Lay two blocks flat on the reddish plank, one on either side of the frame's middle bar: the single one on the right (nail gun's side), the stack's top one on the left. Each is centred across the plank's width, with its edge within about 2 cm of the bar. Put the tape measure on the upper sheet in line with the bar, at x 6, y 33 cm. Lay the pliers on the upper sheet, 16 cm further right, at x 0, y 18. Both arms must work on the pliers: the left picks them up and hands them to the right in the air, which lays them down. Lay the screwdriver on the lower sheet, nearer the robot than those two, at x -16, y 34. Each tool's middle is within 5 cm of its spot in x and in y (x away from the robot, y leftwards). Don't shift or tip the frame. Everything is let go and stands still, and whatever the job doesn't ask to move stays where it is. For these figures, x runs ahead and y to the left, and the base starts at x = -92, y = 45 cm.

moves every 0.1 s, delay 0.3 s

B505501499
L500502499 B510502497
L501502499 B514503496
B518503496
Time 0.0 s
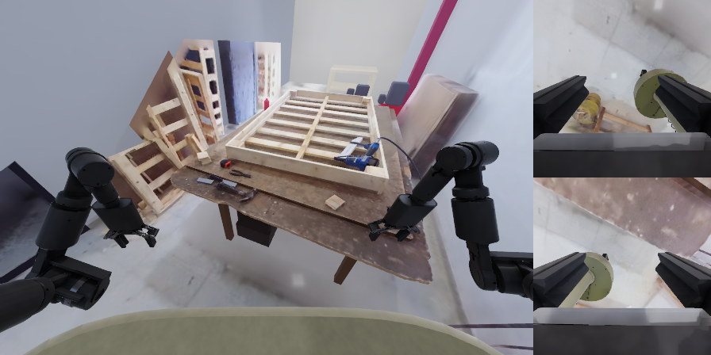C539 R604643339498600503600502501079e630607296 L393647334498600494600502504079e378611296 E500539

B518504495
B519504495
B519504495
B519504495
B519505495
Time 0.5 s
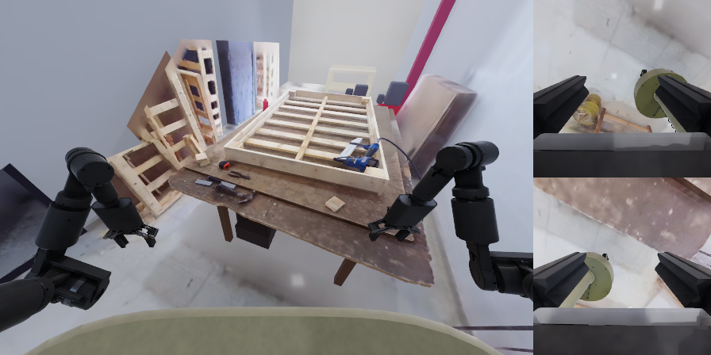C539 R603642340498600503600502501079e629606296 L392645335498600494600502504079e377610296 E500539

B519505495
B519505495
B519504495
B519504495
B518504495
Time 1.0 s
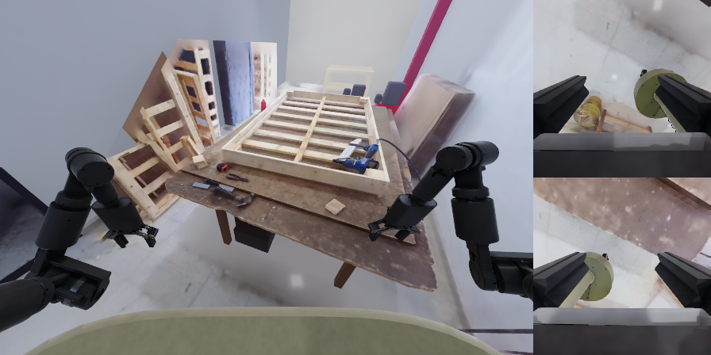C540 R604643339498600503600502500079e630608295 L393647336498600494600502504079e377612296 E500539

B518505495
B518505495
B519505495
B519504496
B519504495
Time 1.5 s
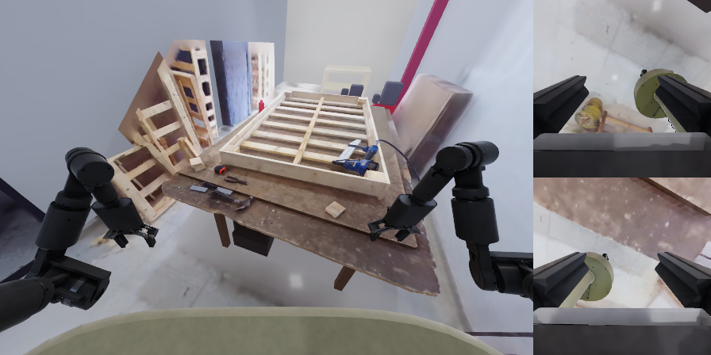C539 R606644339498600503600502500079e632609295 L395648337498600495600502503079e379613298 E500539

B519504495
B519505495
B519505495
B519505495
B518505495
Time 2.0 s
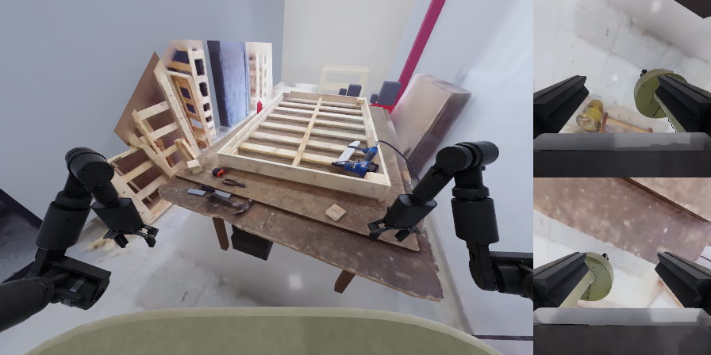C539 R603641339498600503600502500079e629605295 L392645335498600495600502504079e377609296 E500539

B518504495
B518504495
B519504495
B519504495
B519505495
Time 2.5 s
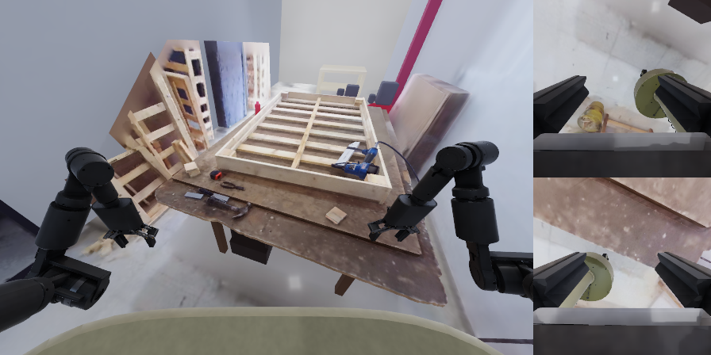C539 R601642338498600503600502500079e627606295 L390645335498600495600502504079e375610296 E500539

B519505495
B519505495
B519505496
B518504496
B518504495
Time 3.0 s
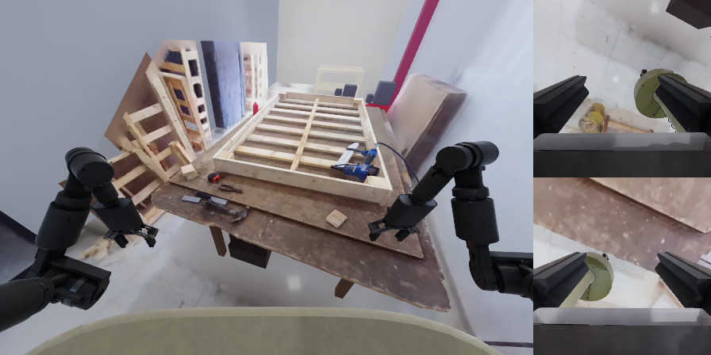C540 R599645338498600503600502502079e626609295 L388648332498600494600502505079e373613292 E500539

B518504495
B519505495
B519505495
B519505495
B519505495
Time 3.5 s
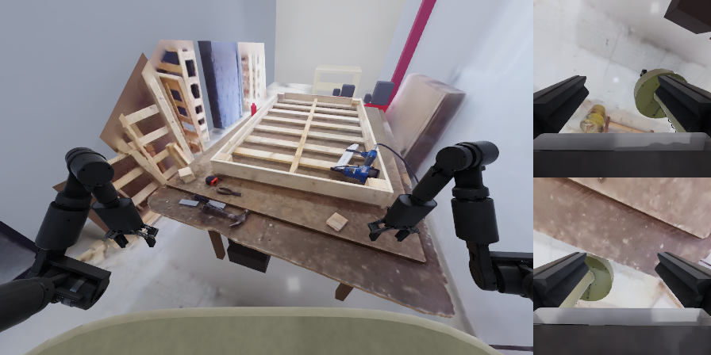C539 R604643339498600503600502501079e629607295 L392647334498600494600502504079e377611295 E500539

B519504495
B519504495
B518504495
B518505495
B518505495
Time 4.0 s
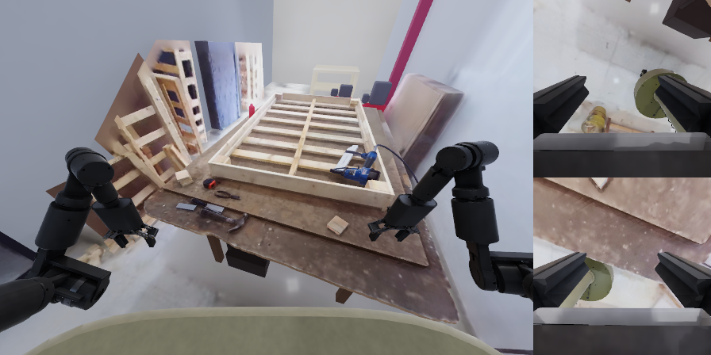C538 R603639333498600503600502498079e627604289 L391643336498600495600502501079e375607297 E500539

B519505495
B519505495
B519504495
B519504495
B518504495
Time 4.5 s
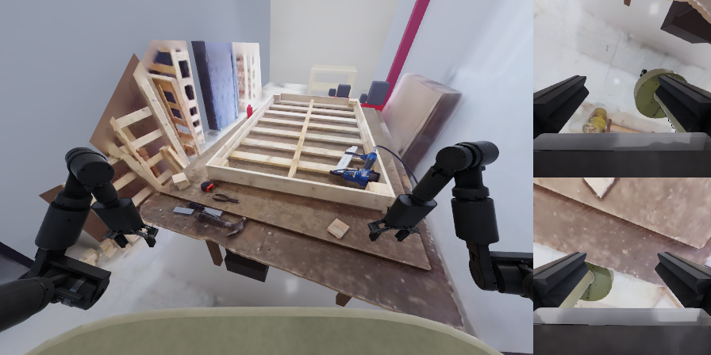C539 R602641342498600503600502500079e628606298 L391645340498600495600502504079e375609300 E500539

B518505495
B518505495
B519505495
B519505495
B519504495
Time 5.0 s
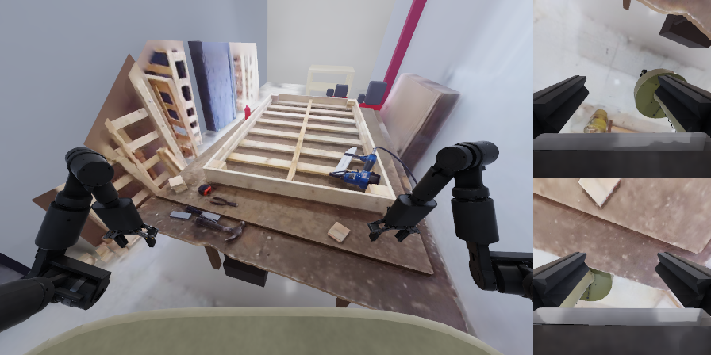C539 R605645337498600503600502501079e631610294 L394649333498600494600502504079e378613293 E500539

B519504495
B519504496
B519505495
B518505495
B518505495
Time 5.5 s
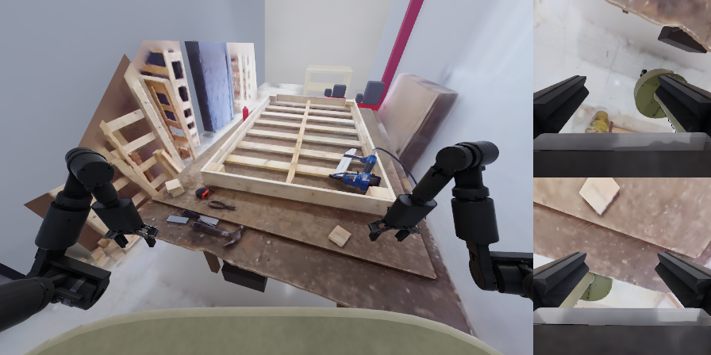C539 R603642340498600503600502501079e628607297 L392646335498600494600502505079e376611296 E500539

B518505495
B518504495
B519504495
B519504495
B519505495
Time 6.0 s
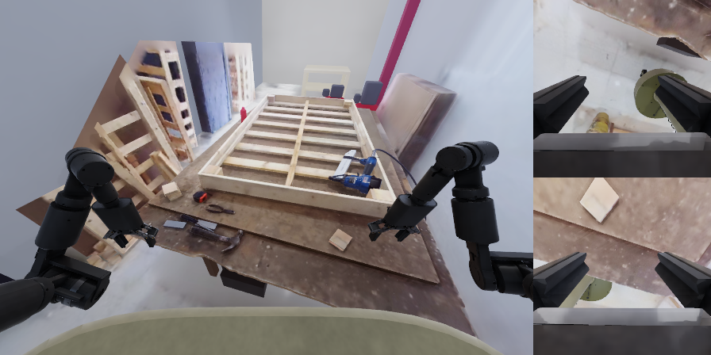C539 R602643340498600503600502501079e628607297 L391647336498600495600502504079e376611297 E500539

B519505495
B519505495
B518505496
B518504495
B518504495
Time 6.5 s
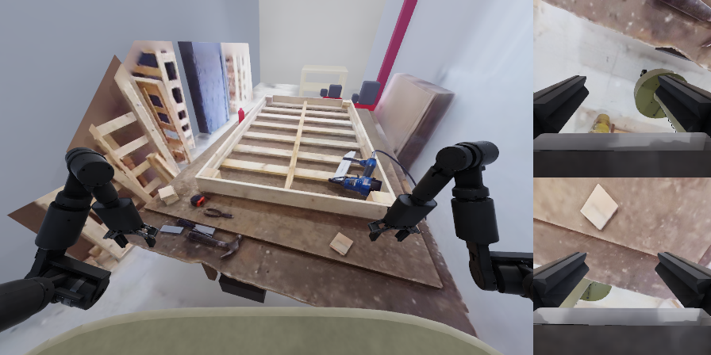C539 R602643341498600503600502501079e628607297 L391647336498600494600502504079e376611297 E500539

B519504495
B519504495
B519505495
B519505495
B518505495
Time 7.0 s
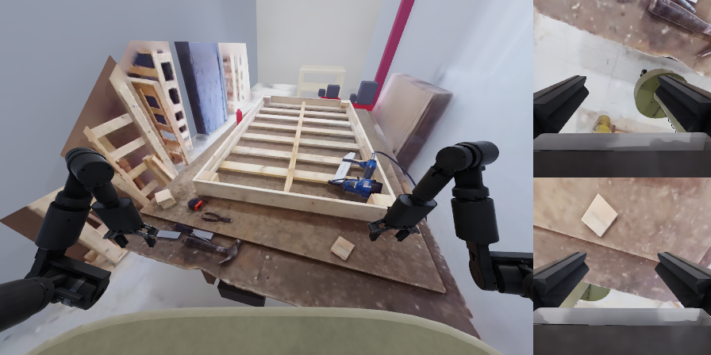C539 R605648337498600503600502501079e631612294 L394652332498600494600502505079e378616293 E500539

B518505495
B518504495
B519504495
B519504495
B519504495
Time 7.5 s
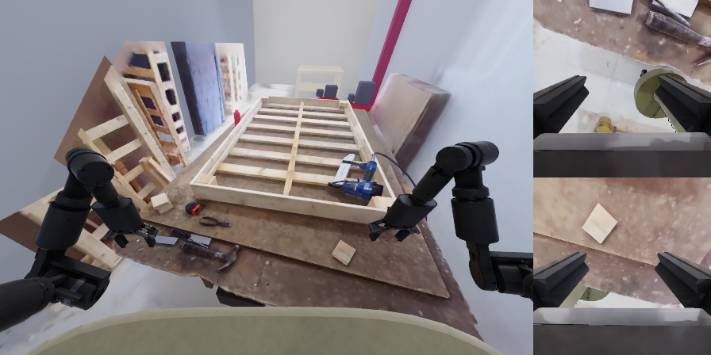C539 R605642339498600503600502500079e630606295 L394645336498600495600502504079e378610297 E500539

B519504496
B518504495
B518504495
B518504495
B519504495
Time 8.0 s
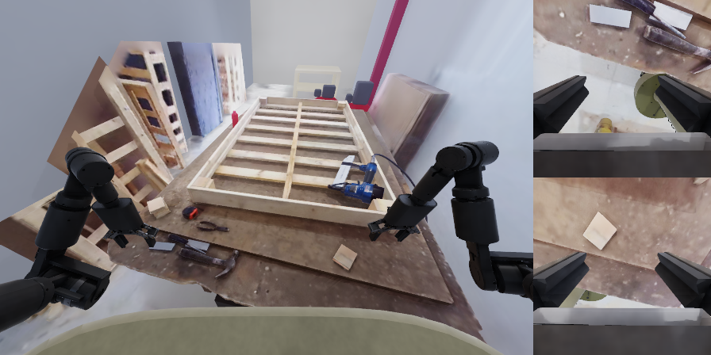C539 R602641337498600503600502500079e628605293 L391645333498600495600502504079e376609294 E500539

B519504495
B519504495
B519504495
B519504495
B519504495
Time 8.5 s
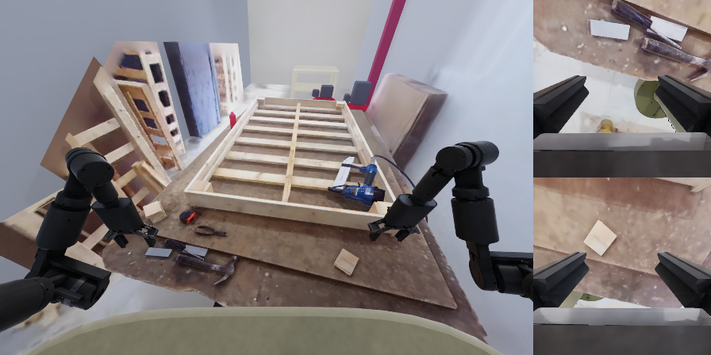C539 R603647339498600503600502500079e629612295 L392651335498600495600502504079e376616296 E500539

B519504495
B518504495
B518504495
B518504495
B519503495
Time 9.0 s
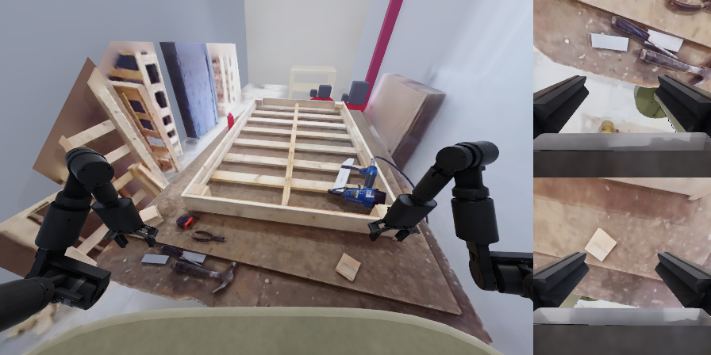C540 R604644340498600503600502501079e630608296 L393648334498600494600502505079e378612294 E500539

B519503496
B519503495
B514502497
B509501498
hold
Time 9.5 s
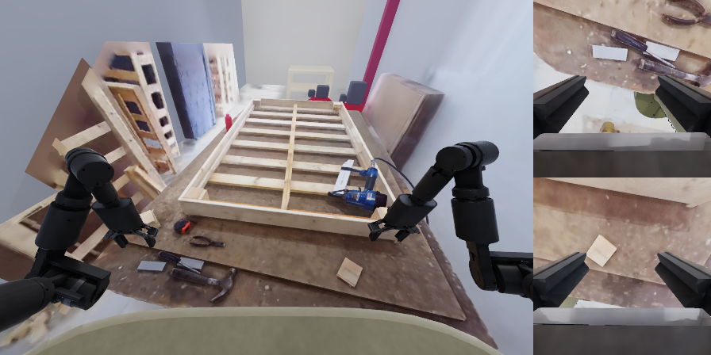C539 R601640341498600503600502500079e627605297 L390644337498600495600502504079e374608297 E500539

hold
hold
hold
hold
R500501500e500500500
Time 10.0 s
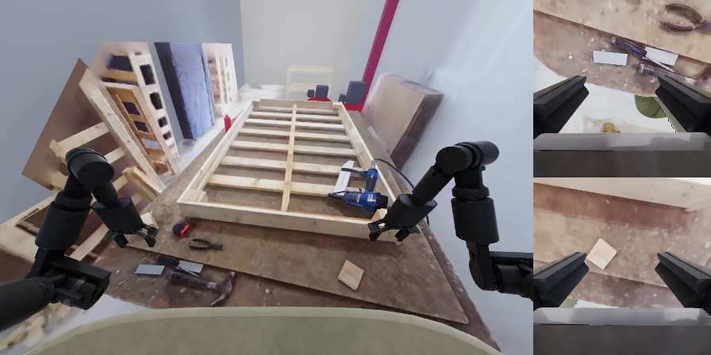C539 R604638335498600503600502500079e629603292 L393642332498600495600502504079e377606292 E500539

R499503501500502499500e500500500
R497505502501505497500e500500499
R495508502502507496500e500501499
R494511503502508496500e500501498
R494513503503509495500e501501498
R492514502504510495500e501501498
R491516501504510495500e501501498
R490518501505511495500e501500498
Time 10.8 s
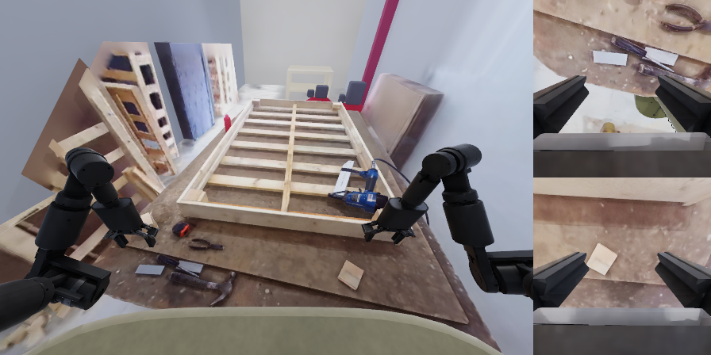C539 R601643337506600506599495486079e630603291 L392642332498600495600502504079e377606292 E500539

R489519500506511496500e502500497
R488520498506510496500e502500497
R488520496506511497500e502500498
R488520495507510498500e503500497
R489520493507510499500e503500497
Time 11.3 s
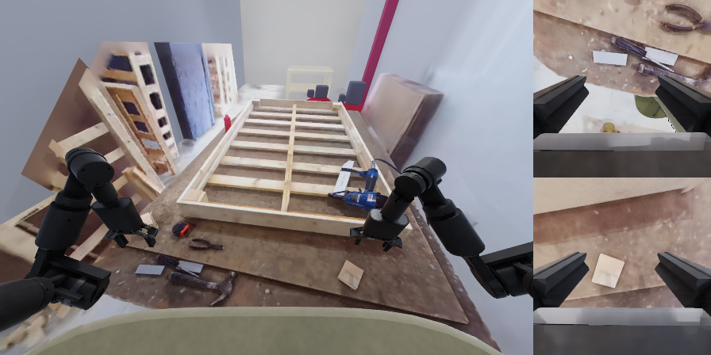C539 R596653337516598514592490463079e630603290 L392642332498600495600502504079e377606292 E500539

R489520491506509500500e503500497
R489519490505508500500e503499498
R490517490505507501500e502499499
R492515490504506501500e503499498
R494514490503505501500e502499499
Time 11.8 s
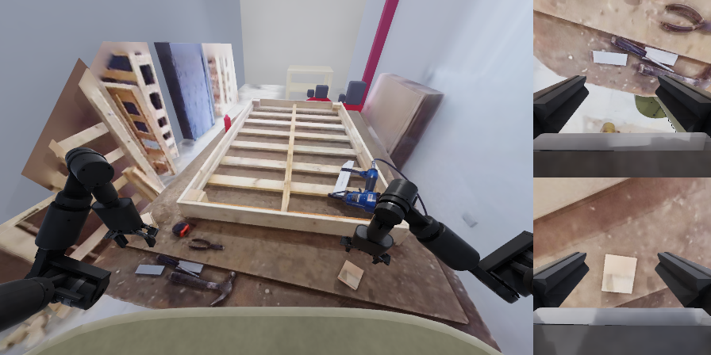C539 R590664333522595522583494444079e632603288 L392642332498600495600502504079e377606292 E500539

R494511492503504501500e502499499
R496508494502503501500e502500499
R498505497e501500499
R499502498e501500500
hold
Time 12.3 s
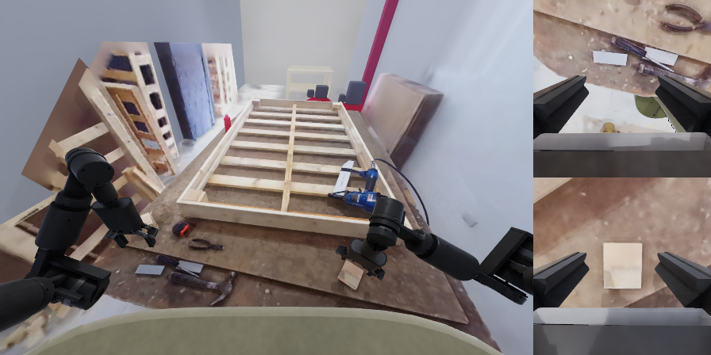C539 R586670328522594525577499437079e633602288 L392642332498600495600502504079e377606292 E500539

hold
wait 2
R502508502e502502497
R506524507e506506491
R508528507e507506489
R505514502e504503494
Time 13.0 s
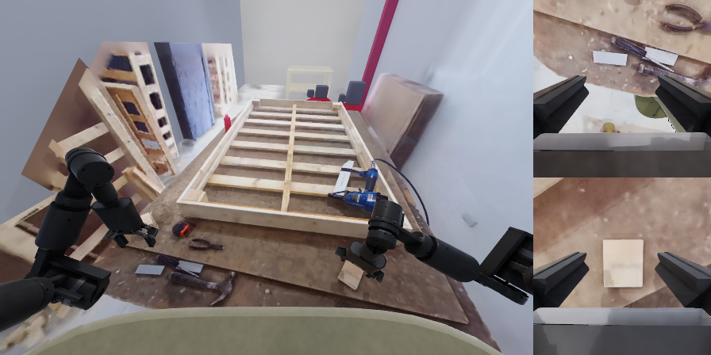C539 R585671329521594526577501437079e634603287 L392642332498600495600502504079e377606292 E500539

R501503500
hold
hold
hold
R502503500
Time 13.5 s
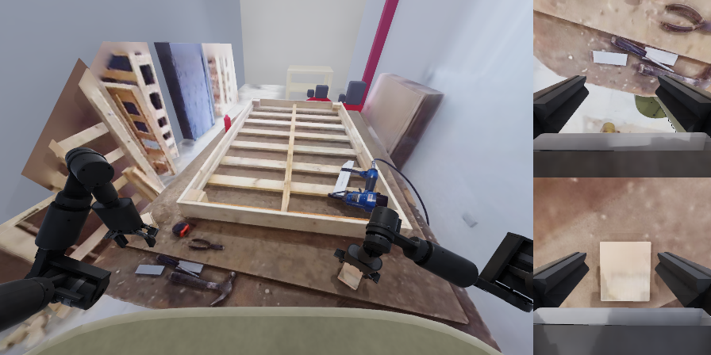C539 R587679330521594526577500437079e635604285 L392642332498600495600502504079e377606292 E500539

R505506499
R504507499
R502507500
R501507501
R500508500e502496502
R500505500e503494504
R500502500
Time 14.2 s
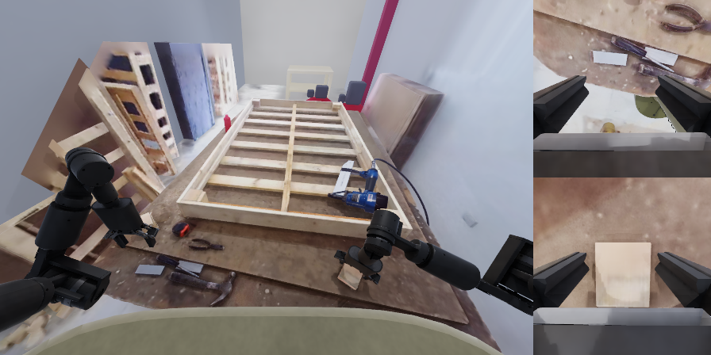C539 R588682330521594526578501437079e636605284 L392642332498600495600502504079e377606292 E500539

R500502500
R500502500501500500460
R500501500501500500460
R500500500500500500460
R500500500500500500460
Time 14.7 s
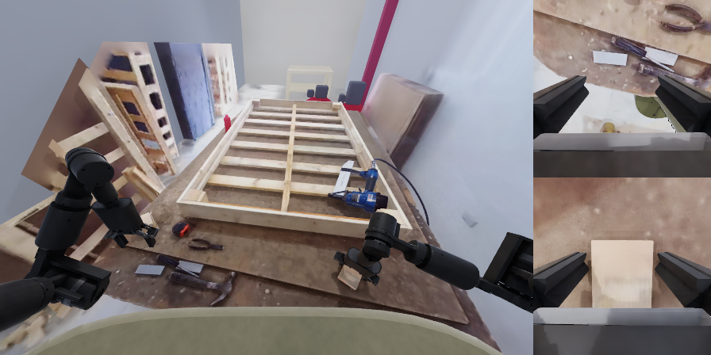C539 R588684330521594527578500437071e636604284 L392642332498600495600502504079e377606292 E500539

R501500500500500500460
R500500500500500500460
R500496500
R500493500
R500490499
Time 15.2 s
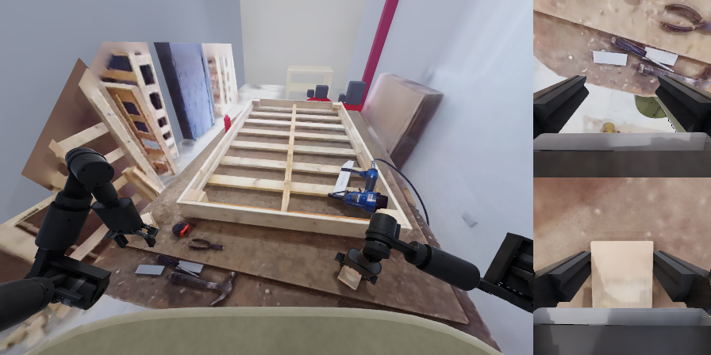C539 R588684330521594527578501437069e637603284 L392642332498600495600502504079e377606292 E500539

R500487500e503488509
R500486501e503486510
R500492501
hold
hold
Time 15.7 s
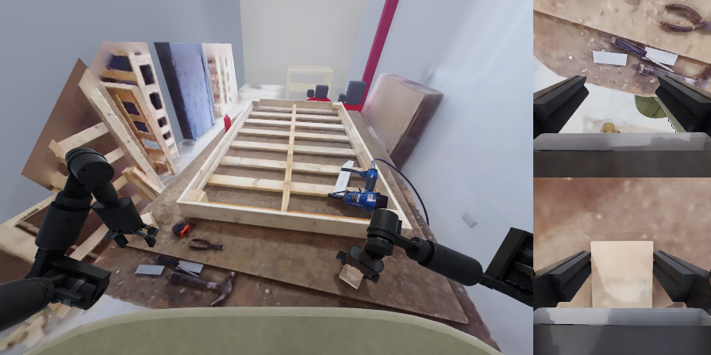C539 R589679330521594527578500437069e637601286 L392642332498600495600502504079e377606292 E500539

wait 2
R499483514501500500490e497493508
R495444542503499500490e489477525
R491414556504498500490e483464535
R491427540503499501490e485469527
R495467518e494485511
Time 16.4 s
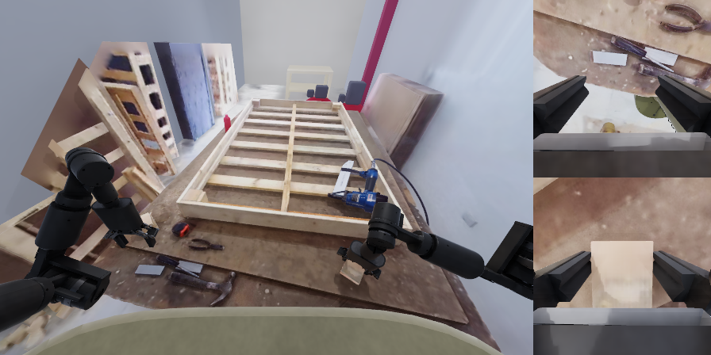C539 R589668338522593528578501437069e636596290 L393642332498600495600502504079e377606292 E500539

R499494503
hold
hold
hold
R498499504e499500501
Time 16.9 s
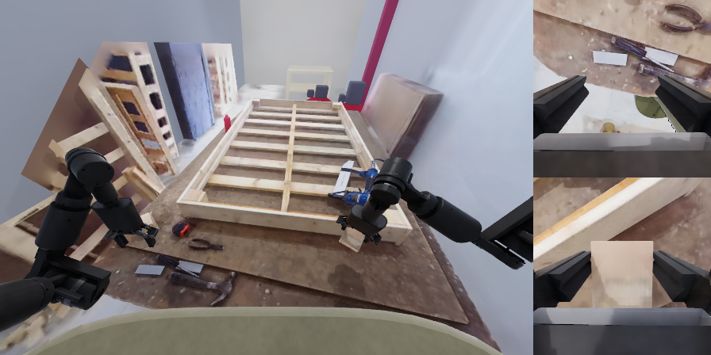C539 R586649349520593532579504438069e631587299 L392642332498600495600502504079e377606292 E500539

R493495515502498501490e493499504
R486489530503497502490e487499507
R480485541504497502490e478498511
R475481549505496503490e472497513
R473478554504495503490e468496513
R473478554504495502490e463493514
R473480551503494501490e460492513
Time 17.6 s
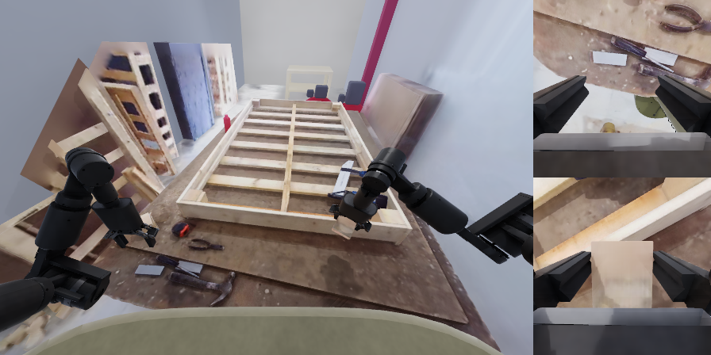C539 R578643366516591537582509444069e623586303 L392642332498600494600502504079e377606292 E500539

R473482547501492500490e458490511
R472487540500491500490e457488509
R473494531498490499490e459488507
R473500521497489497490e459486504
R472503513496488497490e462486502
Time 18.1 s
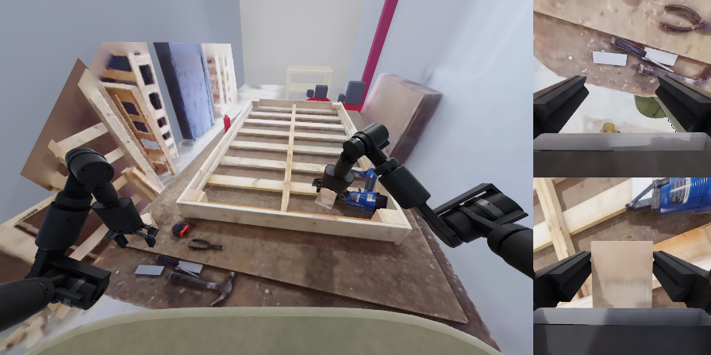C539 R565634392509590542589512456069e602582309 L392642332498600494600502504079e377606292 E500539

R474508506495488497490e465486500
R475510500495489497490e470488499
R478510497496490497490e476489498
R483508496497492497490e483492498
R490504497498495498490e489495499
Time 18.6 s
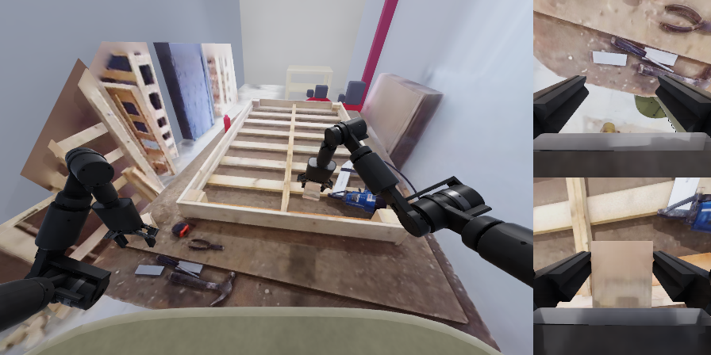C539 R551636399505593536597503477069e584576311 L392642332498600494600502504079e377606292 E500539

R496501499e496499499
hold
hold
hold
hold
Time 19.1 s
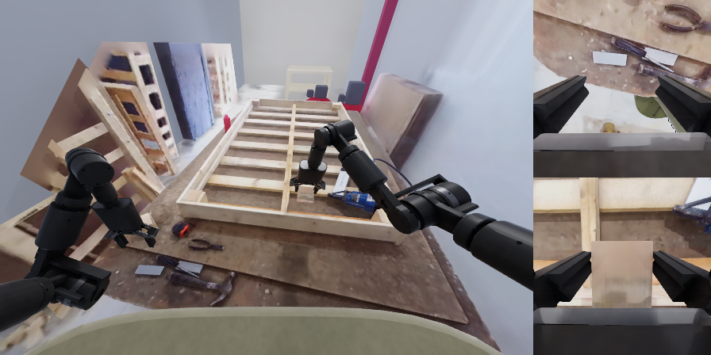C539 R546638398505594534599500485069e577573310 L392642332498600494600502504079e377606292 E500539

R500505500
R499510500
R498512500
R498512500
R499512500
R499513501
R499512501
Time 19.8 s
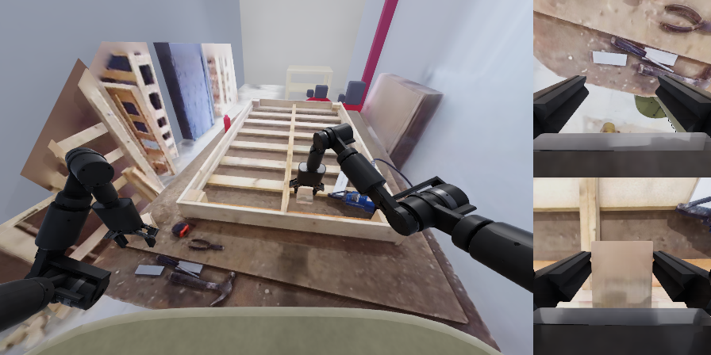C539 R545642398505594534599500485069e577574310 L392642332498600494600502504079e377606292 E500539

R498512500
R498512500
R499512500
R499512500
R499512500
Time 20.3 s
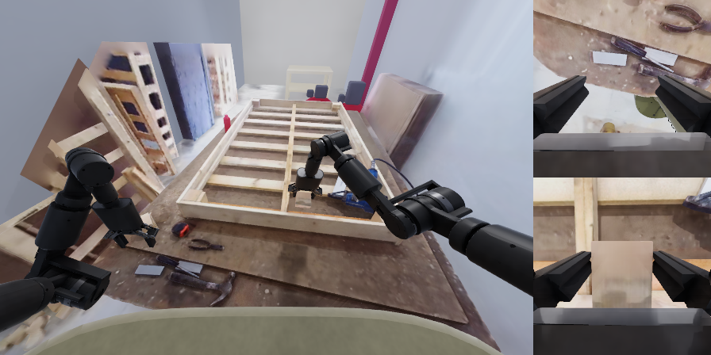C539 R544649399505594534599500485069e576576309 L392642332498600494600502504079e377606292 E500539

R498512500
R498512500
R498512501500500501490e503501500
R499512501e503501500
R500508499
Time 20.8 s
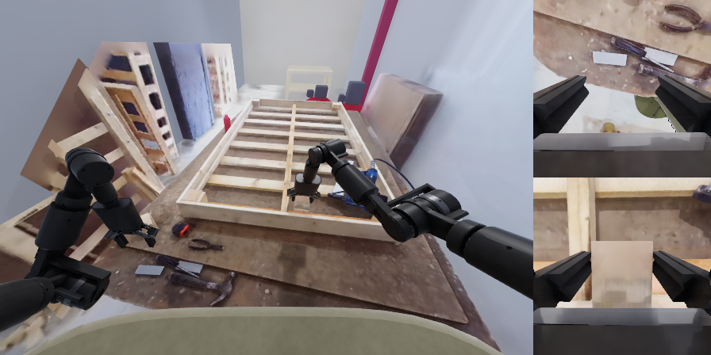C539 R544656399505594534599500485069e575577308 L392642332498600494600502504079e377606292 E500539

R500506500
R500508500
R499507500
R499507500
R500507500
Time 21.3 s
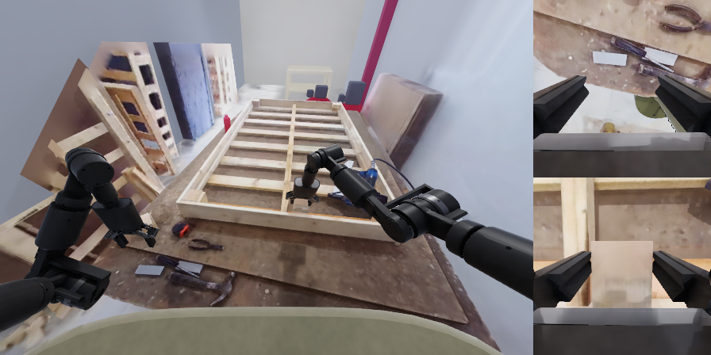C539 R543660399504594534599501485069e575577308 L392642332498600494600502504079e377606292 E500539

R500506500
R500505500
R500505500
R500505500
R500504500
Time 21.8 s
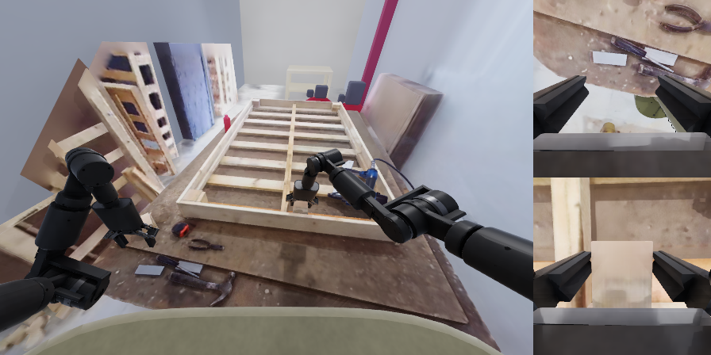C539 R543664399504594534599501485069e574577308 L392642332498600494600502504079e377606292 E500539

R500503500
R500503500
R500503500
R500502500
R500502500
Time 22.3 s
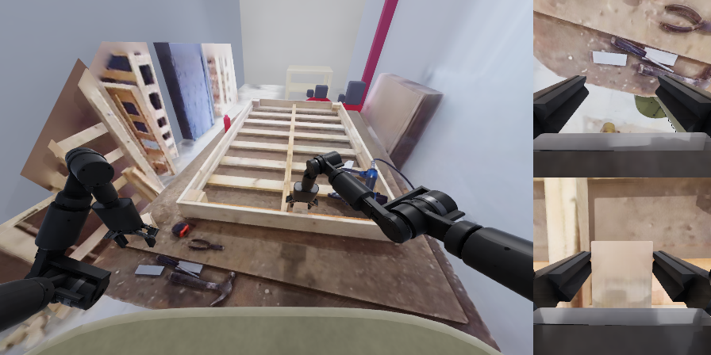C539 R543666399504594534599501485069e574577308 L392642332498600494600502504079e377606292 E500539

R500503500
R500503500
R500502500
R500502500
R499502500
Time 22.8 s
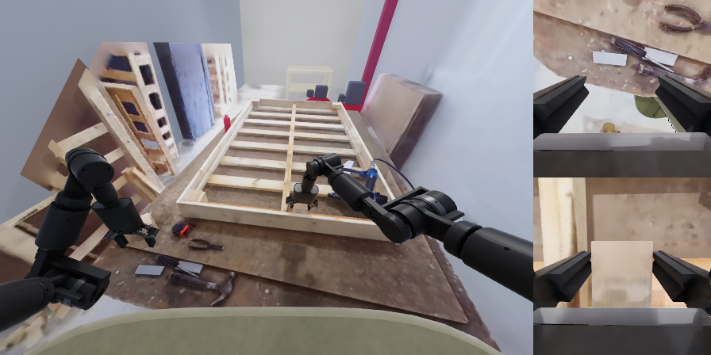C539 R543668399504594534599501485069e573577308 L392642332498600494600502504079e377606292 E500539

R500502500
R500502500
R500503500
R500503500
hold
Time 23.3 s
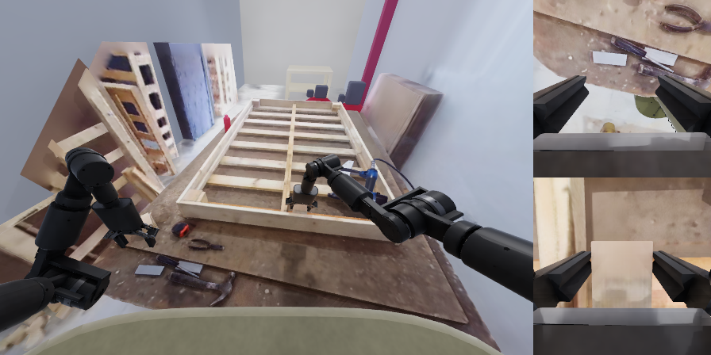C539 R543669398504594534599501485069e573577308 L392642332498600494600502504079e377606292 E500539

hold
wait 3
R498503498
R495506496
R494506496
R495507496
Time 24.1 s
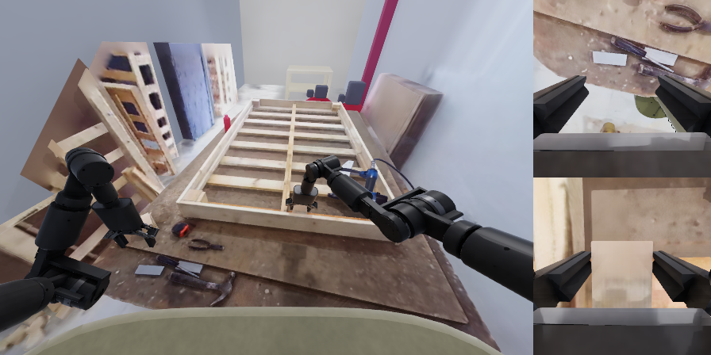C539 R543670398504594534599501485069e572577307 L392642332498600494600502504079e377606292 E500539

R495507497
R496507497
R498505498e500505498
R499503499e500504499
R500502500500499500514
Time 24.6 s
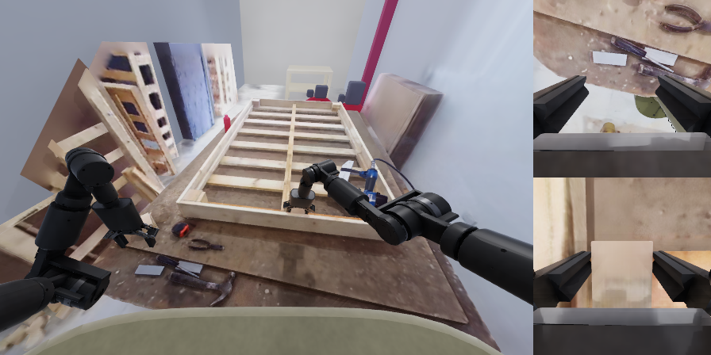C539 R540674396504594534599501485069e571578307 L392642332498600494600502504079e377606292 E500539

R501501500500499500509
R502500500500500500508
R502500499500500500506
R502499499
R503499499
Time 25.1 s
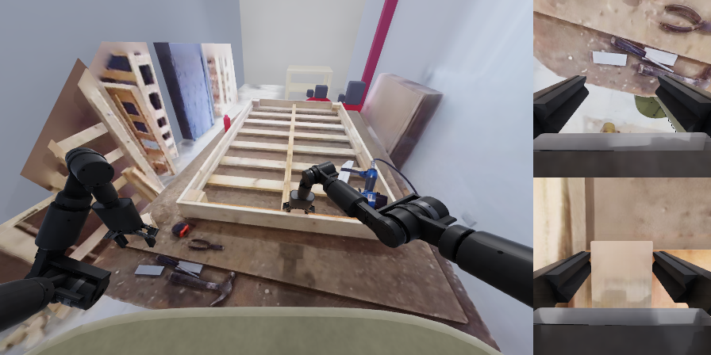C539 R541674396504594534599501486074e571580306 L392642332498600494600502504079e377606292 E500539

R502496500
R501492500e504498502
R501489500
R502487501
R501492501
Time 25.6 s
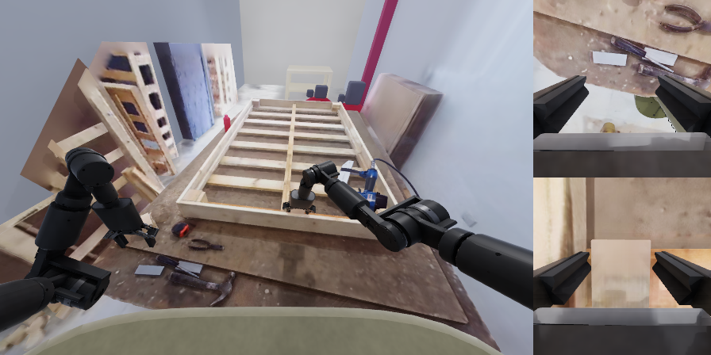C539 R540673395504594534599501487074e573582306 L392642332498600494600502504079e377606292 E500539

R502492500
R504489499
R505488499
R504488500
R502494500
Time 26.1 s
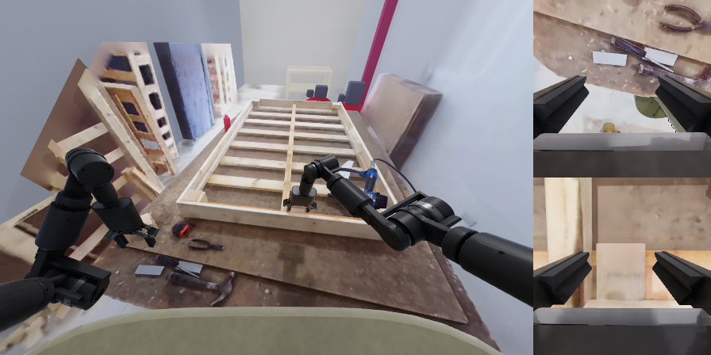C539 R541666396504594534599501487074e575582306 L392642332498600494600502504079e377606292 E500539

hold
hold
hold
R501496503501501500500e501499501
R501483511504501501500e506497503
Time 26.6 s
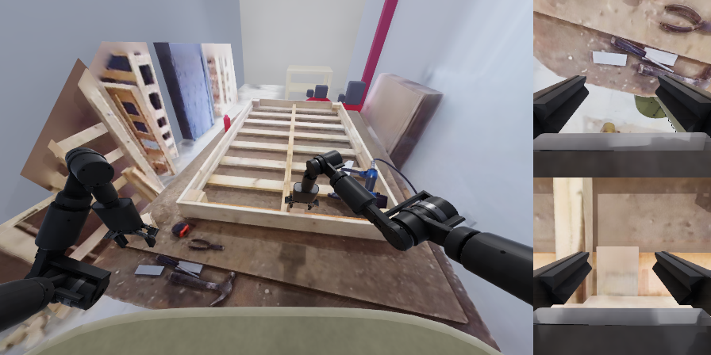C539 R542664396504594534599501487074e578582307 L392642332498600494600502504079e377606292 E500539

R500467519507500503500e514495505
R499453524509499504500e520492507
R497443523511498505500e525489508
R494437517512496505500e531487508
R491436506511493504500e534483508
R490442492509492503500e537480507
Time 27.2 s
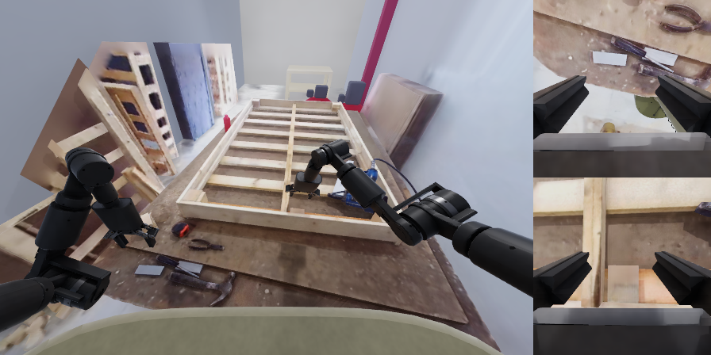C539 R541644405498588547599509488074e586579309 L392642332498600494600502504079e377606292 E500539

R489452477507490501500e539478505
R493466463504488499500e540478502
R500483451500487497500e540477499
R507497443497488495500e539477497
R513507437495489493500e535478495
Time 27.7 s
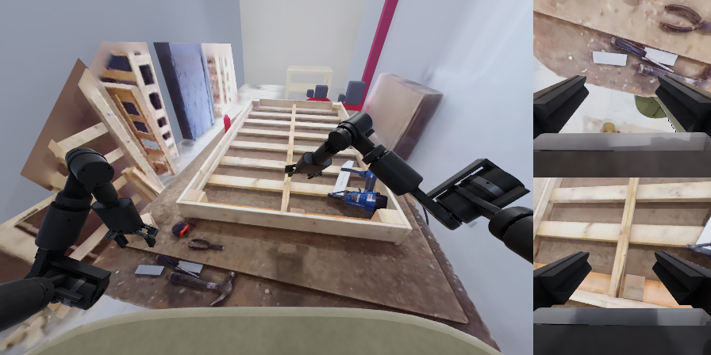C539 R535617397485580558599514506074e605569312 L392642332498600494600502504079e377606292 E500539

R520515436493490492500e532480493
R525517441492492493500e529483492
R524516449493494494500e523486493
R521513462494497495500e516490494
R513508478496498497500e508494497
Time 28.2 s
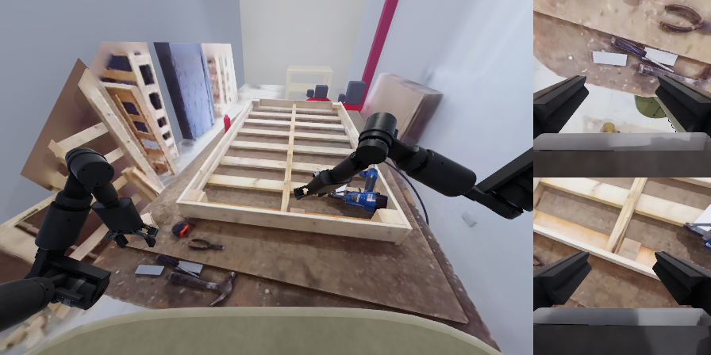C539 R543621364484588546597504525074e622559310 L392642332498600494600502504079e377606292 E500539

R505503493e503498499
hold
hold
hold
hold
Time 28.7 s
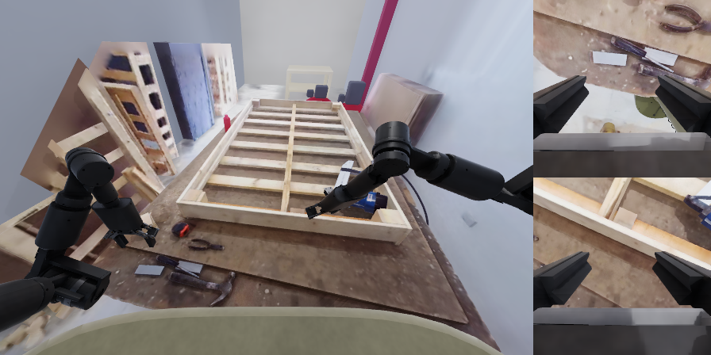C539 R549625354487591540596501528074e630556307 L392642332498600494600502504079e378606293 E500539

B500495494
B499491489
B497487484
B496484481
B495483480
B495483480
B495483480
B495483480
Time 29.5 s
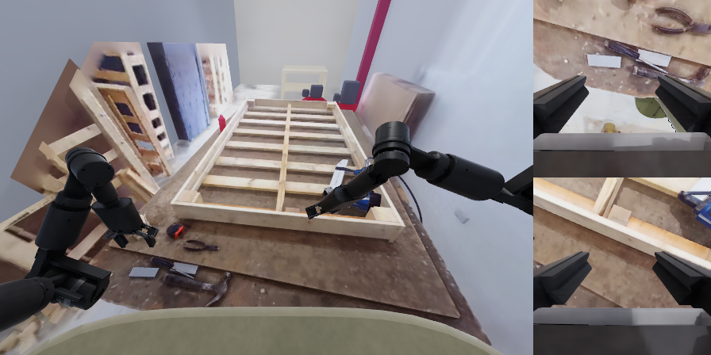C539 R551627357488591540596501528074e630559310 L394645336498600495600502503079e378609297 E500539

B496484480
B496484480
B496484480
B495483480
B495483480
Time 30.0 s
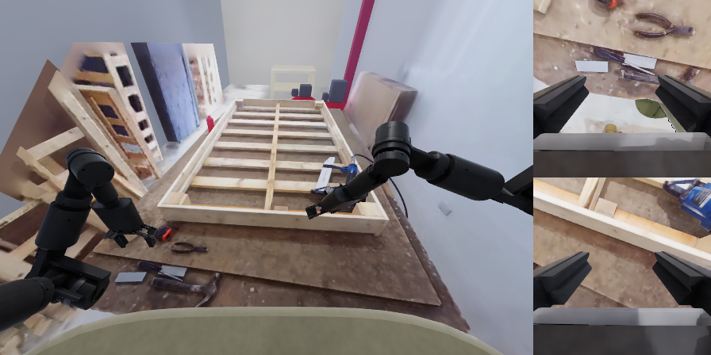C539 R551626356487591540596501529074e630557310 L394643333498600494600502505079e379608293 E500539

B495483480
B495483480
B495483480
B495483480
B495483480
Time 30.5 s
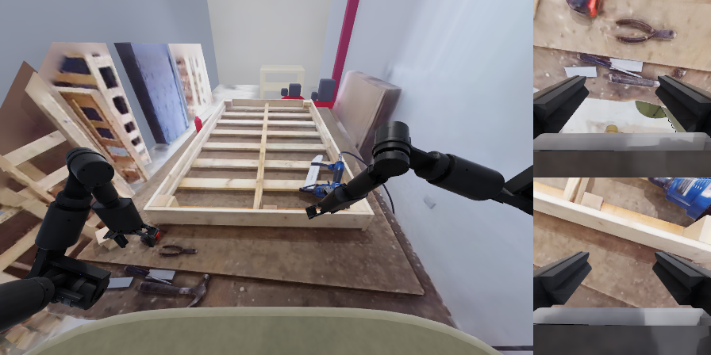C539 R551630355488591540596501527074e629561309 L393648335498600495600502503079e378612296 E500539

B495483480
B496484479
B496484479
B496484480
B495483480
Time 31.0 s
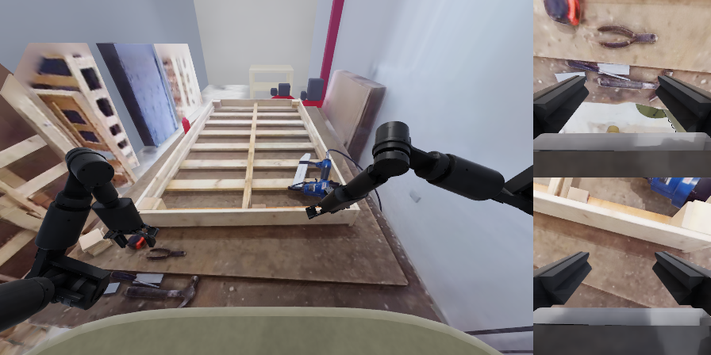C540 R548629357488591540596501528074e627560311 L391646337498600495600502503079e375611297 E500539

B495483480
B495483480
B497487485
B498492491
hold
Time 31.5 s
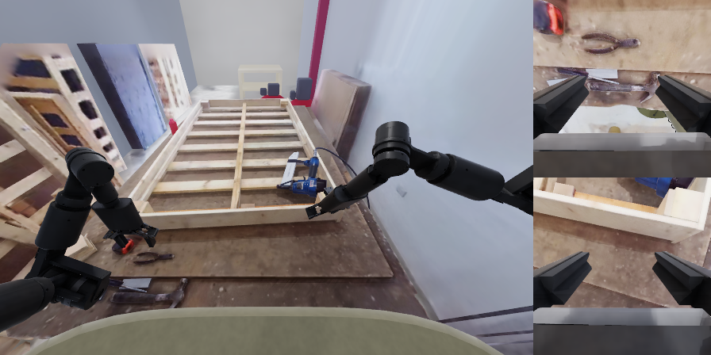C539 R551629357487591540596501528074e629560312 L394646336498600494600502504079e377610296 E500539

hold
hold
hold
L497502501500499500500e497500499
L491508505500496500500e490500496
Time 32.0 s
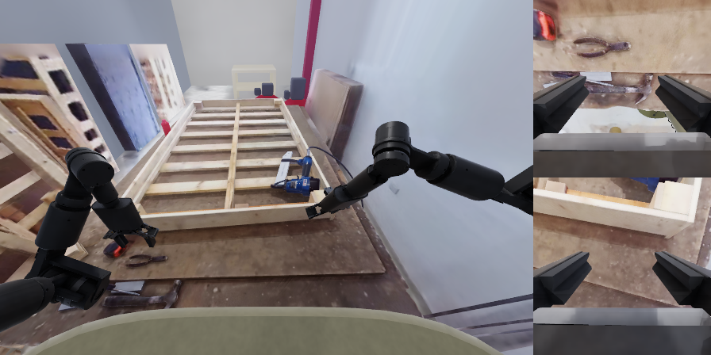C539 R547632354487591540596501529074e627563308 L390649332498600494600502504079e373614292 E500539

L482515511501492499500e482499492
L471521515501488499500e474498488
L458525518502484500500e467495484
L445527521503482501500e462492481
L432527522505480502500e460489478
L419524521507479503500e460486475
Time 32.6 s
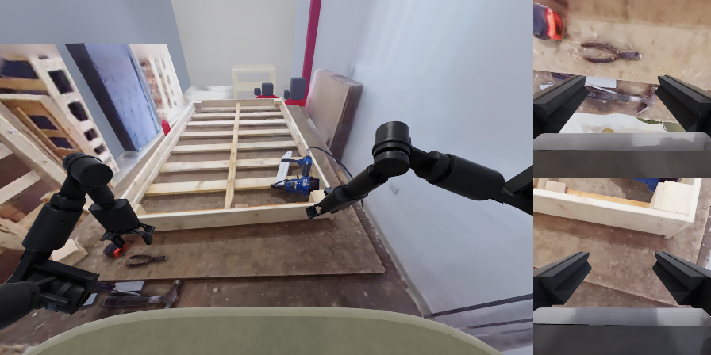C539 R547632354487591540596501529074e627563308 L378658338500600496598501522079e364612287 E500539

L410520518508479504500e461483474
L402513514510479506500e463480474
L398504510511481508500e467478475
L401496505510483509500e472477478
L408489500509485509500e476477481
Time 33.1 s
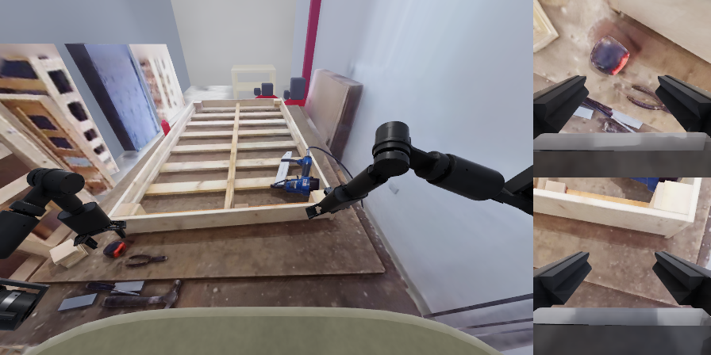C539 R547632354487591540596501529074e627563308 L334670349493599509582501557079e344604275 E500539

L423487498508488507500e482481485
L441486497507491506500e487485488
L467491497504495504500e493492493
L488497499e497496498
L498500500
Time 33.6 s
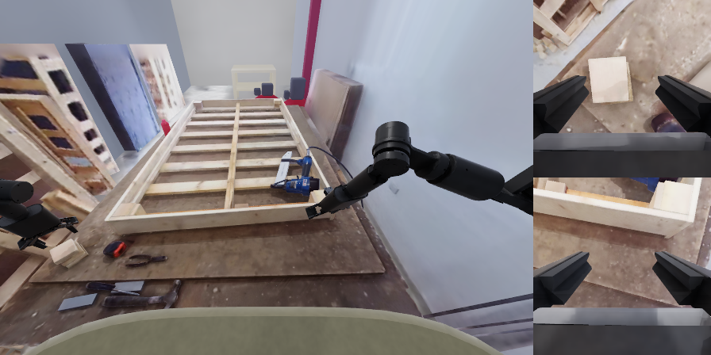C539 R547632354487591540596501529074e626563309 L289665349475595521564500577079e332595265 E500539

hold
hold
hold
hold
L499513501e503505502
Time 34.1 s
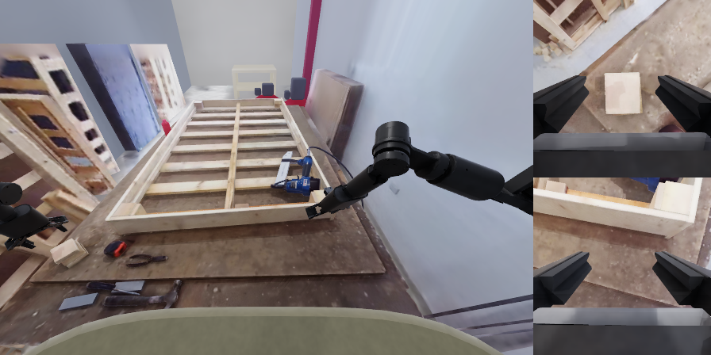C539 R547632354487591540596501529074e627563308 L286664349473594522563500577079e331594264 E500539

L499540501500498500500e508515503
L500545499e510517502
L500522499e505508501
L501505499
hold
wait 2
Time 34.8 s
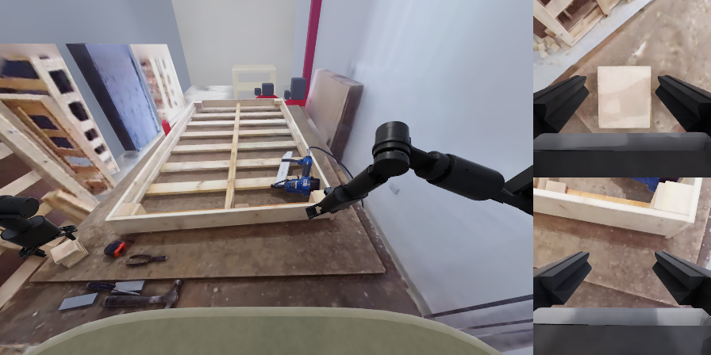C539 R547632354487591540596501529074e626563308 L286678349473594521562500579079e334598264 E500539

hold
L500504501
L501508501
L501508501
L501508501
L500506500
L500503500
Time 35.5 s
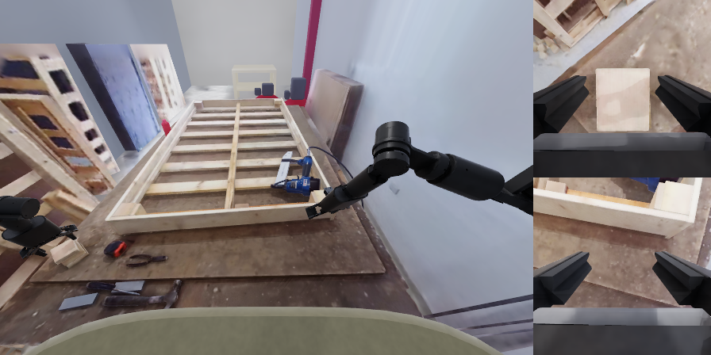C539 R547632354487591540596501529074e626563308 L286680349473594522562500579079e334599264 E500539

L500503500
L500502500500500500460
L500501500500500500460
L500500500500500500460
L500500500499500500460
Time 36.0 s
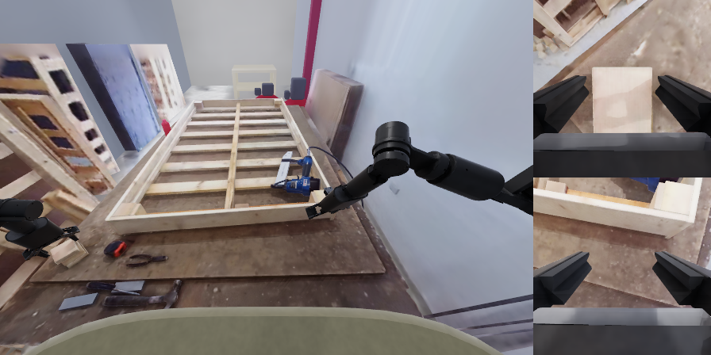C539 R547632354487591540596501529074e627563308 L286681349473594522561499579070e334600265 E500539

L500500500499500500460
L501500500500500500460
L500497499
L500493500
L500490500
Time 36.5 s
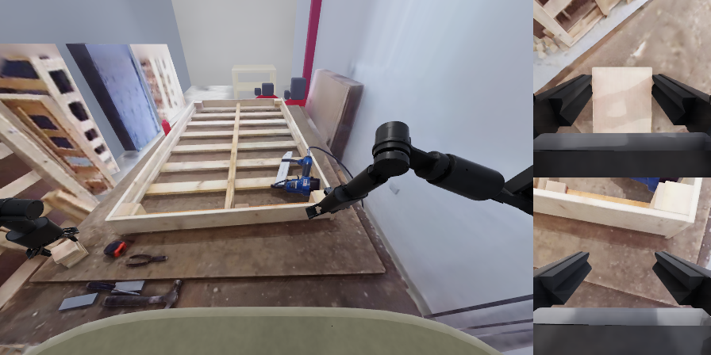C539 R547632354487591540596501529074e626563308 L286681350473594522561500579069e334599265 E500539

L500487500
L500486500
L500492500
hold
hold
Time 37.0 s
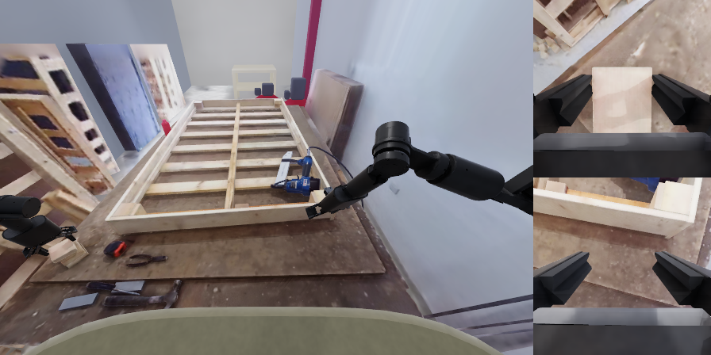C539 R547632354487591540596501529074e626563308 L286677349473594521562500579069e334598265 E500539

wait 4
L509494506500500498490e501498505
L531478519499502495490e505494517
L553455532499506494490e508486529
L566437536499508493490e511479536
L565428531499509495490e512474537
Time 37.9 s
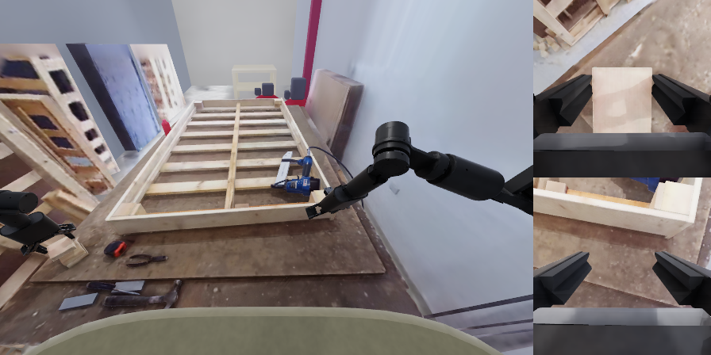C539 R547632354487591540596501529074e627563308 L292672352476595520562499578069e335595269 E500539

L552432520498508497490e511474531
L532455511499506499490e508481520
L512482504e503493507
L502497501
hold
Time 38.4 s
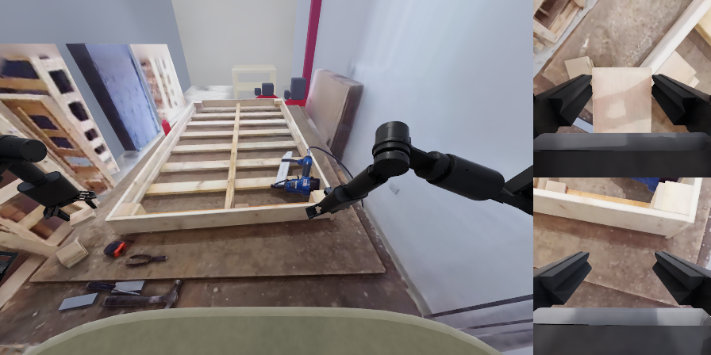C539 R547632354487591540596501528074e627563308 L321640366487597521573495568069e339586283 E500539

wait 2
L507503504500501499490e503501503
L527511515499504499490e513505512
L553519529499509499490e526508524
L578523541499514499490e538509532
L599521546500517499490e550507537
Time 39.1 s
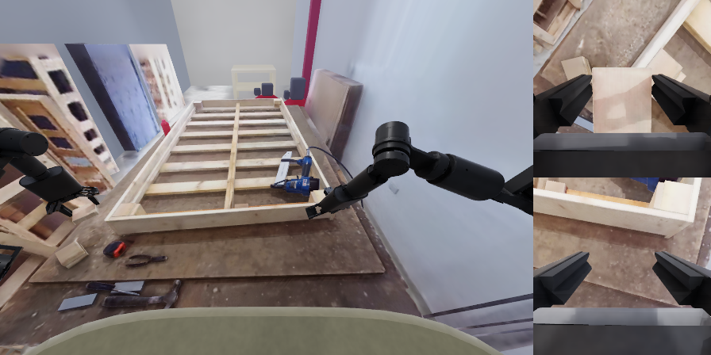C539 R547632354487591540596501529074e626563309 L325642367488597519574496567069e345585288 E500539

L615515547501520500490e560505538
L624507544503522502490e566499536
L625497537505522503490e567494530
L617489529506521504490e565490523
L602485521506518504490e558488517
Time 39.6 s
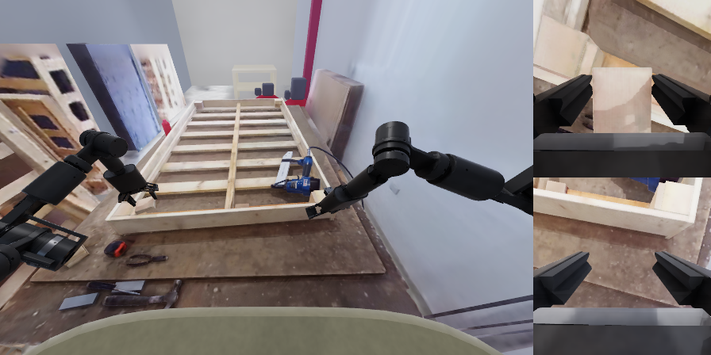C539 R547632354487591540596501529074e627563308 L379652391494597523592496539069e369587305 E500539

L578485513505514503490e545488510
L547489507503508502490e527492505
L518495502501503501490e510497502
L504499500
hold
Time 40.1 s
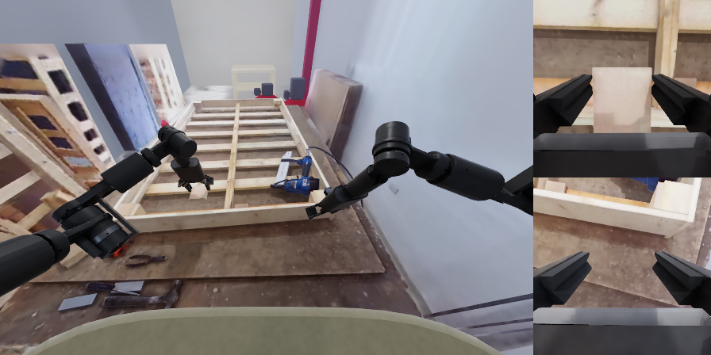C539 R547632354487591540596501529074e627563308 L427646402497594533599500510069e394584314 E500539

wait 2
L501505501
L503510502
L505512502
L505512502
L504512502
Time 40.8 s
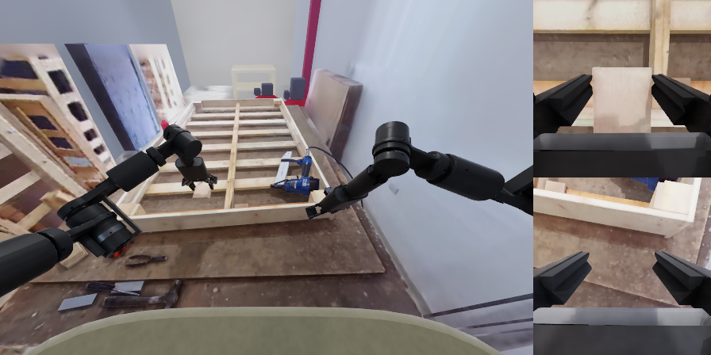C539 R547632354487591540596501529074e627563308 L427647403496594534599500510069e397583314 E500539

L504512502
L505512502
L505511502
L503511502501500500490e504508497
L501512501e502510497
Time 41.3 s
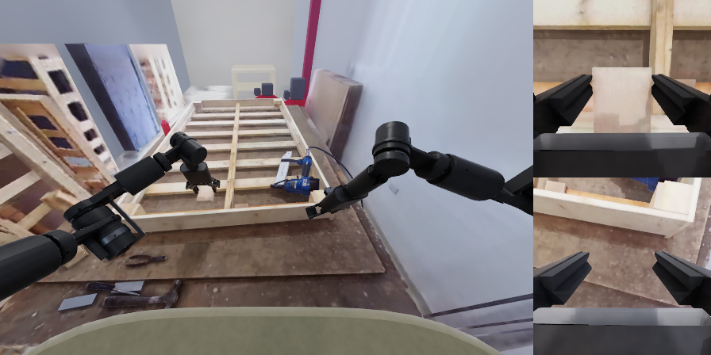C539 R547632354487591540596501529074e627563308 L429653404496594534599500510069e399585314 E500539

L500514499
L500512500
L500512500
L501512500
L501512500
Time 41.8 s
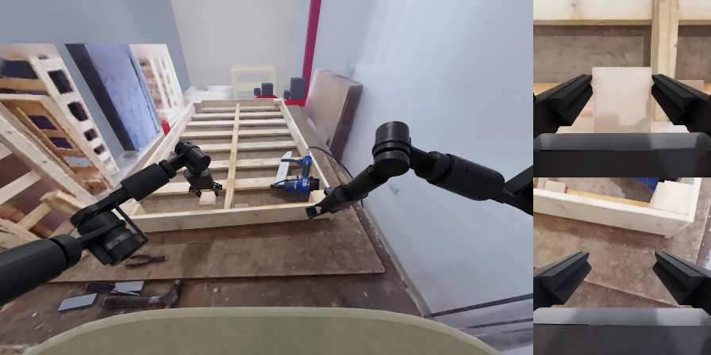C539 R547632354487591540596501529074e627563308 L430659404496594534599500510069e401588313 E500539

L500511500
L500507500
L500506500
L501508500
L500507500
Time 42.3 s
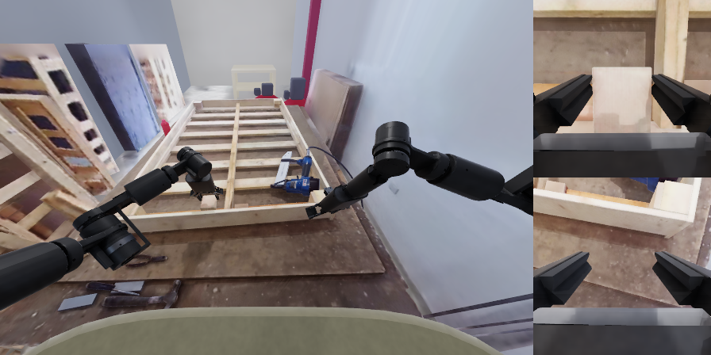C539 R547632354487591540596501529075e627563308 L430665404496594534599500510069e402590312 E500539

L500507500
L500507500
L500506499
L501505500
L501505500
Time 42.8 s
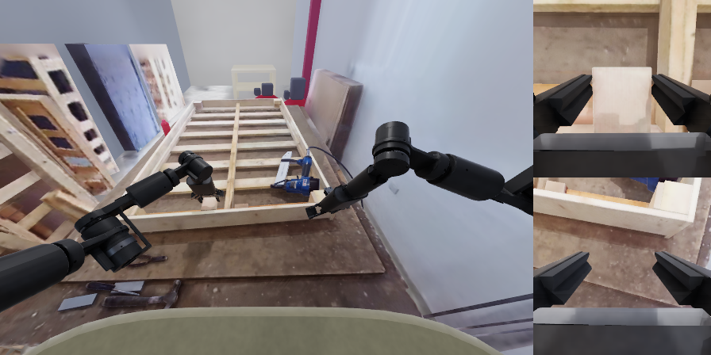C539 R547632354487591540596501529075e627563308 L430669405496594534599500510069e402591312 E500539

L500504500
L500504500
L500504500
L500504500
L500503500
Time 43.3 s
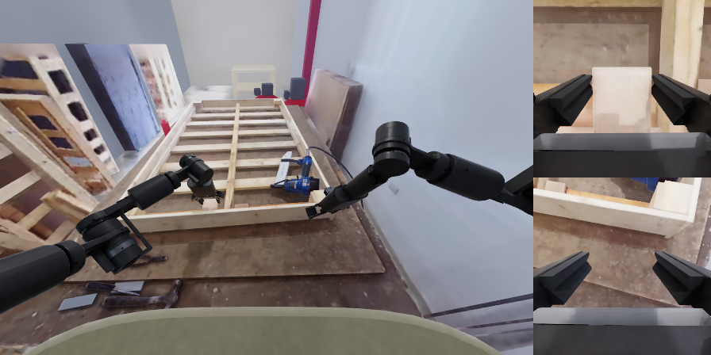C539 R547632354487591540596501529075e627563308 L430671404496594534599500510069e402592311 E500539

L501502500e497497502
L500502500e497497502
L500503499
L500502500
L500503500
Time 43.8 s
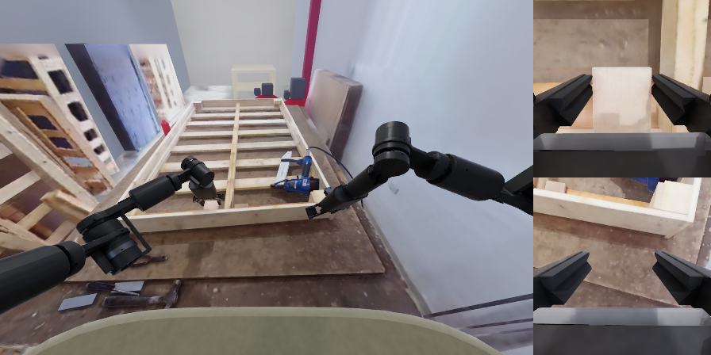C539 R547632354487591540596501529075e627563308 L431674404496594534600501509069e402592311 E500539

L500502500
L500502500
L500503500
L500503500
L501502500
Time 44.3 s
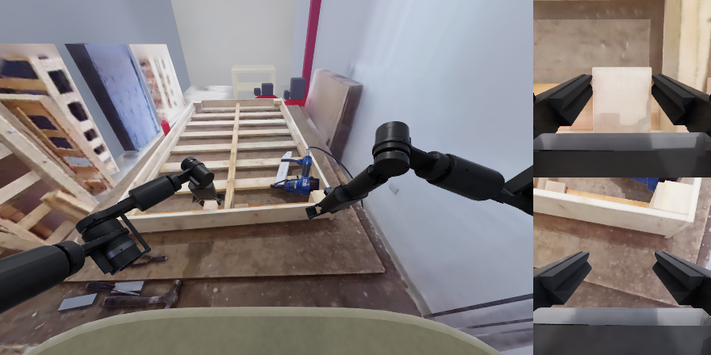C539 R547632354487591540596501529075e627563308 L430674404496594534600501510069e402592311 E500539

L501502500
hold
hold
hold
hold
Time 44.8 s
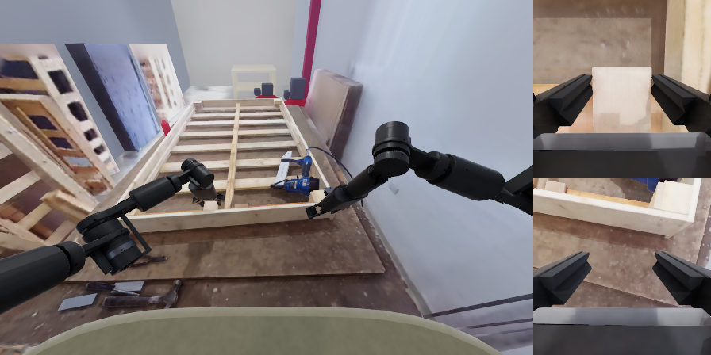C539 R547632354487591540596501529075e627563308 L430675404496594534600501510069e402592311 E500539

hold
L501503500
L503507500500501500490
L504508499
L504508499
L504508500499501500490
L504508500
L501506500
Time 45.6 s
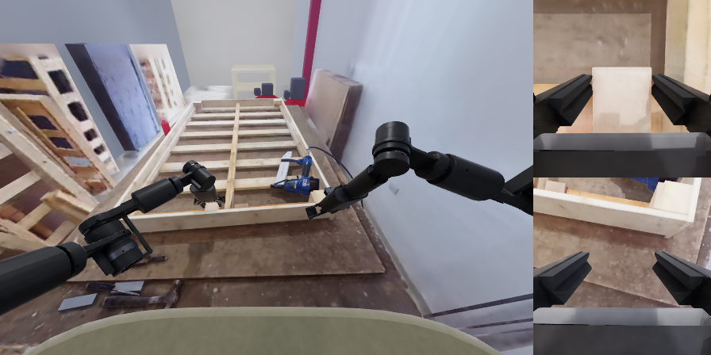C539 R547632354487591540596501529075e627563308 L431678404496594534600500509069e404593311 E500539

L501503500
L500501500500500500514
L499501501500500500510
L500498500501500493509
L501494500501500486506
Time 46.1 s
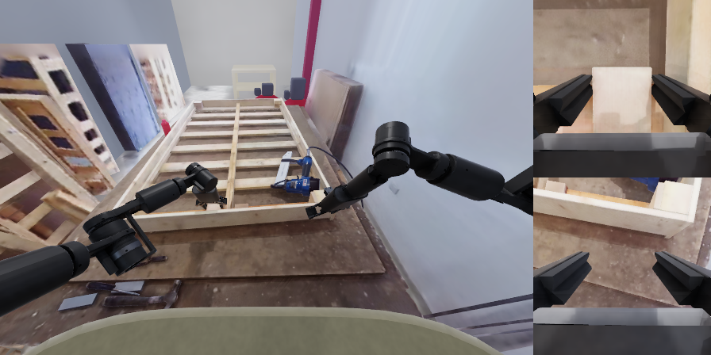C539 R547632354487591540596501529075e627563308 L432680405497594534600500508069e404593311 E500539

L497496500501499484500e463512493
L499495500501499484500
L501496498500500492494
L501497498500500498494
L504497499500500500486
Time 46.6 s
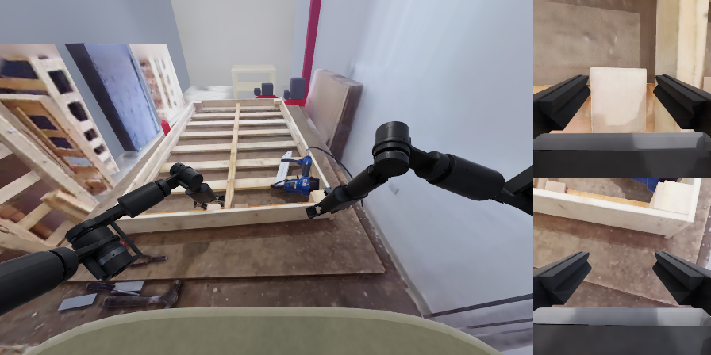C539 R547632354487591540596501529075e627563309 L434678405518592536597478508076e394597309 E500539

L504498499500500500491
L503498500
L501499500
L499493500
L498488499
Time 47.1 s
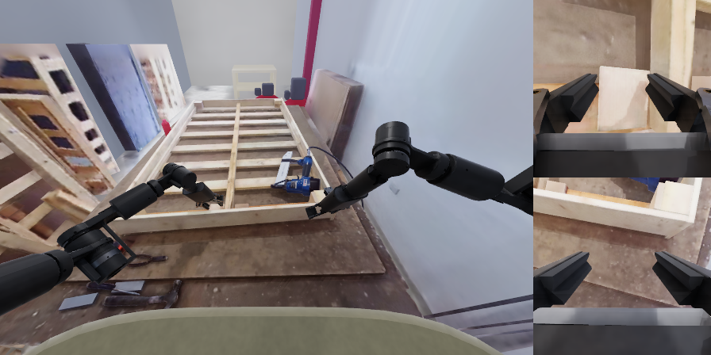C539 R547632354487591540596501529075e627563308 L435677404520591536597476507060e391598308 E500539

L499491500
L496492501500500500518
L495489501500500500518
L494488501500500500514
L496492501
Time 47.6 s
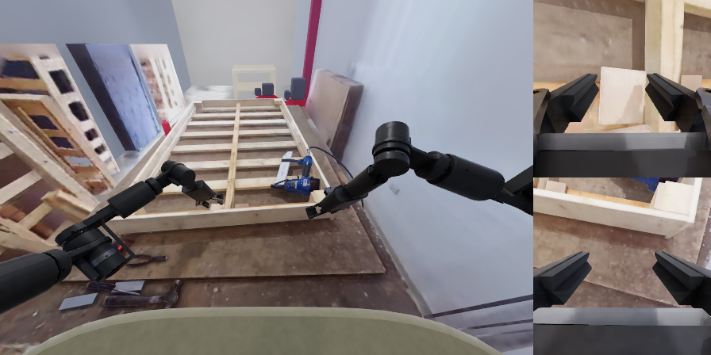C539 R547632354487591540596501529075e627563308 L435673404520591536597476507064e390598308 E500539

L498497501
hold
hold
hold
L499498498e499500500
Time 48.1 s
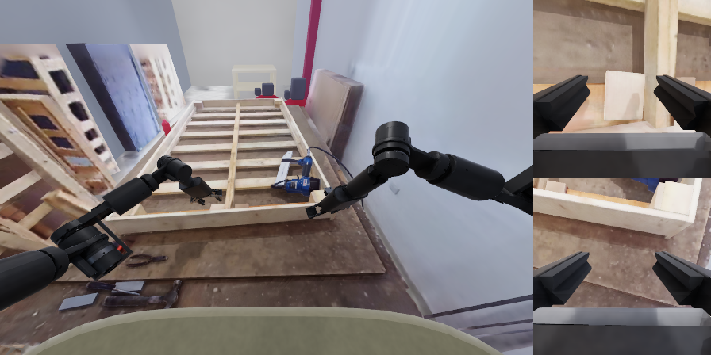C539 R547632354487591540596501529075e627563308 L433670404520591536597476507076e387596308 E500539

L495494494499499499500e493501498
L490488488497499497500e485502496
L485480483497499496500e477503493
L479475477497499496500e470504490
L475470471497501496500e466504487
L471467466498502497500e464502485
L469465461498502499500e463501483
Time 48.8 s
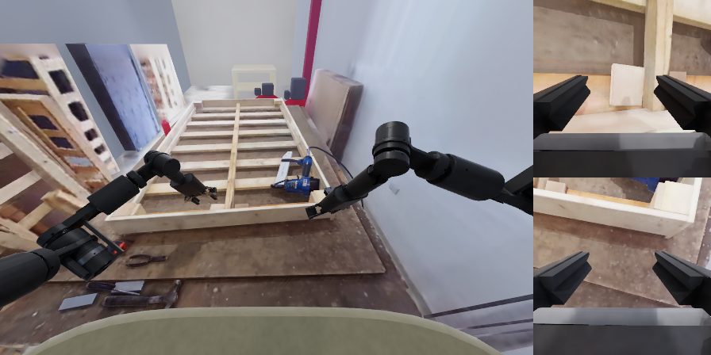C539 R547632354487591540596501529075e627563308 L427661397524591533595471509076e378597305 E500539

L465465457499503501500e464499482
L465467456500504502500e465498480
L466471456500505504500e469496481
L470475459500505505500e474495484
L474481465500504505500e479495486
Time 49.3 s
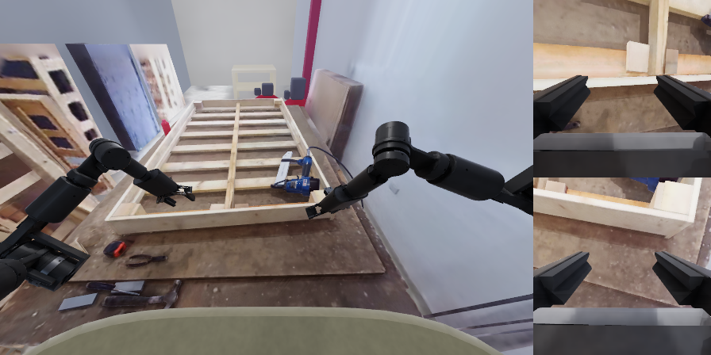C539 R547632354487591540596501529075e627563308 L410642376528592529595470505076e361597297 E500539

L480487473500503504500e484496489
L488493484500501503500e491498493
L495498494e497499498
hold
hold
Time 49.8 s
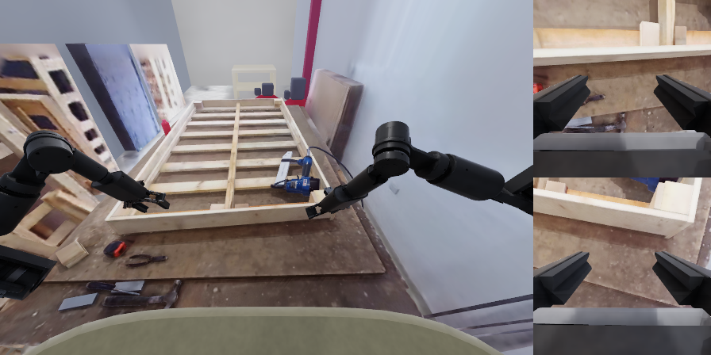C539 R547632354487591540596501529075e627563308 L398633359522594527597478499076e350595290 E500539

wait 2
L498502500e499501498
L493508501500502500500e496503495
L486517501499505500500e493505490
L478525501499506501500e489506485
L470531501500506502500e487507481
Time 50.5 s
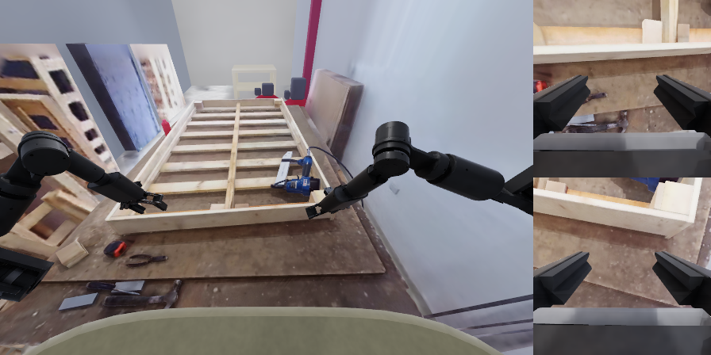C539 R547632354487591540596501529075e627563308 L397634359522594527598478497077e348596287 E500539

L463536499500507502500e485507477
L457539497500507503500e484506475
L452540495501508504500e484504474
L447541492501508505500e484503473
L444539490501508506500e485501475
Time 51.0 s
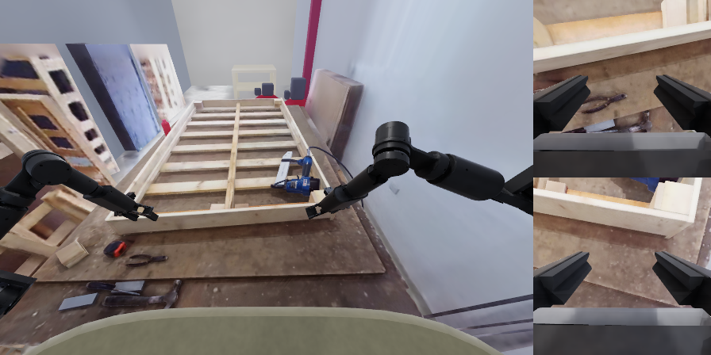C539 R547632354487591540596501529075e627563308 L380651359522595524597482483077e342599278 E500539

L443534489501508506500e487499477
L446530486501507506500e488497478
L450524487501506507500e489496481
L457519488501506506500e492496485
L468513491501504504500e494497489
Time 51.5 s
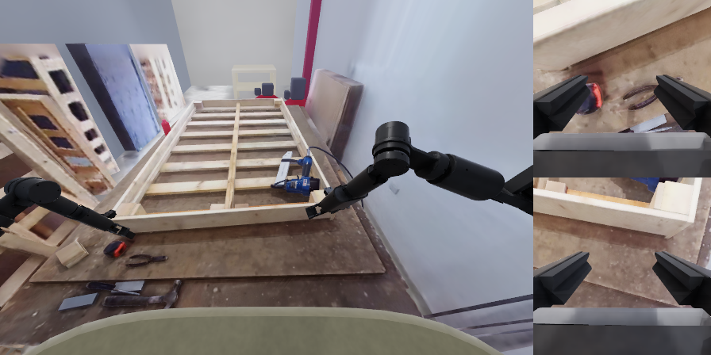C539 R547632354487591540596501529075e627563309 L350670354516596523594493467077e335599266 E500539

L482507494500502503500e497498494
L494503498e499499498
hold
hold
hold
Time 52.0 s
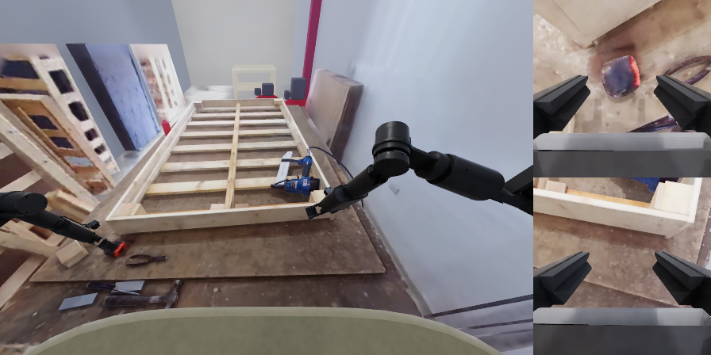C539 R547632354487591540596501529075e627563308 L336676350510597524592500461077e331598260 E500539

hold
L500505500500496500500
L500510501500491500500
L500512501500490500500
L500512502500490500500
L500512501500491500500
L501512501500493500500
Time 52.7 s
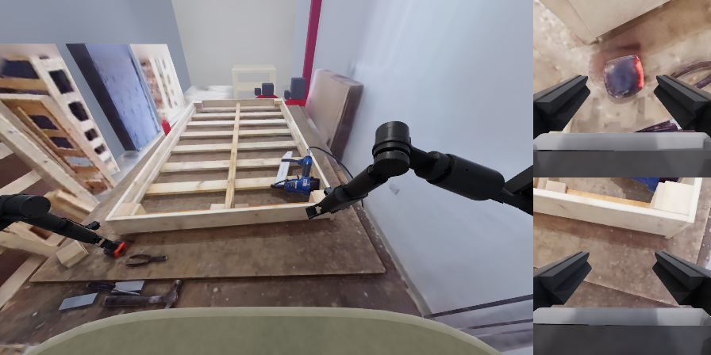C539 R547632354487591540596501529075e627563308 L335679351508597525596500471077e332600259 E500539

L500512500500497500500
L500511500
L500507500
L500506500
L500508500
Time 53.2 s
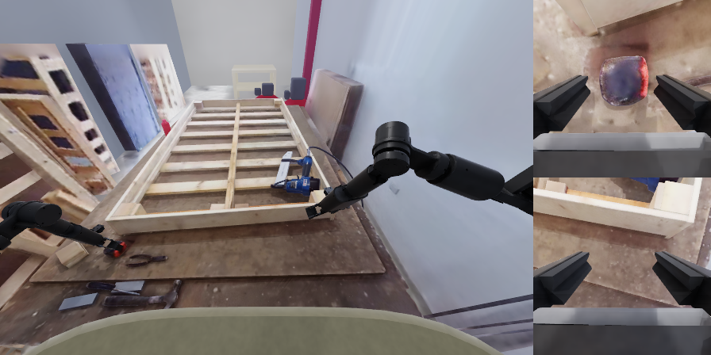C539 R547632354487591540596501529075e627563308 L336685351505596526598500481077e334604259 E500539

L500508499
L500505500
L500504500
L500502500500500500460
L500501500500500500460
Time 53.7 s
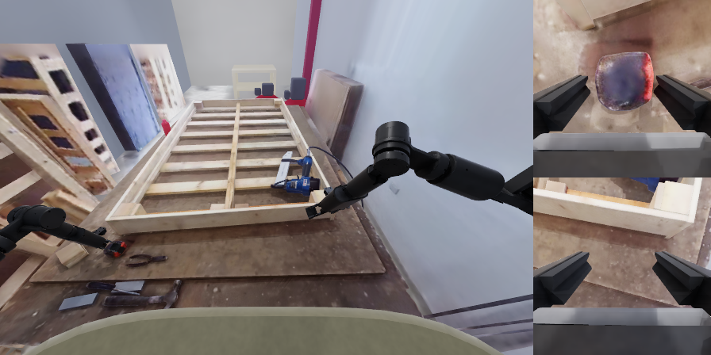C539 R547632354487591540596501529075e627563308 L336689351505597526598500481077e335605259 E500539

L500500500500500500460
L500500500500500500460
L500500500500500500460
L500500500500500500460
L500497500
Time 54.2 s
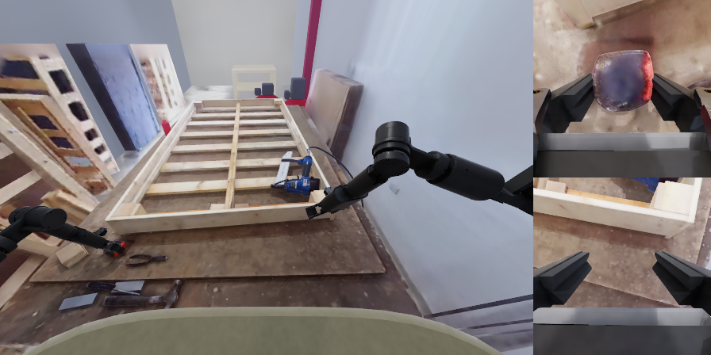C539 R547632354487591540596501529075e627563308 L336689351505596526598500481059e335605259 E500539

L500493500
L500489500
L500487500
L500486500
L500492500
hold
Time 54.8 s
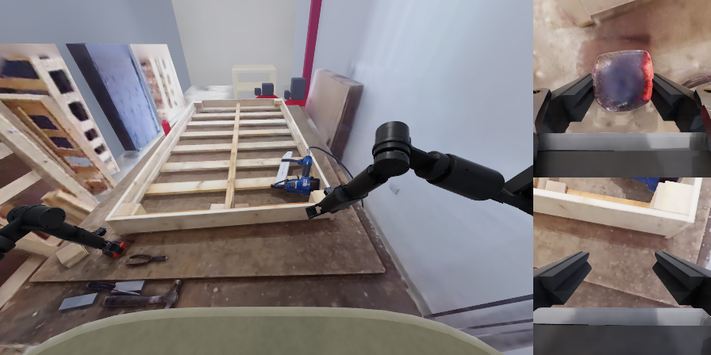C539 R547632354487591540596501529075e627563308 L336686350505597525598500480059e335604259 E500539

hold
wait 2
L514496500500503499490e502501502
L549487500498509497490e506504510
L581476496496516495490e512505521
L591469490495520496490e515505525
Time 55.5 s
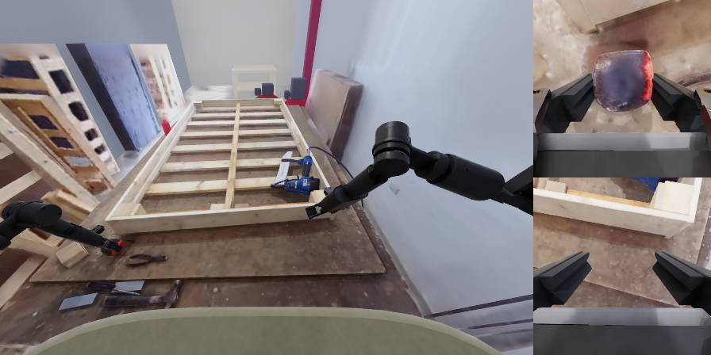C539 R547632354487591540596501529075e627563308 L338683350506597525598500479059e335604261 E500539

L576468487496518498490e514503524
L547477489498513499490e509501515
L517491495500505500490e504501505
L503498499
hold
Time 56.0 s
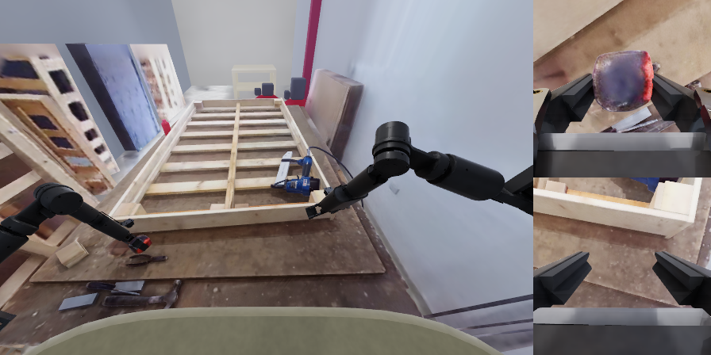C539 R547632354487591540596501528075e627563308 L377670346518597515587491451059e340605269 E500539

hold
hold
L508505501499502499490e505503504
L533516504499509499490e517511513
L563526508499517498490e532519524
L589530509500523498490e547522532
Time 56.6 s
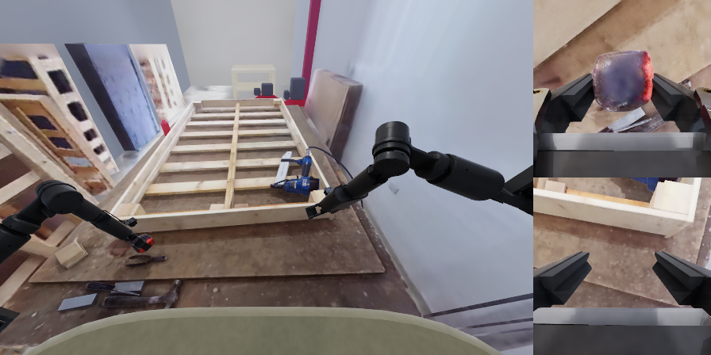C539 R547632354487591540596501529075e626563309 L378670346518597514586492450059e344607272 E500539

L607525508503528499490e557520536
L612516506505530500490e562514535
L604507504507528501490e561507531
L584499503507524501490e551502524
L552497501505515501490e532499514
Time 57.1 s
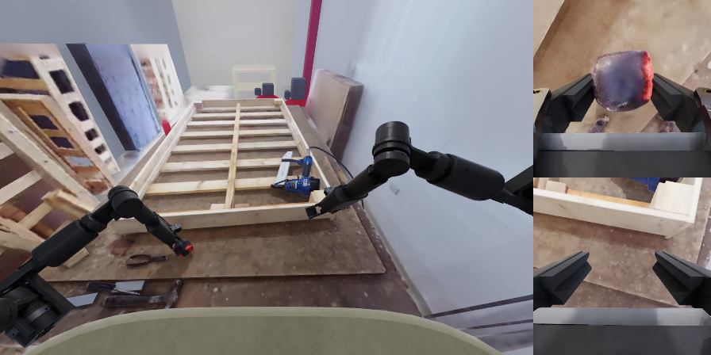C539 R547632354487591540596501529075e627563308 L424683349523597507556492417059e364615285 E500539

L520498500502505500490e512499505
L504499500
hold
hold
hold
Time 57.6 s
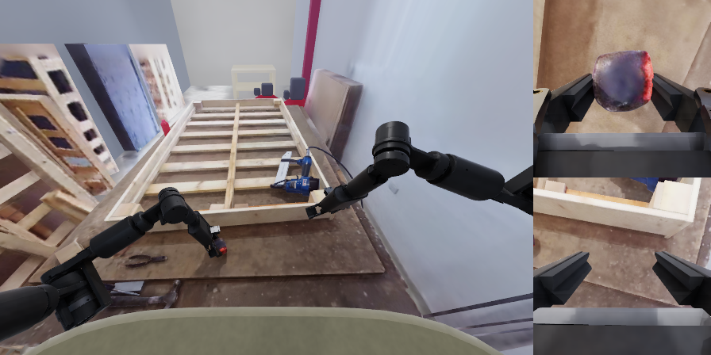C539 R547632354487591540596501529075e627563308 L448683350524597508535499406059e381616293 E500539

hold
L500505500
L500509500
L500510499
L500511499
L500511500
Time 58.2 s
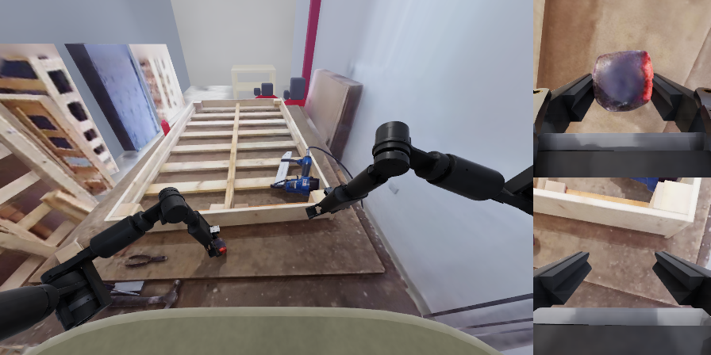C539 R547632354487591540596501529075e627563308 L448684351524597509535500406059e381617293 E500539

L500510500
L501507499
L501505500
L500502500500500500520
L500501500500500500520
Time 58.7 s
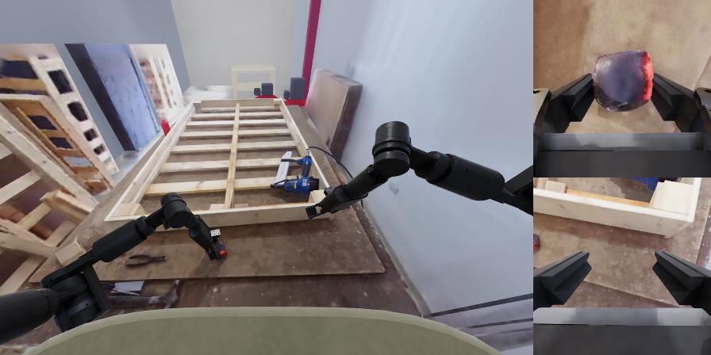C539 R547632354487591540596501529075e626563309 L448689351524597509535500406059e381618292 E500539

L499501500500500501519
L500500500500500501509
hold
hold
hold
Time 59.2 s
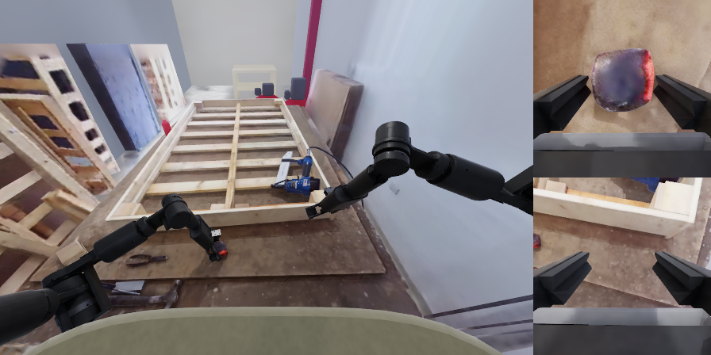C539 R547632354487591540596501529075e627563308 L449690351524597509535500406077e381618292 E500539

L500497500
L500493500
L500489500
L500487500
L500486500
L500491500
L500491501
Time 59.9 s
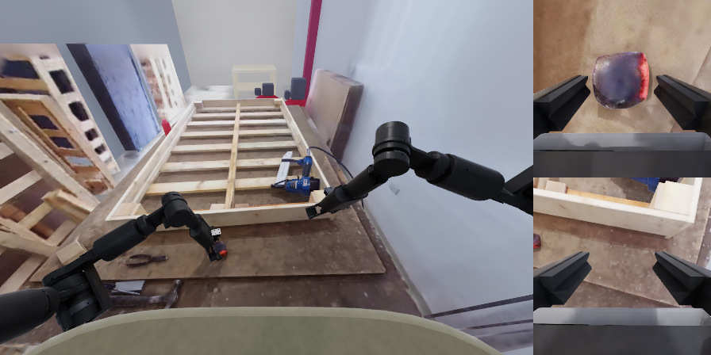C539 R547632354487591540596501529075e627563308 L449686350524597508535500406077e381617293 E500539

L500488500
L500486500
L499491500
L500495501500500500460
L500495501500500500460
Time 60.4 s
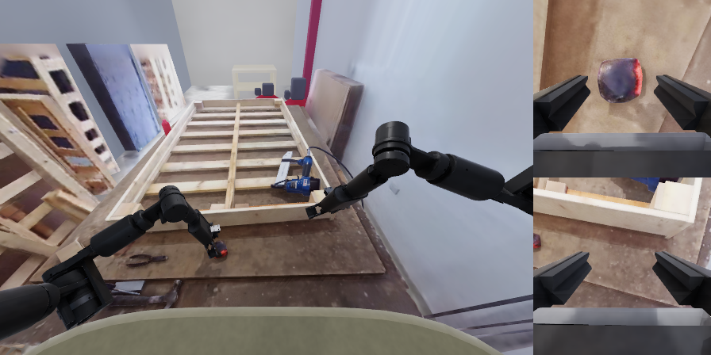C539 R547632354487591540596501529075e627563308 L449680350524597508534500406077e381615294 E500539

L500496500500500500460
L500499500500500500473
L500500500500500500492
hold
hold
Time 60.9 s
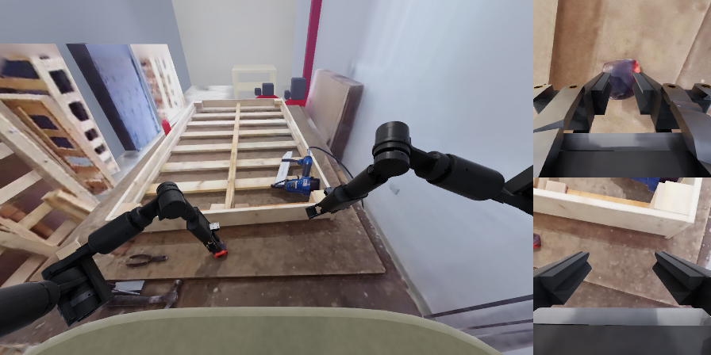C539 R547632354487591540596501529075e627563308 L449678350524597508534500406020e381614296 E500539

L499490508501496500500e502495505
L496463528502488500500e508481517
L495433545503481500500e515464530
L496416547503478500500e518454534
L497419539504480499500e517454529
L498446522503487499500e511469517
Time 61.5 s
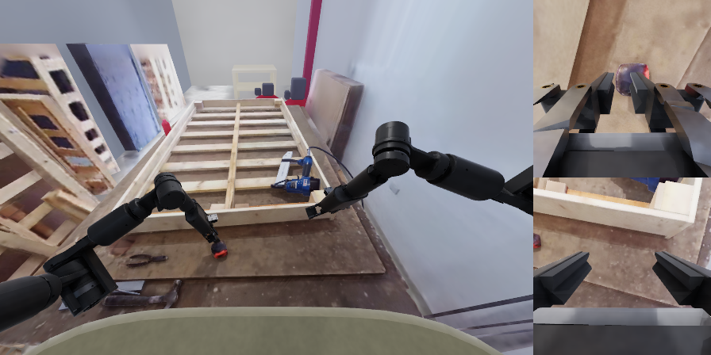C539 R547632354487591540596501529075e627563308 L447663361521597515551502414020e383608300 E500539

L500477508501496500500e505487507
L500495501
hold
hold
hold
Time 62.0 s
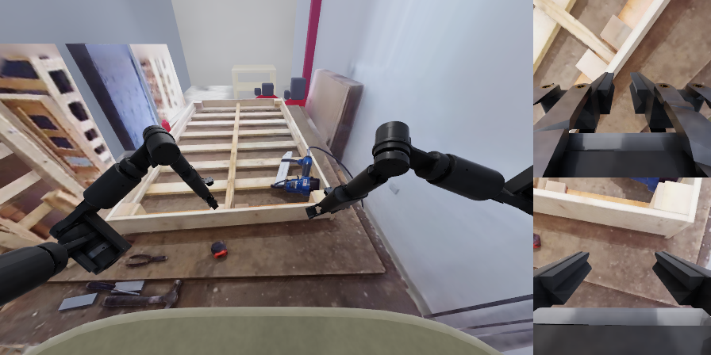C539 R547632354487591540596501529075e627563308 L446639372519596522567504426020e389593310 E500539

L501502505500497499500e501501500
L502508518501490498500e505502500
L501515533502481497500e510502500
L498521545503474496500e514503500
L493527553504471496500e517503500
L488531554506470496500e519503500
L483533551507471497500e519503499
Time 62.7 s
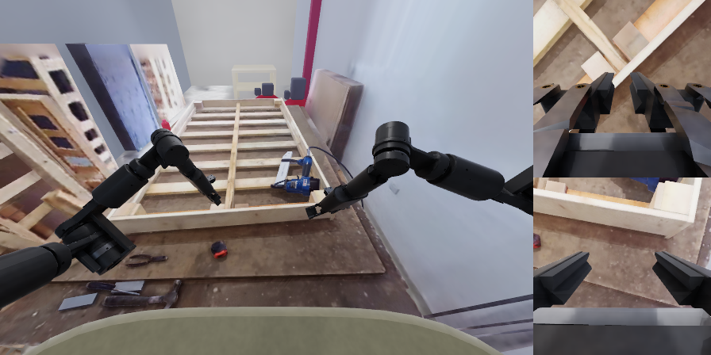C539 R547632354487591540596501529075e627563308 L446645385516594529585502447020e393594310 E500539

L482532545507474498500e520501500
L481530537507478499500e520500500
L484526528506483500500e517501499
L490519519505488500500e513500499
L493511510503494501500e507500499
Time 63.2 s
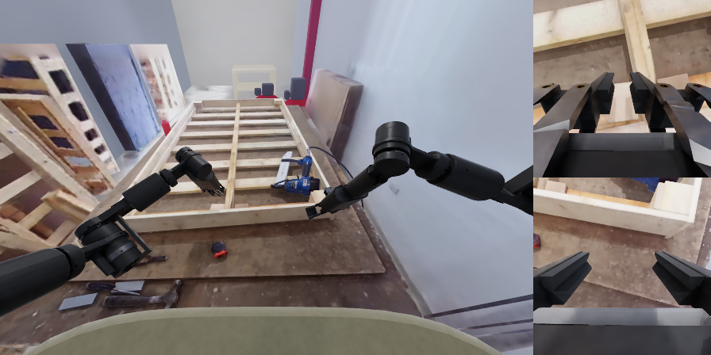C539 R547632354487591540596501529075e627563308 L437662411501589546600500497020e402595310 E500539

L497504503e502500500
hold
hold
hold
hold
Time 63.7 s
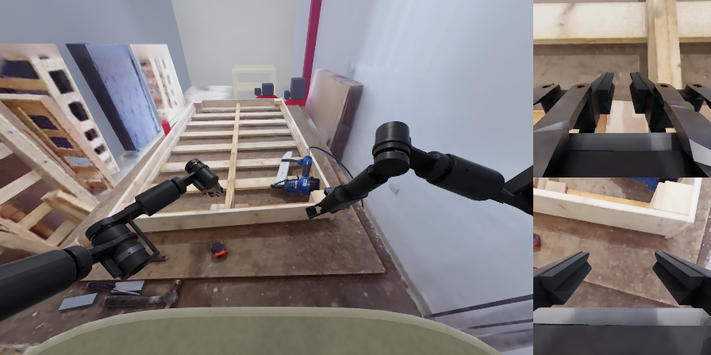C539 R547632354487591540596501529075e627563308 L433668416495587549600501509020e407596309 E500539

L502505500
L503510499
L503512498500499499500
L502512498
L502512499
L502512499
L501511499
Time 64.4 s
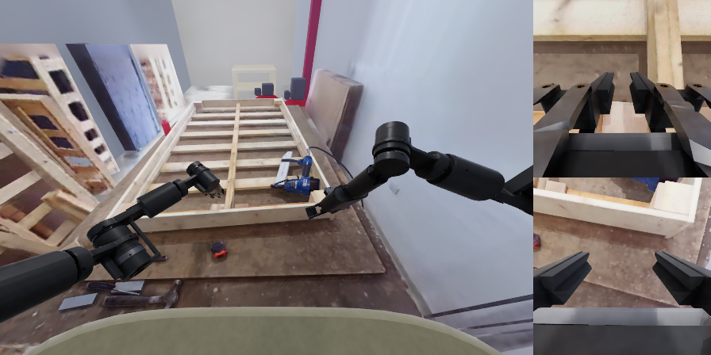C539 R547632354487591540596501529075e627563308 L434672416496587550600500510020e407597309 E500539

L501512499
L501509497e495501501
L501505495e491503500
L500503494
L500501493
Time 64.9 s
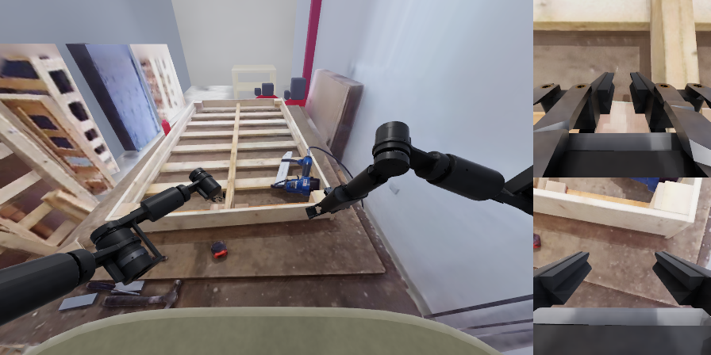C539 R547632354487591540596501529075e627563308 L436678415496587550600499510020e408598308 E500539

L500501493
L500501494
L500501495
L500501496
L500501498
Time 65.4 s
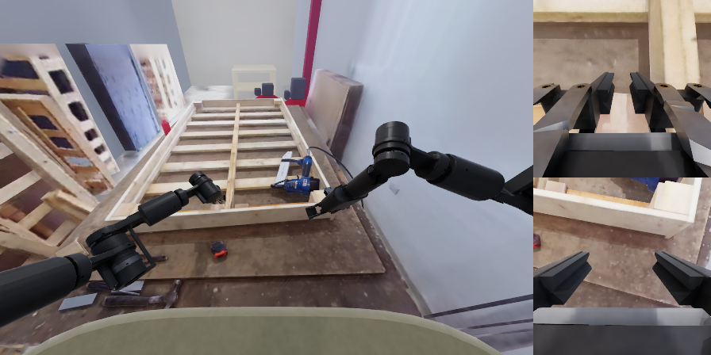C539 R547632354487591540596501529075e627563308 L436678412496586550600499509020e405601307 E500539

L500500499
L499498501e497495503
L499498504e498492504
L499493505
L500487505
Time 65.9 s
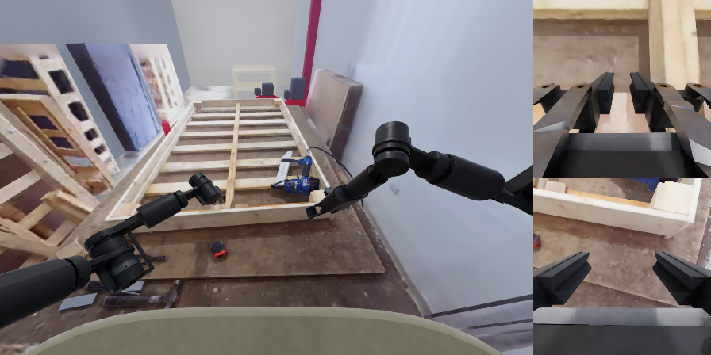C539 R547632354487591540596501529075e627563308 L436679410496587550600499509020e404601307 E500539

L500490504
L500490501
L500487500
L499486500
L500486500
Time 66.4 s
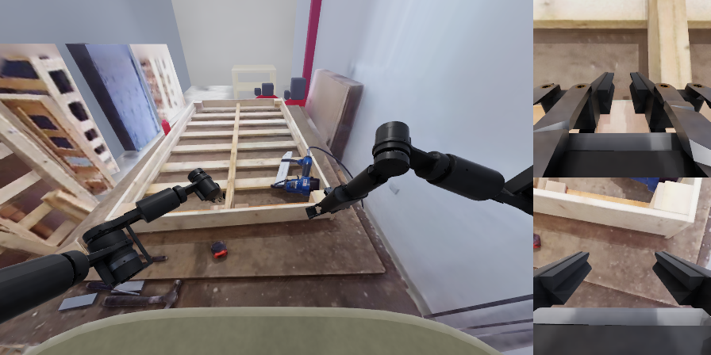C539 R547632354487591540596501529075e627563308 L435674412495587549600500510020e403598309 E500539

L500488500
L500494500
hold
hold
hold
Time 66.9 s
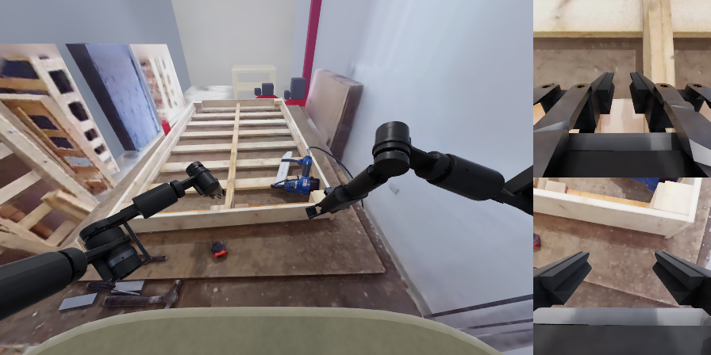C539 R547632354487591540596501529075e627563308 L436668412496587550600500509020e403597309 E500539

L499499501e500501500
L497494502501499500500e500502499
L494488502501498499500e499504498
L489483502501497498500e499505497
L482478503501495498500e498506497
L475475502501494498500e499506496
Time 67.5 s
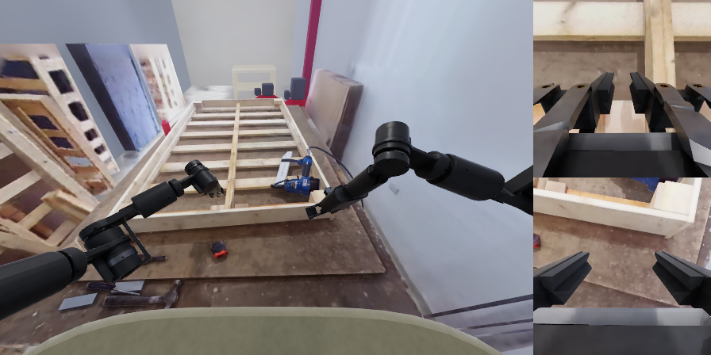C539 R547632354487591540596501529075e627563308 L434665413495586551599499511020e402597309 E500539

L466473501502492498500e498509495
L457473498501490497500e498510494
L447476491500488497500e499510493
L438479484500486496500e500512492
L430486475498484496500e501512491
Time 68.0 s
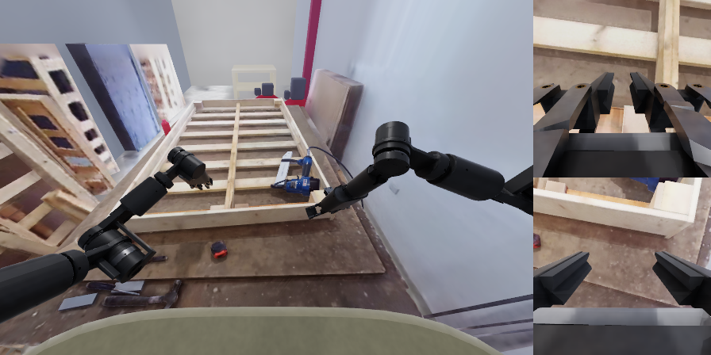C539 R547632354487591540596501529075e627563308 L418651414493585552597494524020e402601307 E500539

L426493463496481495500e502511492
L425501451494479494500e502511491
L428510439492479494500e503511490
L435517428491478493500e505512490
L445522419490477491500e505511489
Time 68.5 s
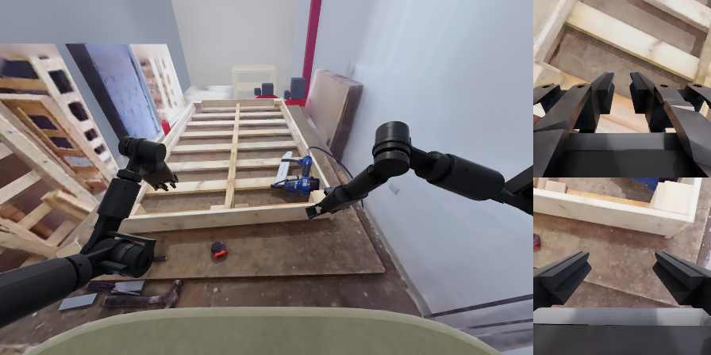C539 R547632354487591540596501529075e627563308 L380644397484589543584489553020e402607302 E500539

L457525413489478490500e505510490
L471527411489479489500e506510490
L484526413489480489500e507509491
L495524418489481489500e507507492
L504520427491483489500e506506493
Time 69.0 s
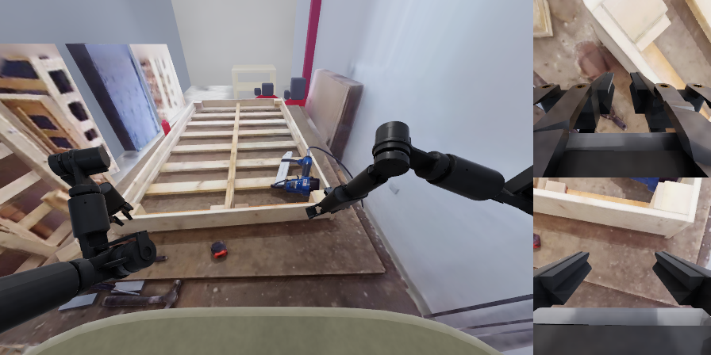C539 R547632354487591540596501529075e627563308 L354656353488597519554490584020e405612297 E500539

L510516437492486490500e505505494
L511511451493489492500e504504495
L510507465495492494500e503503497
L506504480497495497500e502502498
L502501493e501501499
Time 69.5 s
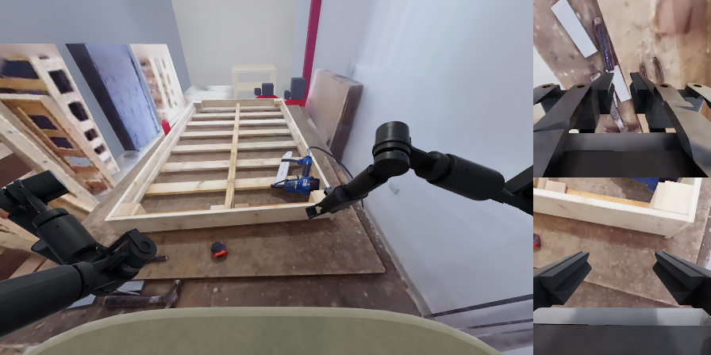C539 R547632354487591540596501529075e627563308 L355666317504600501527498596020e407616294 E500539

hold
hold
hold
hold
L500513502e504504495
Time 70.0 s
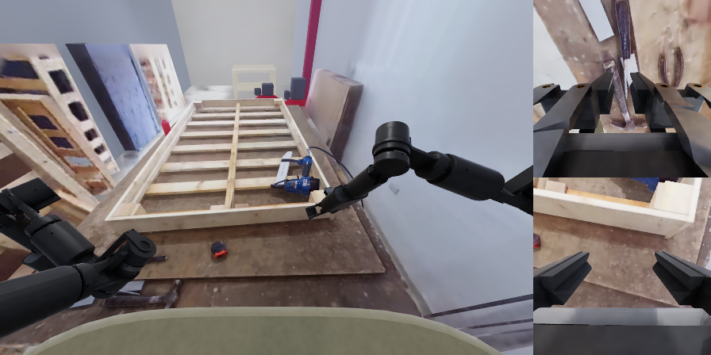C539 R547632354487591540596501529075e627563308 L357667312507600499523500597020e409617291 E500539

L501542505500498500500e511512486
L505563506500496500500e517517479
L507553503500496500500e514514482
L504523501e506506492
L500504500
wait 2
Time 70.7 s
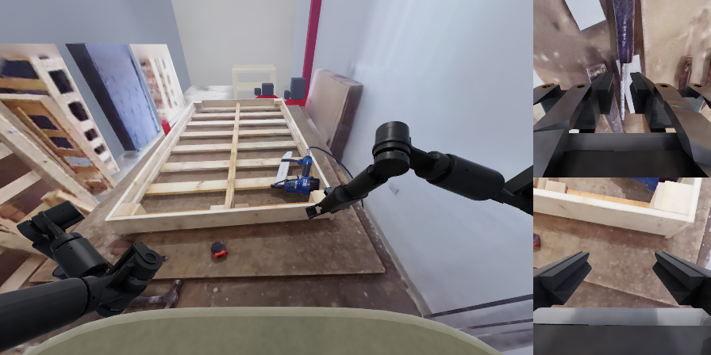C539 R547632354487591540596501529075e627563308 L360689313507600499517500599020e413622286 E500539

hold
L500504503500502500500
L500508505501503500500
L500510503
L500510501
L500507500
L500504500e495507493
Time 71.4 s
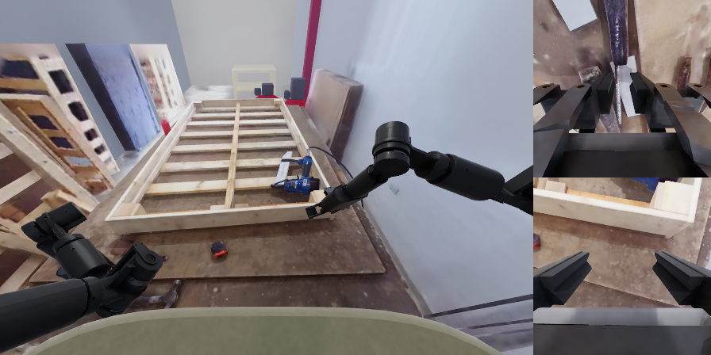C539 R547632354487591540596501529075e627563308 L359691315507600500520499598020e413623285 E500539

L500502500500500500480e494506494
L499501499500501500480
L501501499500501500490
L502501498
hold
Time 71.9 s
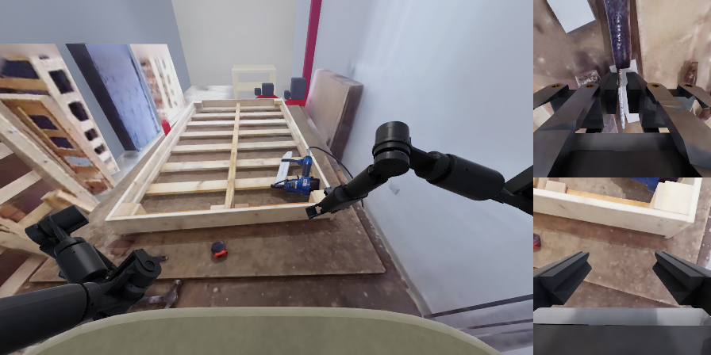C539 R547632354487591540596501529075e627563308 L358692316506600501519498598000e412625283 E500539

hold
L500497499
L500493499
L500489500
L500487500
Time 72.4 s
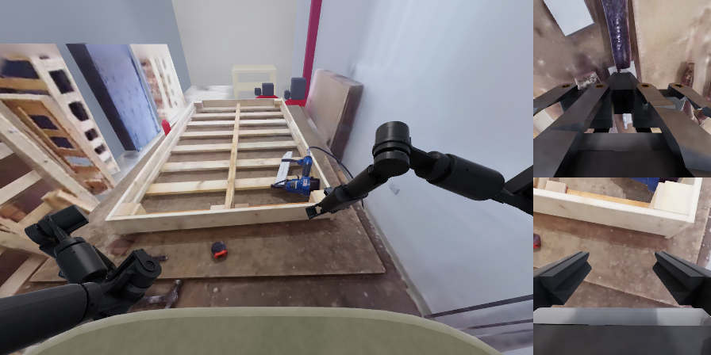C539 R547632354487591540596501529075e627563308 L358692315506600500520498598000e412624283 E500539

L500486500
L500491501e494502499
L500492501e493503498
L500488499
L500486499
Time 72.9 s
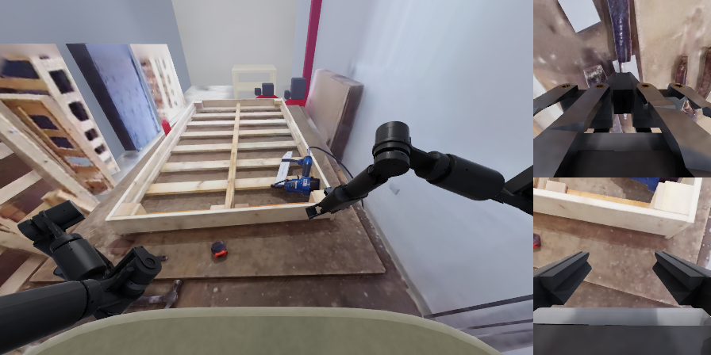C539 R547632354487591540596501529075e627563308 L359686316507600500520498598000e412623285 E500539

L500491500
L500498500
hold
hold
hold
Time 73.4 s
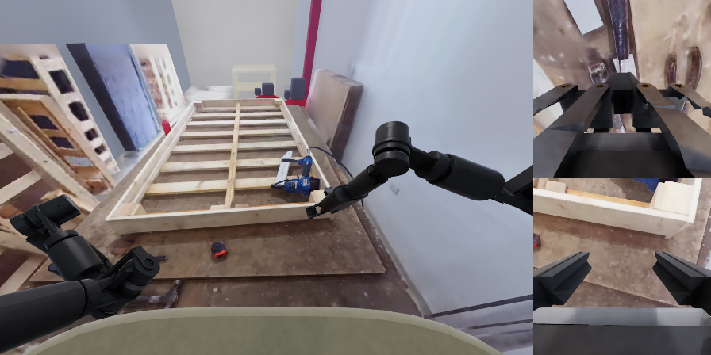C539 R547632354487591540596501529075e627563308 L359682314507600500520499598000e410623285 E500539

L500502500499498500517
L499504501499496500517
L499504501500496499516
L499504500500497499500
L499504500500498500500
L499503501500497500500
L500503501
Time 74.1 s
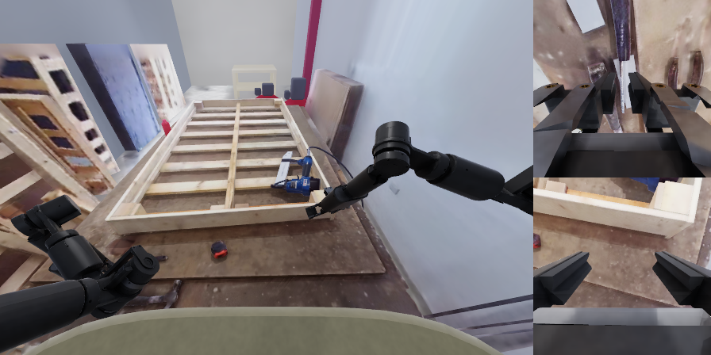C539 R547632354487591540596501529075e627563308 L359684315508600499515500599016e410623285 E500539

L500503500500498500500e496506494
L500503500e495506494
L499503499500499500500
L499502500500498500500
L500502500
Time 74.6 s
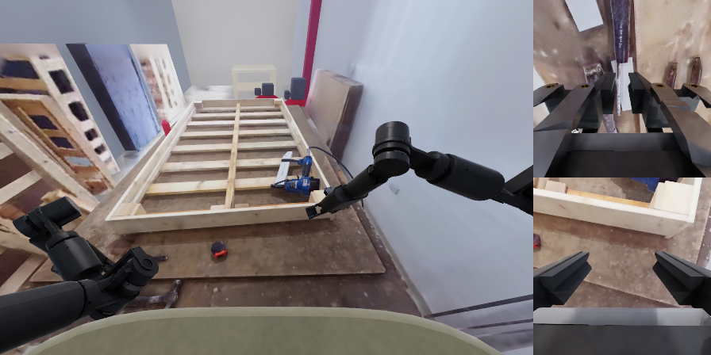C539 R547632354487591540596501529075e627563308 L358685315508600500511499599016e409624285 E500539

L500502500
L500502500
L500503500
L500503500e495505494
L500502500e495506494
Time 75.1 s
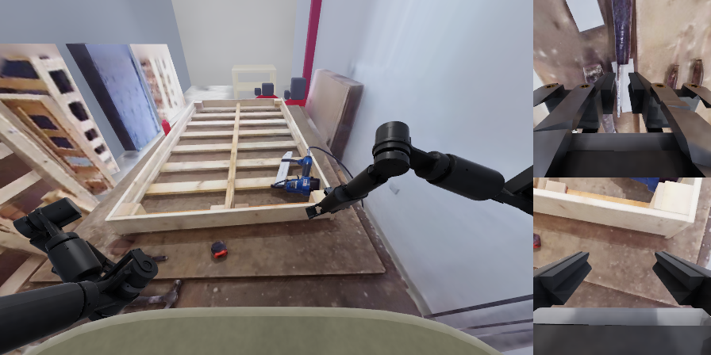C539 R547632354487591540596501529075e627563308 L358686316507600500509499600016e408625284 E500539

L500503499
L500502500
hold
hold
hold
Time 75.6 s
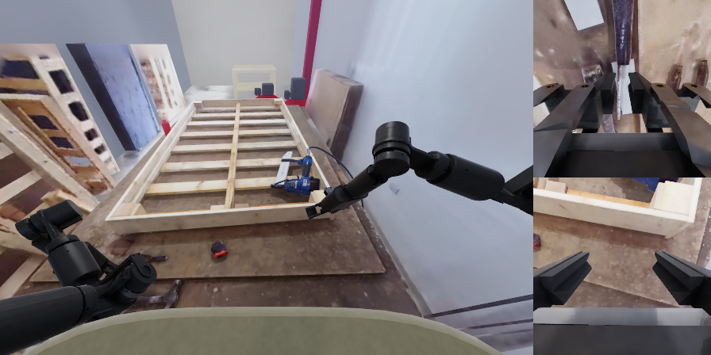C539 R547632354487591540596501529075e627563308 L358687315508600500509499600016e408626282 E500539

hold
L501503499
L501505499499501501500
L500505499
L500503499
L501503499
L501504500e496505494
L500504500500501500500e495506493
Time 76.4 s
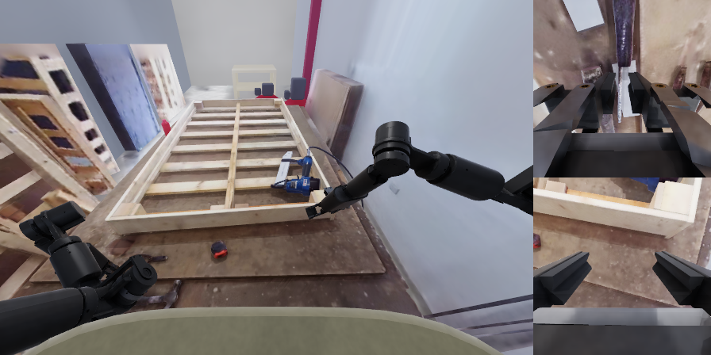C539 R547632354487591540596501529075e627563308 L358689315507600499510500600016e408627281 E500539

L500503499
L500503500
hold
L500501500
L500502500
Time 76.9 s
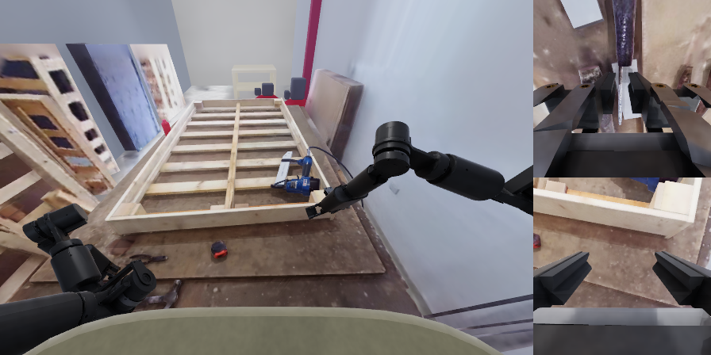C539 R547632354487591540596501529075e627563308 L358691315507600499510500599016e407628279 E500539

L500503499e496504494
L500502500e495505494
L501502499
L500502499
L500503500
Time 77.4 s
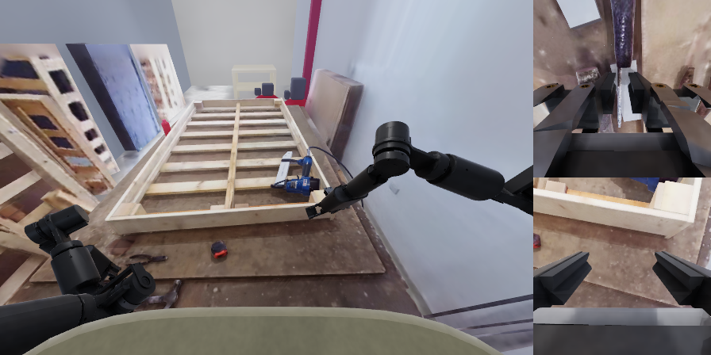C539 R547632354487591540596501529075e627563308 L358692315507600499511500599016e406629278 E500539

hold
L500501500
L500502500
L500503500e496504494
Le495504494
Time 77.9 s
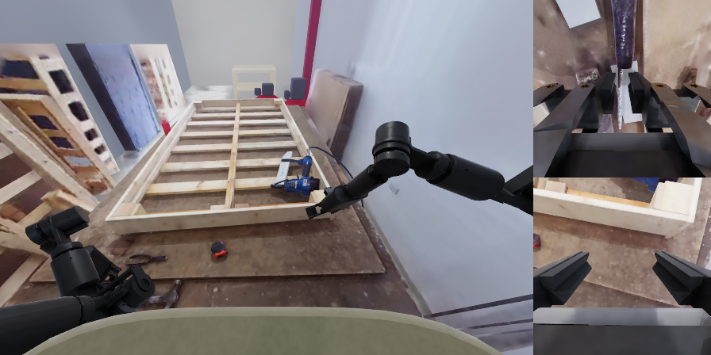C539 R547632354487591540596501529075e627563308 L358693315507600499511500599016e406630277 E500539

hold
hold
hold
hold
L500500500500500500484
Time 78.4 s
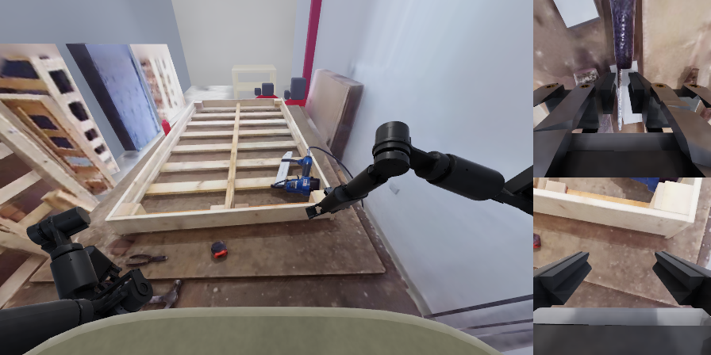C539 R547632354487591540596501529075e627563308 L358693315507600499511500599016e405631276 E500539

L500500500500500500484
L500500499500500500492
L500500499500501500495
L500500500500500500495
L500500500500500500495
L501496500
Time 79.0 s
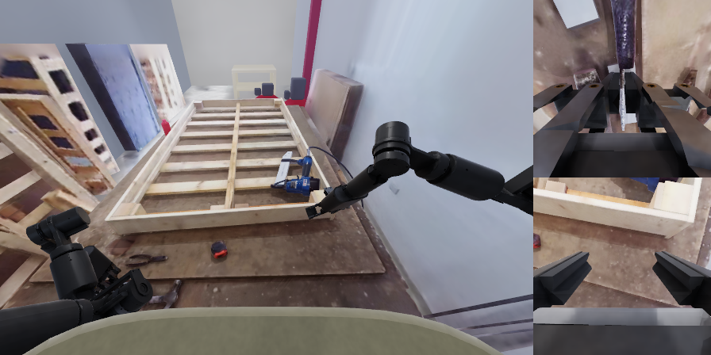C539 R547632354487591540596501529075e627563308 L358693315506600500510500599006e404631276 E500539

L501493499501501499495
L500489500
L500487501
L499486501
L500491500
L500491500
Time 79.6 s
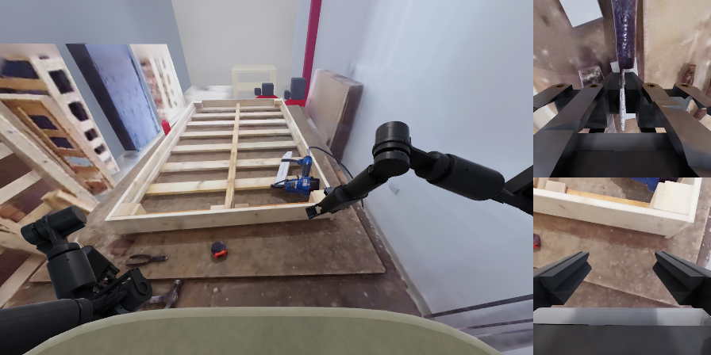C539 R547632354487591540596501529075e627563308 L359690314508600500512499599006e404630276 E500539

L500487500
L500486501
L500491501
L500497500
hold
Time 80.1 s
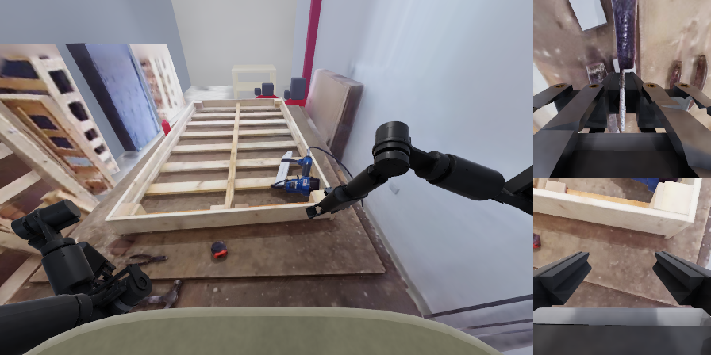C539 R547632354487591540596501529075e627563308 L359684314508600500512499599006e403629279 E500539

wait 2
L500499501e501500500
L503499505500500501495e501501499
L507498510500500502495e501502498
L510497514500500502495e502502498
L515497518501501503495e502502498
L520497521501502503495e503504496
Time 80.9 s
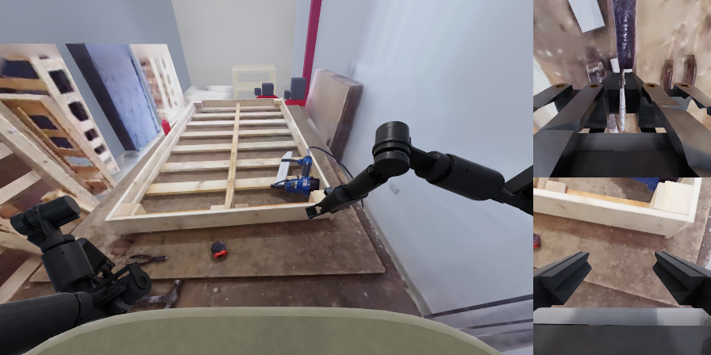C539 R547632354487591540596501529075e627563308 L359682317506600500511499599005e403629279 E500539

L526498522501502502495e502503496
L533498522501502502495e504504496
L540498522501503503495e505504496
L547499520501503502495e506504495
L554500517501503501495e506504495
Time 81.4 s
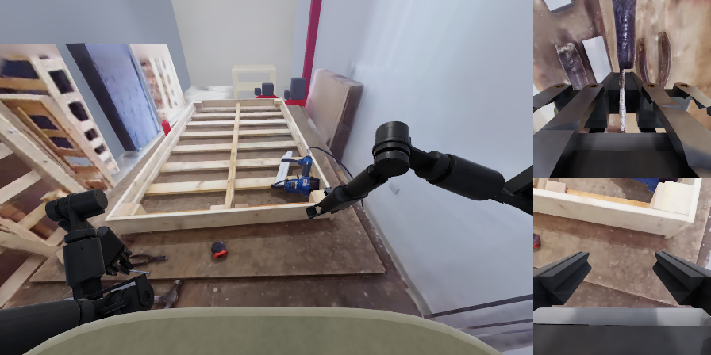C539 R547632354487591540596501529075e627563308 L372680328501600501513498599005e404630278 E500539

L559500512501504501495e507504495
L564501506501504500495e509504494
L568503499501504499495e510504494
L570503492500505499495e510504493
L571503486500505498495e511503494
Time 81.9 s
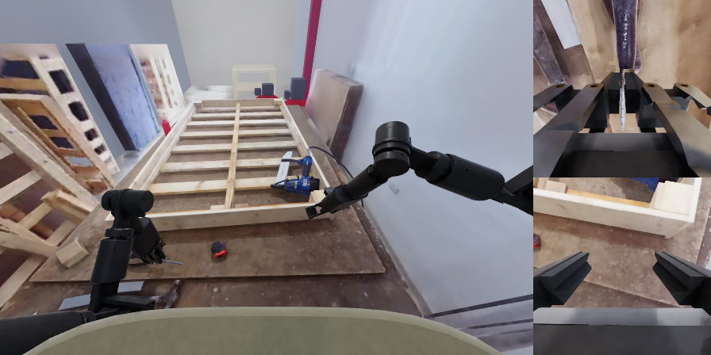C539 R547632354487591540596501529075e627563308 L401680336498600504517497598005e408632275 E500539

L569503479500504498495e511504493
L565503473499504498495e511503493
L562502469498504498495e512502494
L557502465498503498495e512502494
L551501464498503498495e510502493
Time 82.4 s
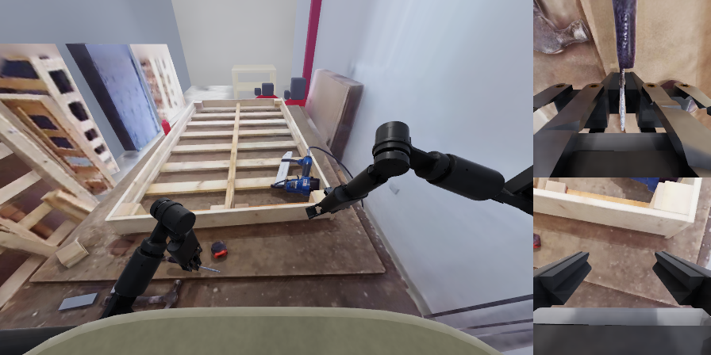C539 R547632354487591540596501529075e627563308 L438682327502600503524496597005e414634272 E500539

L544500464498503498495e510502494
L537500466499503499495e509502494
L530500470499503499495e508501495
L523500475e506501496
L515500482499501499495e504500497
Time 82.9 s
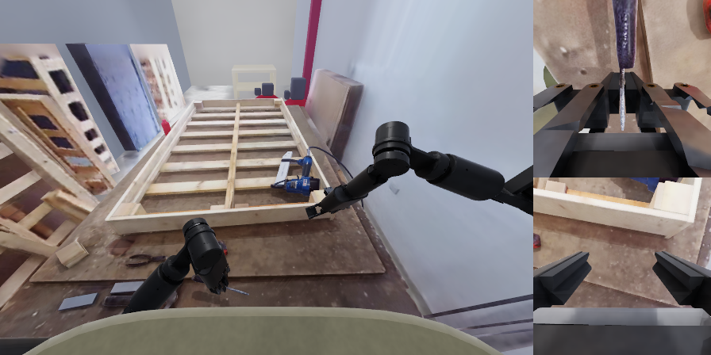C539 R547632354487591540596501529075e627563308 L465683309505600500528499596005e419635269 E500539

L508500490e503500498
L503499497e502500500
hold
hold
hold
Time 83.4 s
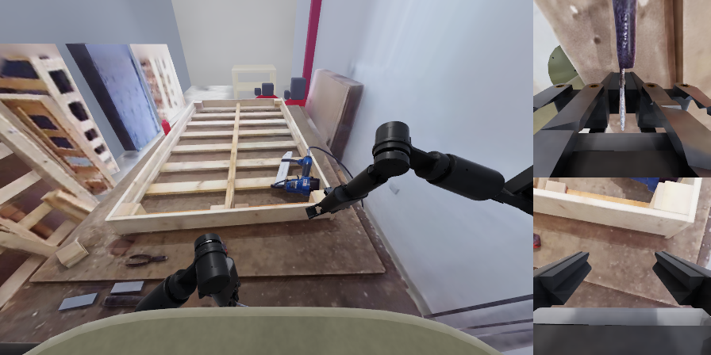C539 R547632354487591540596501529075e627563308 L472683300506600498530500595005e421636267 E500539

hold
L501504499
L501509499
L500510500
L500510500
L500510500
L500510500
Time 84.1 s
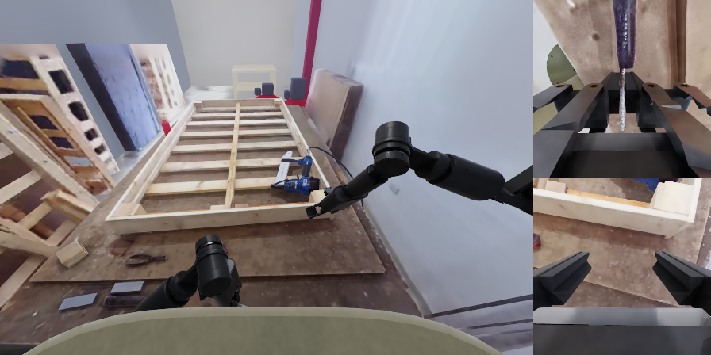C539 R547632354487591540596501529075e627563308 L473685300507600498530500595005e420636266 E500539

L500510500
L500509500
L500509500e495500502
L500510500e495500502
L500507500
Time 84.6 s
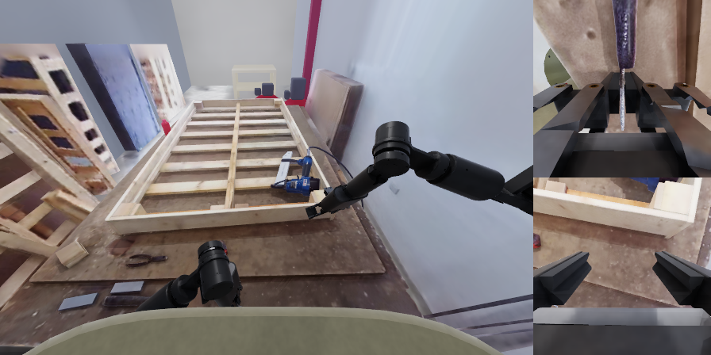C539 R547632354487591540596501529075e627563308 L473690300507600498530500596005e418637265 E500539

L500504500
L500502500499500500526
L500501500499500500526
L500500500500500500522
L499500500500500500506
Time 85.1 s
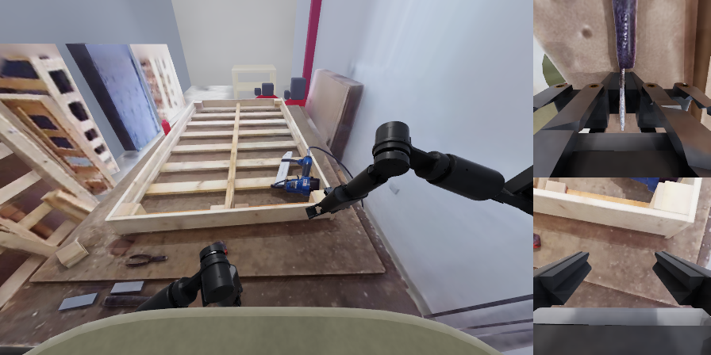C539 R547632354487591540596501529075e627563308 L473694300506600498530500595008e417638265 E500539

hold
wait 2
L500496500
L500493500
L500490500500500501540
L500487500500500500540
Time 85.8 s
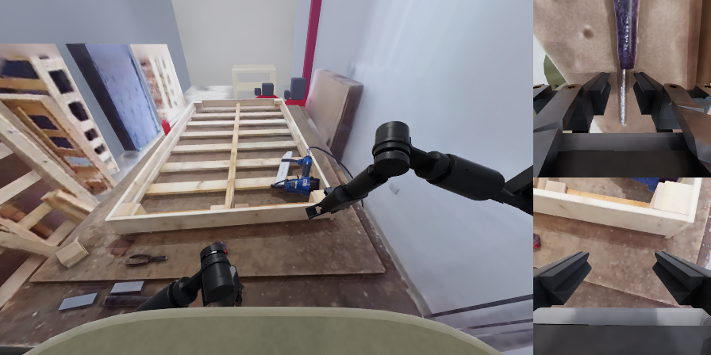C539 R547632354487591540596501529075e627563308 L472694300506600497530501595030e417637265 E500539

L500487500500500500537
L500488501500500500518
L501487501501500500507
L500488500
L500491500500500500496
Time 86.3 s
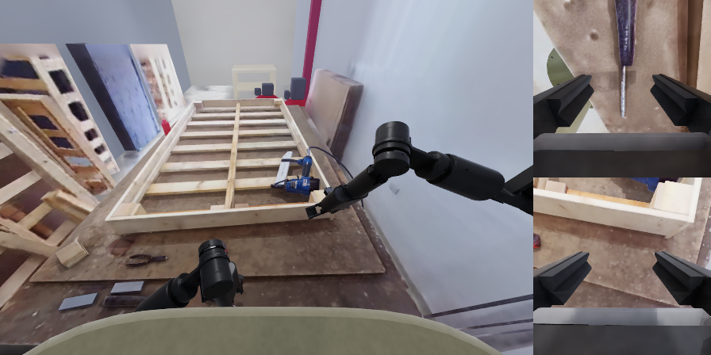C539 R547632354487591540596501529075e627563308 L472687300506600497530501595075e419636266 E500539

L500493500
L500496500
hold
hold
hold
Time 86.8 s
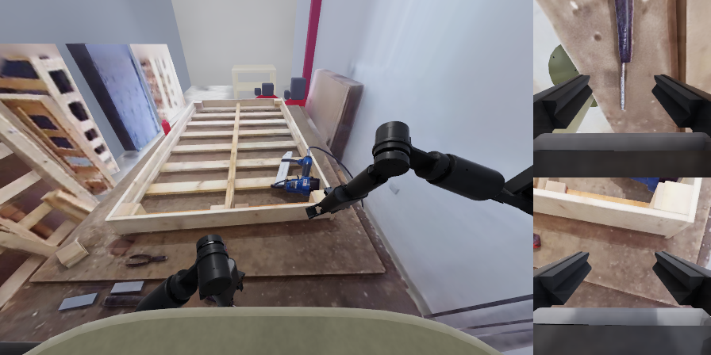C539 R547632354487591540596501529075e627563308 L472683300506600498530500595072e421635268 E500539

L496501503e498500501
L485504509499499502500e493500503
L471508517499497503500e487500506
L456510525498496504500e479500508
L443510531498495505500e475499511
L432509535498494506500e470497512
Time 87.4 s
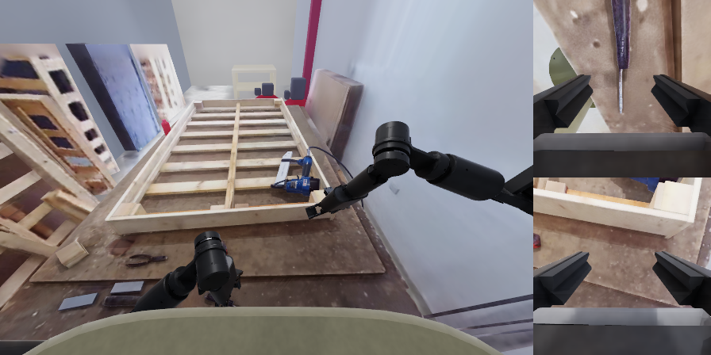C539 R547632354487591540596501529075e627563308 L466684303504600497528502596072e417635269 E500539

L424505536498493506500e467495513
L418500536498492504500e464494513
L414495535499491503500e463492512
L412490532500490502500e462490511
L415485527501490500500e464488510
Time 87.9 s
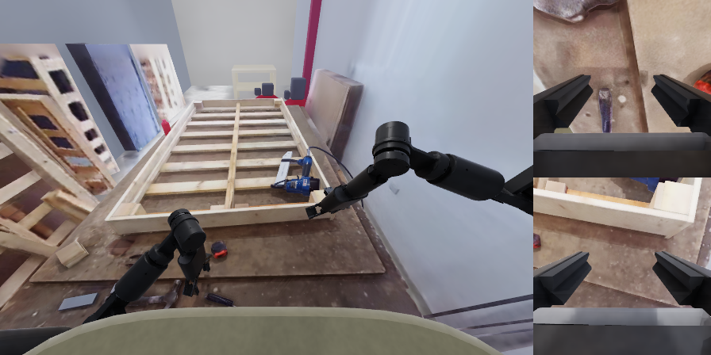C539 R547632354487591540596501529075e627563308 L429688322495600493518508598072e402633275 E500539

L419481522502490499500e466488508
L425478518503490499500e469487507
L433478514504492498500e472487505
L444479510504493498500e476489504
L455482507504494498500e481490503
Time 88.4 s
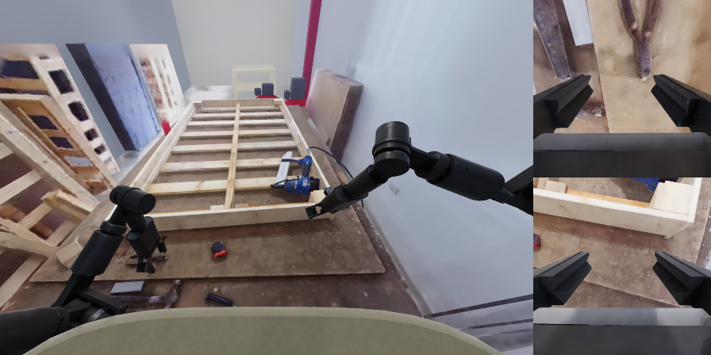C539 R547632354487591540596501529075e627563308 L385679335496600494500506600072e384628280 E500539

L467486504503496498500e487493501
L482492502502498499500e493496501
L494497501e497499500
hold
hold
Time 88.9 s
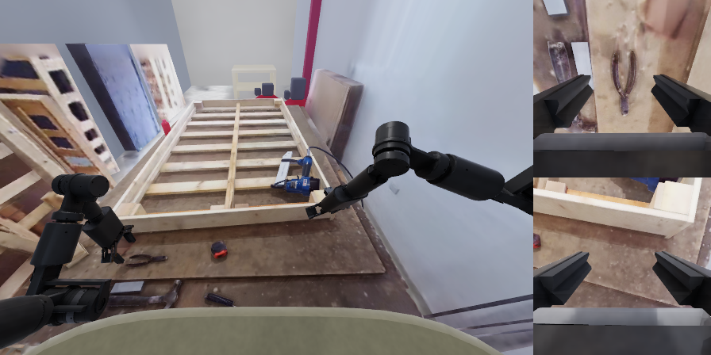C539 R547632354487591540596501529075e627563308 L363671339500600500492500600072e375623281 E500539

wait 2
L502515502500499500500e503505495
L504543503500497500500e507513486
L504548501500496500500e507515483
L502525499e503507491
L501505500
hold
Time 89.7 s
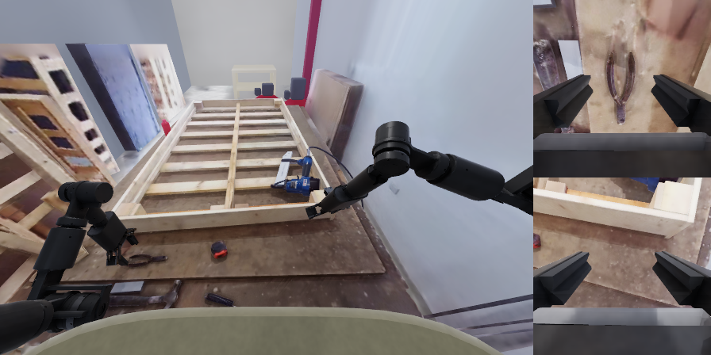C539 R547632354487591540596501529075e627563308 L364684339500600500488500599072e375625279 E500539

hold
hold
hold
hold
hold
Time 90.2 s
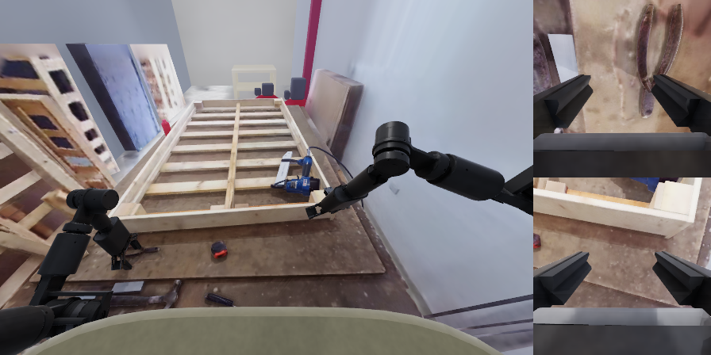C539 R547632354487591540596501529075e627563308 L364685339500600500488500599072e376627277 E500539

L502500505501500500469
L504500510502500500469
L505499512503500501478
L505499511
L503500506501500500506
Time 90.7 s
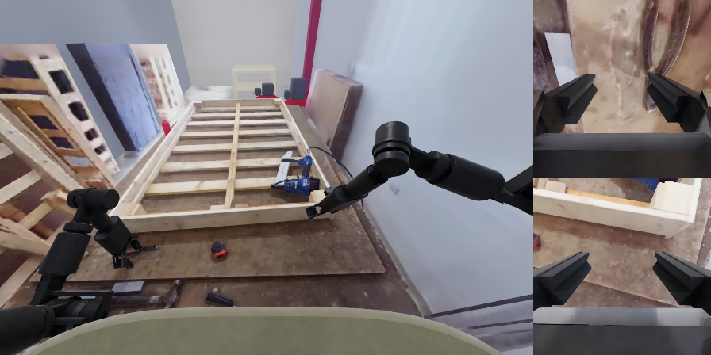C539 R547632354487591540596501529075e627563308 L365685341500600501488499599044e377627277 E500539

L503499506502500500500
L504500508
L504500507502500500500
L503499507
L503500506501499500500
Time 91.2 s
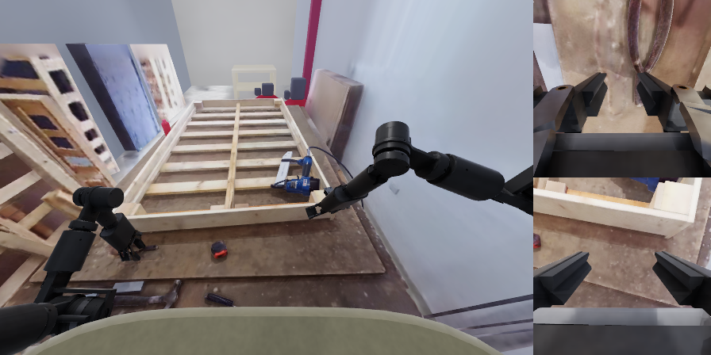C539 R547632354487591540596501529075e627563308 L367685346499600505488495599039e378627278 E500539

L503499506
L502499505501500501500
L502500505
L502500504501500500500
L502500504
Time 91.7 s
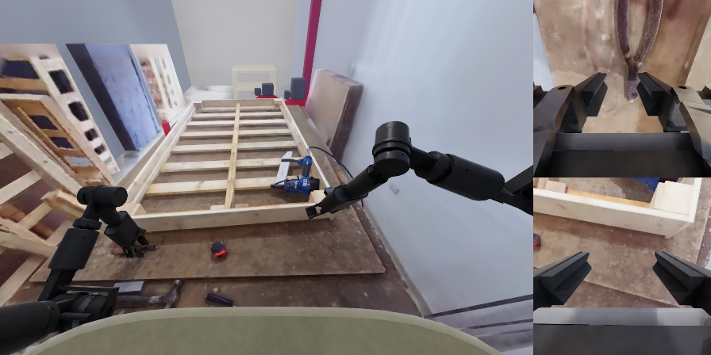C539 R547632354487591540596501529075e627563308 L369685349498600507487493599039e379626279 E500539

L502500504501500500500
L502499503
L502500503
L501500502
L501500502501500500500
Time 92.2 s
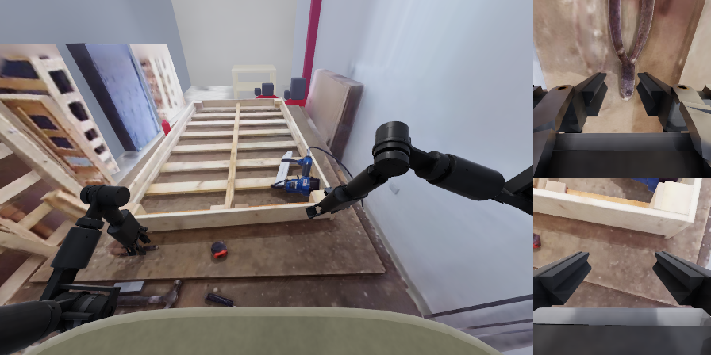C539 R547632354487591540596501529075e627563308 L370685351498600509487491599039e380626280 E500539

L501500502
L501500502
L501500502
L501500502501500500500
L501500502
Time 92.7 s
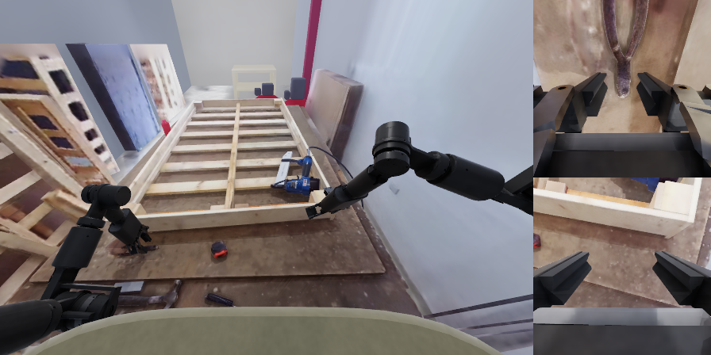C539 R547632354487591540596501529075e627563308 L370684352498599510487490599039e380626280 E500539

L501500502
L501500502
L501500502
L501500503501500500500
L502500502
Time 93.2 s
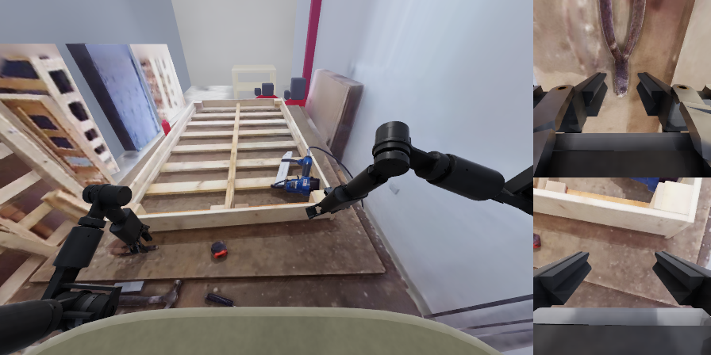C539 R547632354487591540596501529075e627563308 L371684353498599511487489599039e381626281 E500539

L501500501
hold
hold
hold
L501504499
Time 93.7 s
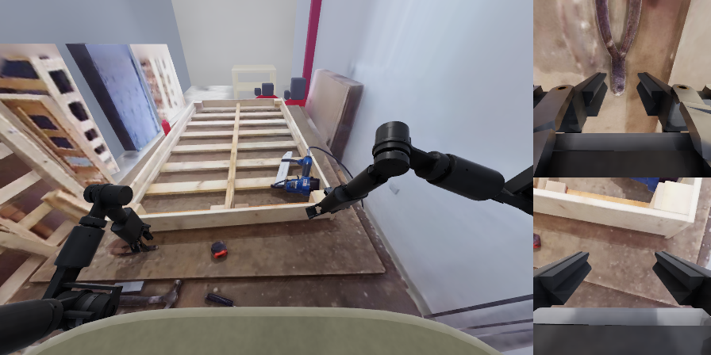C539 R547632354487591540596501529075e627563308 L371684355498599512487488598039e381626281 E500539

L501508498
L501509498
L501509499
L501506499
L500505500
L500507500
L500506500
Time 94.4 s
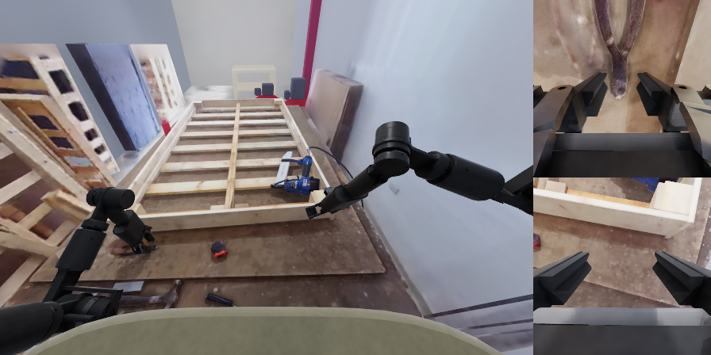C539 R547632354487591540596501529075e627563308 L372688354498599512487488598039e381627279 E500539

L500504500
L500503500
L500502500501500500461
L500501500501500500461
L500500500500500500473 B500500500
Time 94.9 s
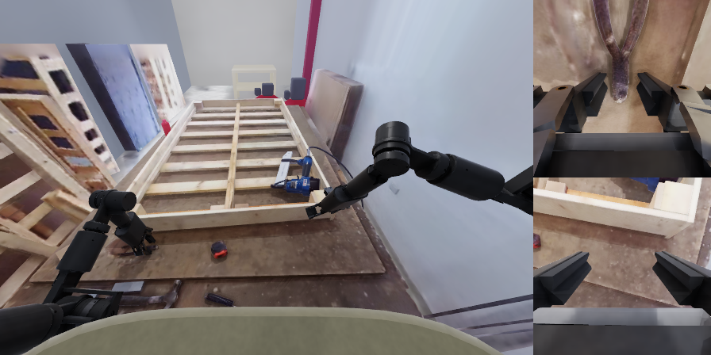C539 R547632354487591540596501529075e627563308 L371690354498599512487488598039e381628279 E500539

L500500500500500500480
L500501501501500500481
L500501500500500500481
hold
hold
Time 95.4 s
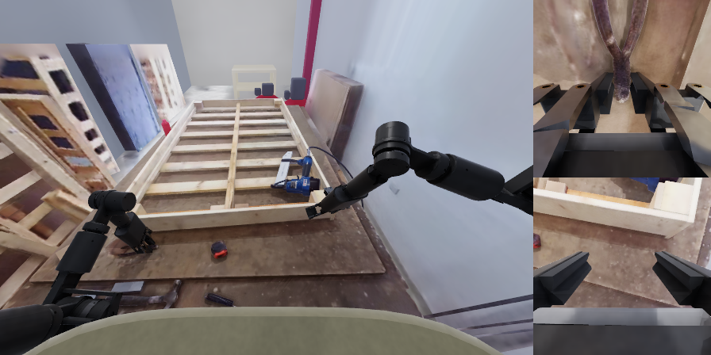C539 R547632354487591540596501529075e627563308 L371690355498599513486487598020e381628278 E500539

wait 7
L500496500
L500493500
L500490500
L500486500
L500486500
L500492500
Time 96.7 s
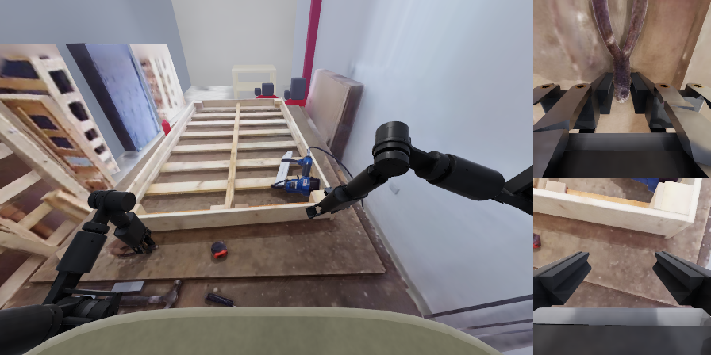C539 R547632354487591540596501529075e627563308 L372688354498599512487488598020e381628279 E500539

L500497501
hold
hold
hold
L503500499500502500490e501501499
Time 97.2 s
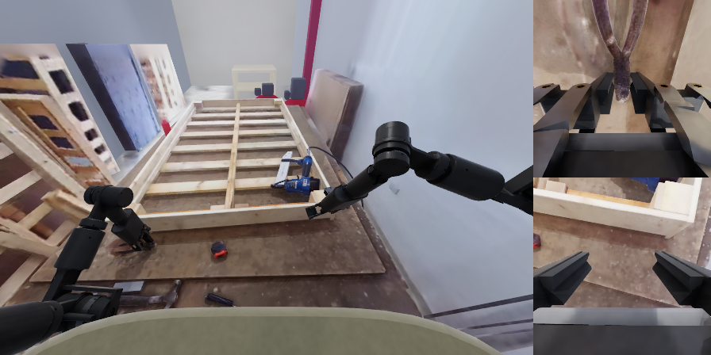C539 R547632354487591540596501529075e627563308 L372685354498599512487488598020e382627280 E500539

L510499496499507500490e504502499
L519497492499514501490e508504498
L527495488499520501490e512506497
L533495484498524501490e515506496
L538493480497528500490e517506496
L540491478498531500490e519507496
L540490476499531500490e520507494
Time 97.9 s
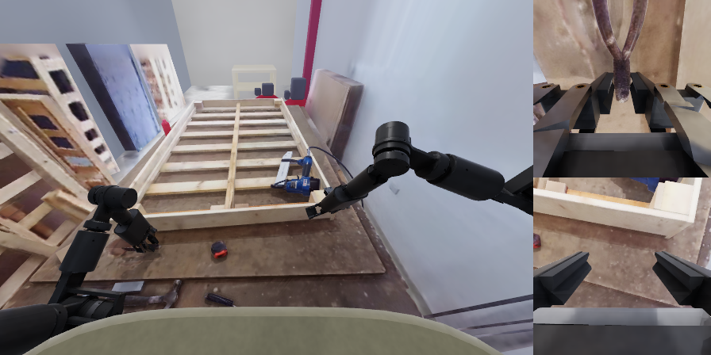C539 R547632354487591540596501529075e627563308 L383682350500599511517489598020e386629278 E500539

L539490474499531499490e520507494
L536489475499530499490e520505495
L532489476500528499490e519505495
L527489478500524499490e516504495
L522491481500520499490e513503496
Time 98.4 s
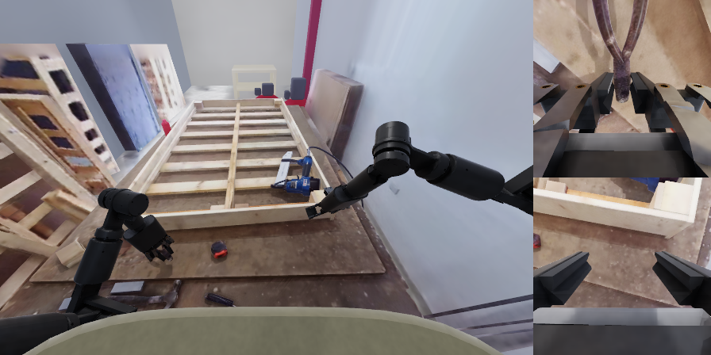C539 R547632354487591540596501529075e627563308 L404677337506600506570491571020e396632276 E500539

L516494486500515499490e510502496
L509497491500508499490e506501497
L503498497e502501498
hold
hold
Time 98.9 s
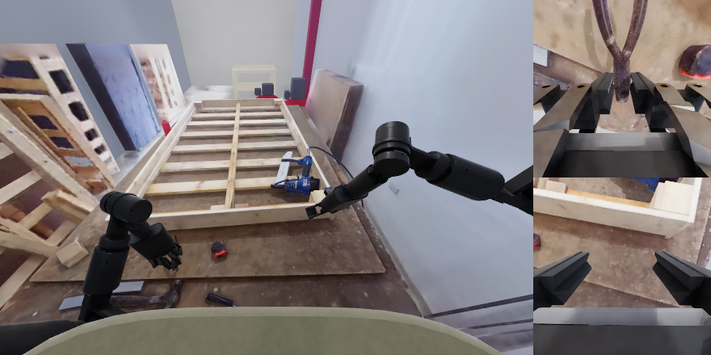C539 R547632354487591540596501529075e627563308 L414673328510599504589490544020e402634274 E500539

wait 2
L501500501500502500490e500500500
L505499503501506500490e500499502
L511497505501511500490e500497505
L516496507501517500490e500495509
L520495509502522499490e501494511
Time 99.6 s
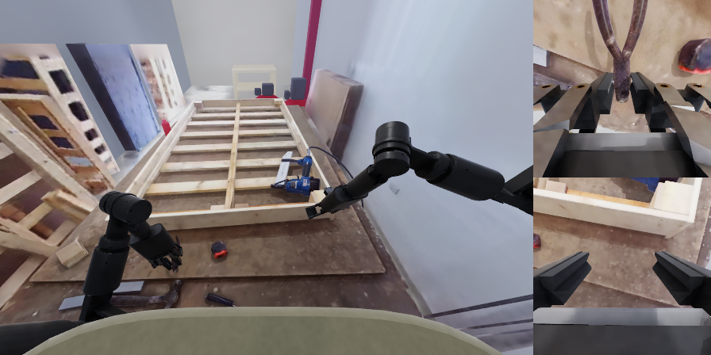C539 R547632354487591540596501529075e627563308 L415672328510599504591490540020e403633275 E500539

L523494510502526499490e502492513
L526493509502530500490e502491515
L528492509503533500490e502489516
L529493507502535500490e502488517
L529493505502536501490e502487518
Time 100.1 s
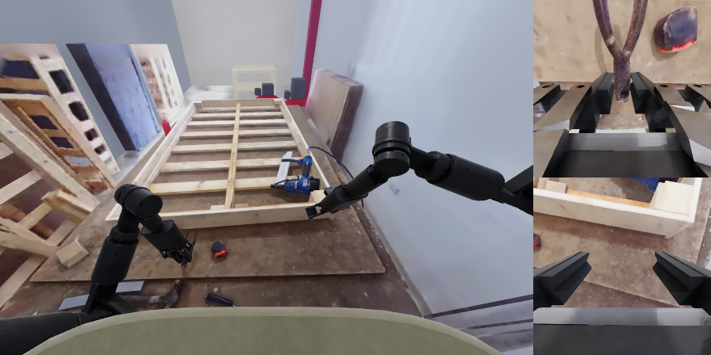C539 R547632354487591540596501529075e627563308 L426670332512599502599489496020e403630280 E500539

L528493504502537501490e502486518
L526493502502537501490e502485518
L524494500501537501490e503484518
L522495499500537502490e503483518
L519495498500535502490e503483517
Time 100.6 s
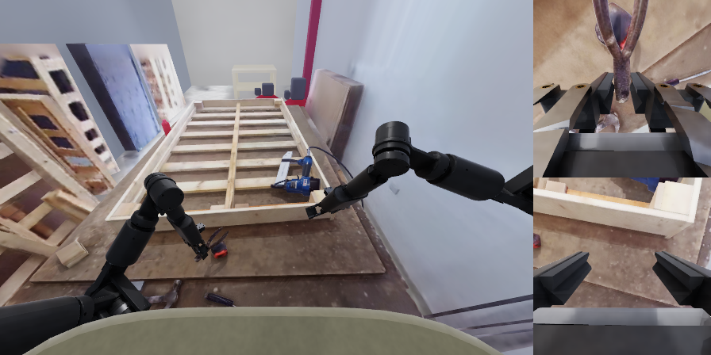C539 R547632354487591540596501529075e627563308 L441666335510599498573491432020e405623290 E500539

L516496497500533502490e503484515
L513497496499531502490e503484514
L510497496498529502490e503484513
L507498496498526502490e503485511
L505499497498522501490e502488509
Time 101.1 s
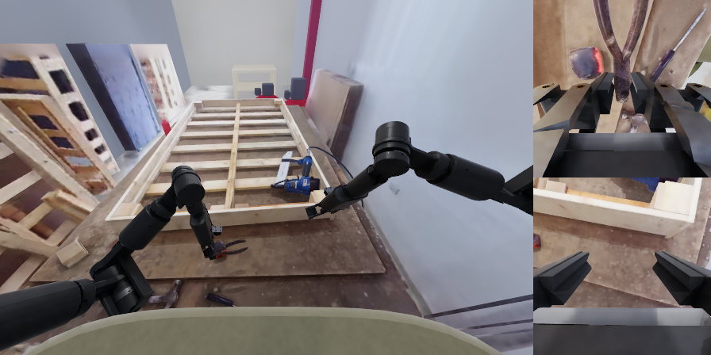C539 R547632354487591540596501529075e627563308 L451664333504600492516491402020e406614298 E500539

L504499497498519501490e502489508
L503499497499515501490e502491507
L502499498499510501490e501493505
L500499499499506501490e501495503
L500500500e501498501
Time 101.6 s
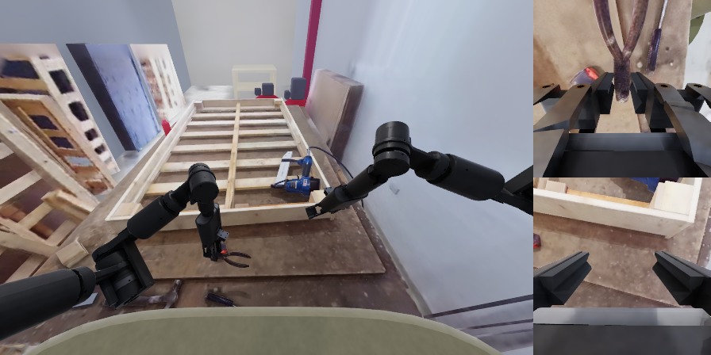C539 R547632354487591540596501529075e627563308 L454663331497599488476488404020e407608303 E500539

hold
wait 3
R495502498500498499500e496500502
R481508495499492499500e489503504
R464516490497485499500e480506507
R449521484496479499500e472508509
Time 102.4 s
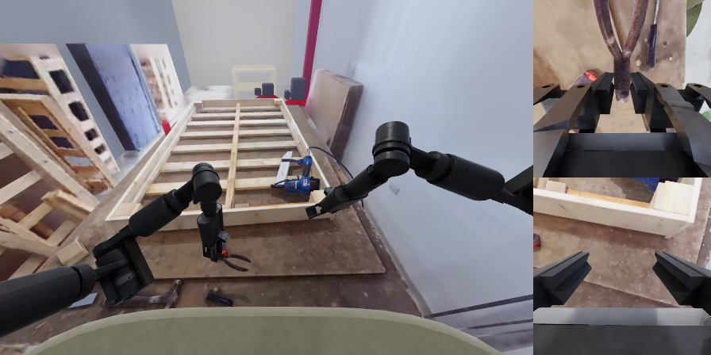C539 R547632354488591540596500529075e624564309 L454663331496599488471487405020e407607304 E500539

R438525478497474500500e465511509
R431527473498471500500e460512508
R427527468498470500500e455512506
R427525466499470502500e455513504
R432522465501472503500e458512501
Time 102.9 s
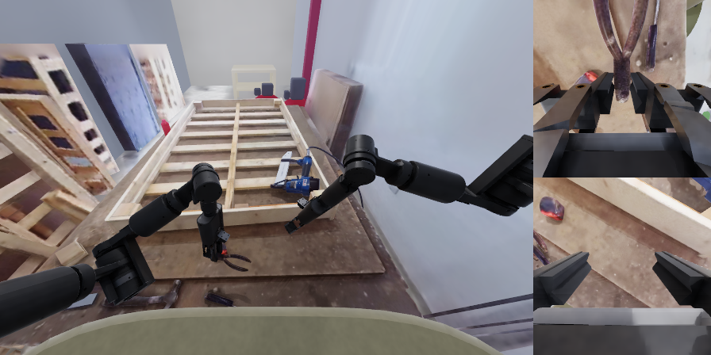C539 R519643345474593528574501567075e611567312 L454663331496599488471487405020e407607304 E500539

R440519466502475502500e461510499
R450515471502479502500e466508497
R463510477501485502500e476506497
R478505485501491502500e486504498
R492502495501497501500e495501499
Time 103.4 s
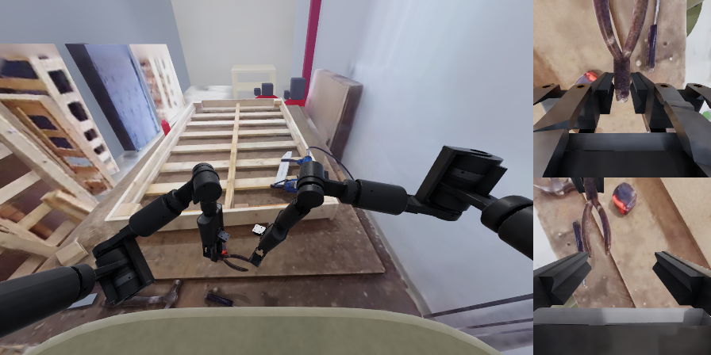C539 R485654328461591513533500595075e591573313 L454663331496599488471487405020e407607304 E500539

hold
hold
hold
hold
R497503500
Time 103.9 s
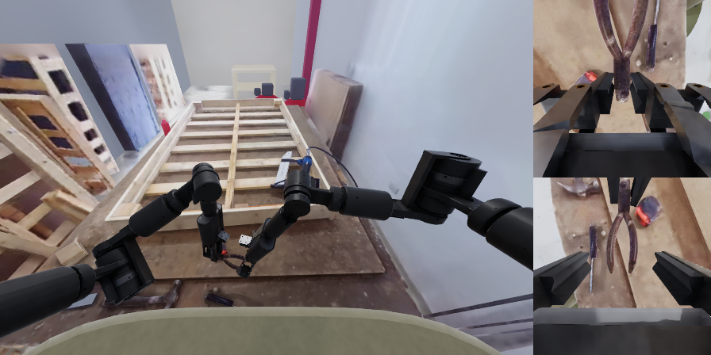C539 R479656324459590510525500597075e585575313 L454663331496599488471487405020e407607304 E500539

R495507501
R496507501
R496506501
R495505501
R496505500
R497505500
R497504501
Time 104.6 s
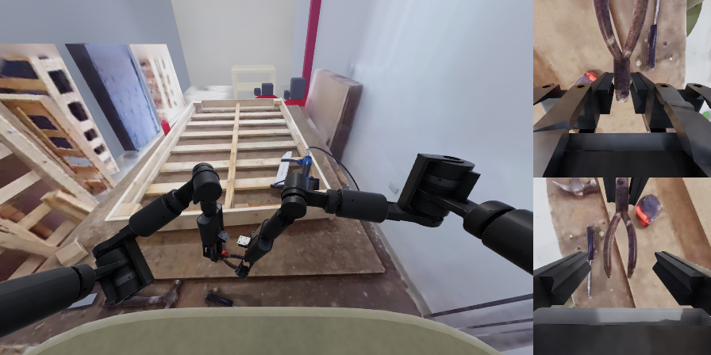C539 R477659325459590511526500597075e583576312 L454663331496599488471487405020e407607304 E500539

R497503501
R497504500
R497504500
R498503501
R498502501e498508498
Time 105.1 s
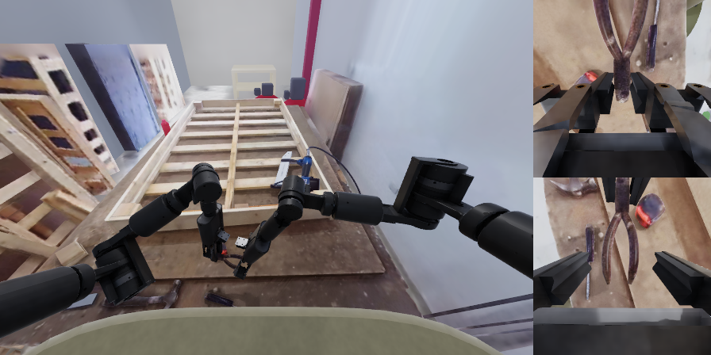C539 R476661325459590511526500597075e582578311 L454663331496599488471487405020e407607304 E500539

R498502500e498508498
R499502499
R500502500
R500502500
R500503500
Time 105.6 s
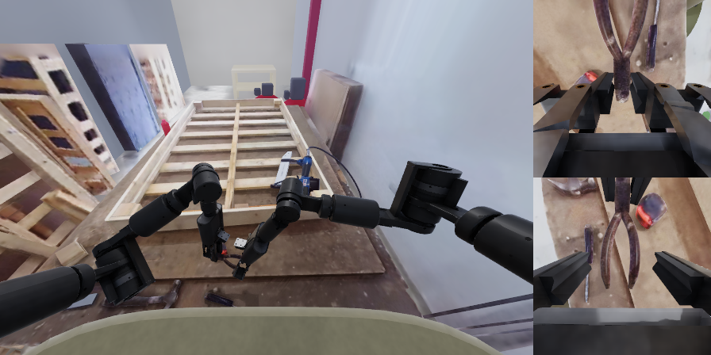C539 R475663325459590511526500597075e581580311 L454663331496599488471487405020e407607304 E500539

R500503500
R500502500
R500502500
R500502500
R500502500
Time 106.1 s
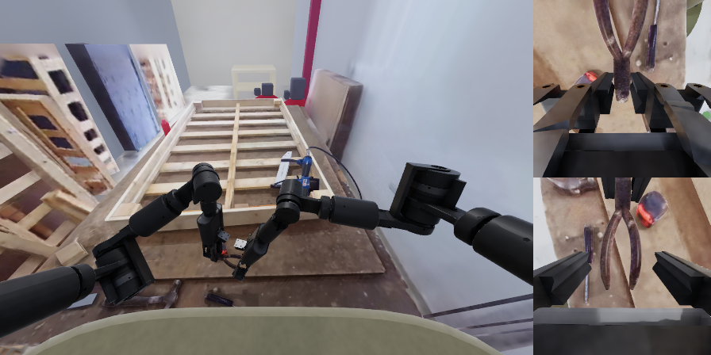C539 R475664325459590511526500597075e581581310 L454663331496599488471487405020e407607304 E500539

R500502500e499507498
R500503500e499508498
R500502500
R500501500499500500460
R500500500499500500460
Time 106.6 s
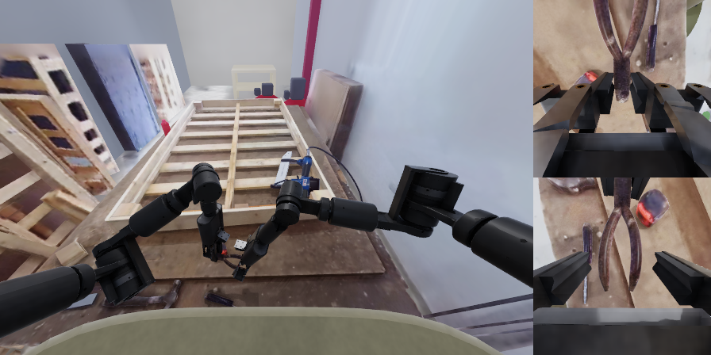C539 R475665325459590511526500597075e580582310 L454663331496599488471487405020e407607304 E500539

R500500500500500500460
R500500500500500500460
R500500500500500500460
R500500500500500500460
hold
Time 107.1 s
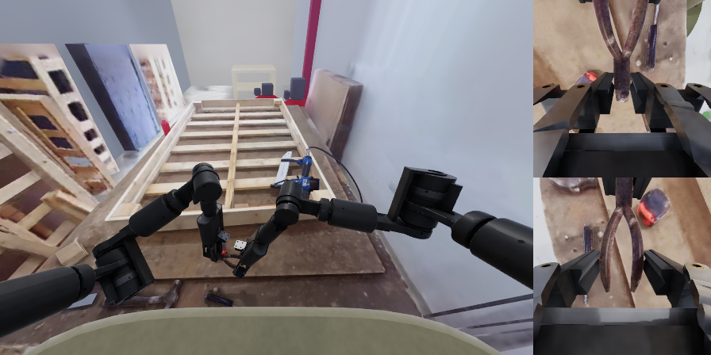C539 R475665325459591510525501597052e580583310 L454663331496599488471487405020e407607304 E500539

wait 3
L500500501500500500540
L500500501500500500540
L500499500500500500540
L500500500500500500535
L500500500500500500520
L500500500500500500512
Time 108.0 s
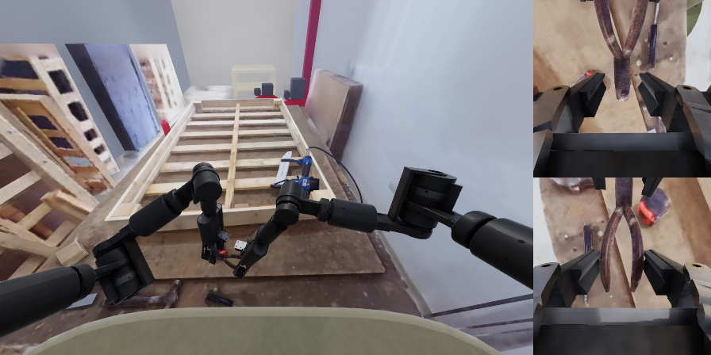C539 R475666325459591510525501597052e580583310 L454663331496599488471487405058e407606304 E500539

hold
hold
hold
hold
L500497500
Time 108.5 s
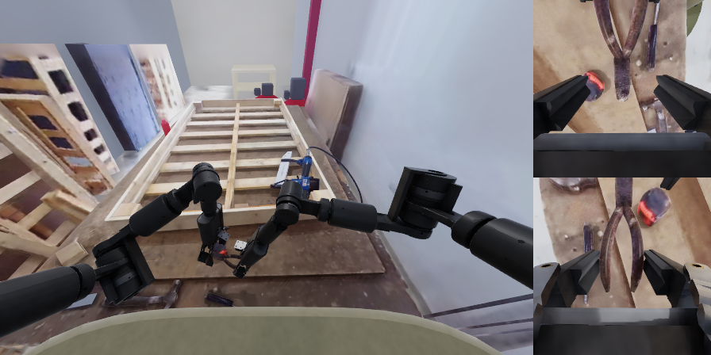C539 R475666325459591510525501597052e580583310 L454663331496599488471487405076e408606304 E500539

L500493500
L500489500
L500487500
L500491500
L500497500e496495503
Le495496503
hold
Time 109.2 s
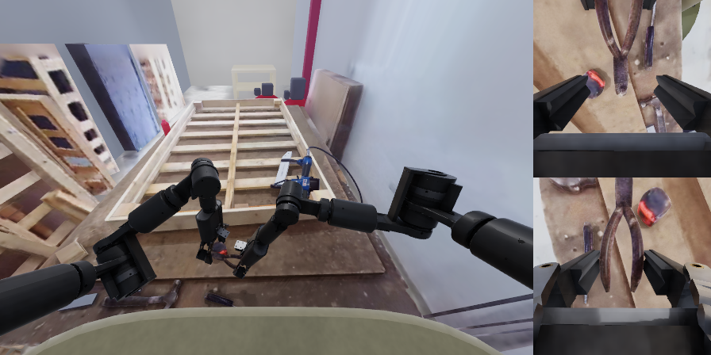C539 R475666325459591510525501597052e580583310 L454658331496599488470487405076e408604305 E500539

hold
hold
L496499500500498500500e495500500
L486496501502493499500e484502500
L473492502503489499500e470503499
L462489501504486499500e460502498
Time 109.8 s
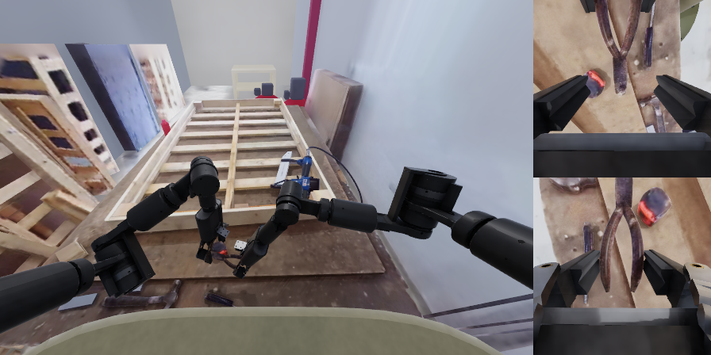C539 R475666325459591510525501597052e580583310 L454658331496599488472487405076e404603305 E500539

L457486498505484499500e454501496
L454486496505484500500e454498494
L456487494505486501500e458497493
L465488494504490501500e466496493
L478493496502494501500e479497495
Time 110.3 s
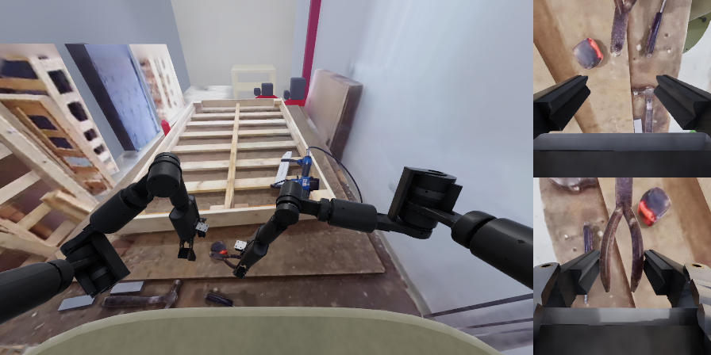C539 R475666325459591510525501597052e580583310 L435651331500600496499496400076e388604304 E500539

L492497498e492499498
L498500499
hold
hold
hold
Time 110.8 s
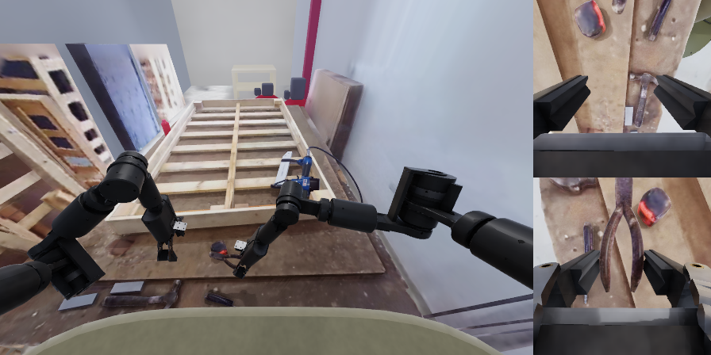C539 R475666325459591510525501597052e583584310 L425648329499600500509500400076e377603302 E500539

R520516527500511500490e514507500
R564547572500530500490e542520499
R580554576500532500490e549521497
R544528535500514499490e525510498
R508505505
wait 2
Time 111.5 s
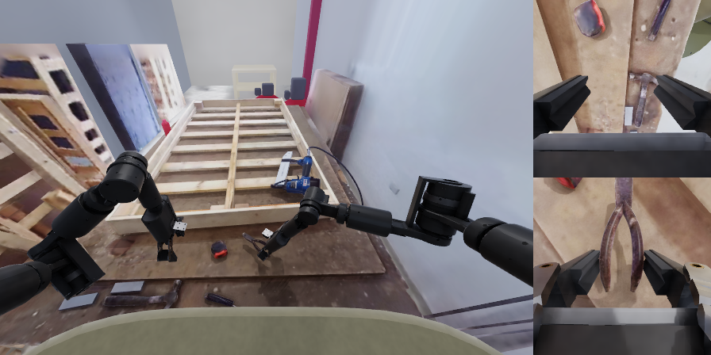C539 R500683349466591523558501582052e594590309 L425648329499600500508500400076e377603302 E500539

hold
R500505500
R500509501
R500511500
R500511500501501501490
R500510499
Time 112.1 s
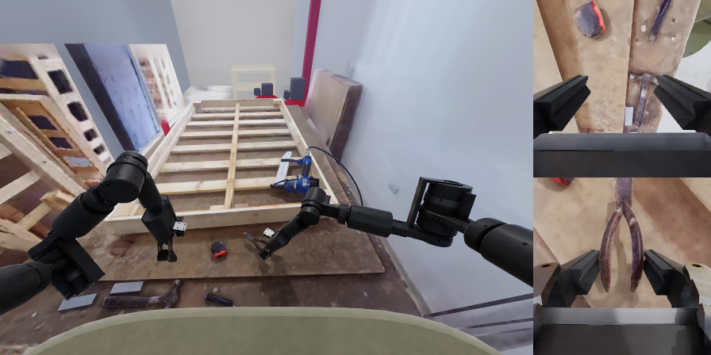C539 R498684349465591523557501582052e595591309 L424648329499600500509500400076e377603302 E500539

R500510499
R500506500
R500504500
R500504500
R500502500499500500526
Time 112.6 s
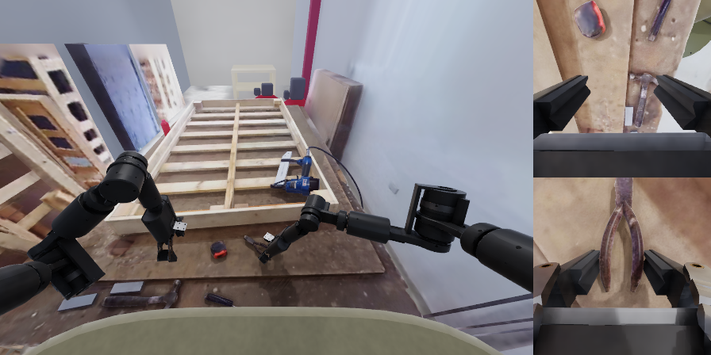C539 R499689349465591524558501582052e594594308 L425648329499600500509500400076e377603302 E500539

R500500500500500500526
R500500499500500500524
R500500500500500499510
hold
hold
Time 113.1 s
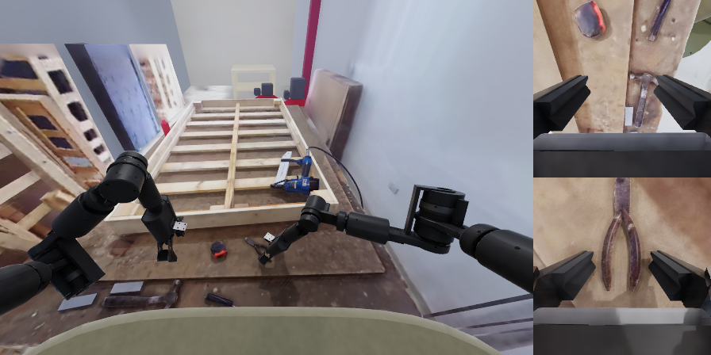C539 R498690349464590524558501582075e594594307 L424648329499600500509500400076e377603302 E500539

hold
R500497500
R500493500
R500489500
R500487500
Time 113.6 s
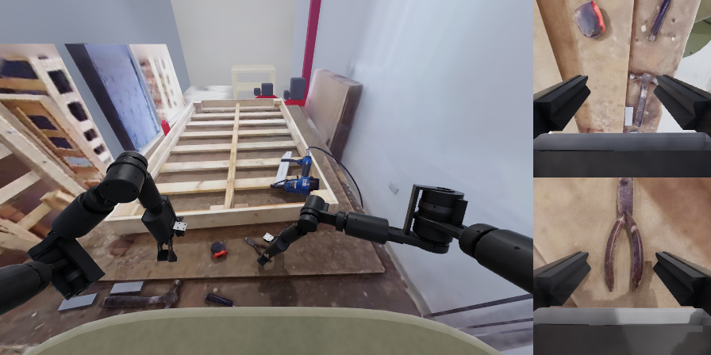C539 R498689349465591524557501582076e594593308 L424648329499600500509500400076e377603302 E500539

R500486500
R500487500
R500493501
hold
hold
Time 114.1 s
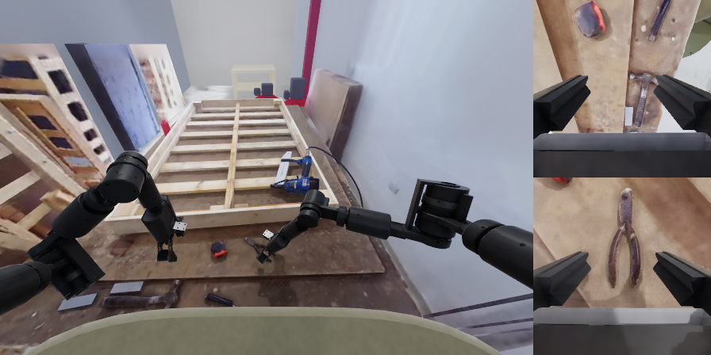C539 R497683348465591524557501582076e594591309 L424648329499600500509500400076e377603302 E500539

hold
R509492504500501500500e509493503
R530470512501504501500e529473508
R553448516501509500500e549450510
R567438512501511499500e556438504
R563444502501510499500e553442496
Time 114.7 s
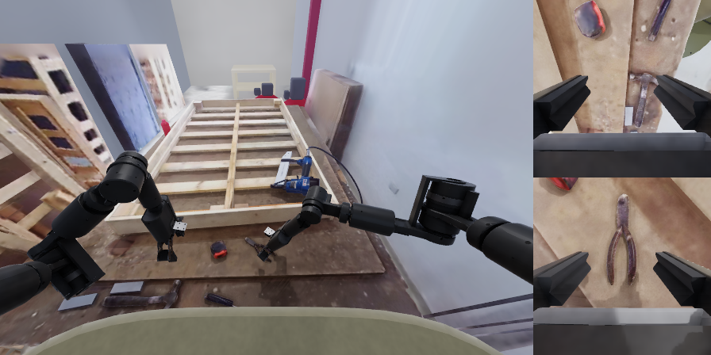C539 R502676350464590525559501581076e601584310 L424648329499600500509500400076e377603302 E500539

R544464499500508499500e536462493
R518485501e514485496
R504497500
hold
hold
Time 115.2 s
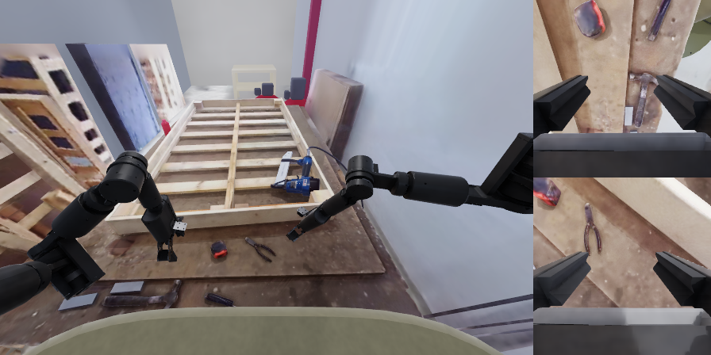C539 R528654353470590530571500570076e621563310 L425648329499600500509500400076e377603302 E500539

hold
hold
hold
hold
hold
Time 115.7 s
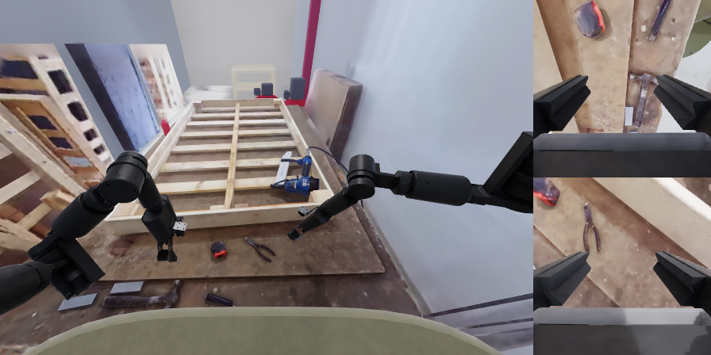C539 R528654352470591530571500570076e621562310 L425648329499600500509500400076e377603302 E500539

hold
hold
hold
hold
hold
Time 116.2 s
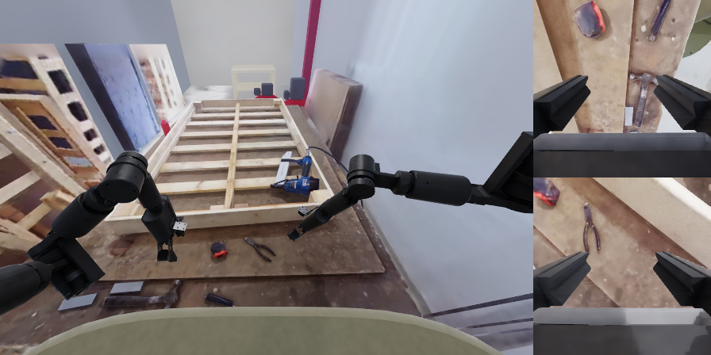C539 R528654352470591530571500570076e621562310 L425648329499600500509500400076e377603302 E500539

hold
hold
hold
hold
hold
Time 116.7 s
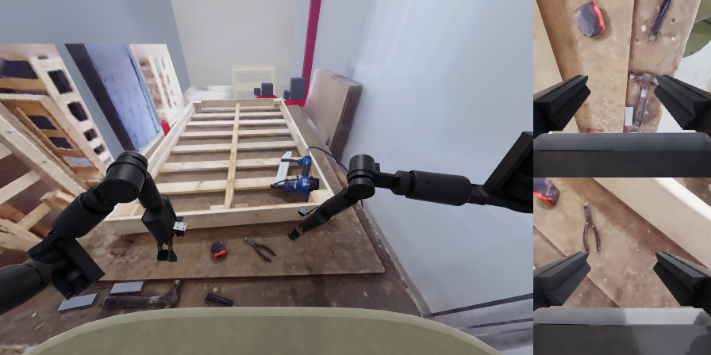C539 R528654352470591530571500570076e621562310 L425648329499600500509500400076e377603302 E500539

done
